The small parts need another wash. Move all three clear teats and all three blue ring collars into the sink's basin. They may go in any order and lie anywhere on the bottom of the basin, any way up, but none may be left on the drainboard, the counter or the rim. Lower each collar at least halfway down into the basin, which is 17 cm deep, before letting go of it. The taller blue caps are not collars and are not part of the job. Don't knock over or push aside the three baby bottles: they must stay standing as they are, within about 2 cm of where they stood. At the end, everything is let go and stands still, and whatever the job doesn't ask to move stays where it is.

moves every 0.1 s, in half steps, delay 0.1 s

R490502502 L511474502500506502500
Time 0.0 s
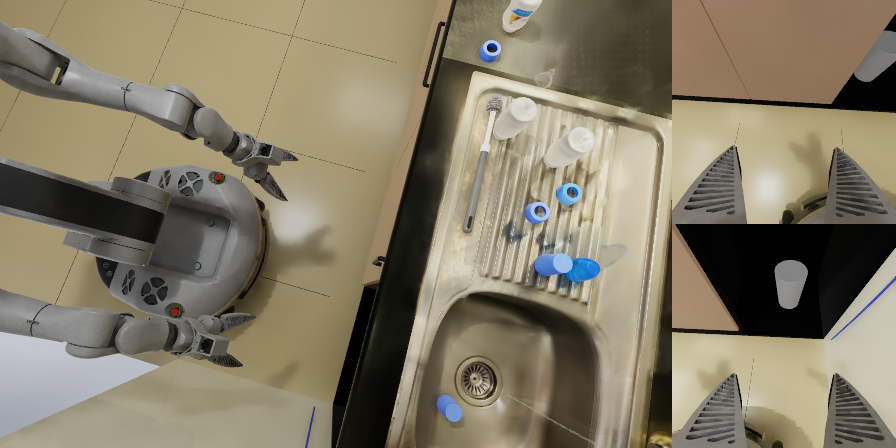C579 R439753217549586485476497403118e326649258 L467754334548587490478501403119e355648371 E500533

R480506503501500504500 L521450501503512503500
R454514507502500510500 L544410502504520507489
R437518511503500514500 L554384503504524509489
R415526513506500517500 L568366510503530503487
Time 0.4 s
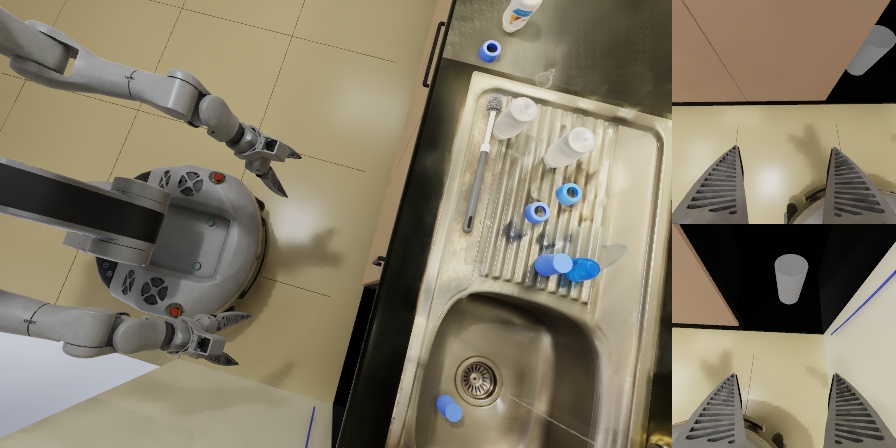C579 R434754218546588486476497403118e324648258 L470743334542590487468501405111e362647376 E500533

R440518508505500511500 L545414508505518503493
R432520508503500512500 L543412516508516506500e643384632
R407528517504500517500 L541388517510524514492e681328641
R380538521508502525500 L557342540514534517492e718258644
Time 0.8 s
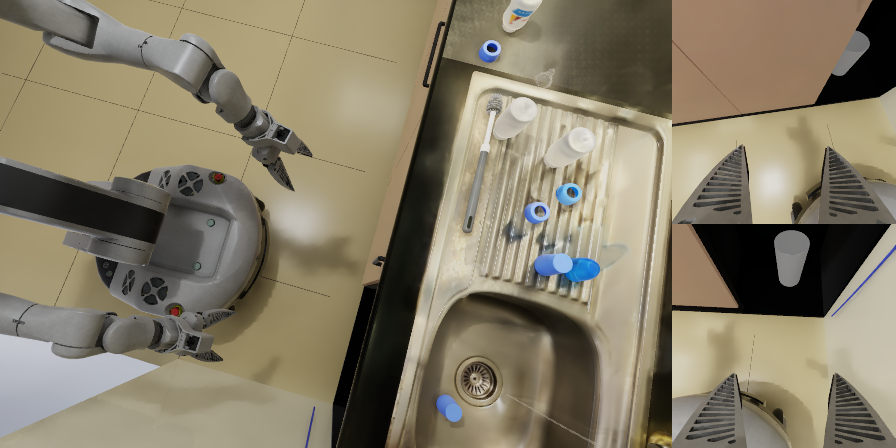C579 R421758220538592489477498403118e320648259 L477728331538590480455500411098e380639388 E500533

R373538521508502525500 L561302565519540520487e725206630
R373538521508500525500 L566272593522544521491e715160606
R371538521508500525500 L567250624524530521488e677148582
R375536518508500525500 L578236652522510515493e621158559
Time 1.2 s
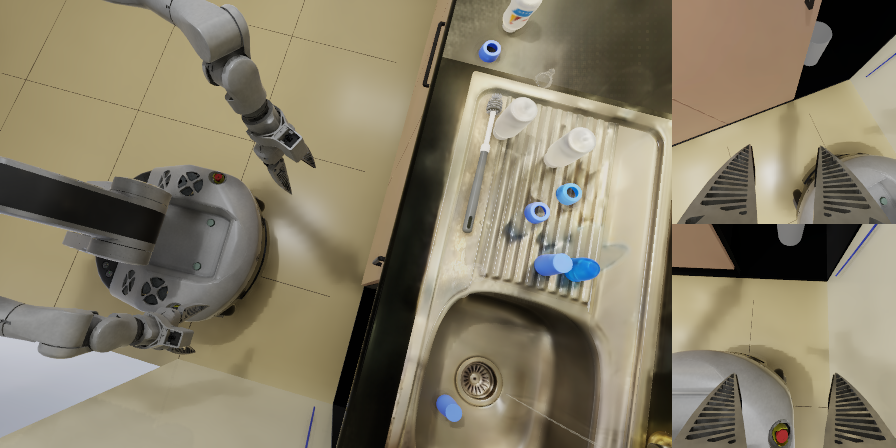C579 R397766224522597494476499403118e314647259 L479712324524594475434497425081e404614400 E500533

R381534519508500523500 L568236650517490510491e564194542
R387532517505500521500 L555236633512476507494e526226531
R403528515505502519500 L541238616509470504490e496252524
R415524515504502517500 L527240601505466503494e475270516
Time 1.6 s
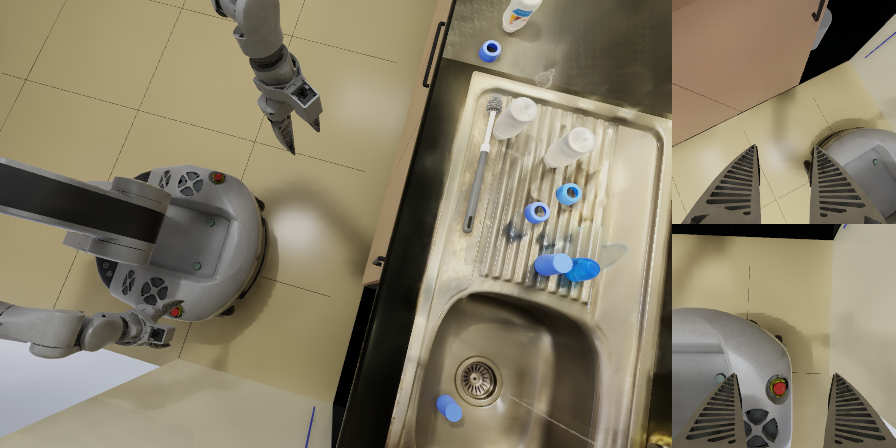C579 R376772228508600498476500403118e309646258 L483685339515598484431499427068e419576405 E500533

R441516510505500511500 L512248590504468501492e456284513
R457512508504500507500 L500256582502468500495e442292506
R476506502 L498288568501472498494e439322503
R486504501 L499316556499476496500e438350501
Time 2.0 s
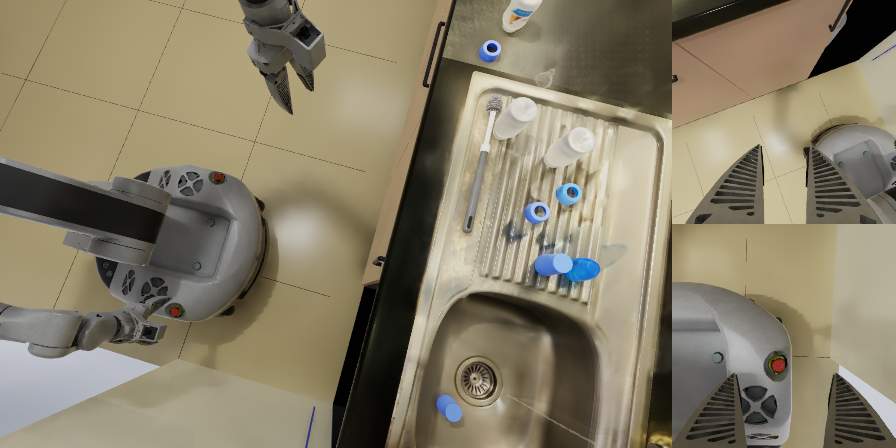C579 R367775230501600500476500403118e308645258 L481661350512599490440499420058e417551405 E500533

R492502500 L509360539499484494500e451396502
R492500500 L519404518498490490500e466440502
R494500499 L516450500498498492500
R494500499 L504488499
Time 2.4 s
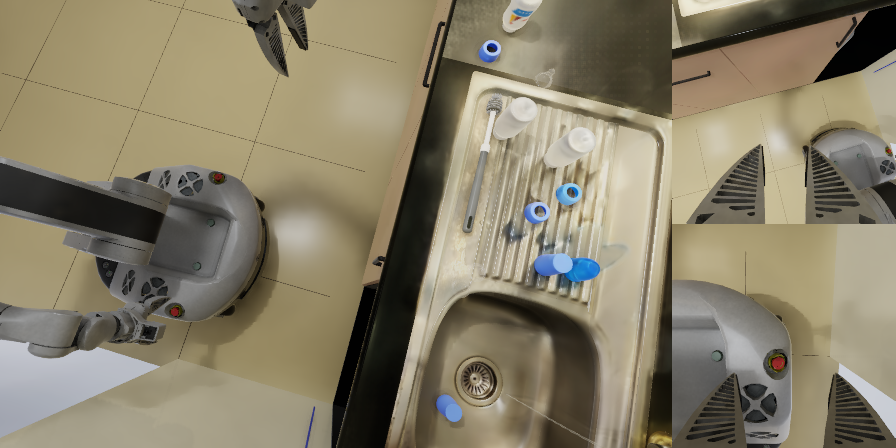C579 R366775230500600500476500403118e307645258 L482641356514599491447500415056e411535405 E500533

R496500499 L500498498
hold
hold
hold
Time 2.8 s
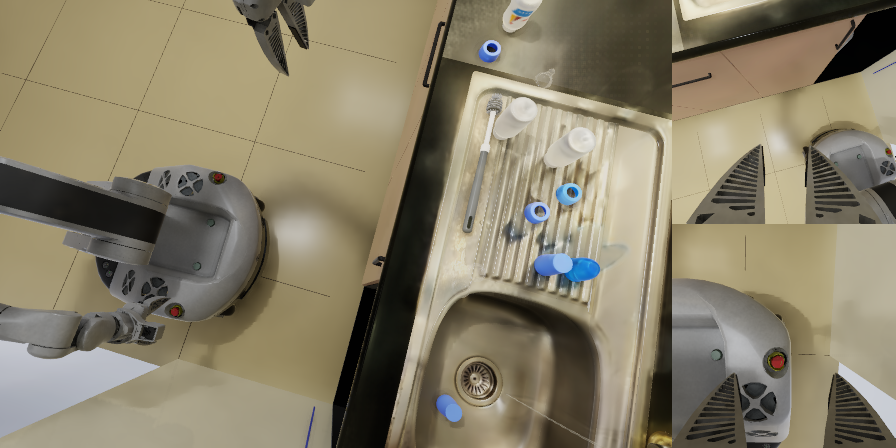C579 R365775230500600500476500403118e307645258 L482640355514599491447500415056e411535405 E500533

hold
B505499498
B510499496
B515499495
B519499494
B521498494
B522498494
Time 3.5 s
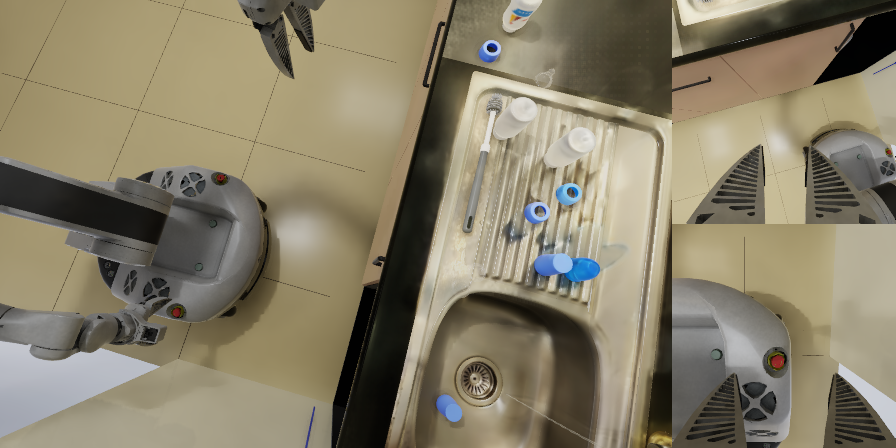C579 R367775229500600500475500403118e309645257 L485640354514599491446500416056e414535404 E500533

B522498494
B522498494
B522497494
B522497494
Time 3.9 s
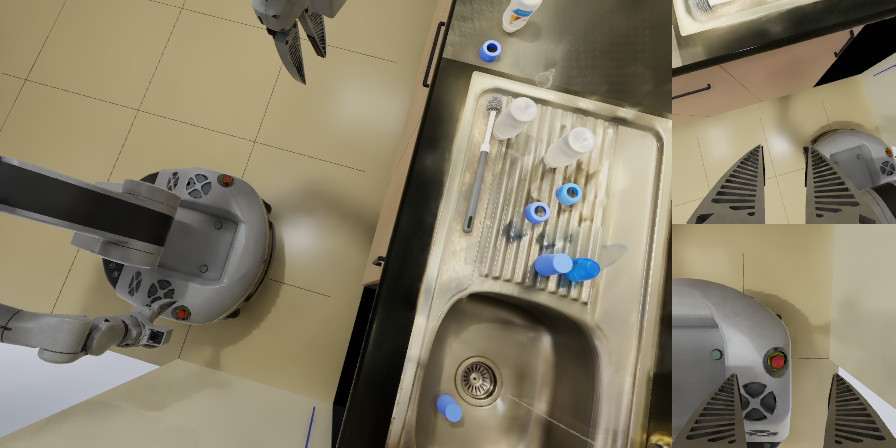C579 R371775227500600500474500403118e314645257 L490640351514599491445500416056e420535402 E500533

B522497494
B522497494
B523497494
B523497494
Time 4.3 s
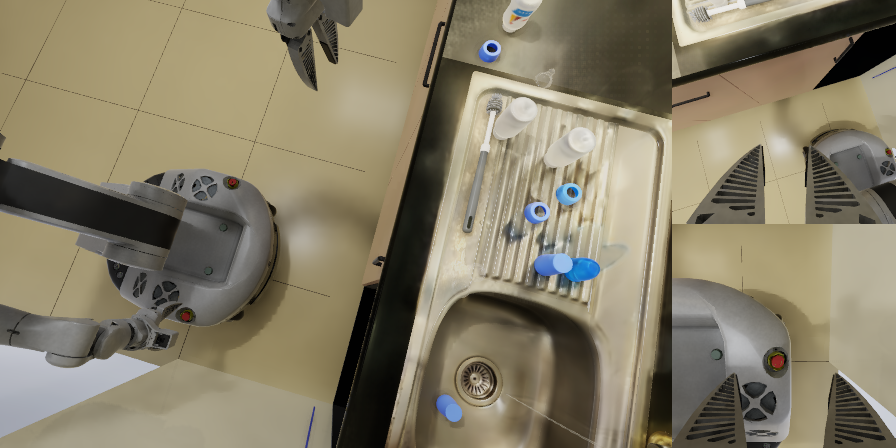C579 R375775226500600500473500404118e318645256 L496640347514599490444500417056e426535400 E500533

B523497494
B523497494
B522497494
B522497494
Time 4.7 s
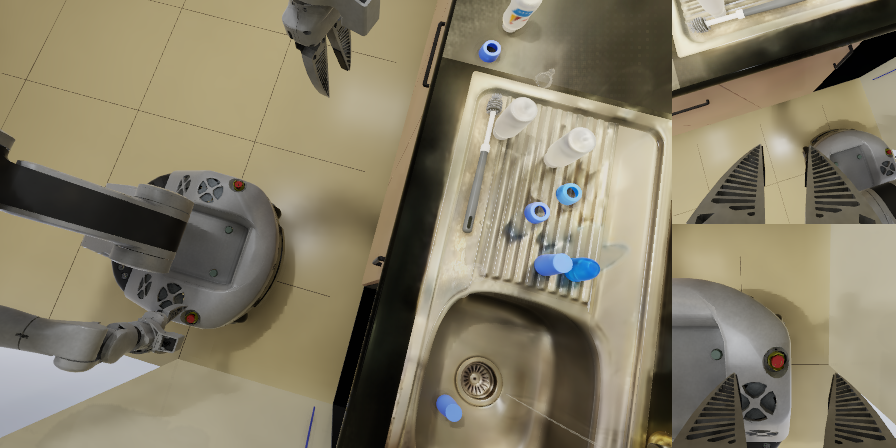C579 R379775224500600500472500404118e322645254 L501640344514599490443500418056e432535397 E500533

B522497494
B522497494
B522497494
B523497494
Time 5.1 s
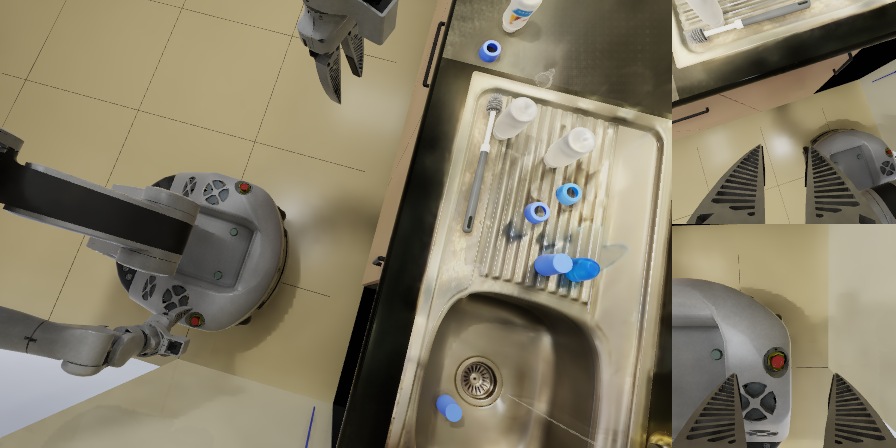C579 R383775222500600500471500404118e327645253 L507640341514599490442500418056e438535394 E500533

B523497494
B523497494
B523497494
B522497494
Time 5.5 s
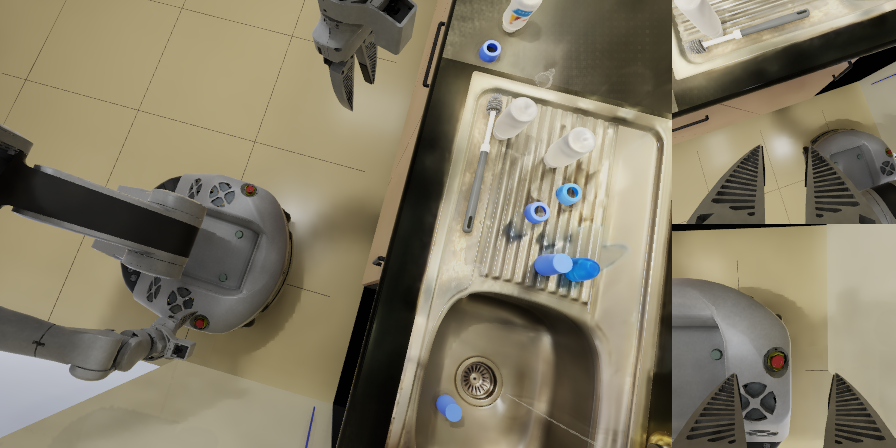C579 R387775220500600500469500405118e331645252 L512640337514599490441500419056e444535392 E500533

B522497494
B522497494
B522497494
B523497494
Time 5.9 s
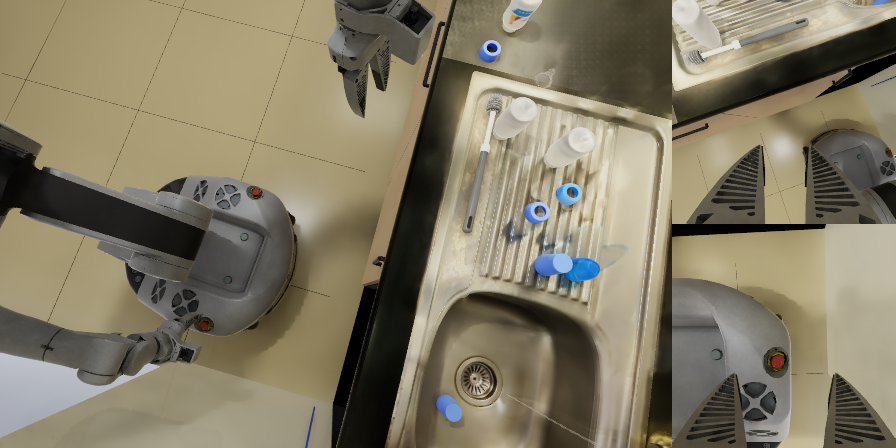C579 R391775218500600500468500405118e335645250 L517640334514599490440500420056e450535389 E500533

B523497494
B523497494
B523497494
B522497494
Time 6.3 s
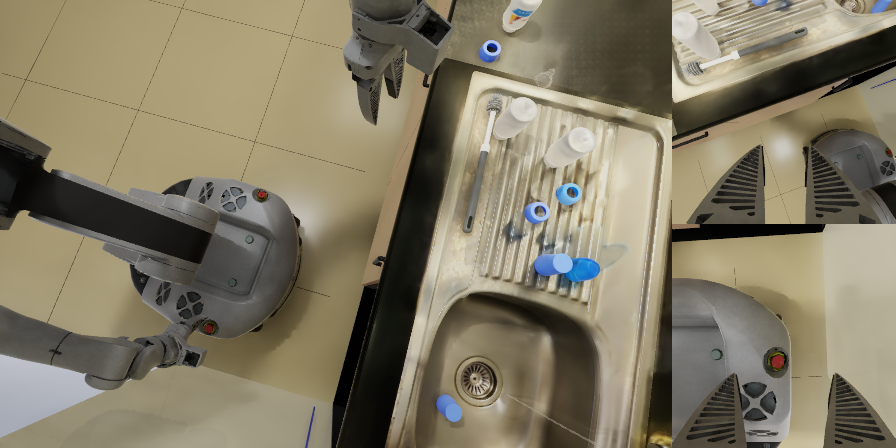C579 R395775216500600500467500406118e339645249 L523640330514599490440500420056e456535386 E500533

B522497494
B522497494
B522497494
B523497494
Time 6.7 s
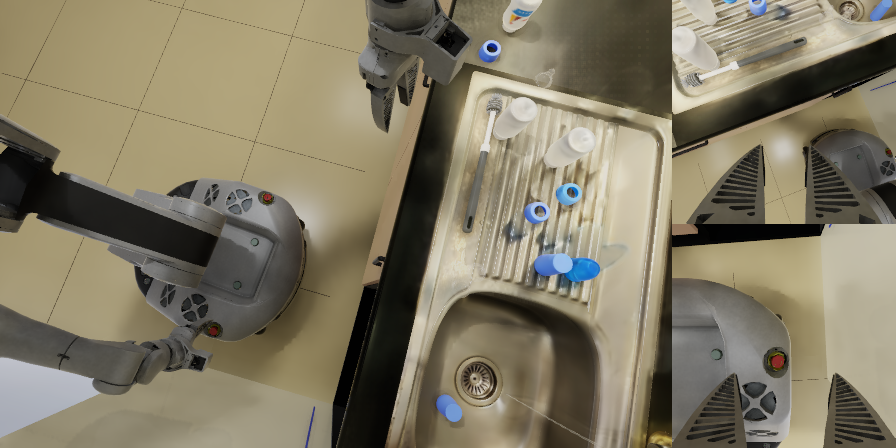C579 R399775214500600500466500406118e344645248 L528640327513599489439500421056e462535384 E500533

B523497494
B523497494
B523497493
B522497493
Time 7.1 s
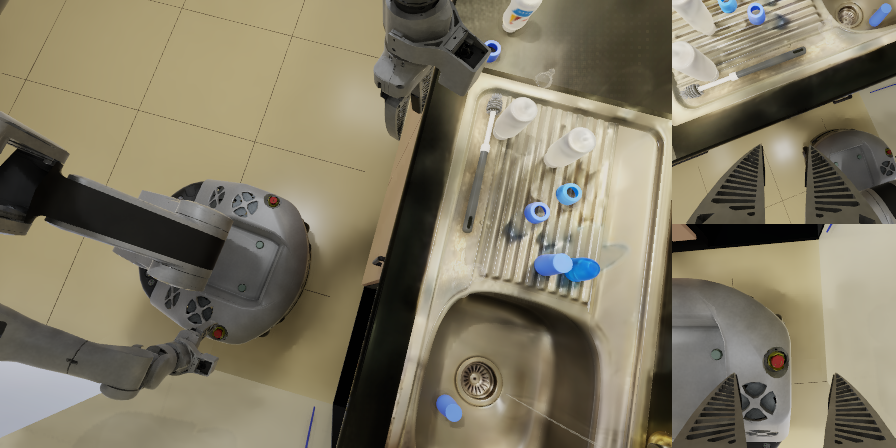C579 R402775212500600500465500406118e348645246 L533640323513599489438500422056e468535381 E500533

B522497494
B522497494
B522497494
B523497494
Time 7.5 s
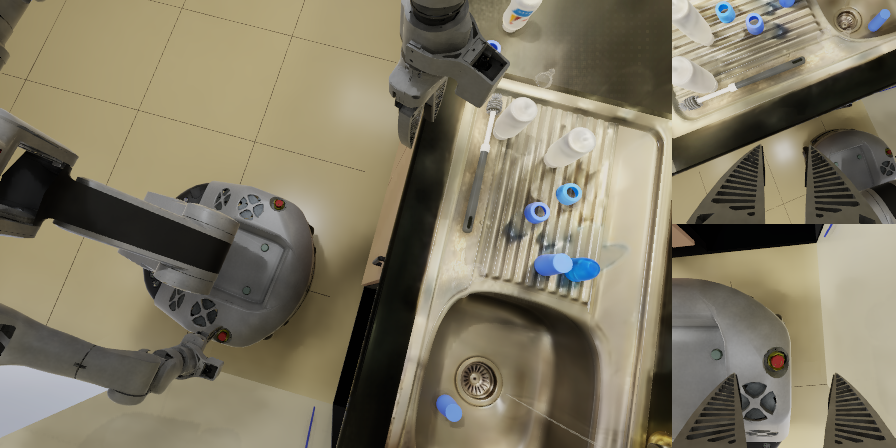C579 R406775209500600500464500407118e352645245 L538640319513599489437500423056e474535378 E500533

B523497494
B523497494
B523497494
B523497494
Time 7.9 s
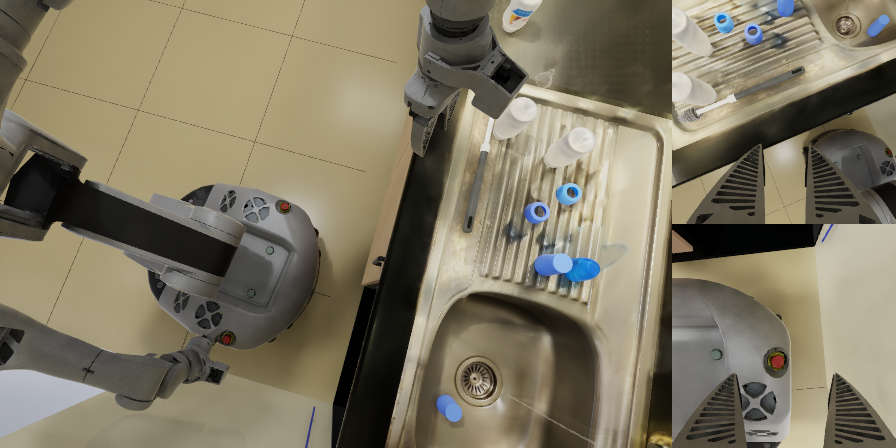C579 R410775207500600500463500407118e356645243 L543640315513599489436500423056e479535374 E500533

B522497494
B522497494
B522498494
B522498494
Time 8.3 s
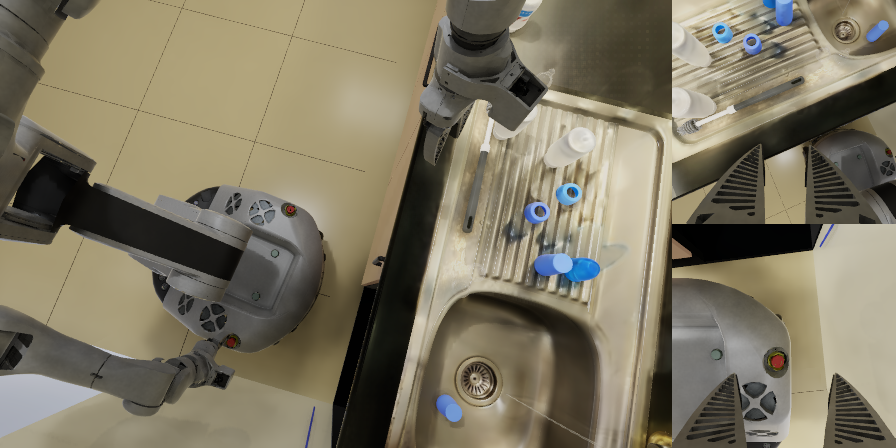C579 R414775205500600500461500408118e360645241 L548640311513599489435500424056e485535371 E500533

B523498494
B523497494
B523497494
B523497494
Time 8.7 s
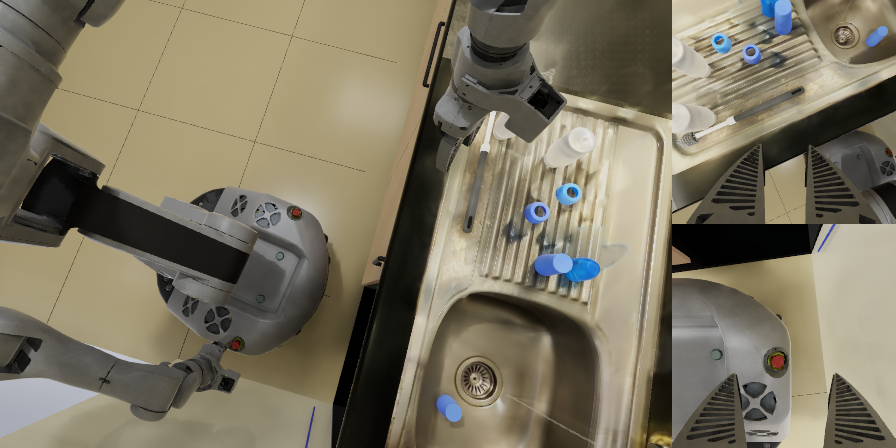C579 R417775203500600500460500408118e365645240 L553640307513599489434500425056e491535368 E500533

B523497494
B523497494
B523497494
B523497494
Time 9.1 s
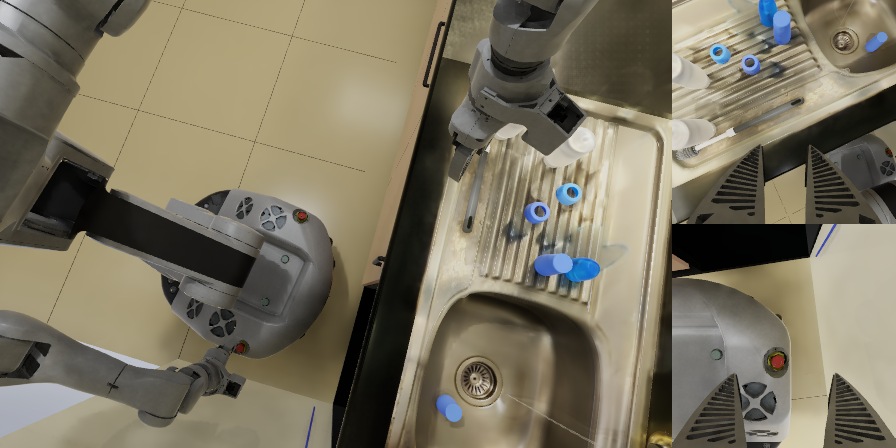C579 R421775200500600500459500409118e369645238 L558640303513599488433500426056e497535365 E500533

B522497494
B522497494
B522497494
B522498494
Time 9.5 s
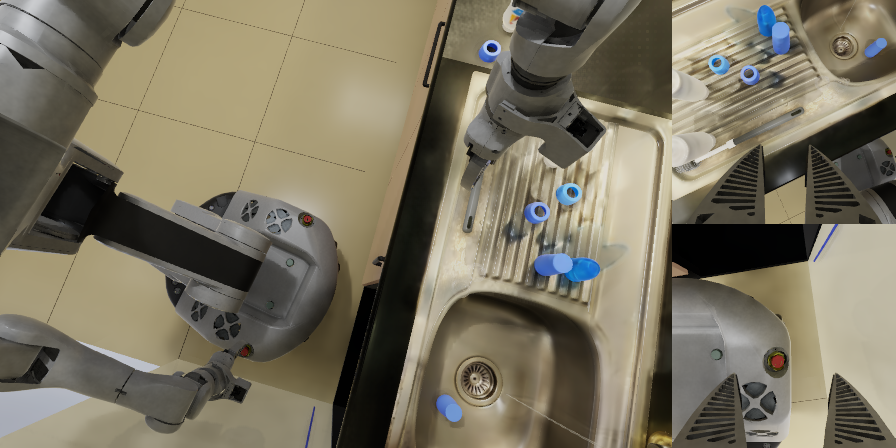C579 R425775198500600500458500409118e373645236 L563640299512599488432500427056e502535361 E500533

B523498494
B523498494
B523497494
B523497494
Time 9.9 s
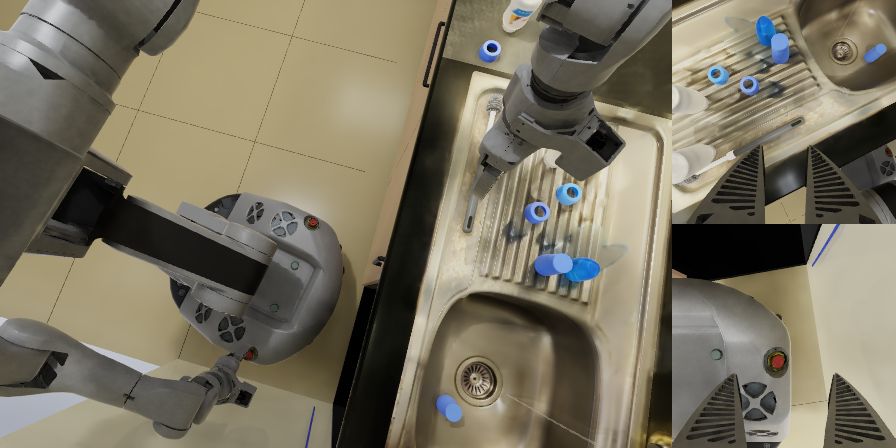C579 R428775195500600500457500410118e377645234 L568640295512599488431500427056e508535358 E500533

B523497494
B523497494
B523497494
B518498495
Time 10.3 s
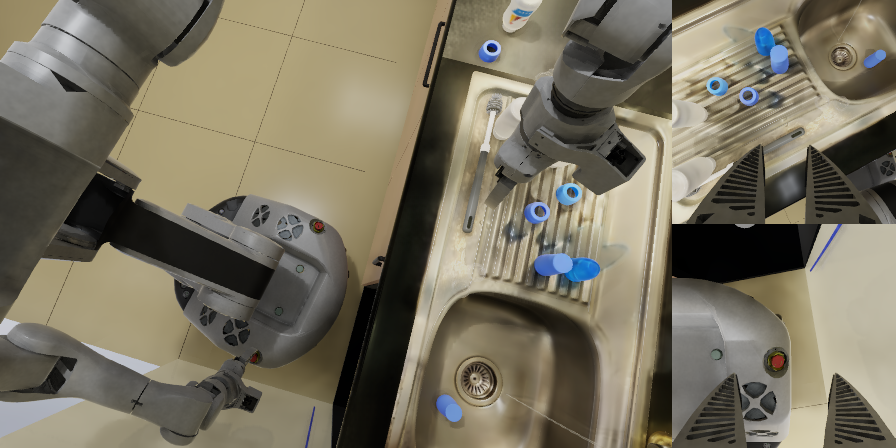C579 R432775193500600500456500410118e381645232 L572640291512599488430500428056e513535355 E500533

B513498497
B508498499
hold
hold
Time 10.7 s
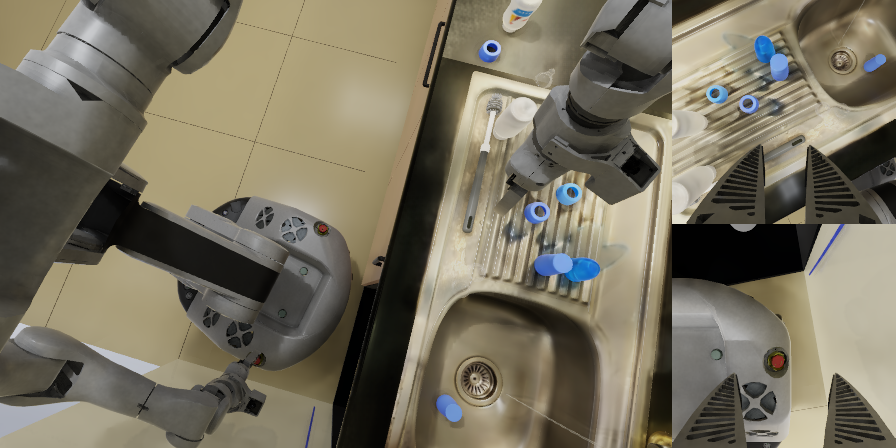C579 R434775191500600500455500410118e384645231 L575640289512599488430500429056e516534353 E500533

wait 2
L502484513
L503470525
L518460563499494498500
L525468597502488499500
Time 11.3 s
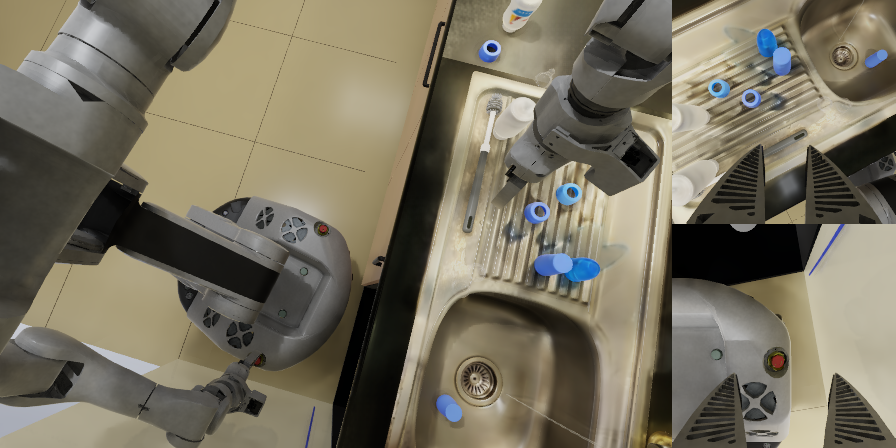C579 R434775191500600500455500410118e384645231 L575640294510599489431499428056e515531353 E500533

L533474616502480499500
L534484624501476502500
L533496629502476504500
L530500628502478504500
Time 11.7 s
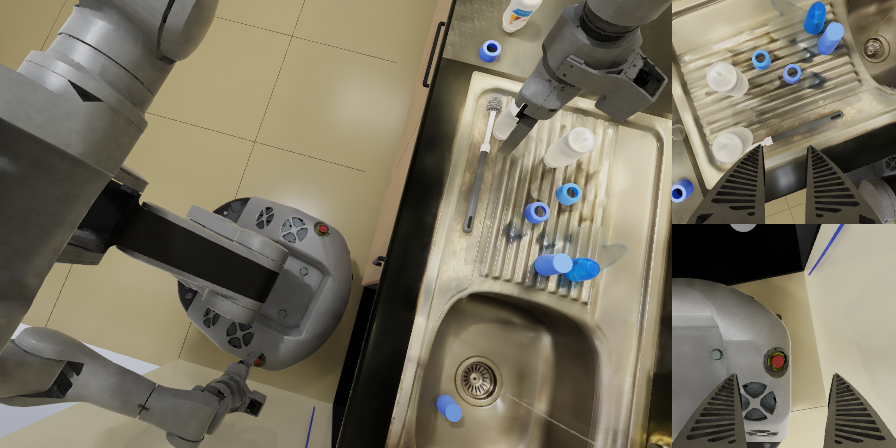C579 R434775191500600500455500411118e384645231 L579639319508599493441499419056e509525355 E500533

L526506630502480504505
L523510632502480504505
L521516632503480505505
L524514631502480504500
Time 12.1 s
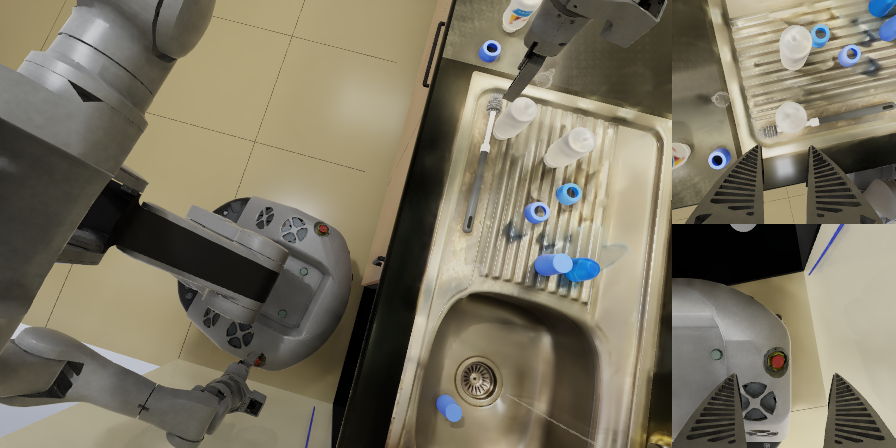C579 R434775191500600500455500411118e384645231 L584642347505600497453499412060e509527356 E500533

L524522635504474507500
L524530635506470508500e562552458
L517554625507482505500e556570477
L501584606503492505500
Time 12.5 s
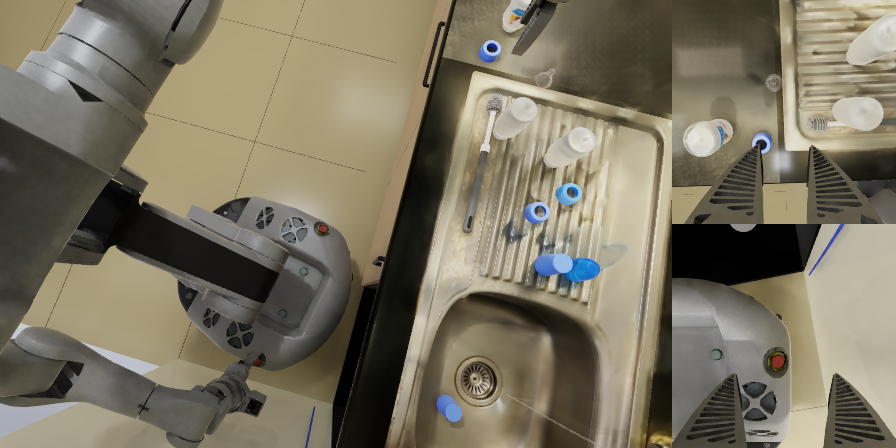C579 R434775191500600500455500411118e384645231 L590645372502600499468500405061e516532350 E500533

L500576563
L497564530
L496536506e502526513
L496514504e496514515
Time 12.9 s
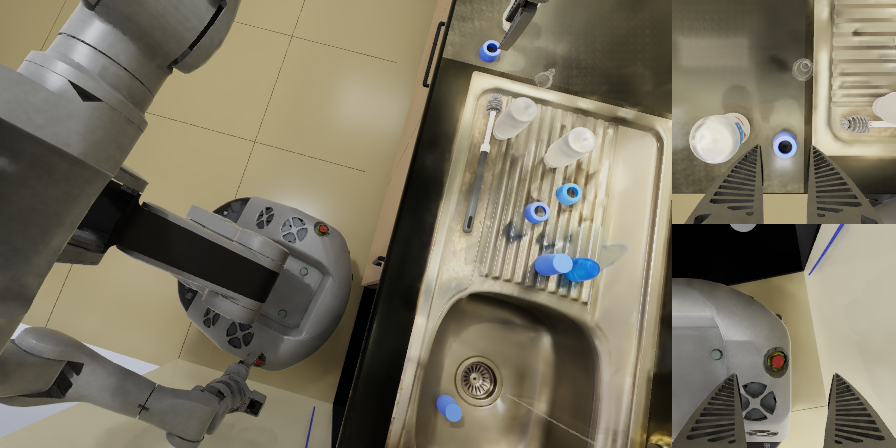C579 R434775191500600500455500411118e384645231 L591658383501600500470500405061e522542349 E500533

L488510504
L494504501
hold
hold
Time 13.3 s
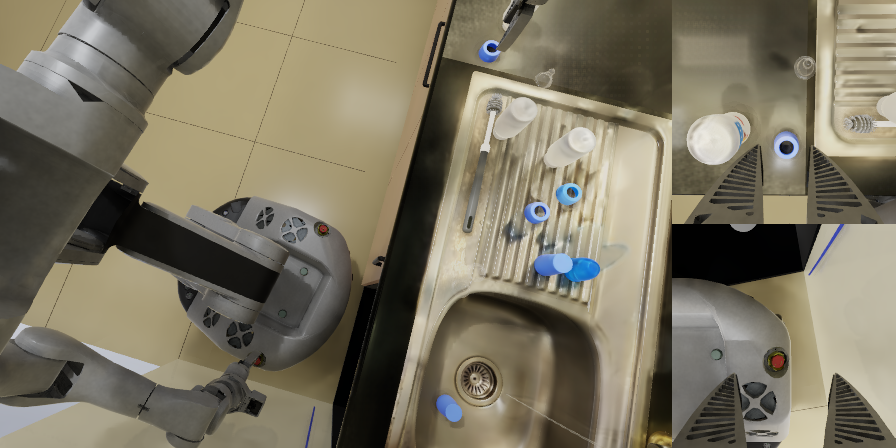C579 R434775191500600500455500411118e384645231 L590659383500600500470500404061e522544351 E500533

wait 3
L493526499
L487552500
L487562497
L491558500
L494538501
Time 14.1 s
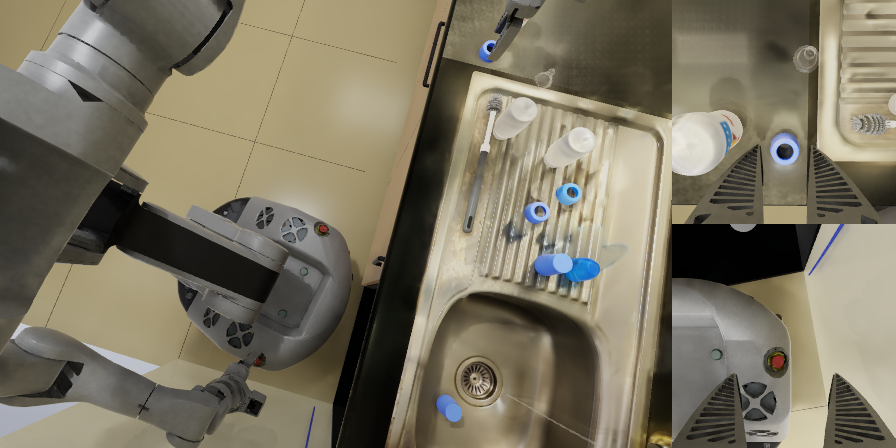C579 R434775191500600500455500411118e384645231 L589668383500600500470500404061e521546352 E500533

L497520504
L502506499500502500469
L503502501500500500469
L502498499500500500484
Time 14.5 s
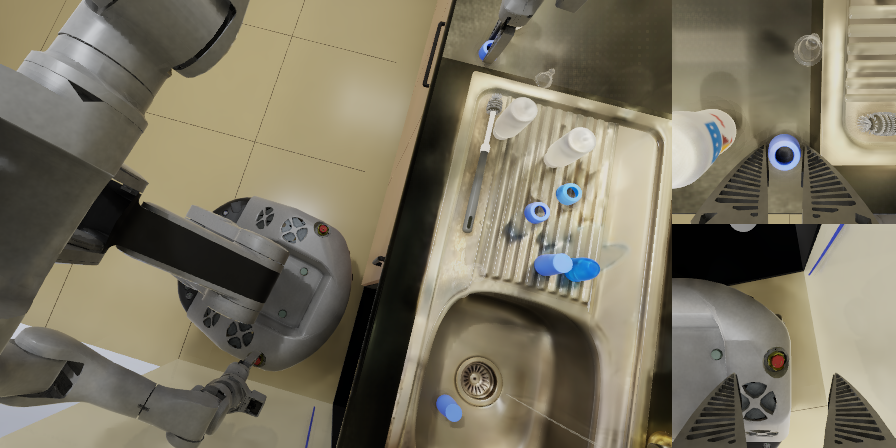C579 R434775191500600500455500411118e384645231 L588671383499600500470500405044e522548352 E500533

L502498499500500500489
L504464498499500498489
L502432499500500500489
L506420495
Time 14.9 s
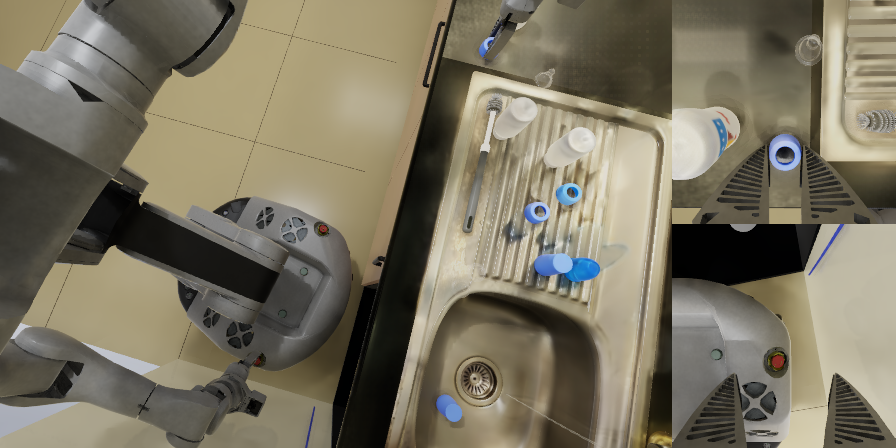C579 R434775191500600500455500411118e384645231 L587668384499600501470500405042e521547352 E500533

L508426494
L507456496
L505480497
L501496502e495502509
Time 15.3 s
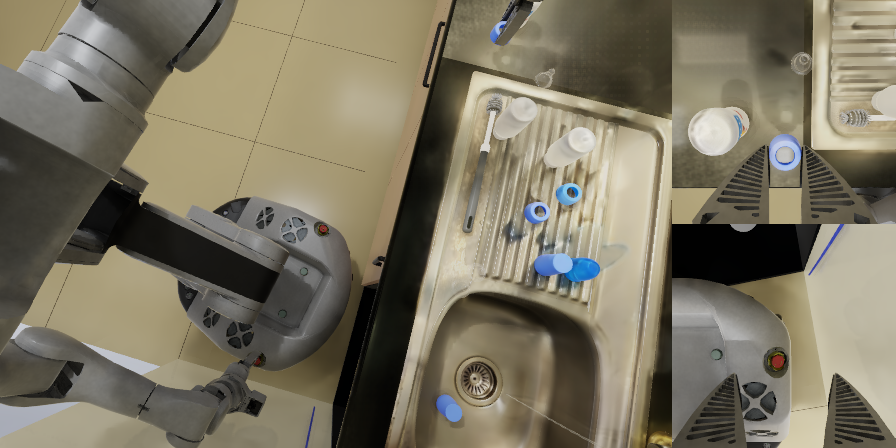C579 R434775191500600500455500411118e384645231 L588657383499600500470500405042e520541352 E500533

hold
L494506501
L495502503
hold
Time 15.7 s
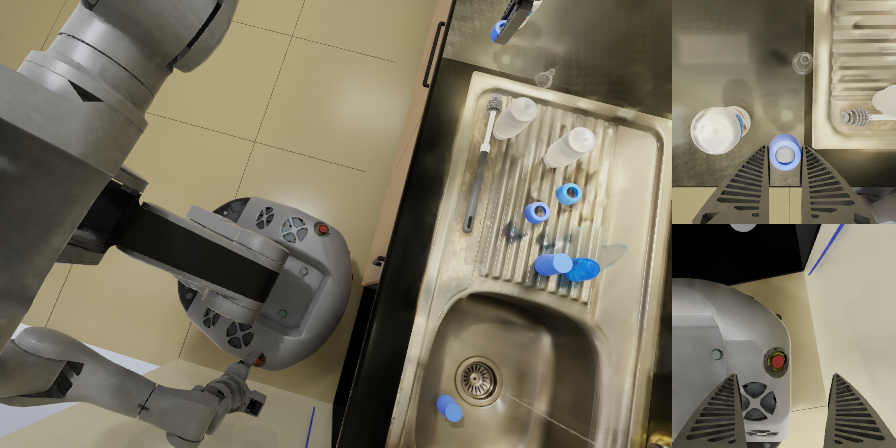C579 R434775191500600500455500411118e384645231 L588657383499600501470500405042e519542353 E500533

hold
hold
hold
hold
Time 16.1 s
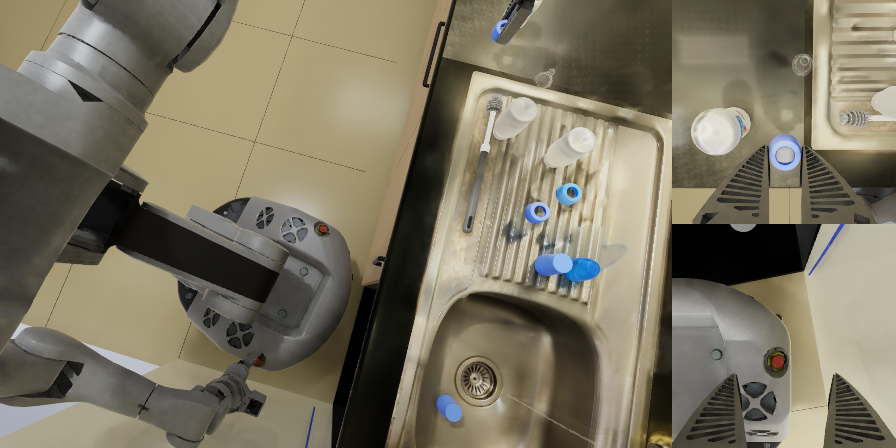C579 R434775191500600500455500411118e384645231 L588656383500600500470500405042e519542353 E500533

hold
hold
L499470498
L498442496
L504412467
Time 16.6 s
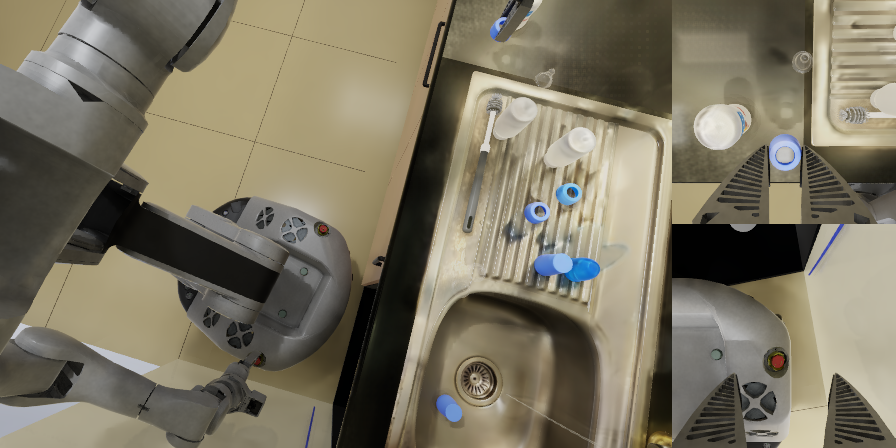C579 R434775191500600500455500411118e384645231 L587653384498600501470500405042e518540353 E500533

L501400439
L496422397496506493490
L489452369496510491490
L483482352494512492490
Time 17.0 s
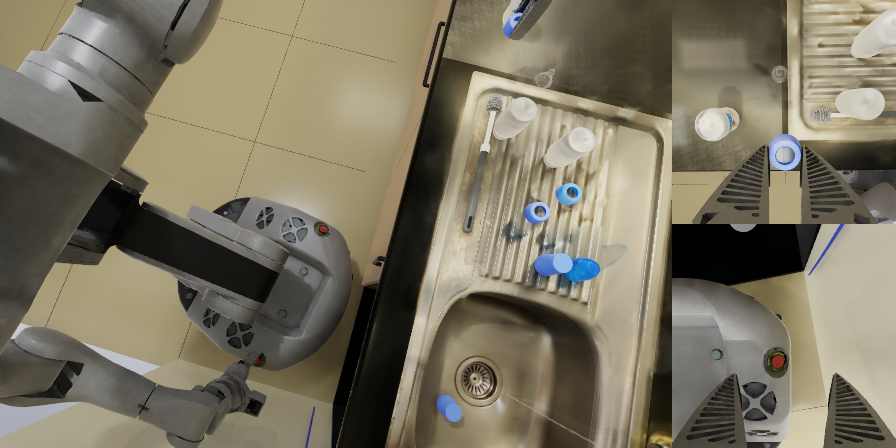C579 R434775191500600500455500411118e384645231 L586640369500600499469499405042e513530354 E500533

L487494348497512490490e473454491
L482506337497512490490e481474498
L475514332498512492490
L476516325498512492490
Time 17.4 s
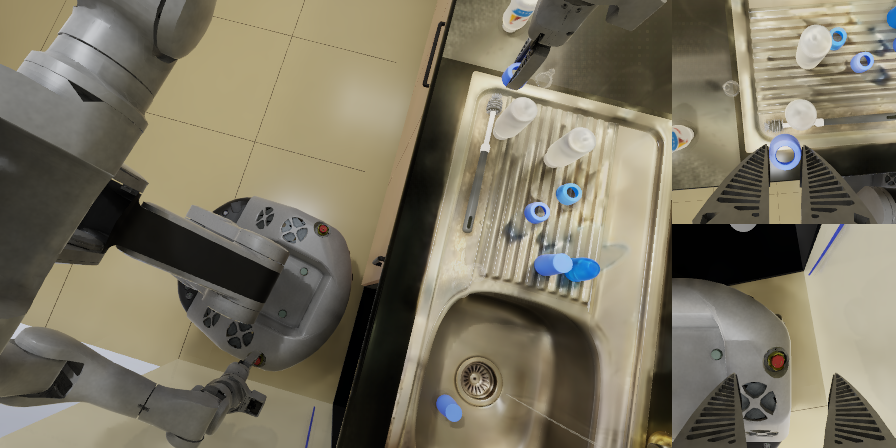C579 R434775191500600500455500411118e384645231 L583640343504600496463498407041e509523353 E500533

L476518325498512492490
L477522337501510493490
L480522356501510493490e522498467
L483522361499510494490e528512471
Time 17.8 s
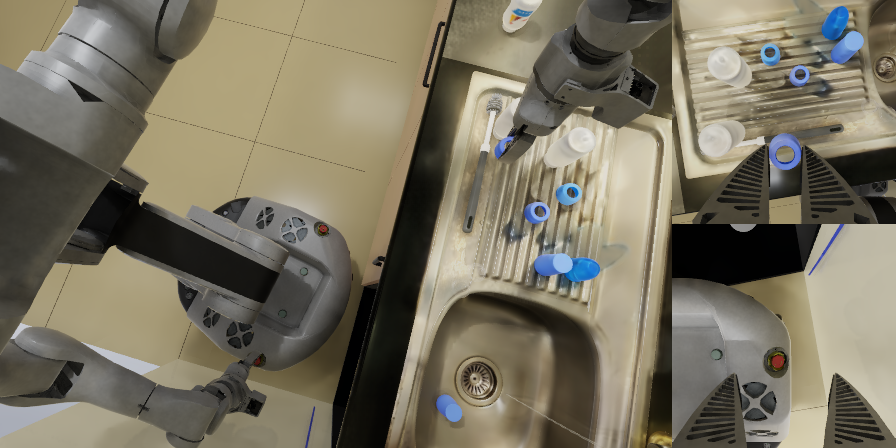C579 R434775191500600500455500411118e384645231 L578643309509599494455498410041e510519346 E500533

L472532362498506496490
L474532361498508496490
L478528361500510496490e533502428
L478528361500508496490e535510422
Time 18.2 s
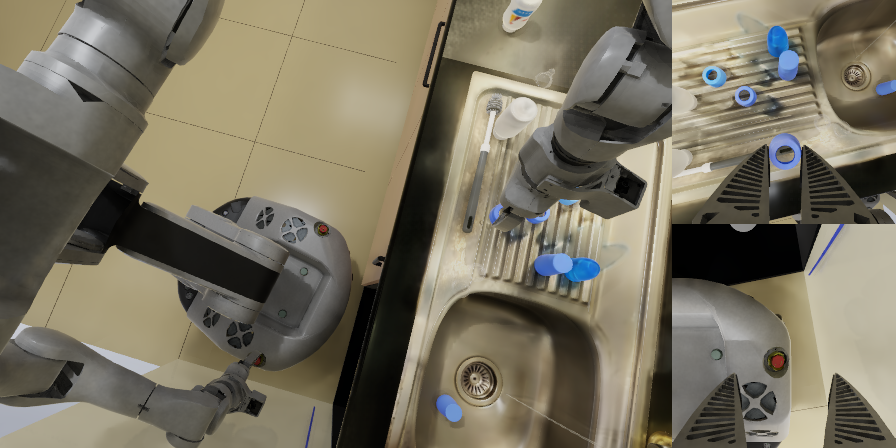C579 R434775191500600500455500411118e384645231 L574647279513599490450498414041e516519335 E500533

L473534364500506496490
L475534363500508496490
L476532360500510496490
L481538362499510494490e527536406
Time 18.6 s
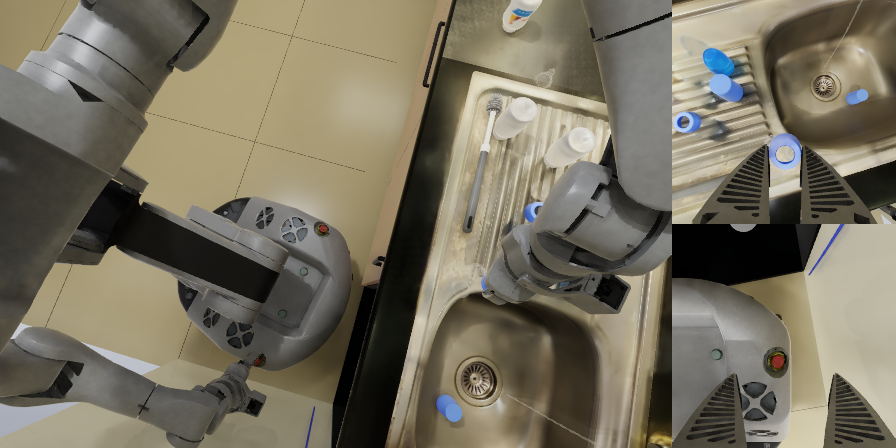C579 R434775191500600500455500411118e384645231 L570651250516598488445498417041e521520318 E500533

L484546363498510492490e528552412
L487582384498506496490
L491606395
L498630423
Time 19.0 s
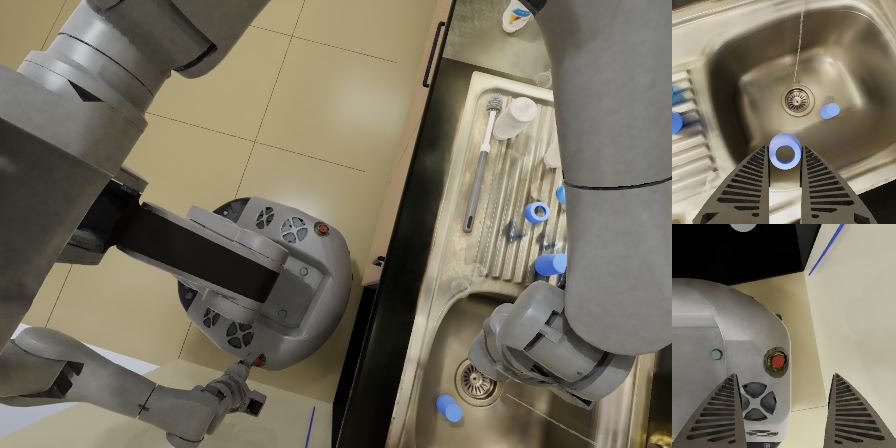C579 R434775191500600500455500411118e384645231 L567661224519597485440499420041e526530301 E500533

L503644447e529620437
L509654473e529630459
L508666494
L504644496
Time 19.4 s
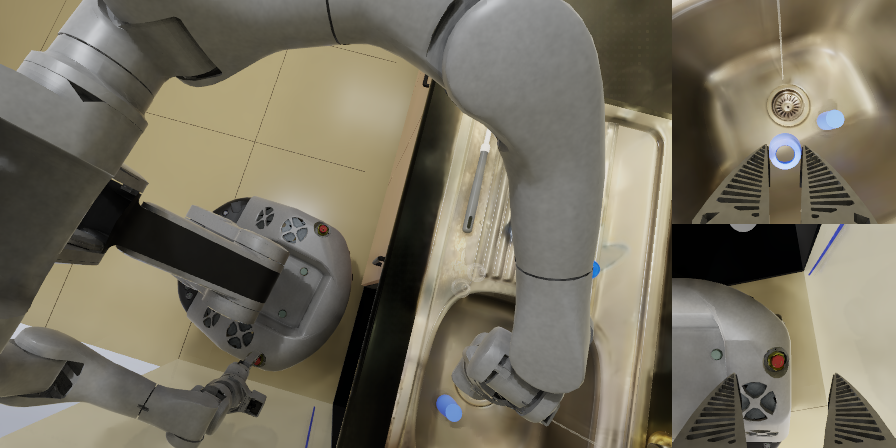C579 R434775191500600500455500411118e384645231 L569688213520597484439500421041e530550287 E500533

L504620494
L506588495
L505566497e494562483
L504534498502500499515e497536495
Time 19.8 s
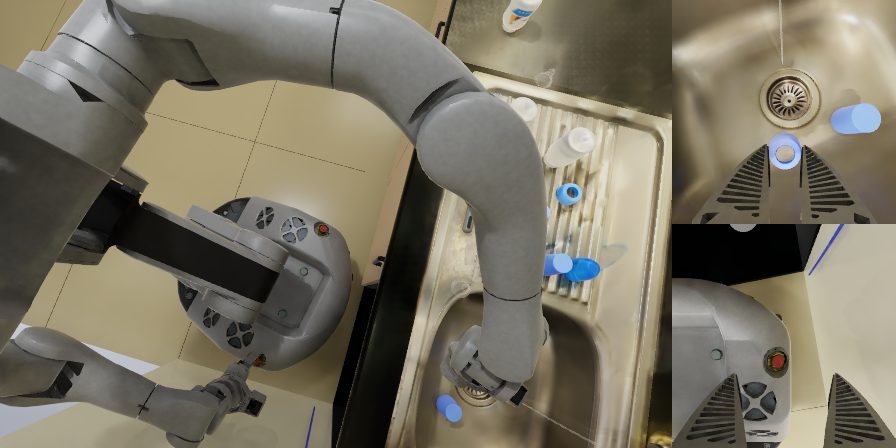C579 R434775191500600500455500411118e384645231 L571709212519597485439499421041e529566280 E500533

L497520508503500501515
L500504504500500500512
hold
hold
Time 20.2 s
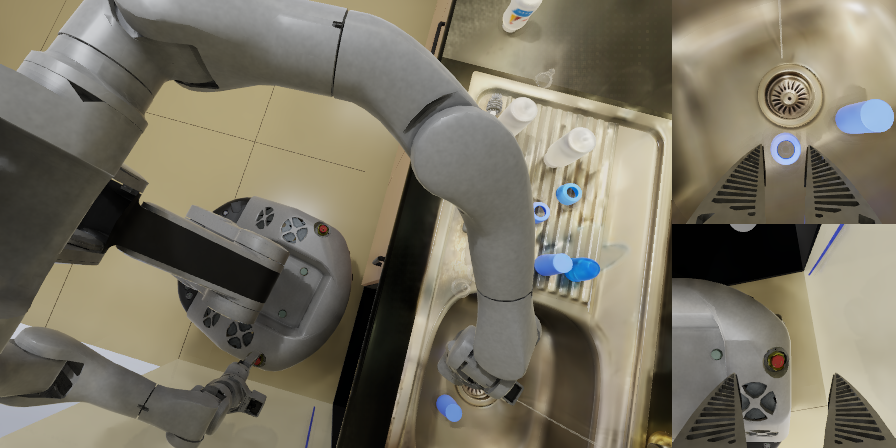C579 R434775191500600500455500411118e384645231 L570712212518597485439500421054e529570280 E500533

L505498497
L505498497
L504498498
hold
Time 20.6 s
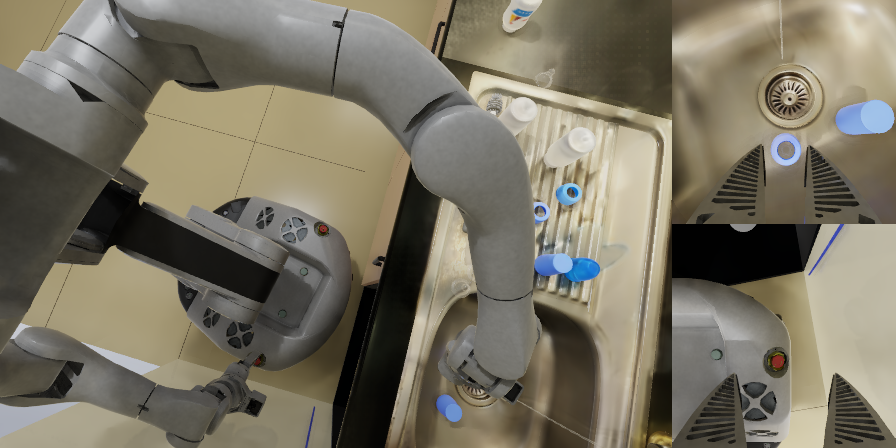C579 R434775191500600500455500411118e384645231 L571712212519597485439499421054e529570280 E500533

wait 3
L496470502
L494442505
L491398509
L490370512
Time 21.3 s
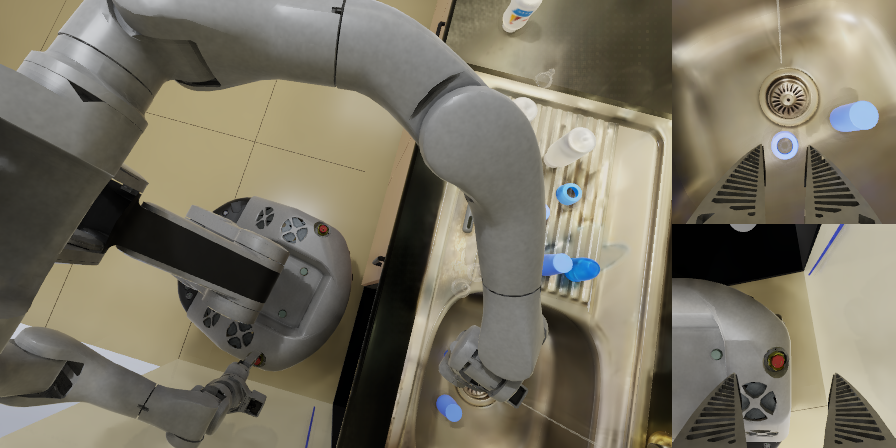C579 R434775191500600500455500411118e384645231 L569705213519597485439500421054e530564283 E500533

L492350511
L491348513e504418563
L495348522e498422568
L499358538
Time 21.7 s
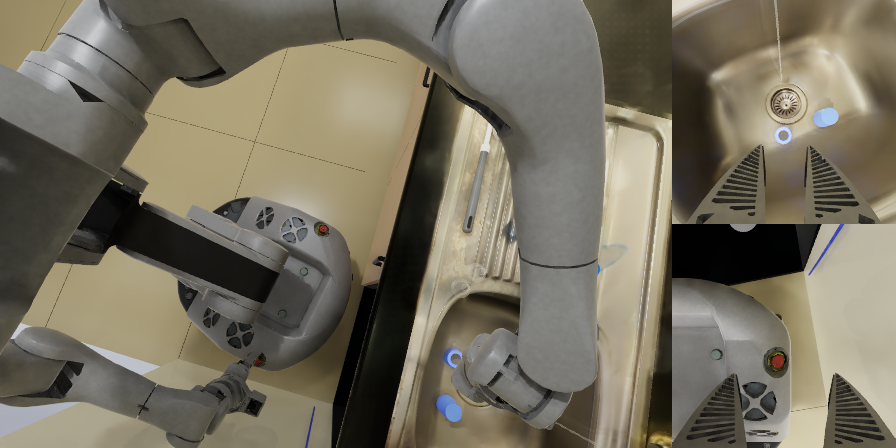C579 R434775191500600500455500411118e384645231 L567676214519597485439499421054e531547295 E500533

L525372564502502499500
L546388584502504499500
L567428608503506501500
L578460617501508502500
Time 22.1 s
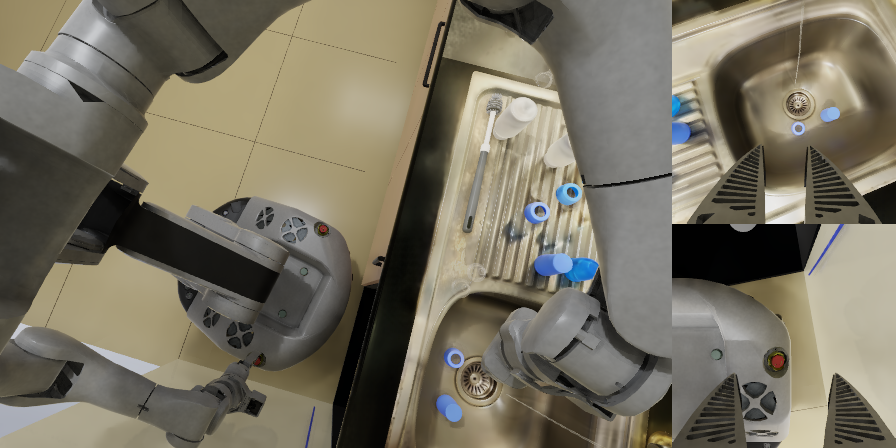C579 R434775191500600500455500411118e384645231 L572654227519597485437500422054e530536308 E500533

L587486626501506502505
L584498626501504502505
L582506625502504504500
L578510626503504505500
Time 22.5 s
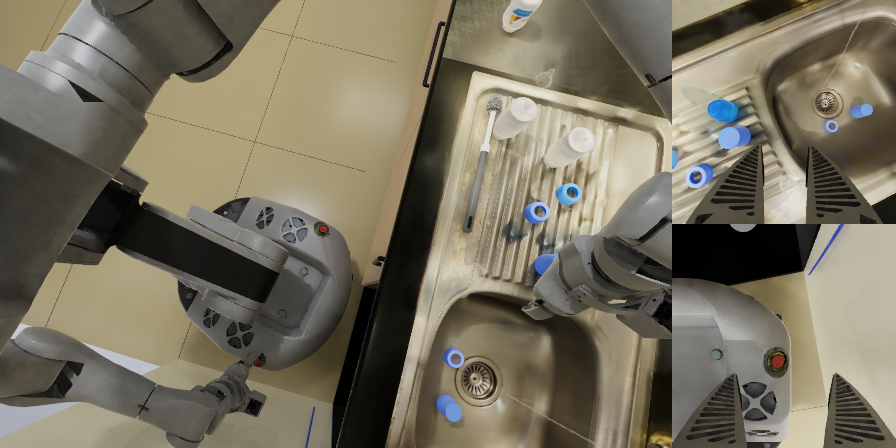C579 R434775191500600500455500411118e384645231 L591649250519597485433501426058e530536321 E500533

L575512628503504505500
L572514627503504505500
L574516626501506506505e502500495
L580514630501508506505e505498473
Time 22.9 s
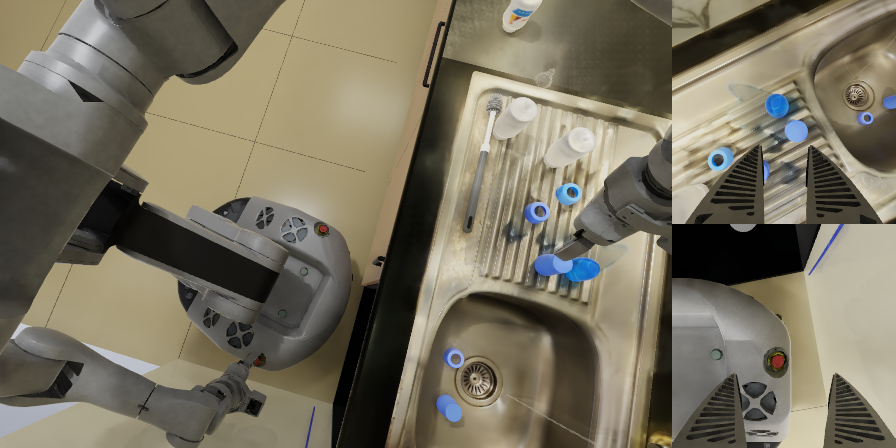C579 R434775191500600500455500411118e384645231 L606651274516598486429501429059e531540325 E500533

L592512622501508502500
L592518622500508500500
L559534583
L527544536
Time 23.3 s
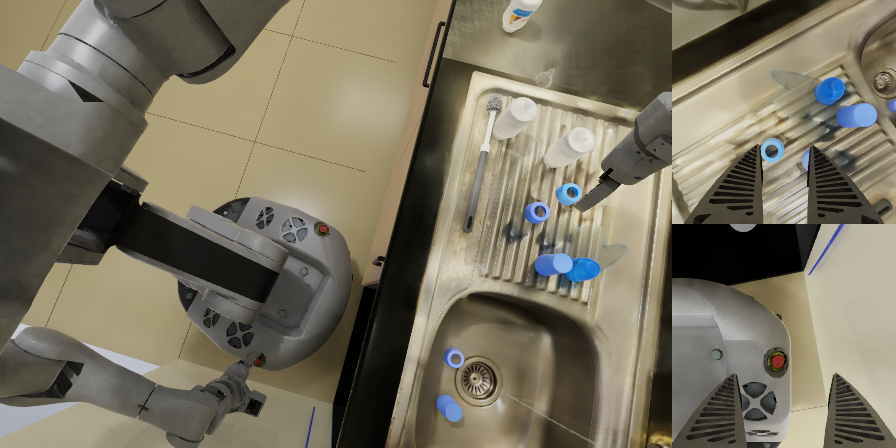C579 R434775191500600500455500411118e384645231 L622655296514598485426500432062e533543320 E500533

L504532507
L500514504
hold
hold
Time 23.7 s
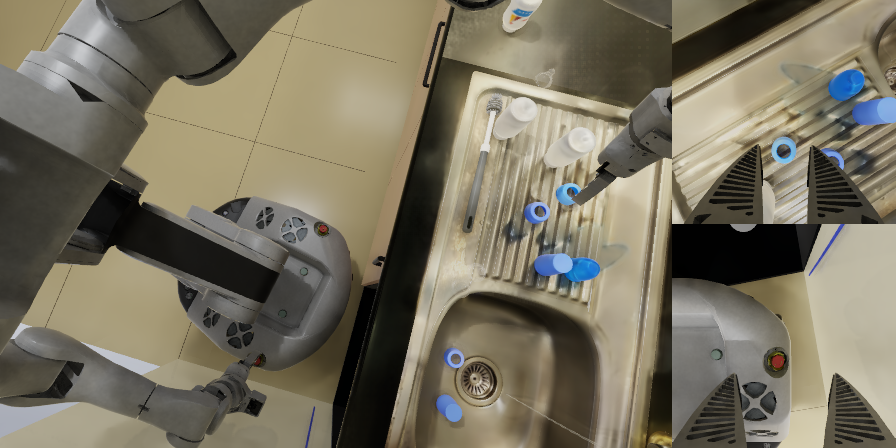C579 R434775191500600500455500410118e384645231 L624660298514598485426500432062e534548317 E500533

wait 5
L498528505
L495554509
L493564508
L493560504
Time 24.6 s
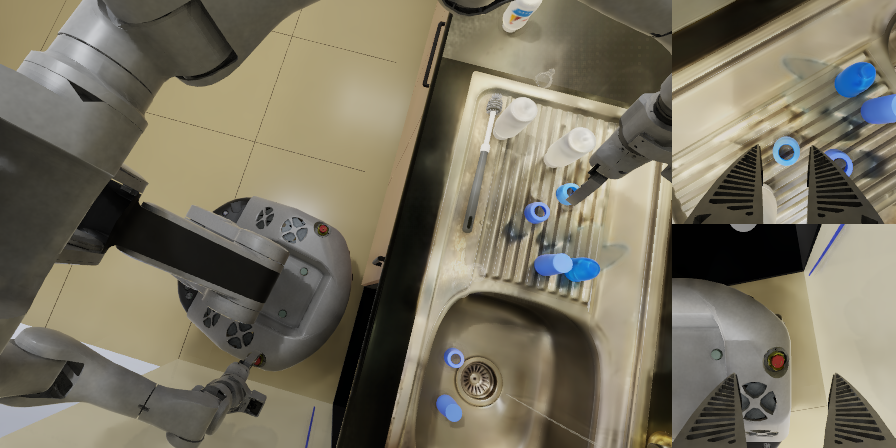C579 R434775191500600500455500410118e384645231 L624666300514598485426501432062e535550318 E500533

L496540500
L498522501
L500506500500498500467
L501500497500498500467
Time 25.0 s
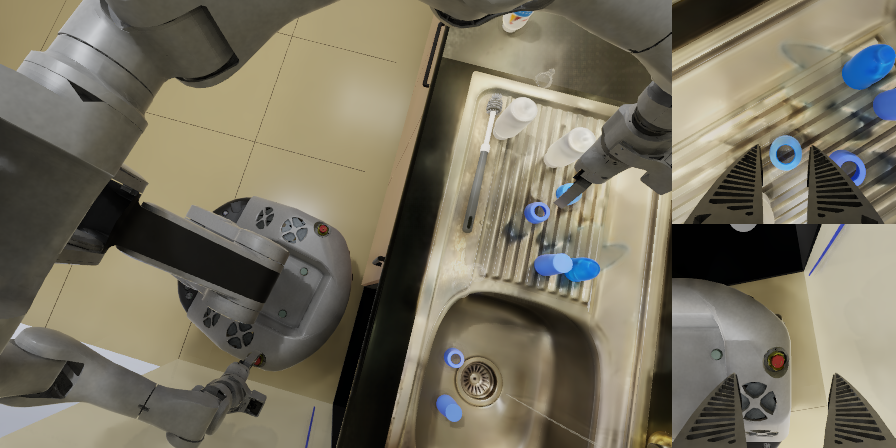C579 R434775191500600500455500410118e384645231 L623673300514598485426501433054e535554318 E500533

L499498498498498501484
L499498498498500501491
L497466499500500500491
L500432500500500500491
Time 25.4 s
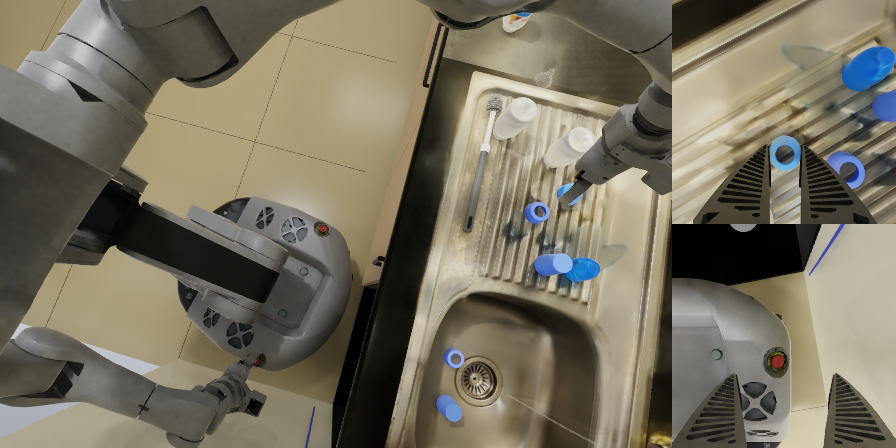C579 R434775191500600500455500410118e384645231 L623672300514598485426500432040e535553318 E500533

L502418499
L504424498e490464512
L502454499
L498484501
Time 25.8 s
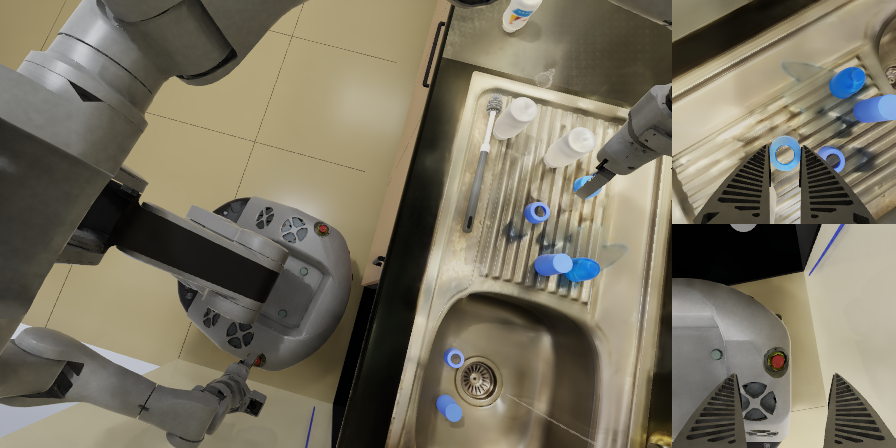C579 R434775191500600500455500410118e384645231 L623659299514598485426500432040e534547319 E500533

hold
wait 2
L496474496
L495450489
L478444451499498498490
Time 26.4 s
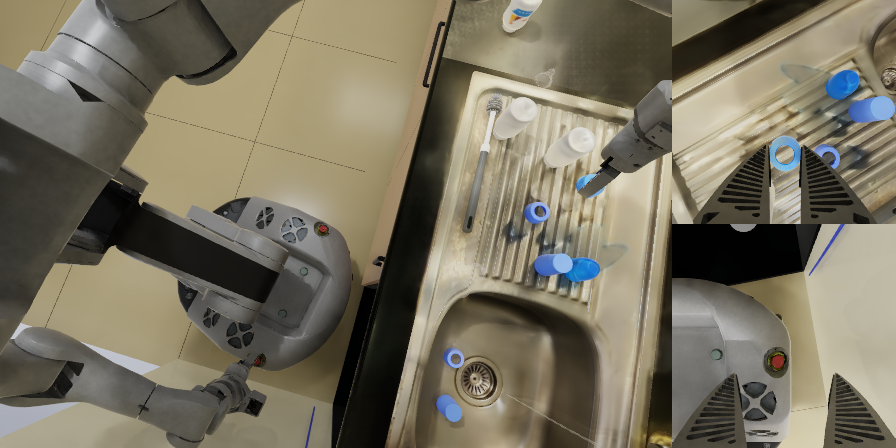C579 R434775191500600500455500410118e384645231 L622655299514598485427500432040e533545320 E500533

L460450415
L443470388496494496490
L439488381495490494490
L426508381496490496490
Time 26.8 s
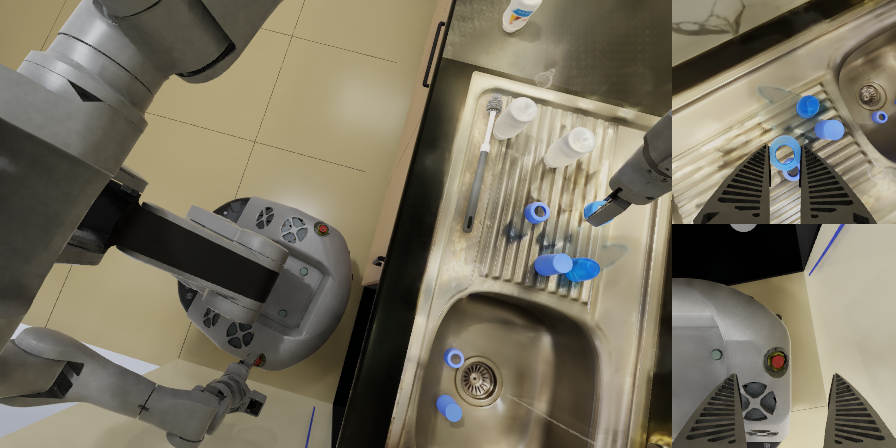C579 R434775191500600500455500410118e384645231 L616646281518597483429500430040e531539324 E500533

L419516373498490496490
L416516361498490496490
L413512347498490496490e504496467
L413514338497490495490e506494453
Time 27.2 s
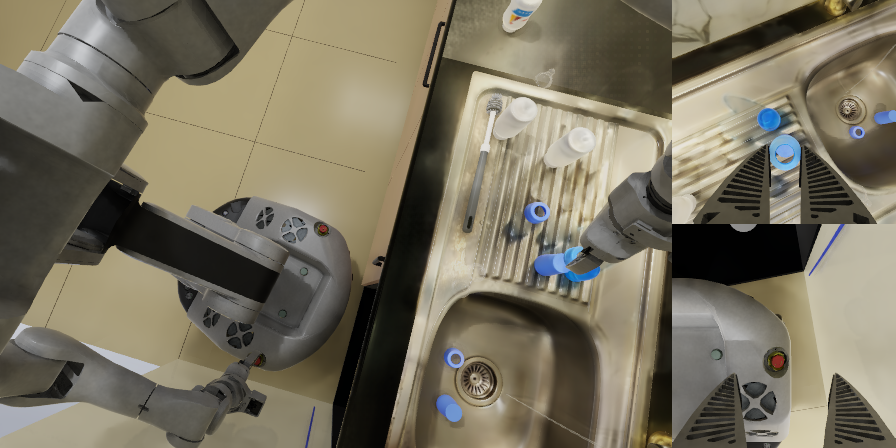C579 R434775191500600500455500410118e384645231 L604648260521596481433500426040e531542325 E500533

L420516341496488493490
L441540362495490494490
L457568381495492494490
L469606410
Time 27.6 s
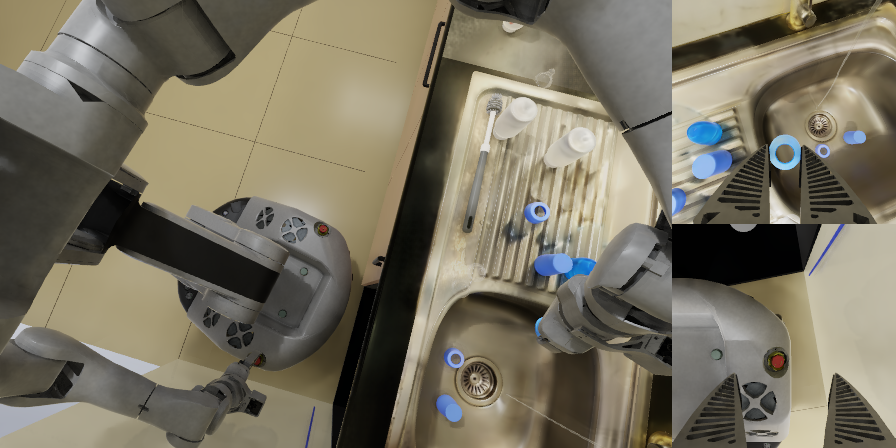C579 R434775191500600500455500410118e384645231 L592653231527594480439500421040e533543315 E500533

L482628431
L502644459
L509648473
L514650482
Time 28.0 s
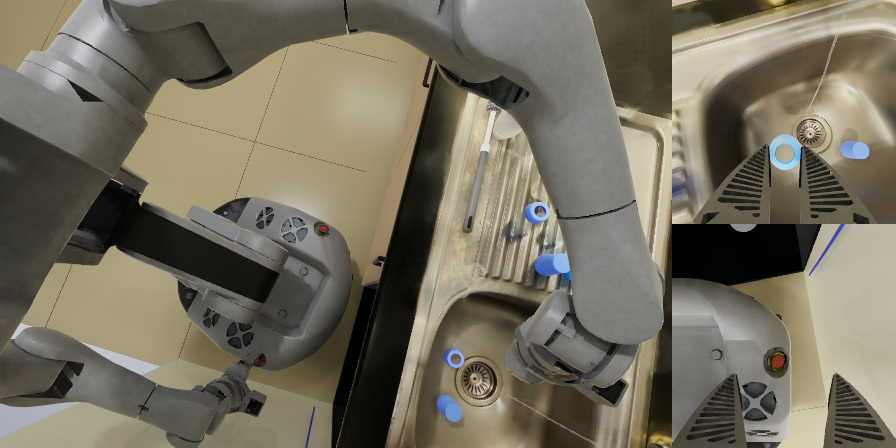C579 R434775191500600500455500410118e384645231 L591677219528594479439500420040e535556302 E500533

L514650484
L511630486e482594437
L507610488e475584441
L498588496
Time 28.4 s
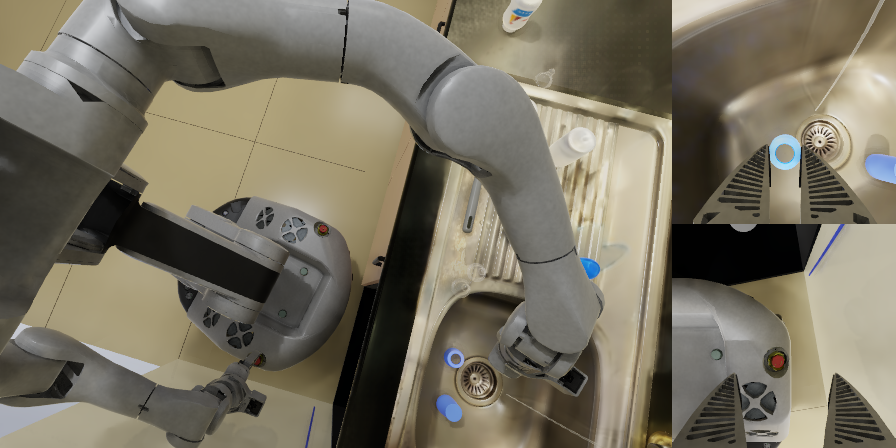C579 R434775191500600500455500410118e384645231 L595702215528594479440500420040e533571289 E500533

L498568496
L498536496501500502517
L496516500501500502517
L498504501500500500513
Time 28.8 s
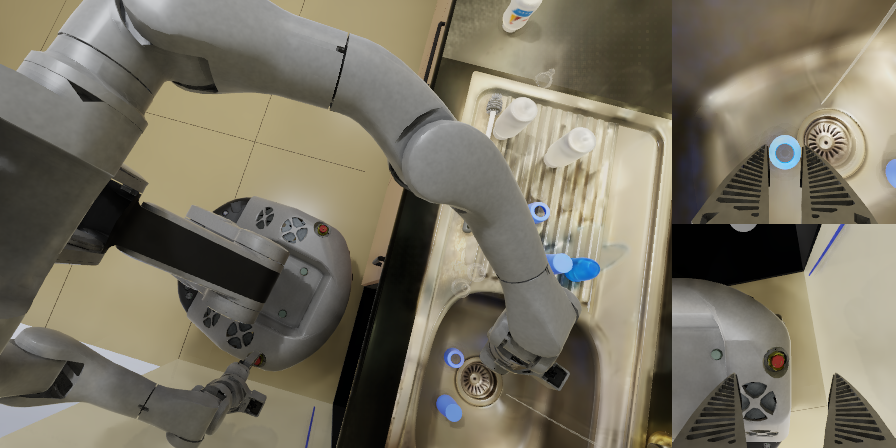C579 R434775191500600500455500410118e384645231 L595712214527594479440500420048e529580282 E500533

L500502504
L502502504
hold
hold
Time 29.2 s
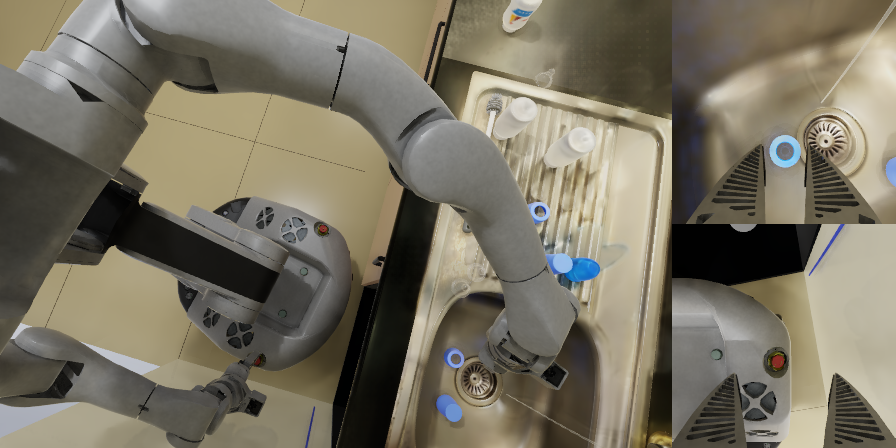C579 R434775191500600500455500410118e384645231 L595713215527594479440500420054e529580282 E500533

hold
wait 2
L493470504
L487440506
L489388510
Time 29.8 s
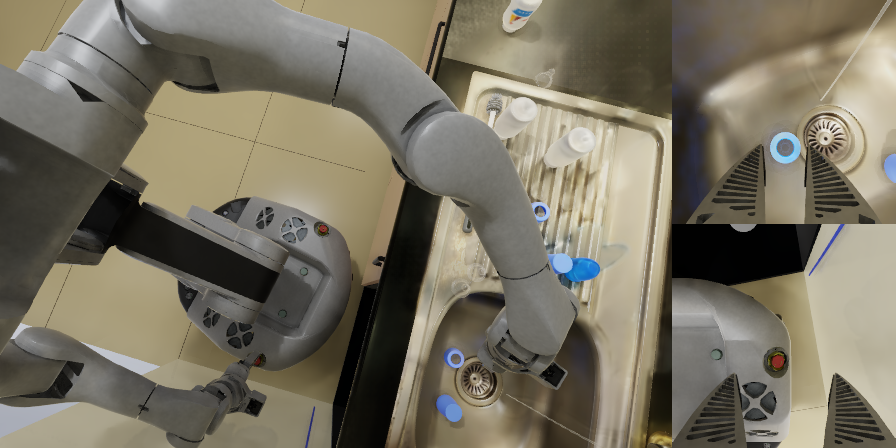C579 R434775191500600500455500410118e384645231 L594710215527594480439500420054e530577285 E500533

L487358515
L486340518
L485340519e510432580
L488340530e503434579
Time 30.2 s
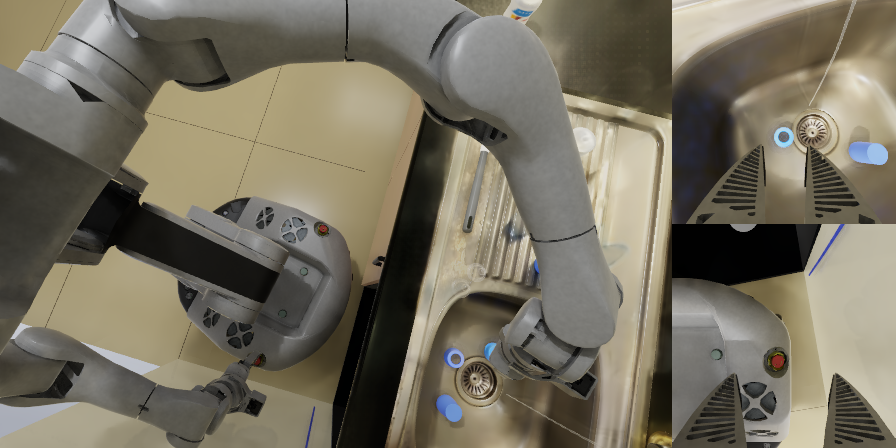C579 R434775191500600500455500410118e384645231 L590684218527594479440500420054e535563301 E500533

L486354549
L504366576501504497500
L517380598498508496500
L532418627496510497500
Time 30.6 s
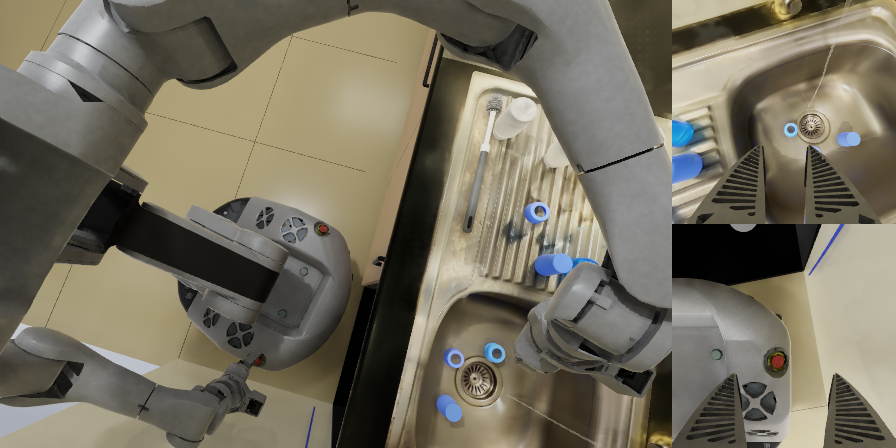C579 R434775191500600500455500411118e384645231 L588657229527594479438500422054e534551317 E500533

L540444641496510496500
L544472652498510496506e463494614
L541482651496510497506
L541492651496512497507
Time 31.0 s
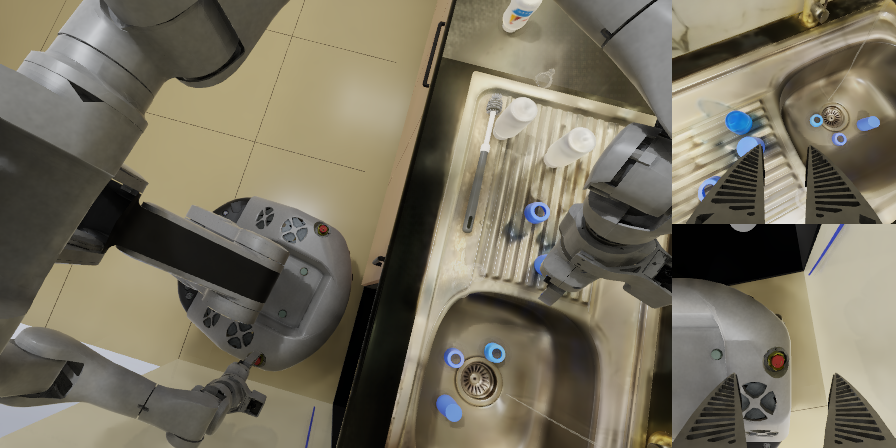C579 R434775191500600500455500411118e384645231 L596648255528593475432501427058e529548339 E500533

L540504652496514497500
L526536634498508501500
L522556616
L511562568
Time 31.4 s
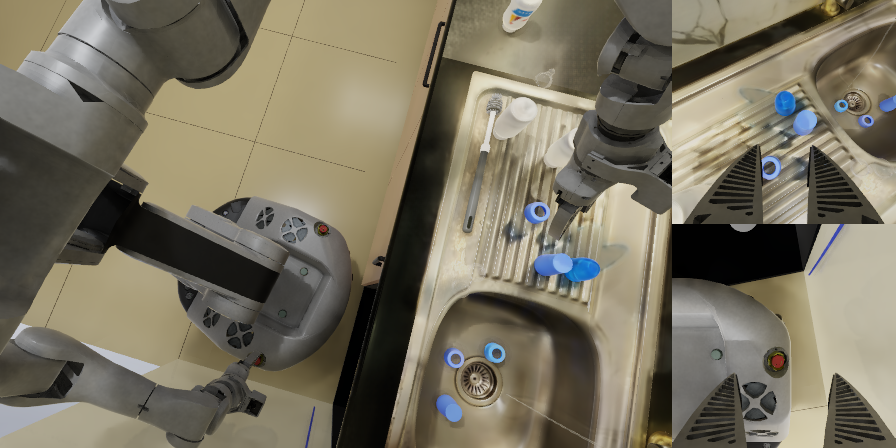C579 R434775191500600500455500411118e384645231 L605651283528591471426501433063e521551355 E500533

L503558525
L500534504
L499512503
hold
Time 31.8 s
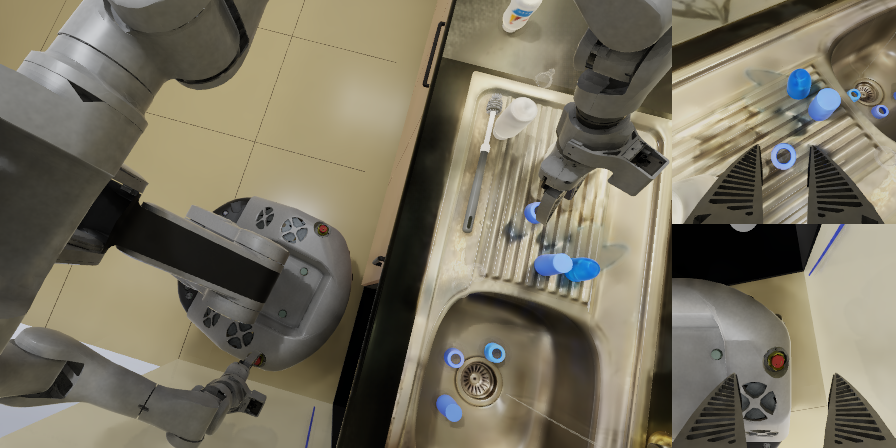C579 R434775191500600500455500410118e384645231 L606660289527592471426500433063e520554358 E500533

hold
L502526504
L501552506
L497562508
L501556506
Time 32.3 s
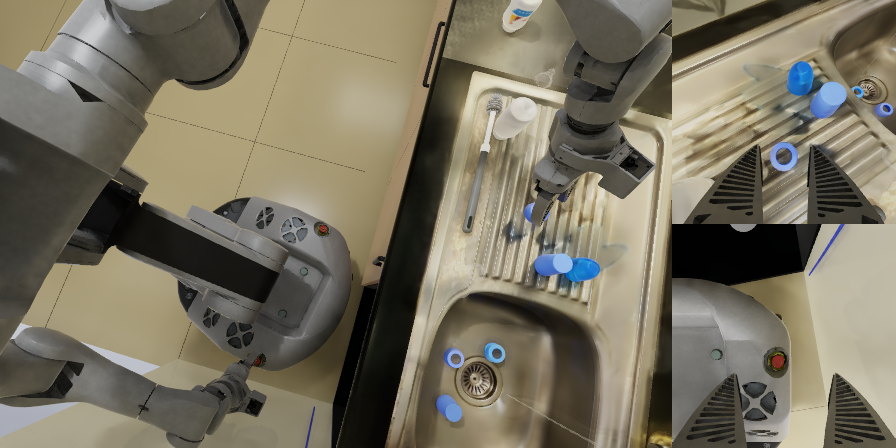C579 R434775191500600500455500410118e384645231 L606666289527591470426500433063e520556357 E500533

L503536505
L502518504
L504504503500498500467
L504500503500498500467
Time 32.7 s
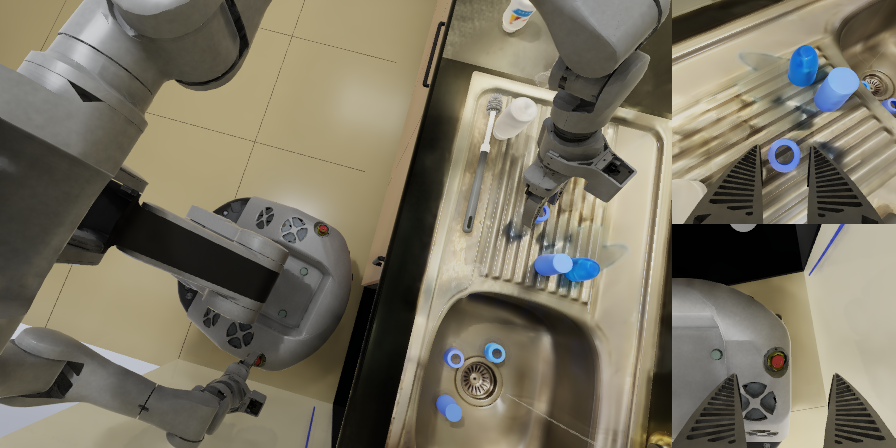C579 R434775191500600500455500410118e384645231 L606672289527592470426500432055e521558357 E500533

L501498502500500500483
L499498498498500501489
L500464500500500500489
L501430502500500500489
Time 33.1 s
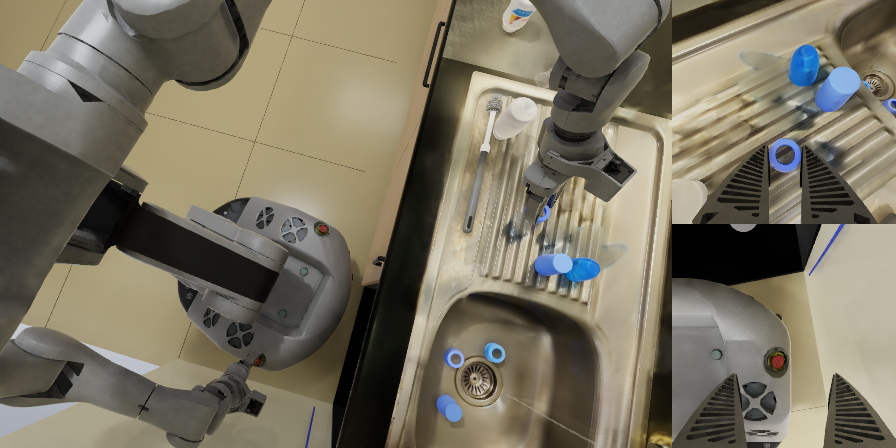C579 R434775191500600500455500410118e384645231 L606671290527592471426500432042e521558357 E500533

L501418497
L500426496
L498456496
L498482496
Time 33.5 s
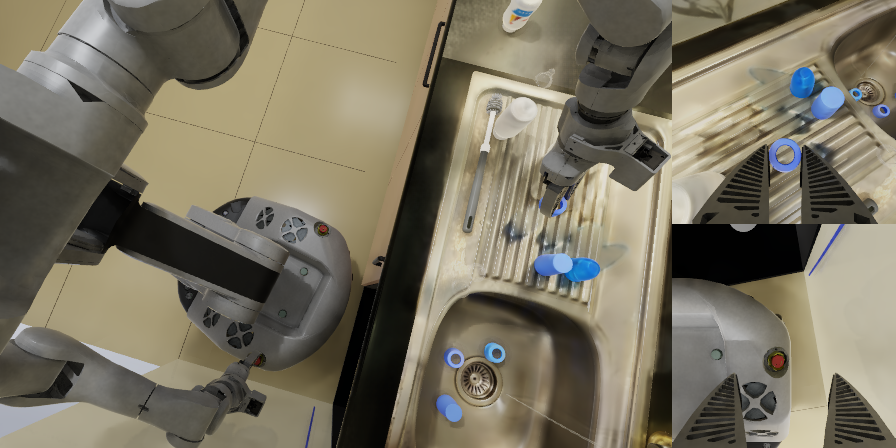C579 R434775191500600500455500410118e384645231 L606659290527592471427500432042e519554358 E500533

L496496496
L496498496
L496498497
L496498497
L496498497
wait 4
L499472498
L500444496
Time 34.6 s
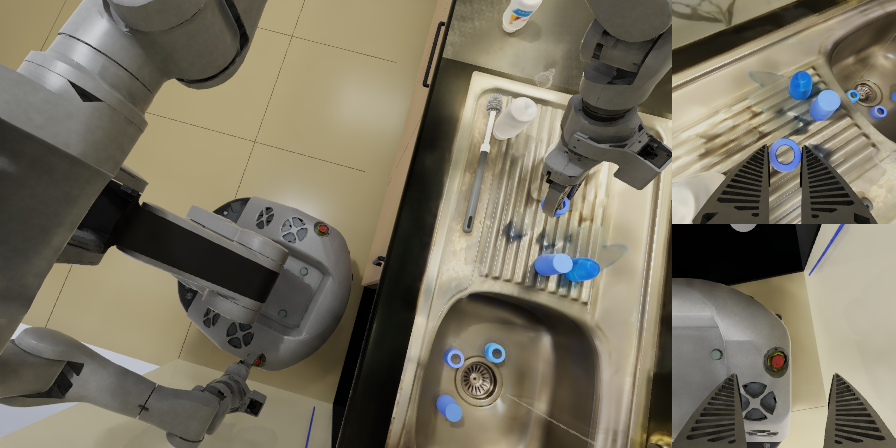C579 R434775191500600500455500410118e384645231 L606657290527592470426500432042e519553358 E500533

L495432462
L489434436
L482462404497494495490
L479488381496488491490
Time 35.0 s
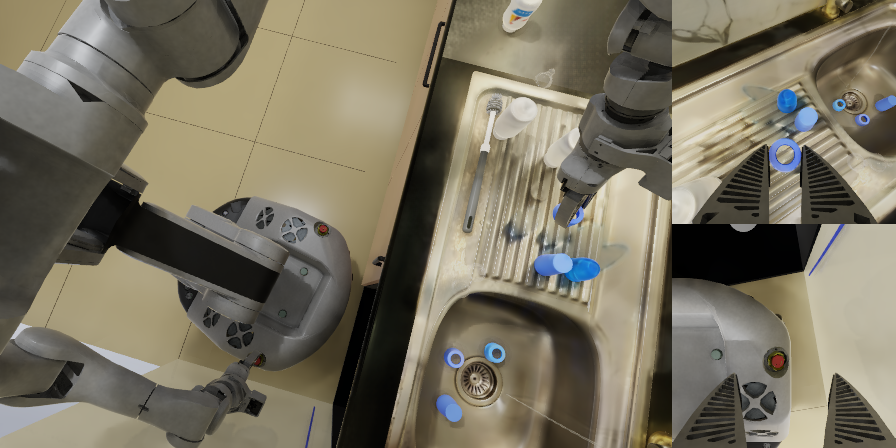C579 R434775191500600500455500410118e384645231 L603645280527591469427499432042e520550355 E500533

L474516366496490491490
L471528360496492493490
L469534361496492496490
L470534363496492496490
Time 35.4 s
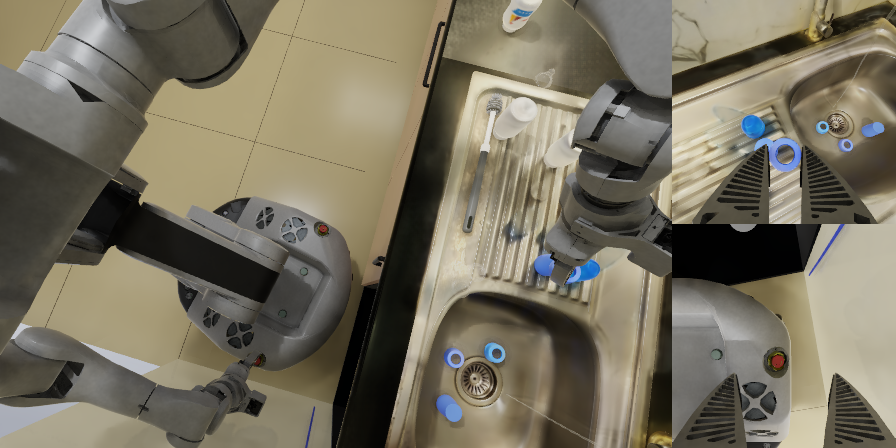C579 R434775191500600500455500410118e384645231 L598646255534589469432500426042e526551346 E500533

L470538363496492496490
L469542361496492496490
L475560367496492496490
L484576376495492494490
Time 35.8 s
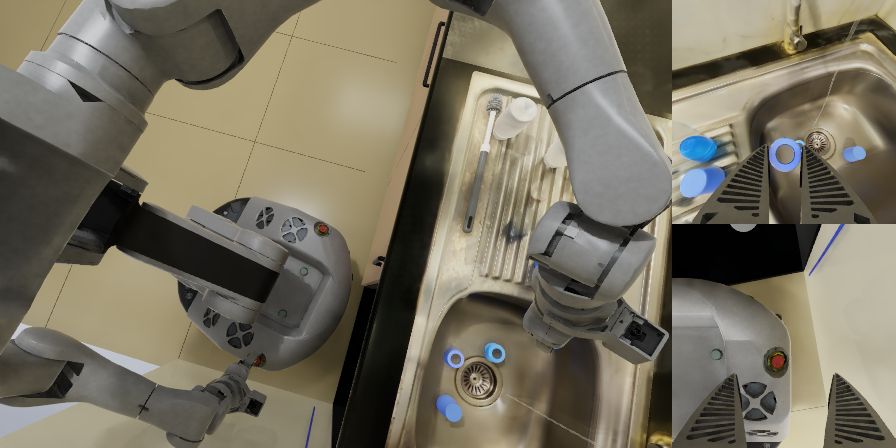C579 R434775191500600500455500410118e384645231 L593653228539586468437500422042e533555330 E500533

L496600397498494496490
L506616412
L518630437
L524638455
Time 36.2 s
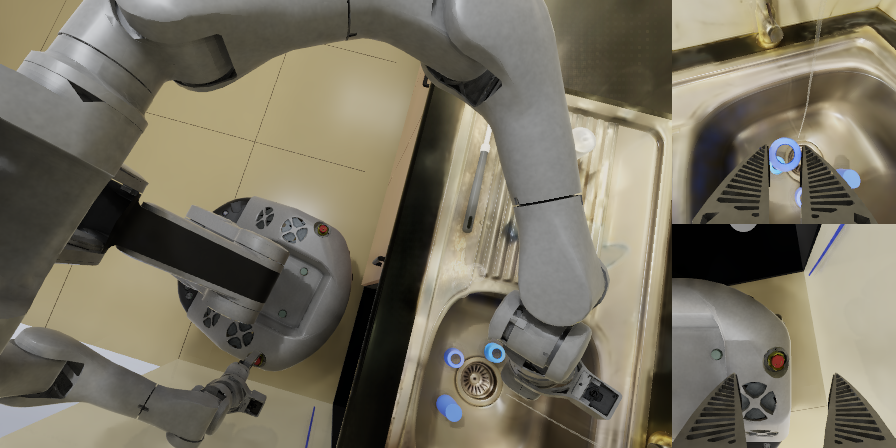C579 R434775191500600500455500410118e384645231 L594672208542585468439500421042e536565310 E500533

L531642467
L532640471
L527620478e471574423
L520600481e465566428
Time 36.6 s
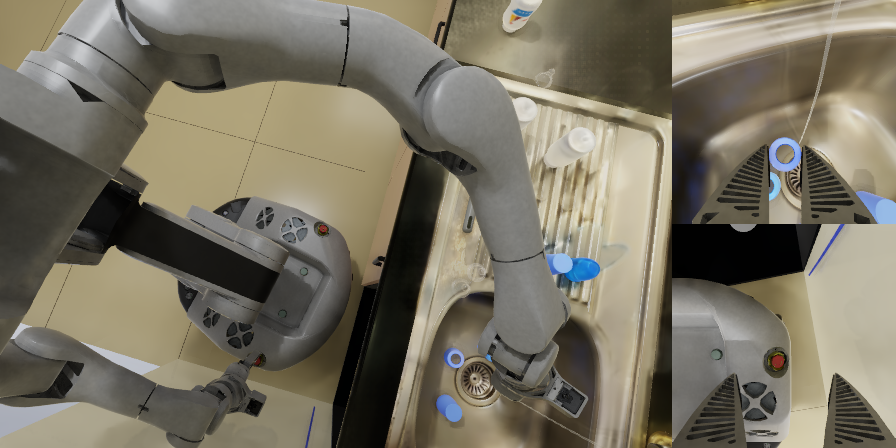C579 R434775191500600500455500410118e384645231 L601697201542585467439500421042e533578294 E500533

L506584490
L505564493
L503534496502500499515
L500514500502500499515
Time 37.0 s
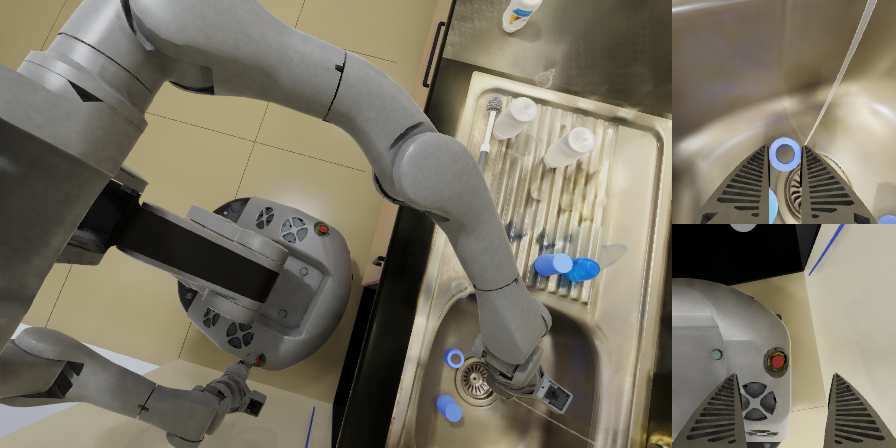C579 R434775191500600500455500410118e384645231 L604711198542585468440499420043e527587282 E500533

L502506504500500500512
L504504507
L504504507
L503502505
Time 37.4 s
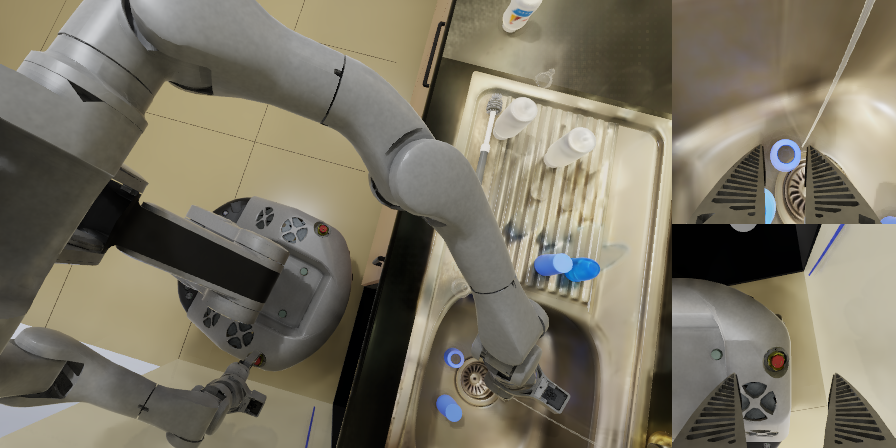C579 R434775191500600500455500410118e384645231 L603712198541585467440499420055e527588281 E500533

L502502504
hold
hold
hold
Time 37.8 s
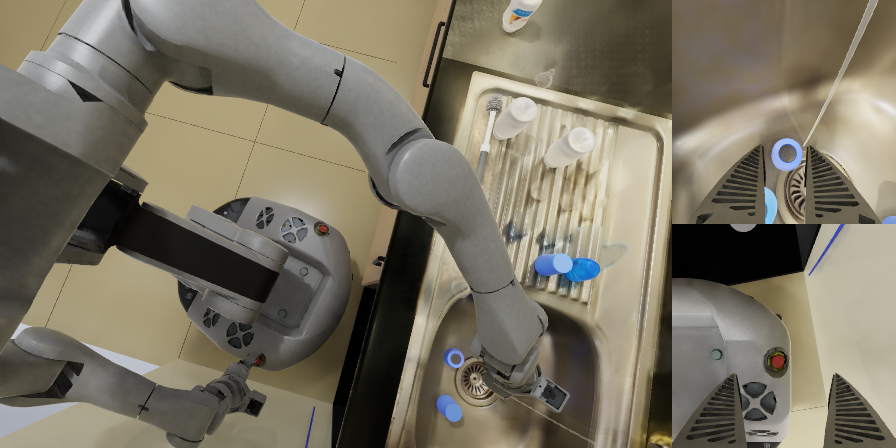C579 R434775191500600500455500410118e384645231 L604712198542585468440499420055e527587282 E500533

hold
L494472505
L486444512
L478398518
L471370528
L469354531
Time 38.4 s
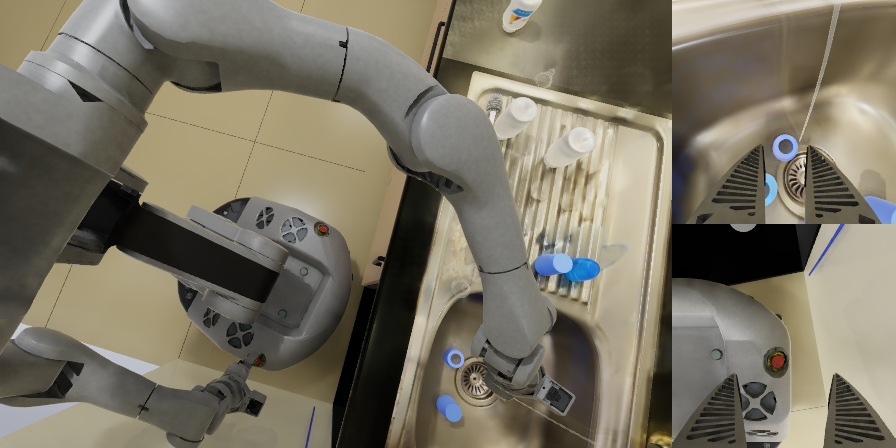C579 R434775191500600500455500410118e384645231 L599699201542585468440500420055e533582294 E500533

L469354531e517452594
L469354537e509454587
L466366548
L478372569
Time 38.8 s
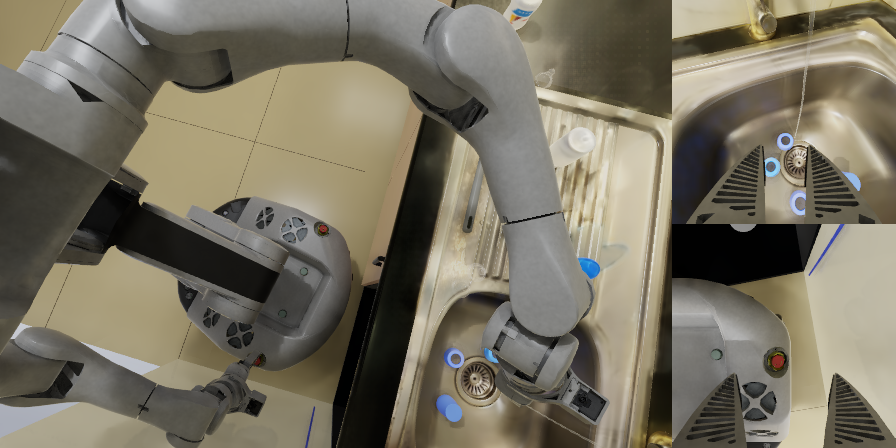C579 R434775191500600500455500410118e384645231 L592671208541585468440499420055e536571313 E500533

L491376585
L506406615502500499500
L516426632503500501500e465440606
L527452645e458450605
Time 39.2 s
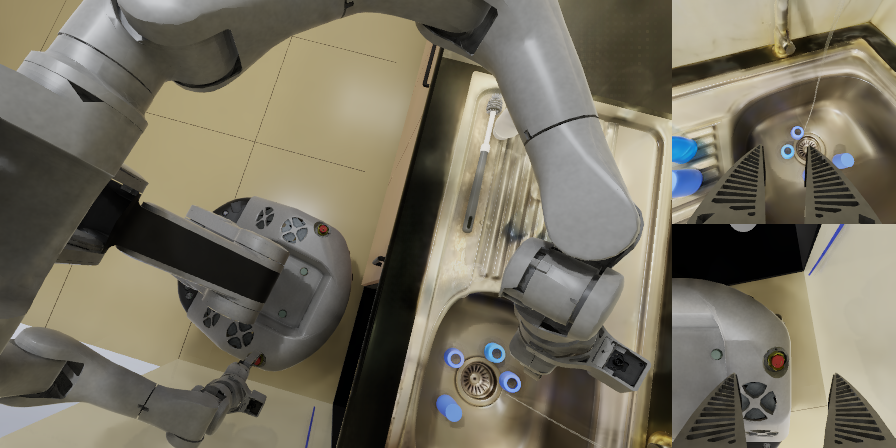C579 R434775191500600500455500410118e384645231 L590652226541586469439500421055e533561331 E500533

L537456642501500502500
L538472649
L534478650504498503500
L531480650
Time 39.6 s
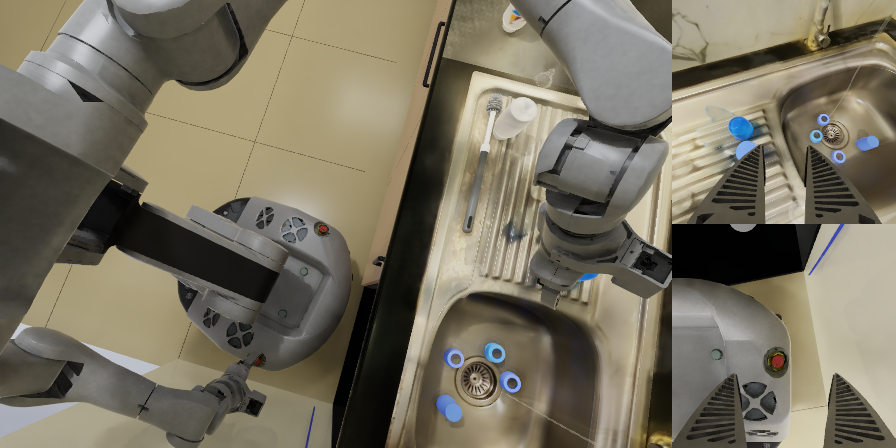C579 R434775191500600500455500410118e384645231 L596645254539587470439500421055e525555350 E500533

L533478649502498504500
L532480651
L532482651502498504500
L530484650
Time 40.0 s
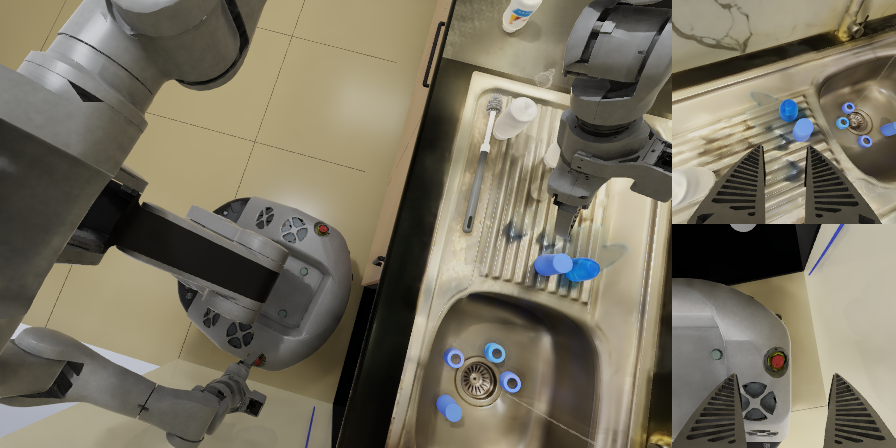C579 R434775191500600500455500411118e384645231 L603642283538588471439501421055e515553362 E500533

L526482648503498505500
L525482646503498505500
L525482628502498508500
L510492584497498504500
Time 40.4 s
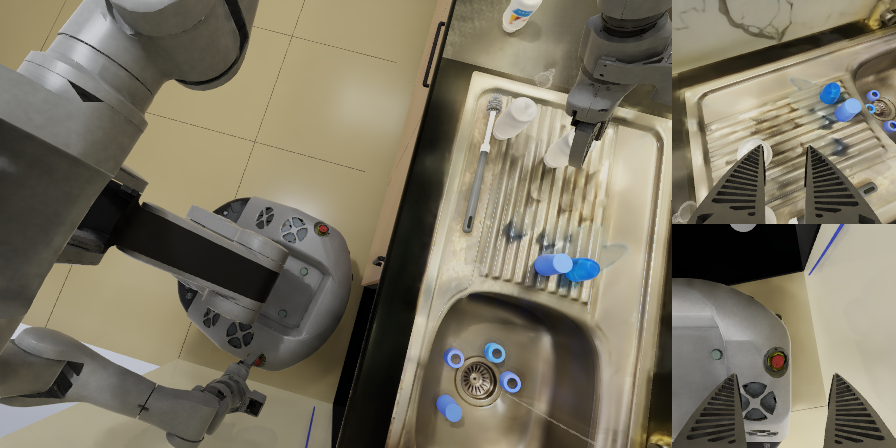C579 R434775191500600500455500411118e384645231 L610638312536590474439502421055e508553368 E500533

L512490592496498502500e487544509
L515498624499500503500e485554510
L507530673505498511500e494550505
L505540700507498514500e505534497
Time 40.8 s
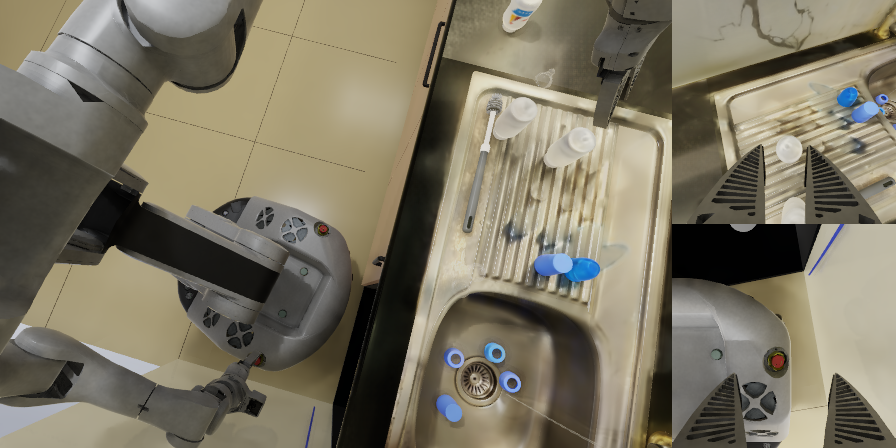C579 R434775191500600500455500411118e384645231 L616631327539588473439502421055e507556369 E500533

L507554695504500513500e515524490
L512562673503500510500
L509588605
L512602547
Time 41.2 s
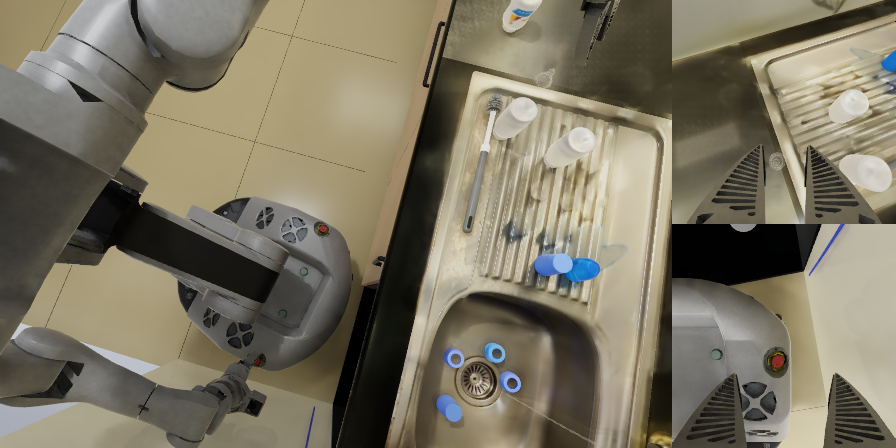C579 R434775191500600500455500410118e384645231 L619642361533591476439502421055e509561368 E500533

L503594523
L497572508
L497536499
L497514499
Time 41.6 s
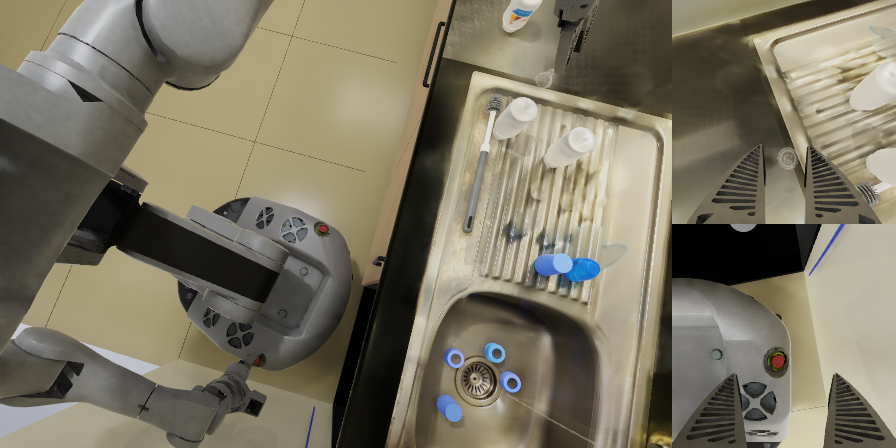C579 R434775191500600500455500410118e384645231 L620657366533591476439501421055e511565366 E500533

hold
hold
L503496496
L503496496
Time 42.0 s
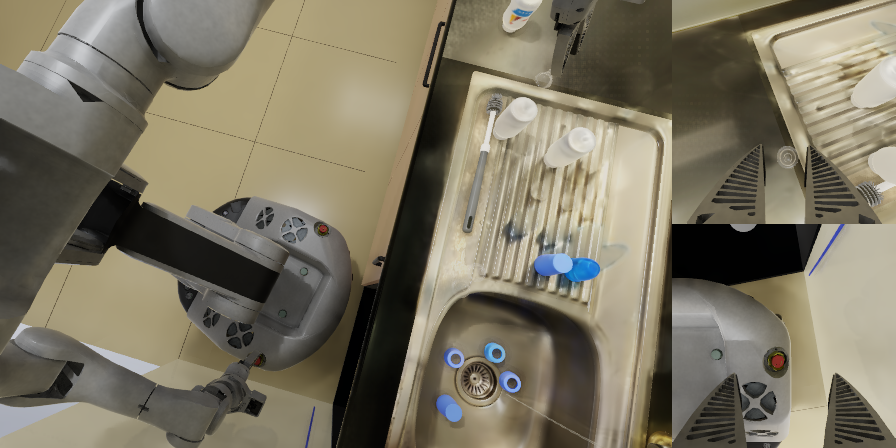C579 R434775191500600500455500410118e384645231 L620658366533591476439501421055e511566366 E500533

L501498497
hold
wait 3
L493526499499500503500
L488552499
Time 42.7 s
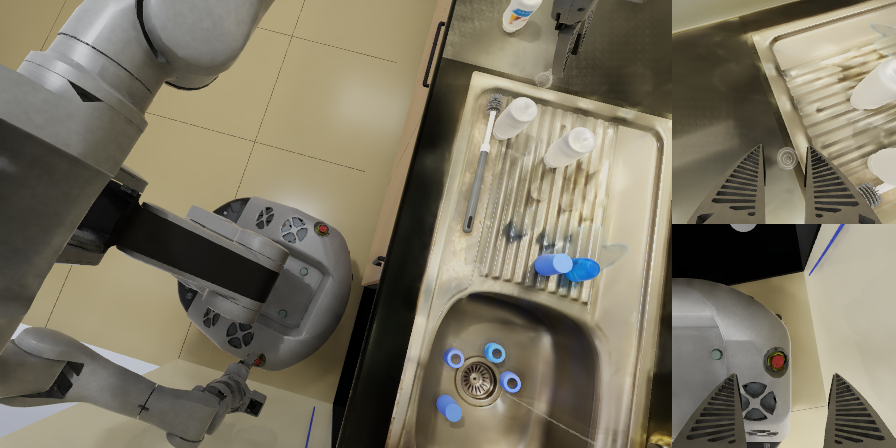C579 R434775191500600500455500410118e384645231 L620659366533591476439501421055e511566366 E500533

L490564503
L492560506
L496538504
L496522502
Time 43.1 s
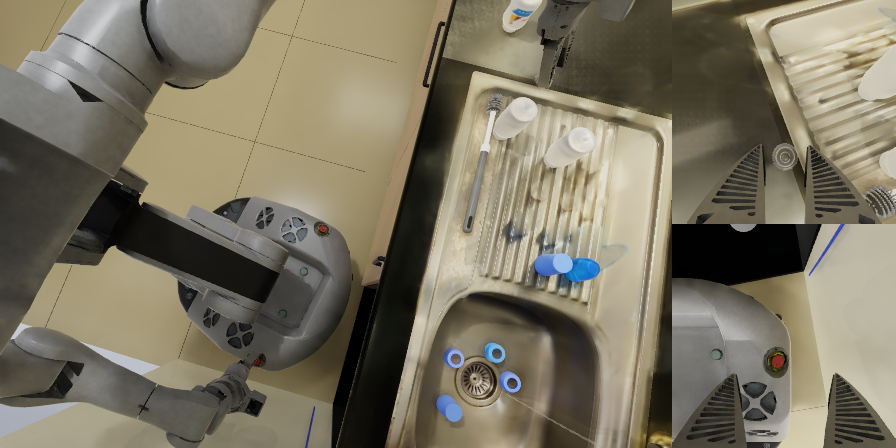C579 R434775191500600500455500410118e384645231 L619669366532591475439500421055e512569366 E500533

L500508500500500500460
L500502500500500500460
L500500500500500500463
L500498500500500500488
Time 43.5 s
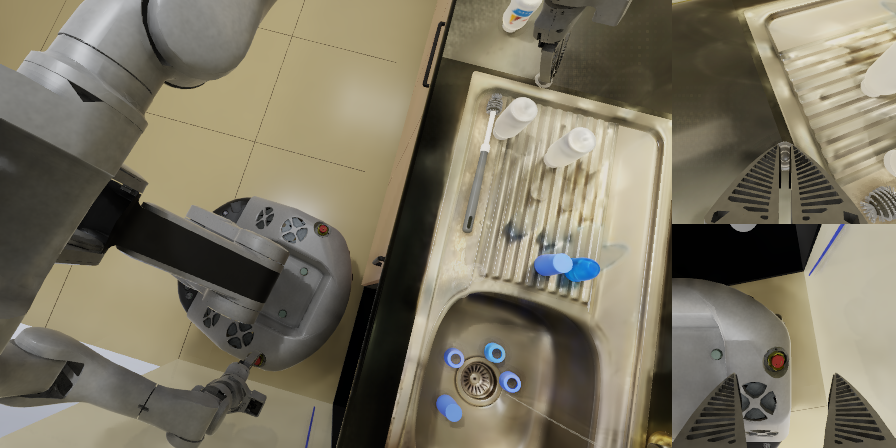C579 R434775191500600500455500410118e384645231 L618671366532591475439500421012e512570366 E500533

L500498500500500500489
L500498500500500500489
L500464500
L500432500
L503420501
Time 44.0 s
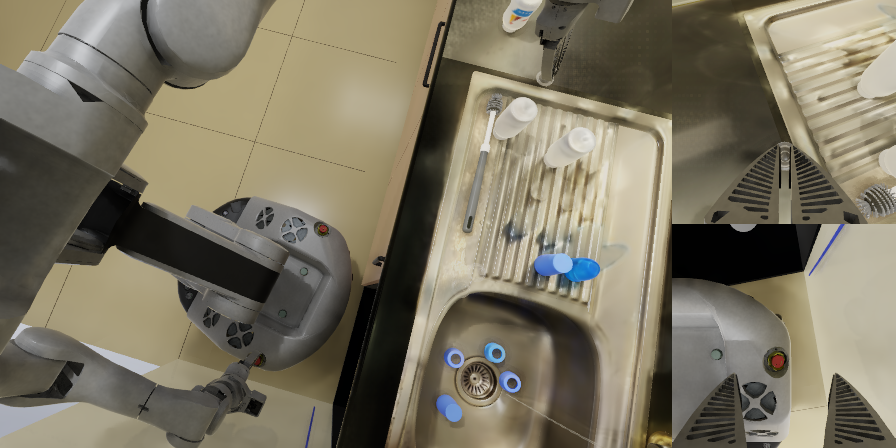C579 R434775191500600500455500410118e384645231 L618667366531592475439499421012e512569366 E500533

L504426500
L504456500e498496501
L502484499
L492512502
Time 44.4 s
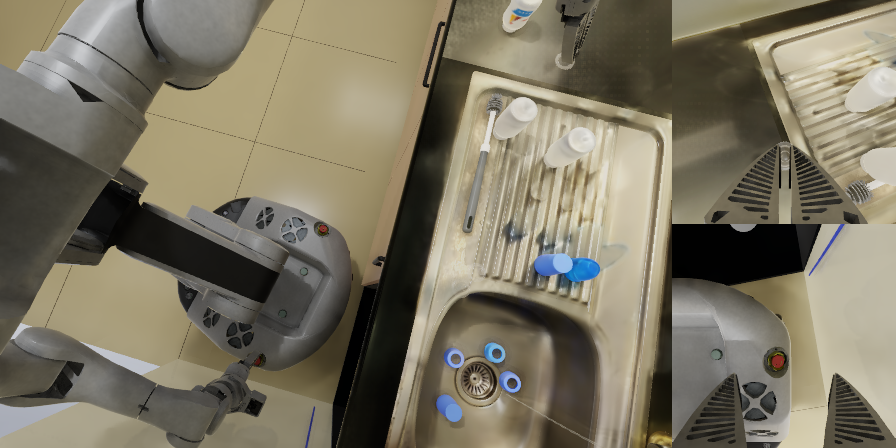C579 R434775191500600500455500410118e384645231 L619654365533591475439500421012e511565367 E500533

L495508503
hold
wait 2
L498472501
L499440498
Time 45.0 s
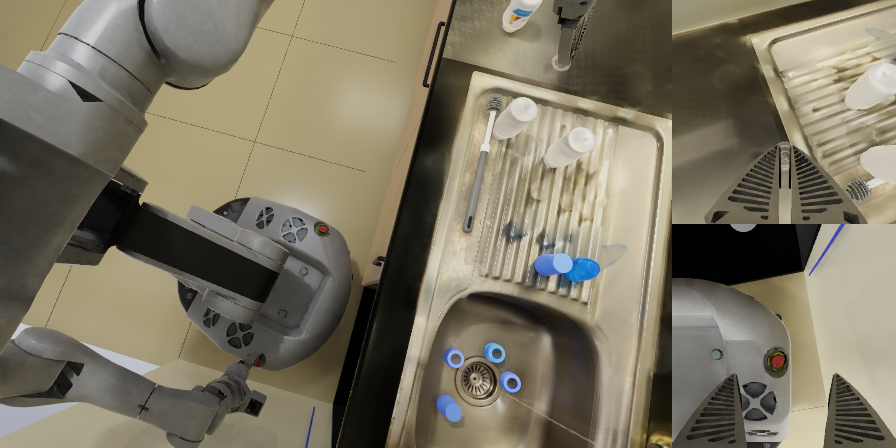C579 R434775191500600500455500410118e384645231 L618655366532592475439500421011e510565367 E500533

L496410464
L492396435
L478424397
L471454369500500500490
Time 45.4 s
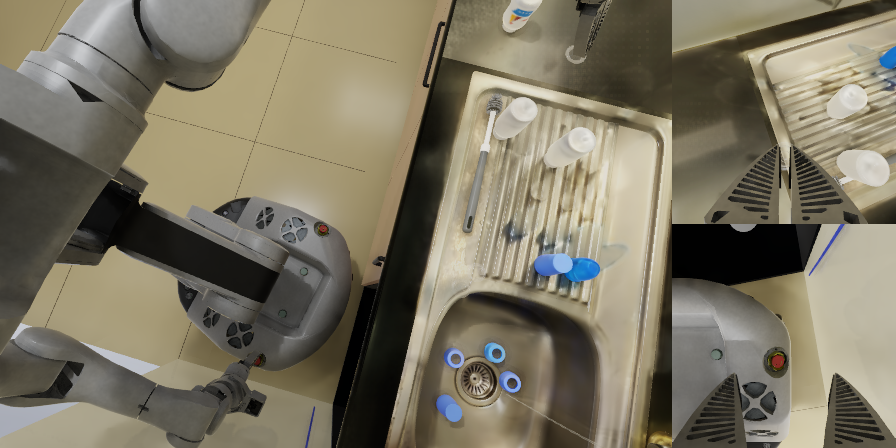C579 R434775191500600500455500410118e384645231 L616639357532591475439499420011e509562368 E500533

L457496358
L469506375501504502490
L468520413504502504490
L478496401e499420498
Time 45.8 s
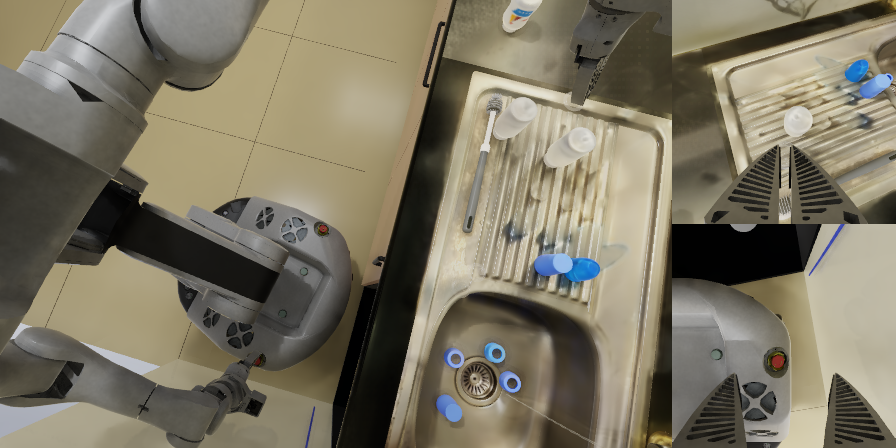C579 R434775191500600500455500410118e384645231 L609641333528593476438498421011e508560368 E500533

L483468366501496493490e508408485
L471466320498496492490e520418472
L459466290499498494490e532430460
L448474276502498495490e544440445
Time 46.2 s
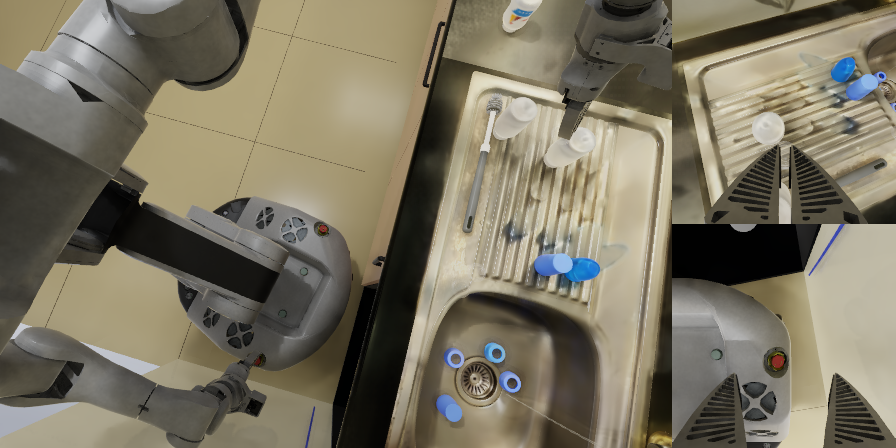C579 R434775191500600500455500410118e384645231 L606644317527593476439497421011e511553366 E500533

L438484270e554446429
L432492266506496499490e562452414
L430498267507496501490e568456398
L430506276508496503490e570460383
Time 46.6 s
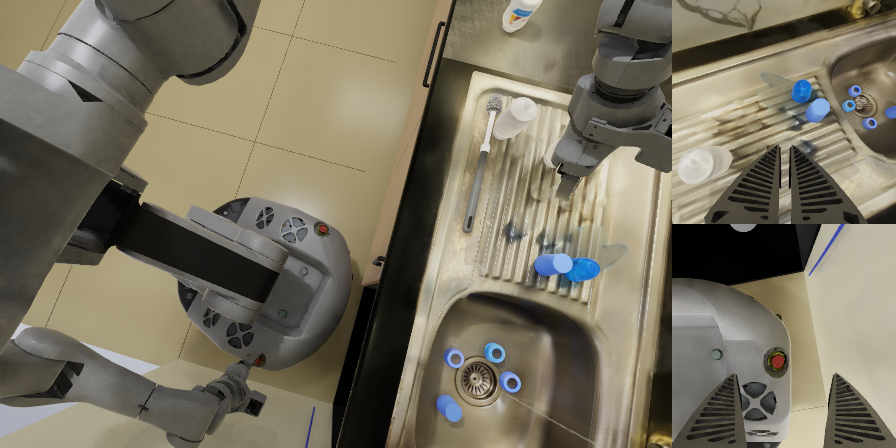C579 R434775191500600500455500410118e384645231 L600644287529592475438498421011e517547357 E500533

L433512292506498504490e563466375
L447514316e551474377
L461514339
L464536355503500501490
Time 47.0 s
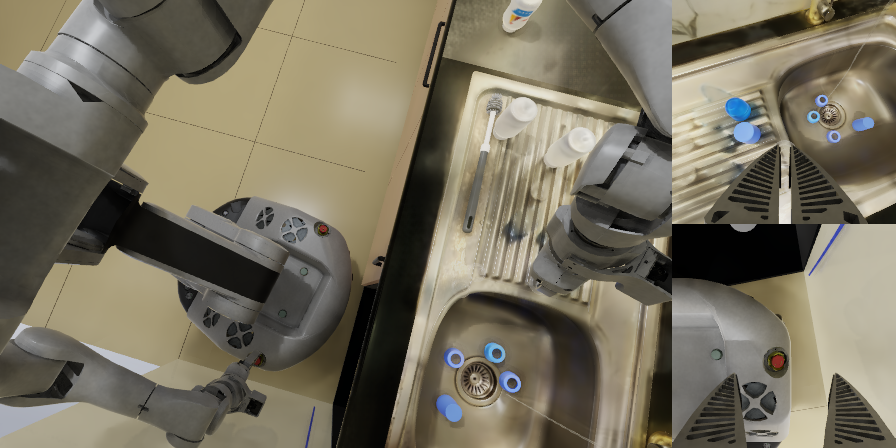C579 R434775191500600500455500410118e384645231 L589646249527594478439499421011e528542335 E500533

L463558362
L471594387
L475622410
L486644444e515566421
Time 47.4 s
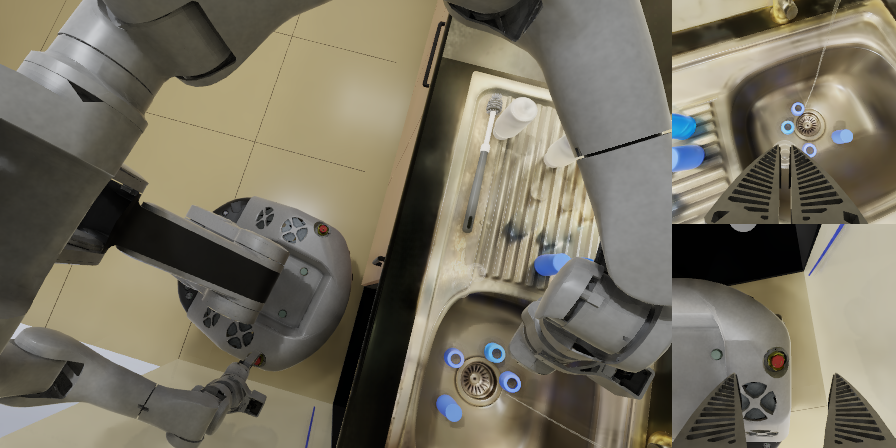C579 R434775191500600500455500410118e384645231 L584659224528594479439500420011e533546314 E500533

L490656471e509576437
L499654485
L498658492
L496640497
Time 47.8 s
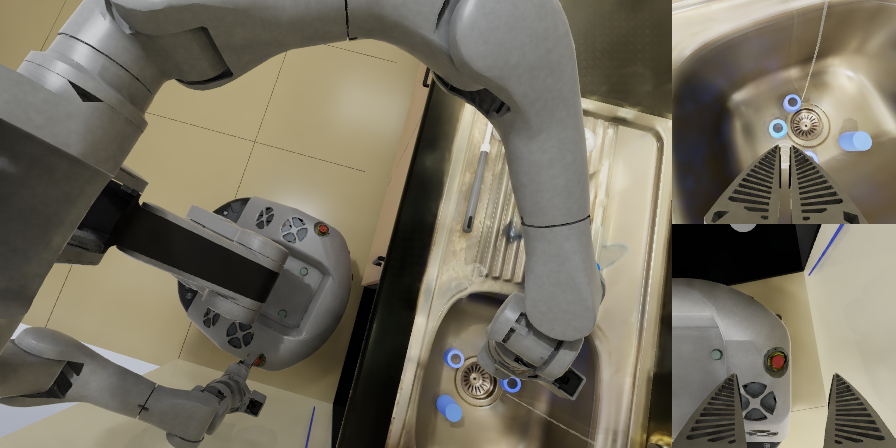C579 R434775191500600500455500411118e384645231 L584688218528594479439500421011e535560302 E500533

L496622497
L498590496e492570475
L496568497e491558482
L491544504502500504533
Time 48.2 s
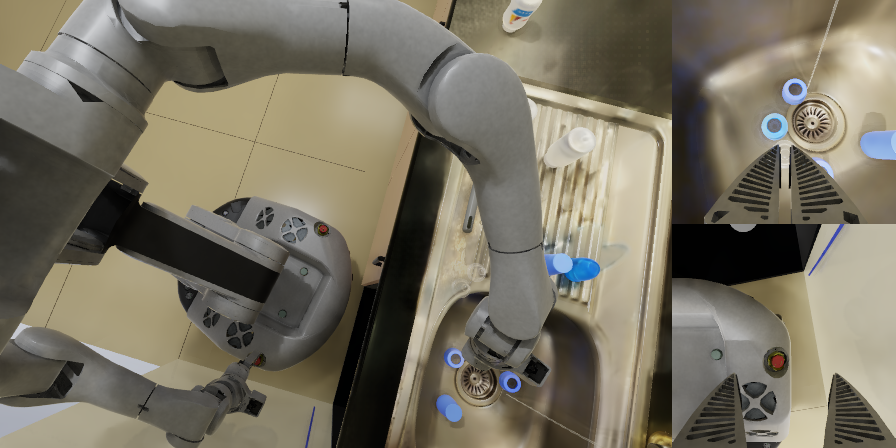C579 R434775191500600500455500411118e384645231 L585708217528594479439500421011e534573295 E500533

L493520504501500502533
L498504501500500500526
L498502501500500500505
hold
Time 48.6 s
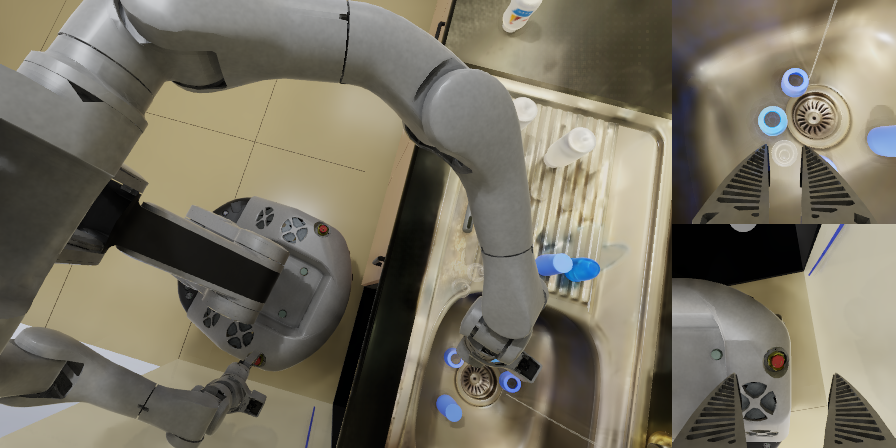C579 R434775191500600500455500411118e384645231 L584712217526594479439499421042e534576294 E500533

hold
L496470504
L490440507
L487390509
L483360515
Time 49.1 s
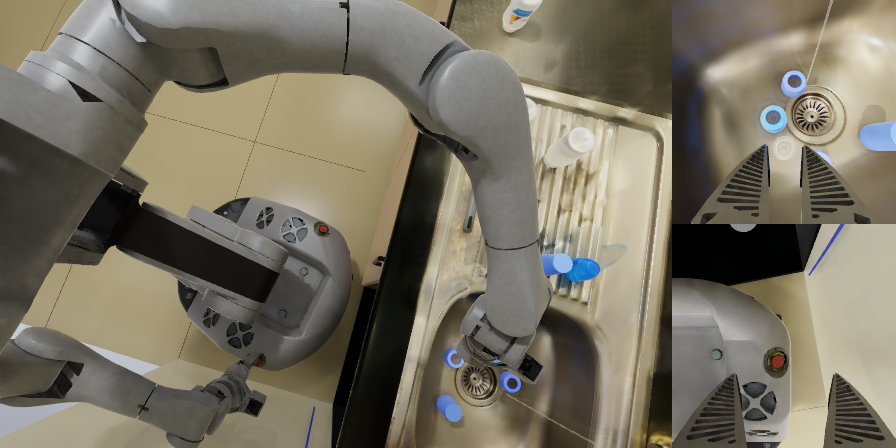C579 R434775191500600500455500411118e384645231 L582705219526594479439500421043e535572299 E500533

L484342517
L484340517e498424568
L478344529e492426573
L471356545
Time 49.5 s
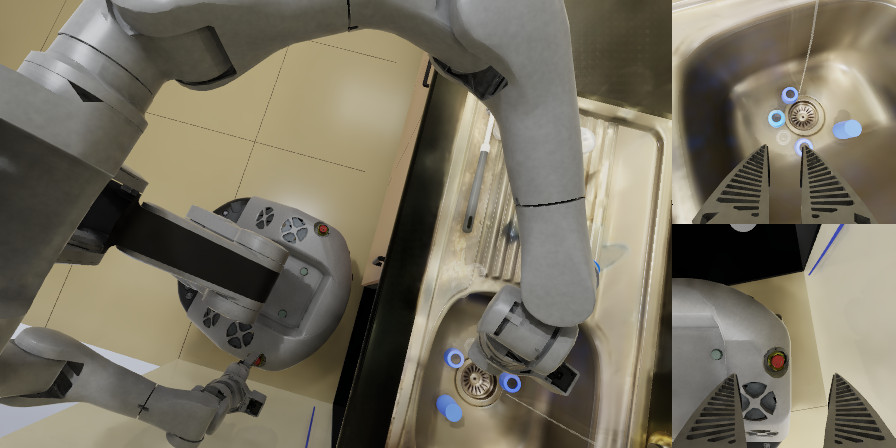C579 R434775191500600500455500411118e384645231 L577676222526594479439499420043e536557312 E500533

L474392551498526496500
L477428549496552496500
L475466557496564497505
L474480560497568499505
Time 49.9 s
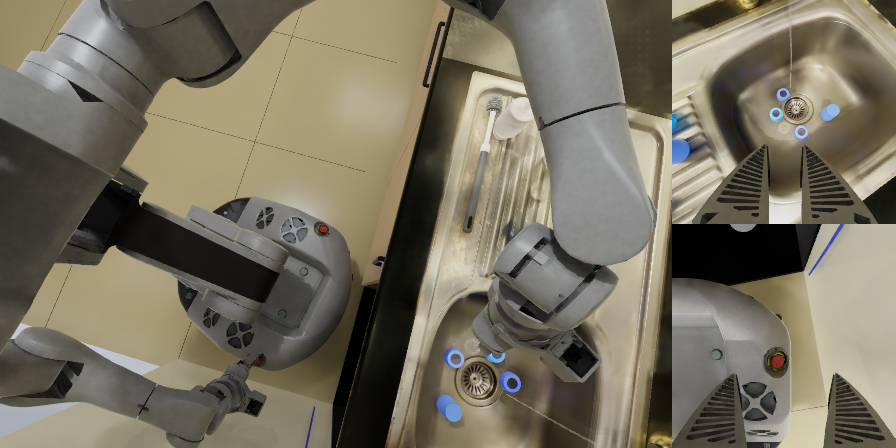C579 R434775191500600500455500411118e384645231 L572658230523593471422500438043e533548328 E500533

L468498567498568501505
L464512571499570503500
L459520576499572503500e467506574
L459522580498578501500e465504573
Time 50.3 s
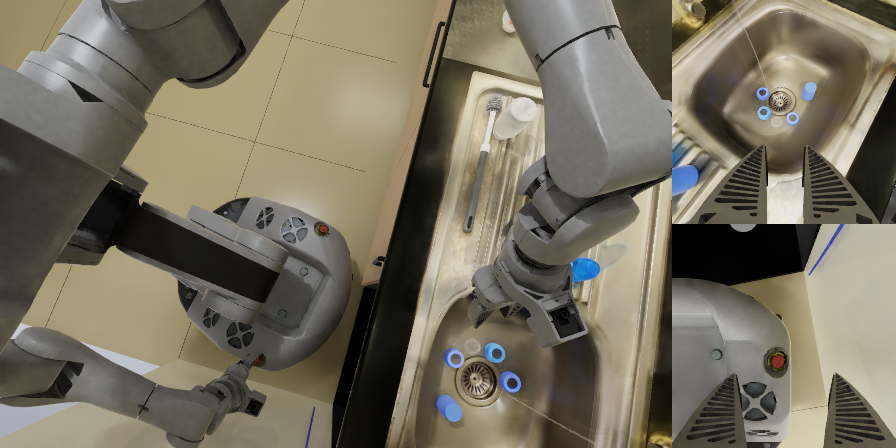C579 R434775191500600500455500411118e384645231 L568657239510592463404500474048e529550341 E500533

L463514570497570499500e468504561
L463508561498562501500e473506549
L473502540500538500500e484504530
L491494509498510501500
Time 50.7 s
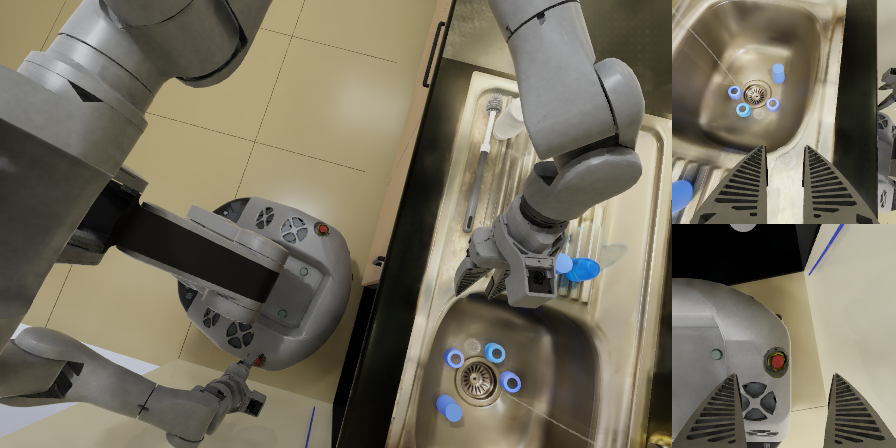C579 R434775191500600500455500411118e384645231 L563661250496592461401500511048e525551349 E500533

L498494496
L499496498
L499496498
L499496498
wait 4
L504524500
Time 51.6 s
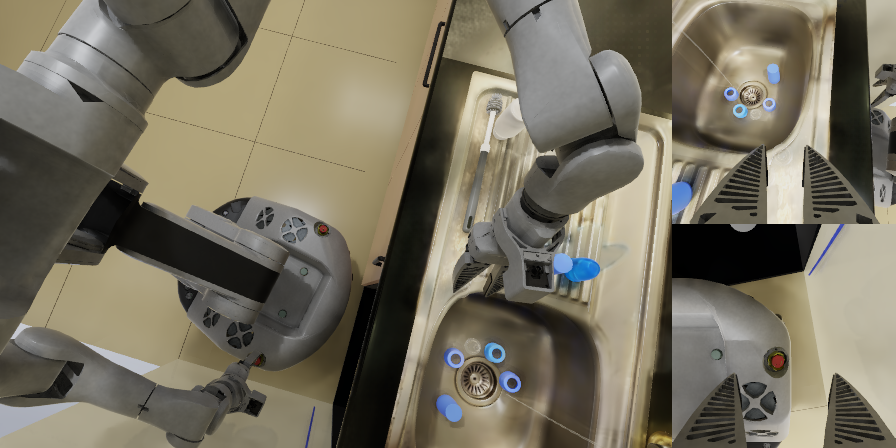C579 R434775191500600500455500410118e384645231 L562660250495592460401500513048e524551350 E500533

L508550498
L505562502
L504558503
L501540502
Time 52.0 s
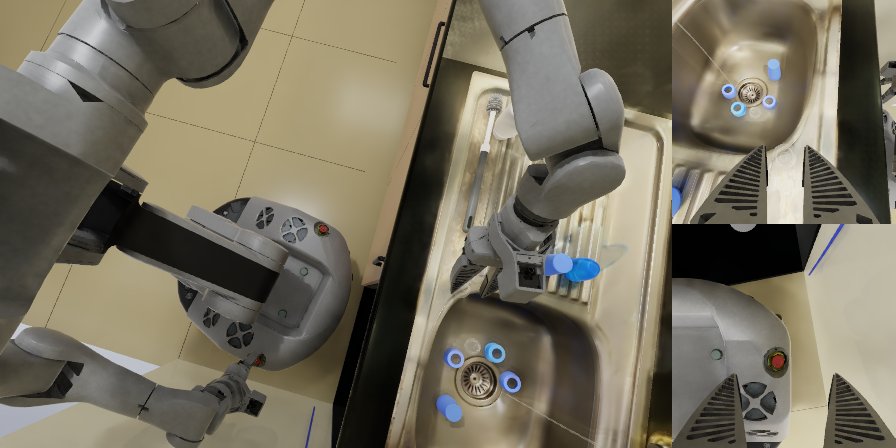C579 R434775191500600500455500410118e384645231 L563668250495591460401500513048e525554349 E500533

L501524502
L501510502499500498460
L504504503501500497460
L501502502502500499469
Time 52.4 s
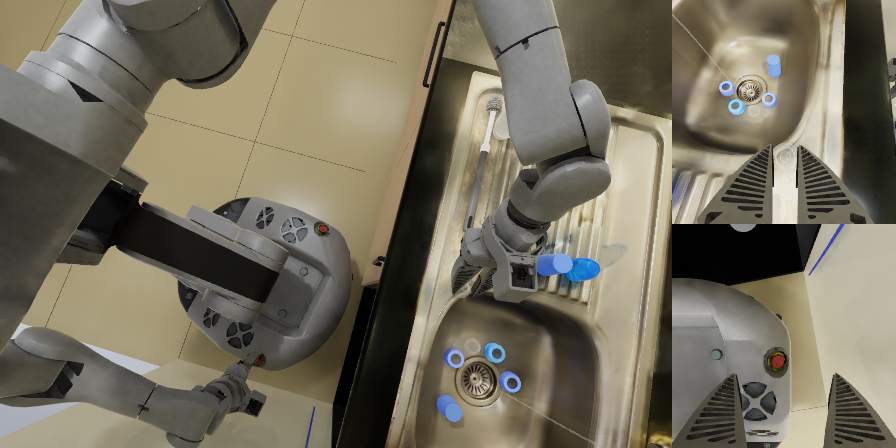C579 R434775191500600500455500410118e384645231 L563671250495591459401500512021e526555348 E500533

L501502502502500499488
L501500502500500500488
L502500504500500500488
L501466502
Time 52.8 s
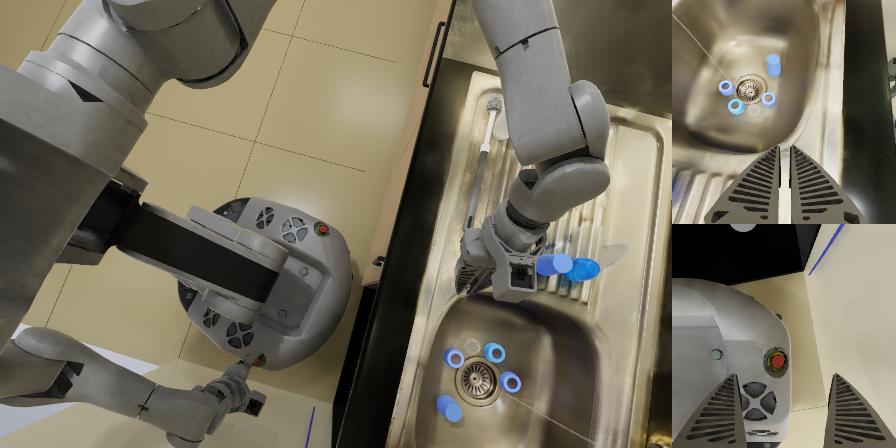C579 R434775191500600500455500410118e384645231 L563672250495591460401500512012e526555349 E500533

L500432500
L501420497
L499428498
L497458499
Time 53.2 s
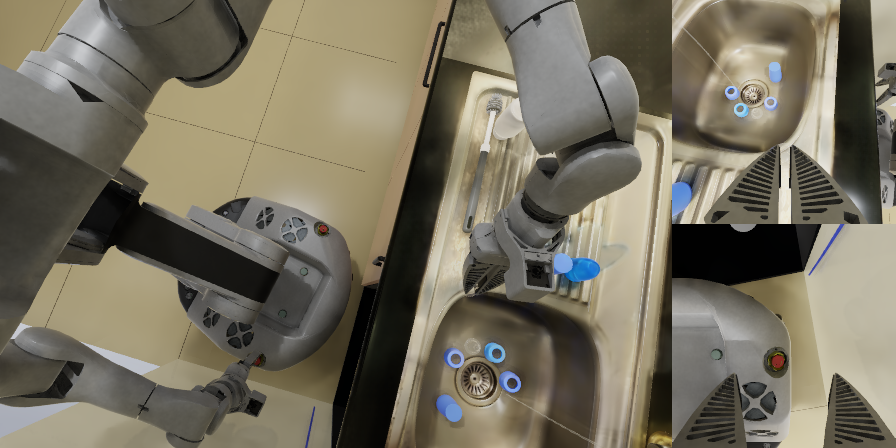C579 R434775191500600500455500410118e384645231 L564661251495592460401500513012e524552350 E500533

L499482498
L495496498
L495498498
L496498500
L496498500
L497498499
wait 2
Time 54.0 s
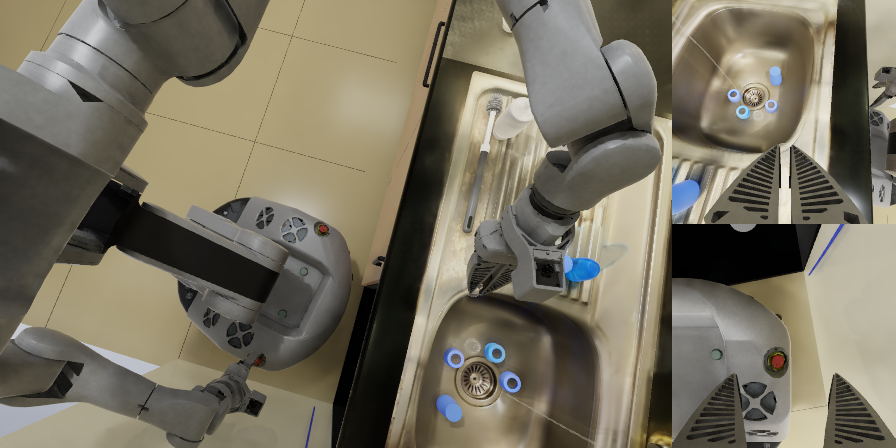C579 R434775191500600500455500410118e384645231 L563657250495591460401500513012e524550350 E500533

hold
L510504475496490497490
L522508449494478496490
L535520418490464498490
L546526395487452497490
L550534388487448497490
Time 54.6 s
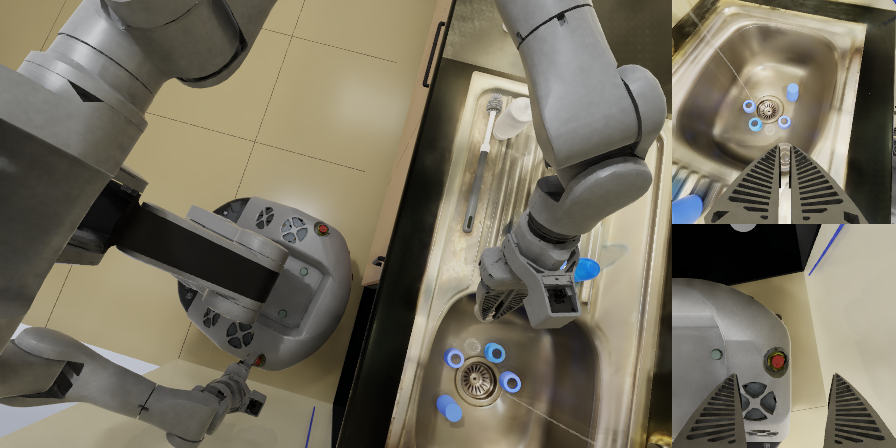C579 R434775191500600500455500410118e384645231 L570656237506588453400502493012e527552345 E500533

L527530433493468499490
L530530425492468497490e524546453
L546534399485452496490
L545560388483442497490
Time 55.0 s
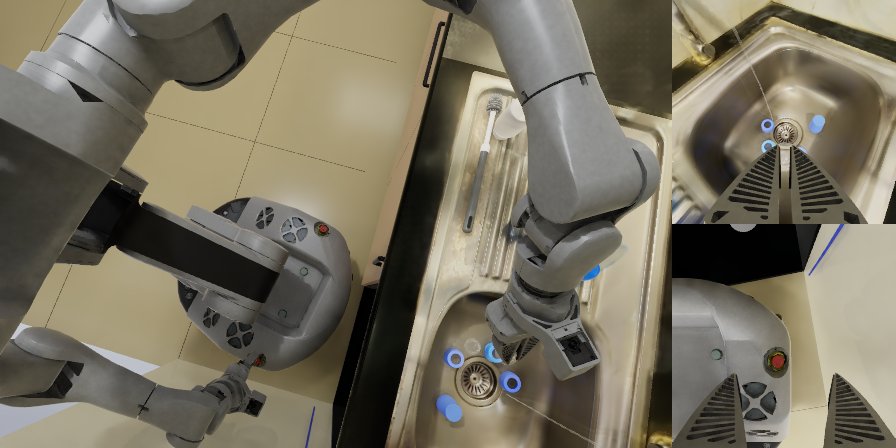C579 R434775191500600500455500410118e384645231 L579659218523583450407503463012e532559334 E500533

L543580396488456499490
L539588398491472500490
L537608417496486500490
L535622431
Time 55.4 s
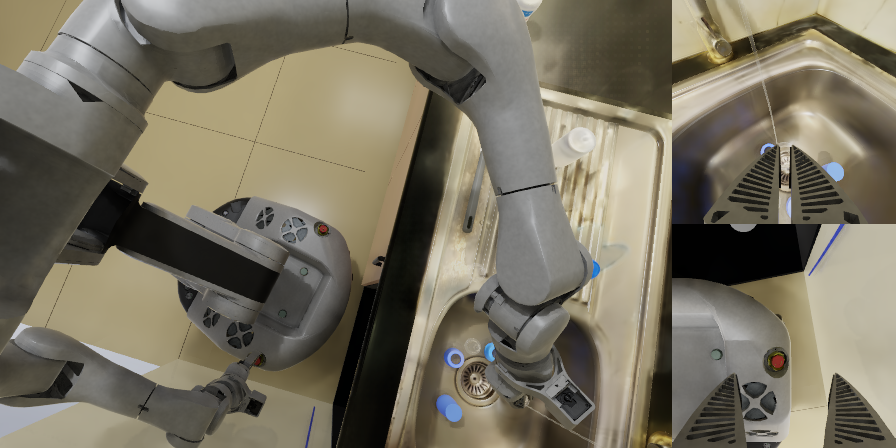C579 R434775191500600500455500410118e384645231 L589673199537579451420500440012e536572316 E500533

L531632445e482578404
L529632450e471580401
L516626465
L512602470
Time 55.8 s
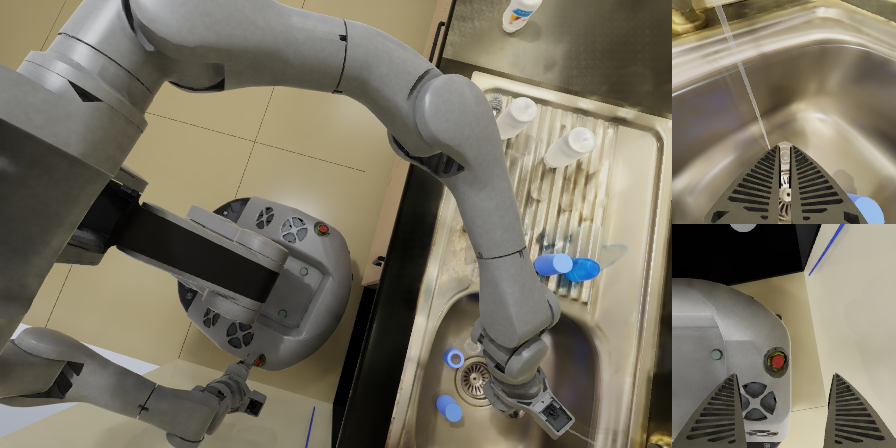C579 R434775191500600500455500410118e384645231 L596697188538579451421500439012e533585297 E500533

L513570476
L511554481
L505530488502500499532
L500512496502500499532
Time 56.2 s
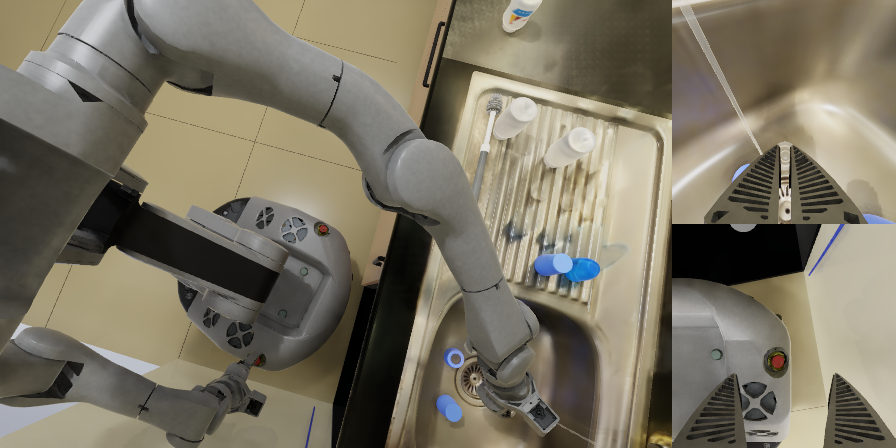C579 R434775191500600500455500410118e384645231 L599710184537579451421499438015e526591282 E500533

L500504500499502498526
L503504505501502497505
L502504504
hold
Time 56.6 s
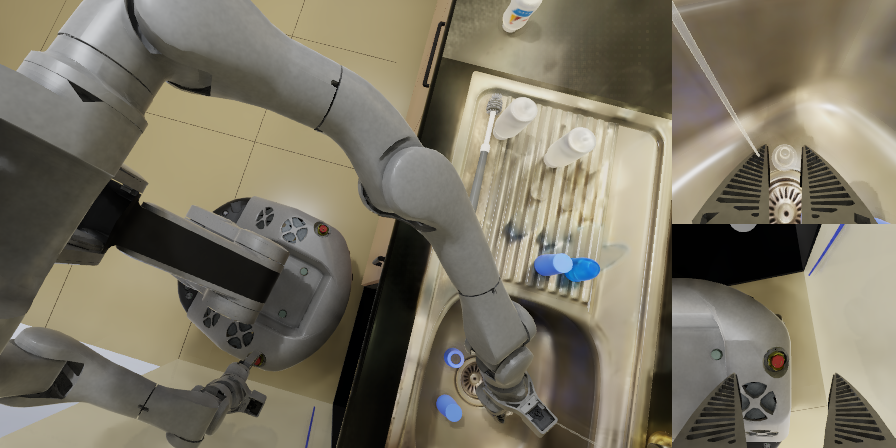C579 R434775191500600500455500410118e384645231 L599711183537579451421500439042e525592280 E500533

L502502504
L502502504
hold
hold
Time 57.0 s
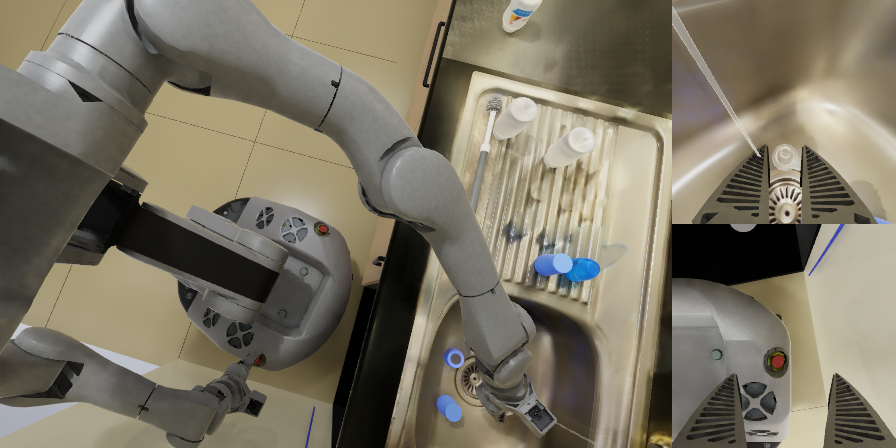C579 R434775191500600500455500410118e384645231 L599711183538579451421500439042e526592282 E500533

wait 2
L493474508
L486446518
L478404533
L476378545
L471364554
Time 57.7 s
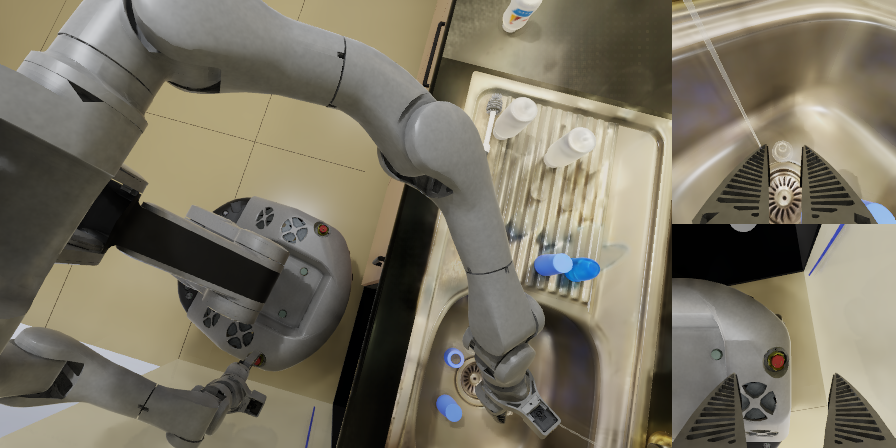C579 R434775191500600500455500410118e384645231 L594699187538579451421500439042e532587296 E500533

L472364561e517462616
L469374578e506470620
L459400598
L459420616508496507500
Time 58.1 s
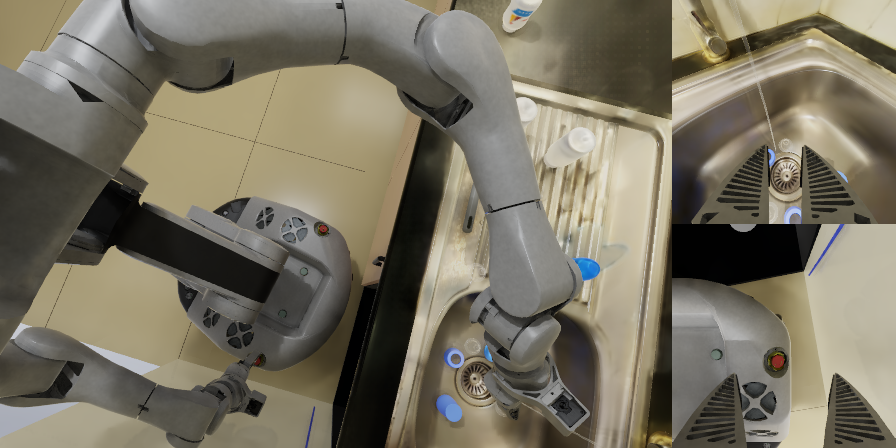C579 R434775191500600500455500410118e384645231 L588673199538578451421500439042e535578318 E500533

L467422623512494512500
L472438634514494511505
L475448639513494509505
L473462645516492510506
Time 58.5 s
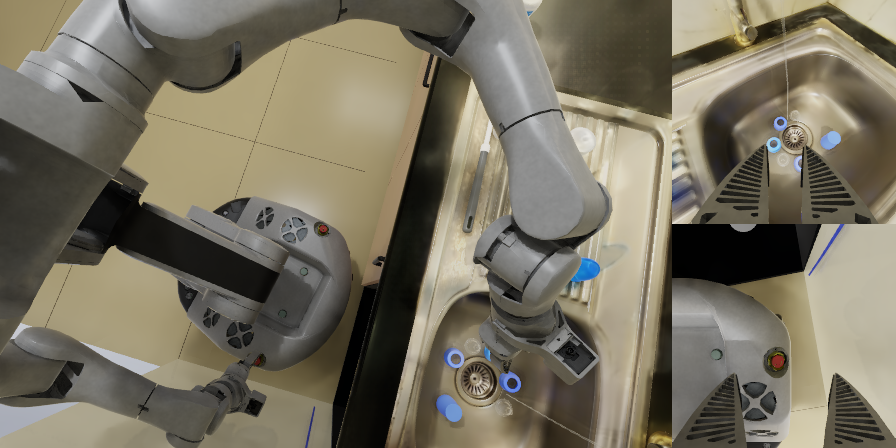C579 R434775191500600500455500410118e384645231 L580660224533585459423499436045e532570337 E500533

L474468647517492512500
L476482632513494509500
L480496622510494506500
L483516578504496503500
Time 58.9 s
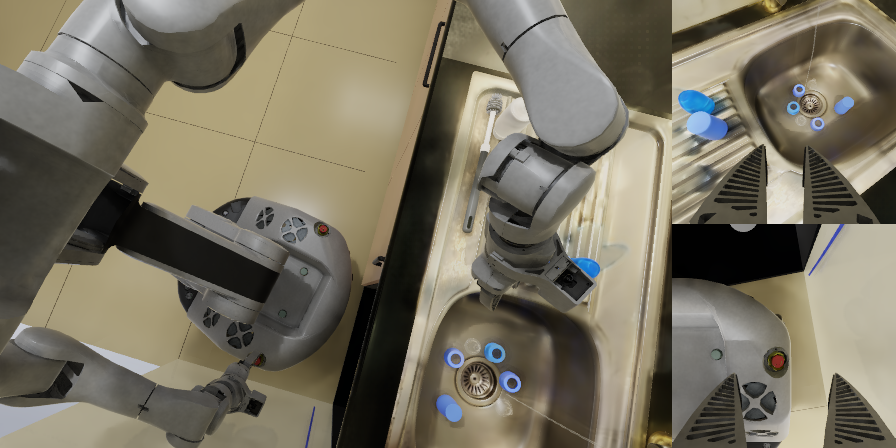C579 R434775191500600500455500410118e384645231 L574656251528591469426500433049e525563351 E500533

L490528538
L493522512
L496508504
hold
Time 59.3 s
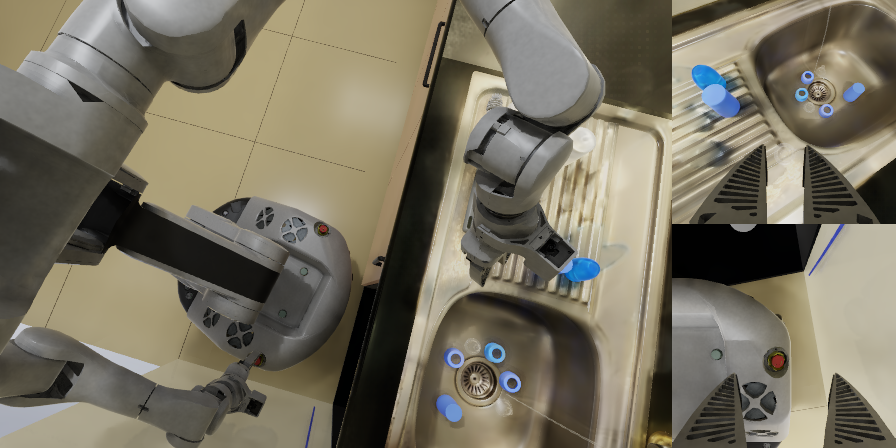C579 R434775191500600500455500410118e384645231 L572660259528591470427500432049e521563357 E500533

hold
L500496496
L500496496
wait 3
L499524498501502502500
L500548500
L499562503
L496558502
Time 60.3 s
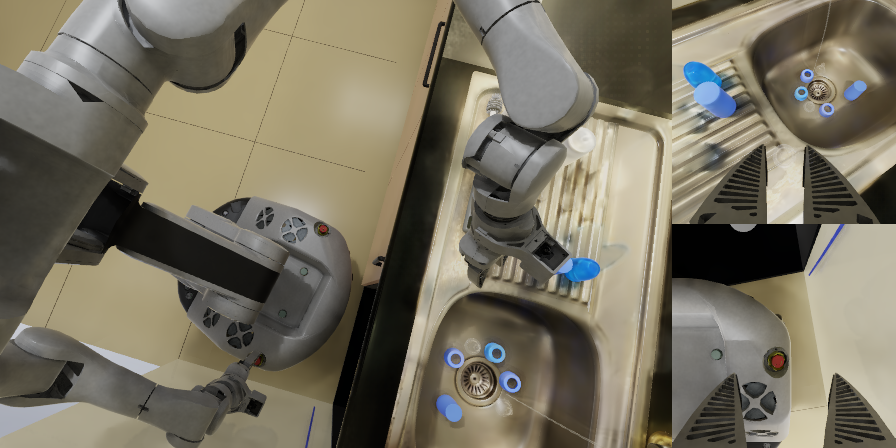C579 R434775191500600500455500410118e384645231 L573665258527591470426500432049e521564356 E500533

L496538502
L497522504
L500510504500500500460
L500506504500500500460
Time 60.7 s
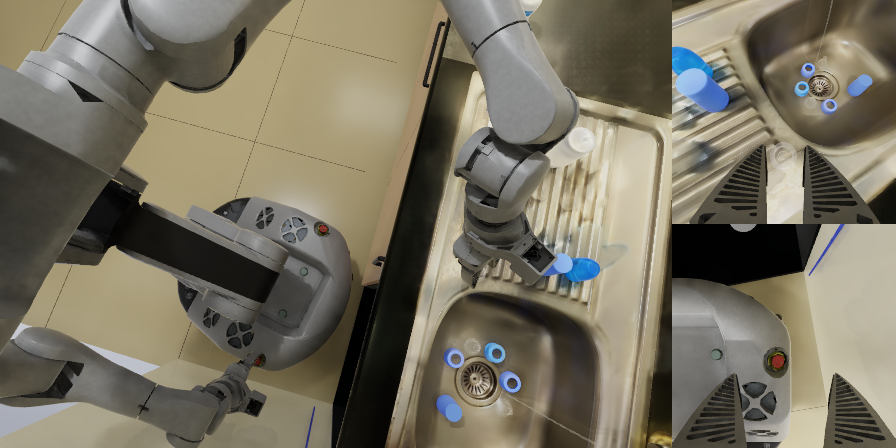C579 R434775191500600500455500410118e384645231 L573671258527591470426499432040e522567356 E500533

L499502503502500499468
L498502501502500499488
L498502501500500500489
L498500501500500500489
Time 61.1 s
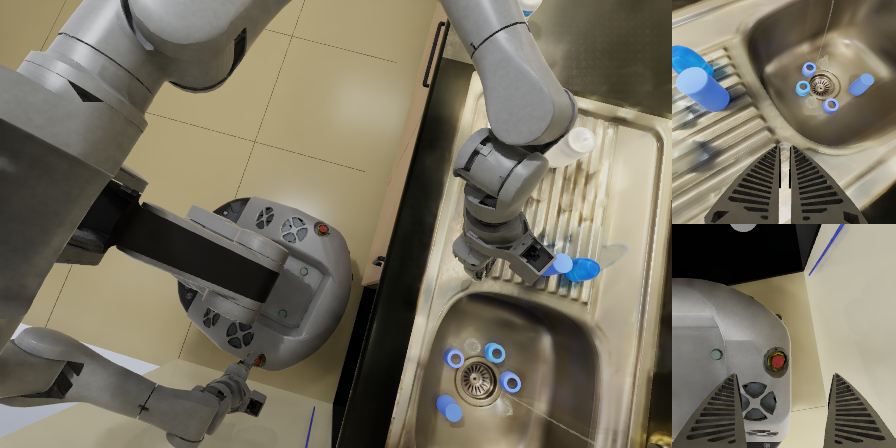C579 R434775191500600500455500410118e384645231 L573672258527592470426500432012e522567356 E500533

L499466503
L501432502
L506420499
L507426501
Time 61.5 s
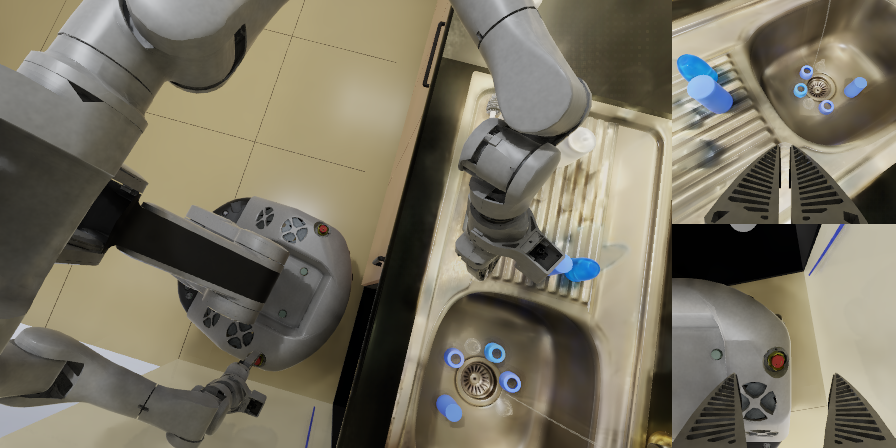C579 R434775191500600500455500410118e384645231 L572664258526592470426499432012e521565356 E500533

L507456501
L508482503
L504498503
hold
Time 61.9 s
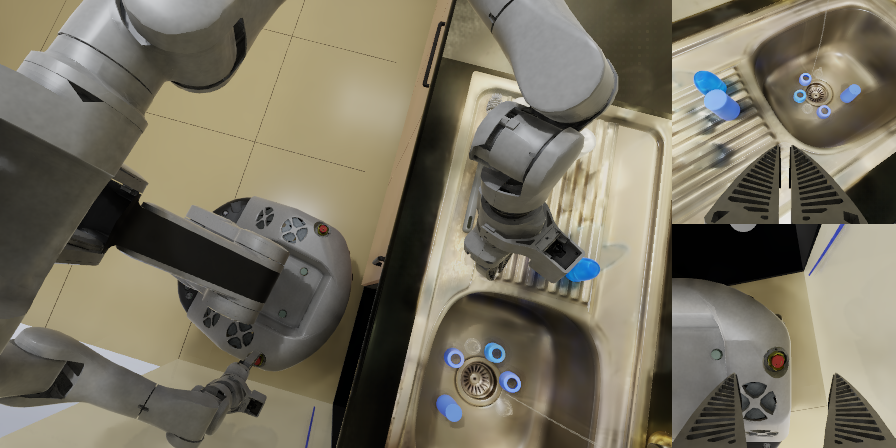C579 R434775191500600500455500410118e384645231 L572657258527592470426500433012e521562356 E500533

hold
L503502470496502497490
L505504437493502495490
L505512393487504491490
L506518363486506489490
L499522344483506488490
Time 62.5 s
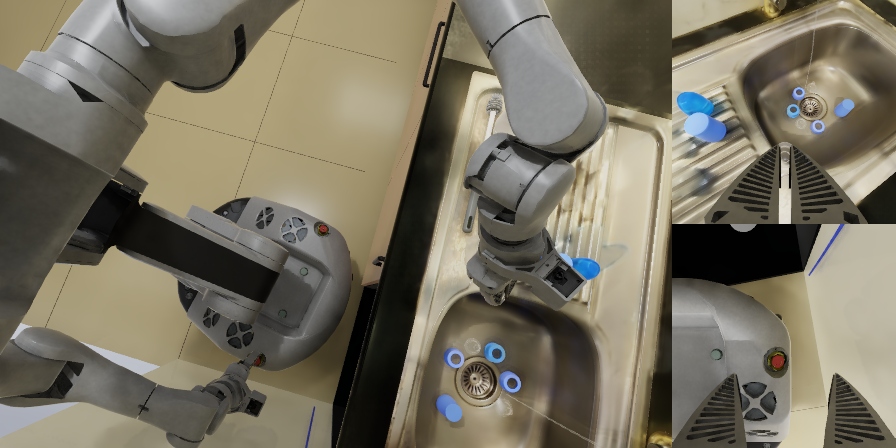C579 R434775191500600500455500410118e384645231 L575658244532588464425500434011e525565350 E500533

L502520341483506488490
L502528345483506488490
L504534344482508486490
L505556352483508488490
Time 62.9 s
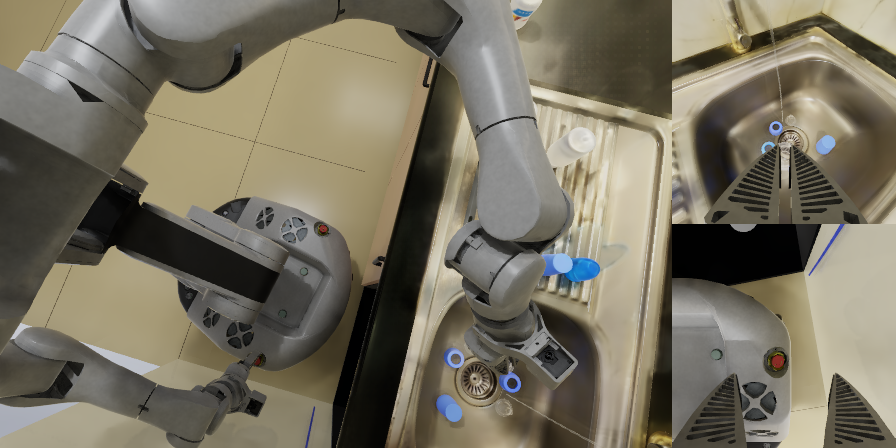C579 R434775191500600500455500410118e384645231 L577662214539580453423500437011e533574334 E500533

L509572360485506492490
L516600383492502497490
L522616400
L530630421
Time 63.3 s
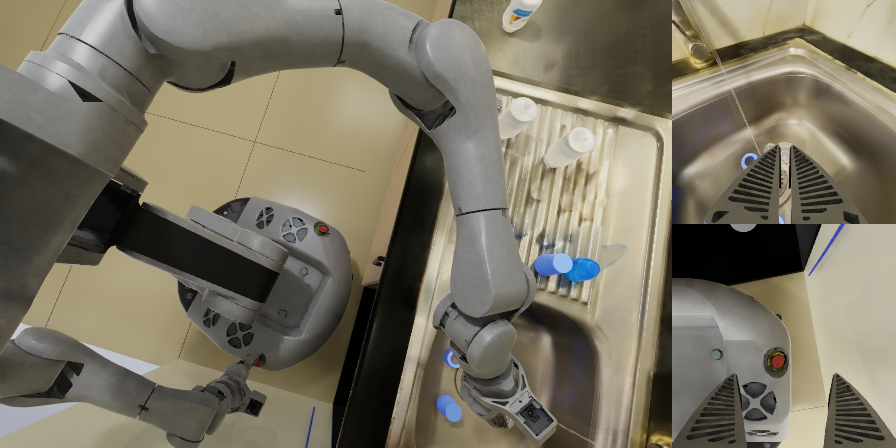C579 R434775191500600500455500410118e384645231 L582677189542573446421500439011e534586314 E500533

L533634432e467566393
L528620448e461558403
L513612458
L510580466
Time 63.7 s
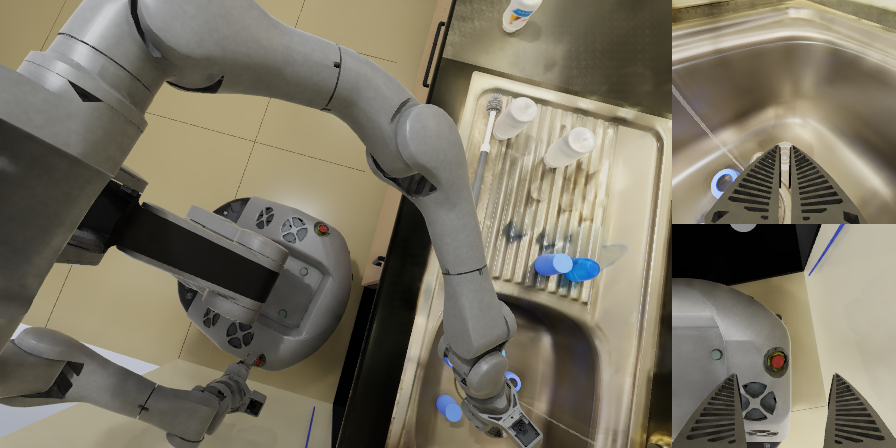C579 R434775191500600500455500410118e384645231 L589701177541573446421500439011e529596294 E500533

L511556472
L505528482500500500533
L498510492500500500533
L497500495500502500526
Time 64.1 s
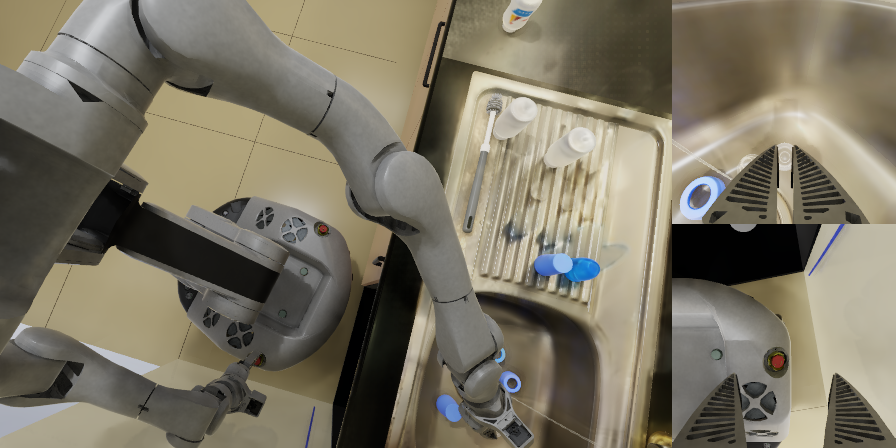C579 R434775191500600500455500410118e384645231 L591711173541574446421499439028e523599282 E500533

L499500498500502500505
hold
hold
hold
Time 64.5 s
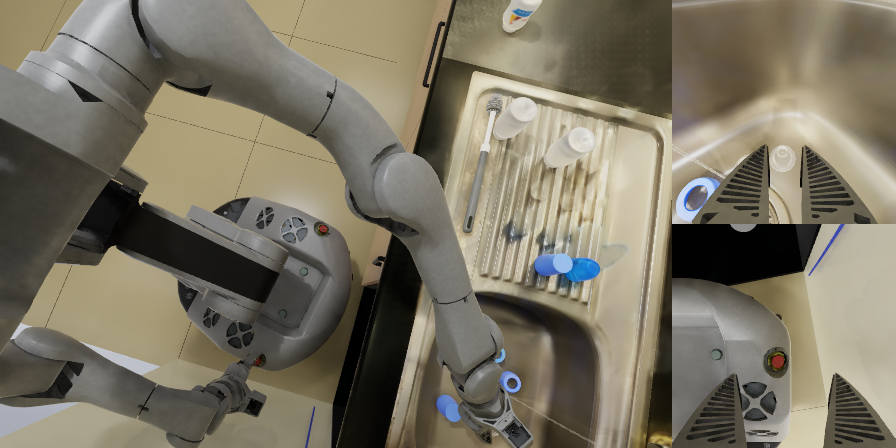C579 R434775191500600500455500410118e384645231 L591711173540574446420499439043e524598283 E500533

L494476510
L486452520
L476416537
L468392549
L468378556
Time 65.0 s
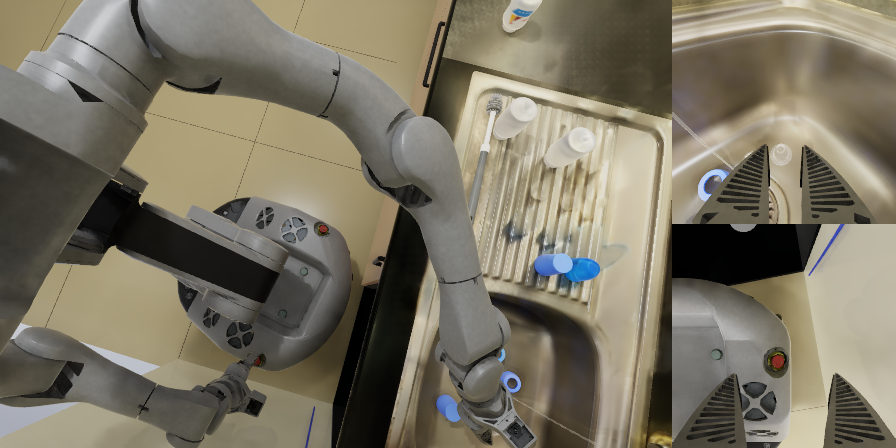C579 R434775191500600500455500410118e384645231 L587699177540574446420499439043e529596295 E500533

L467378561e518482605
L469384573e507484606
L461404588
L471414604514506506508
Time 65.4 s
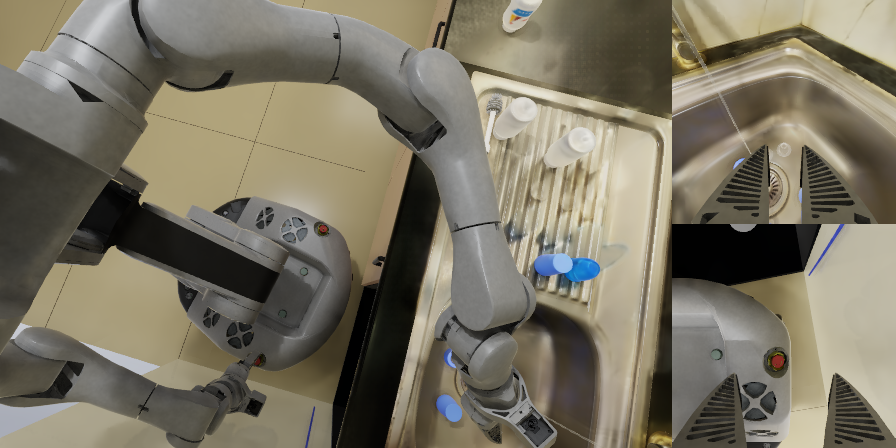C579 R434775191500600500455500410118e384645231 L580674188541573445420499439043e533590315 E500533

L482416612523510511508
L498418619529514513514
L504424625529514514510
L511434626528512515513
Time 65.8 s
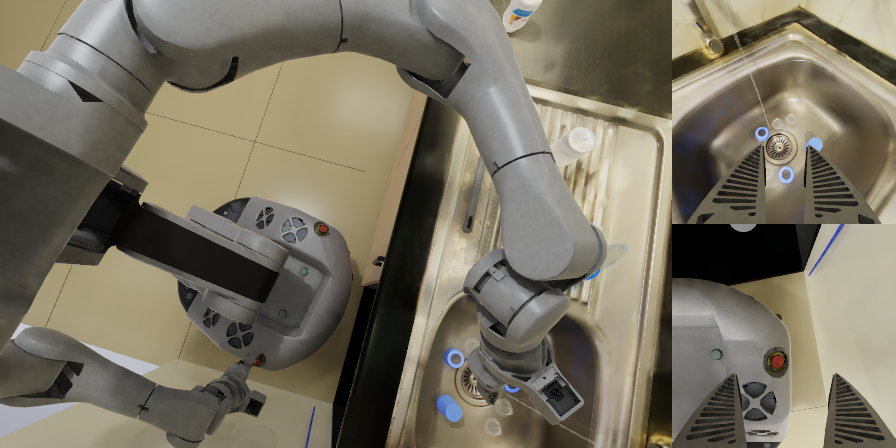C579 R434775191500600500455500410118e384645231 L575660211529585456416500446055e535576327 E500533

L511444622527512514509
L507460590521510510508e496426506
L505468560512506507505e495428503
L511472526
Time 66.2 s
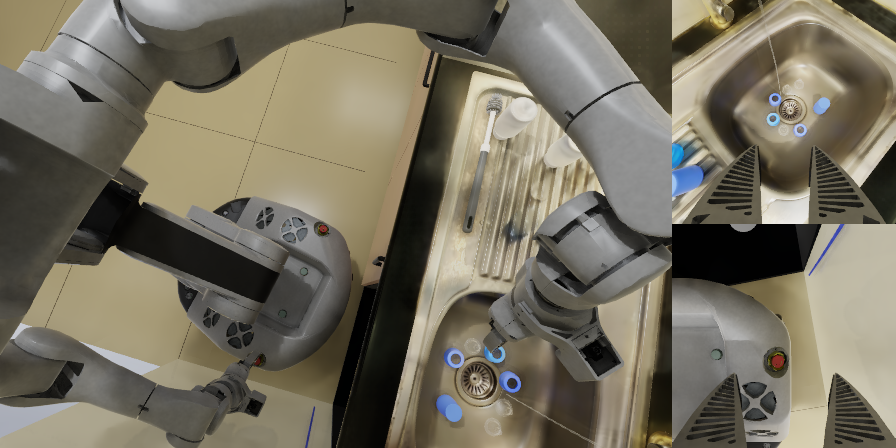C579 R434775191500600500455500410118e384645231 L574653232517594469412500453067e534563330 E500533

L512478507
L503496501
hold
hold
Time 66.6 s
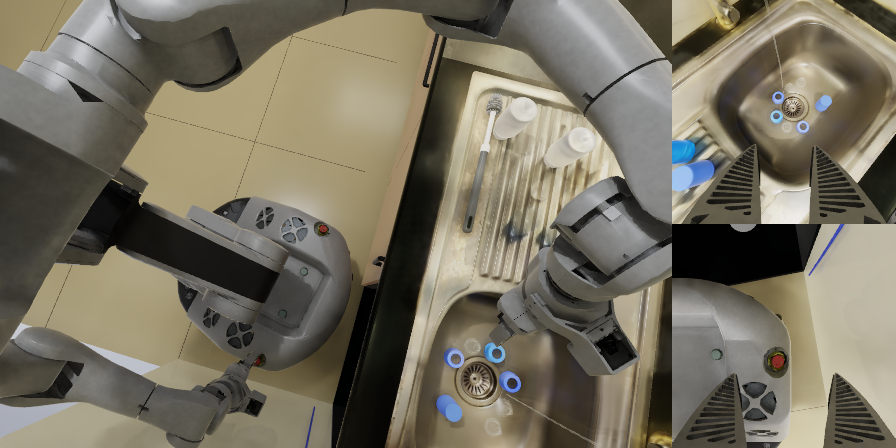C579 R434775191500600500455500410118e384645231 L576650234517594470412501453069e534558330 E500533

hold
hold
hold
hold
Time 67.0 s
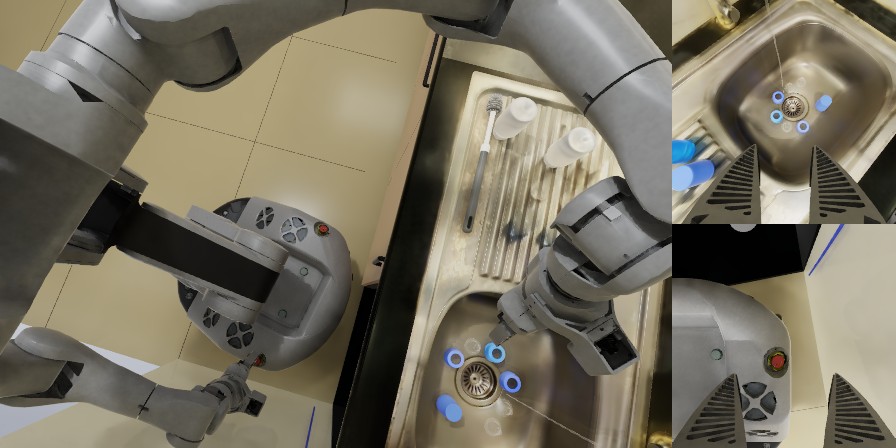C579 R434775191500600500455500410118e384645231 L576650234517594470412501453069e534558330 E500533

hold
hold
hold
hold
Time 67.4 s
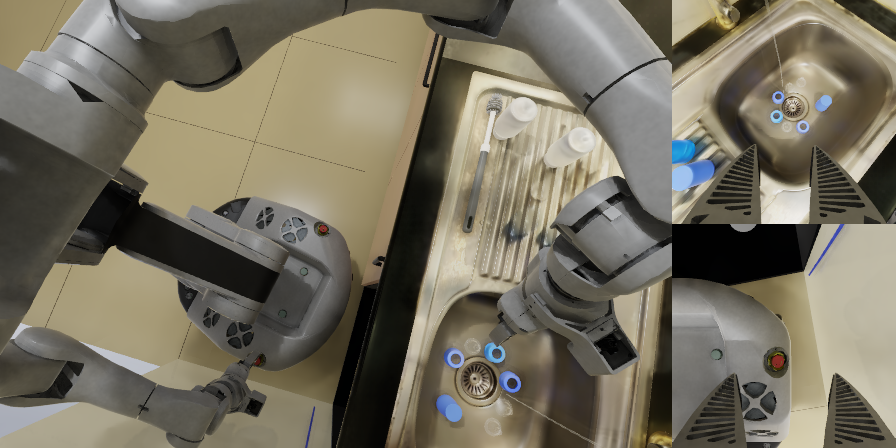C579 R434775191500600500455500410118e384645231 L576650234517594470412501453069e534558330 E500533

hold
hold
hold
hold
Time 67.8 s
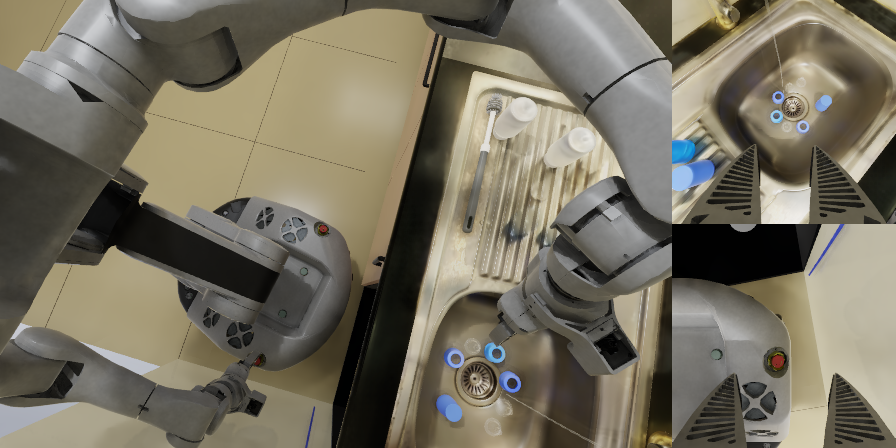C579 R434775191500600500455500410118e384645231 L576650234517594470412501453069e534558330 E500533

done
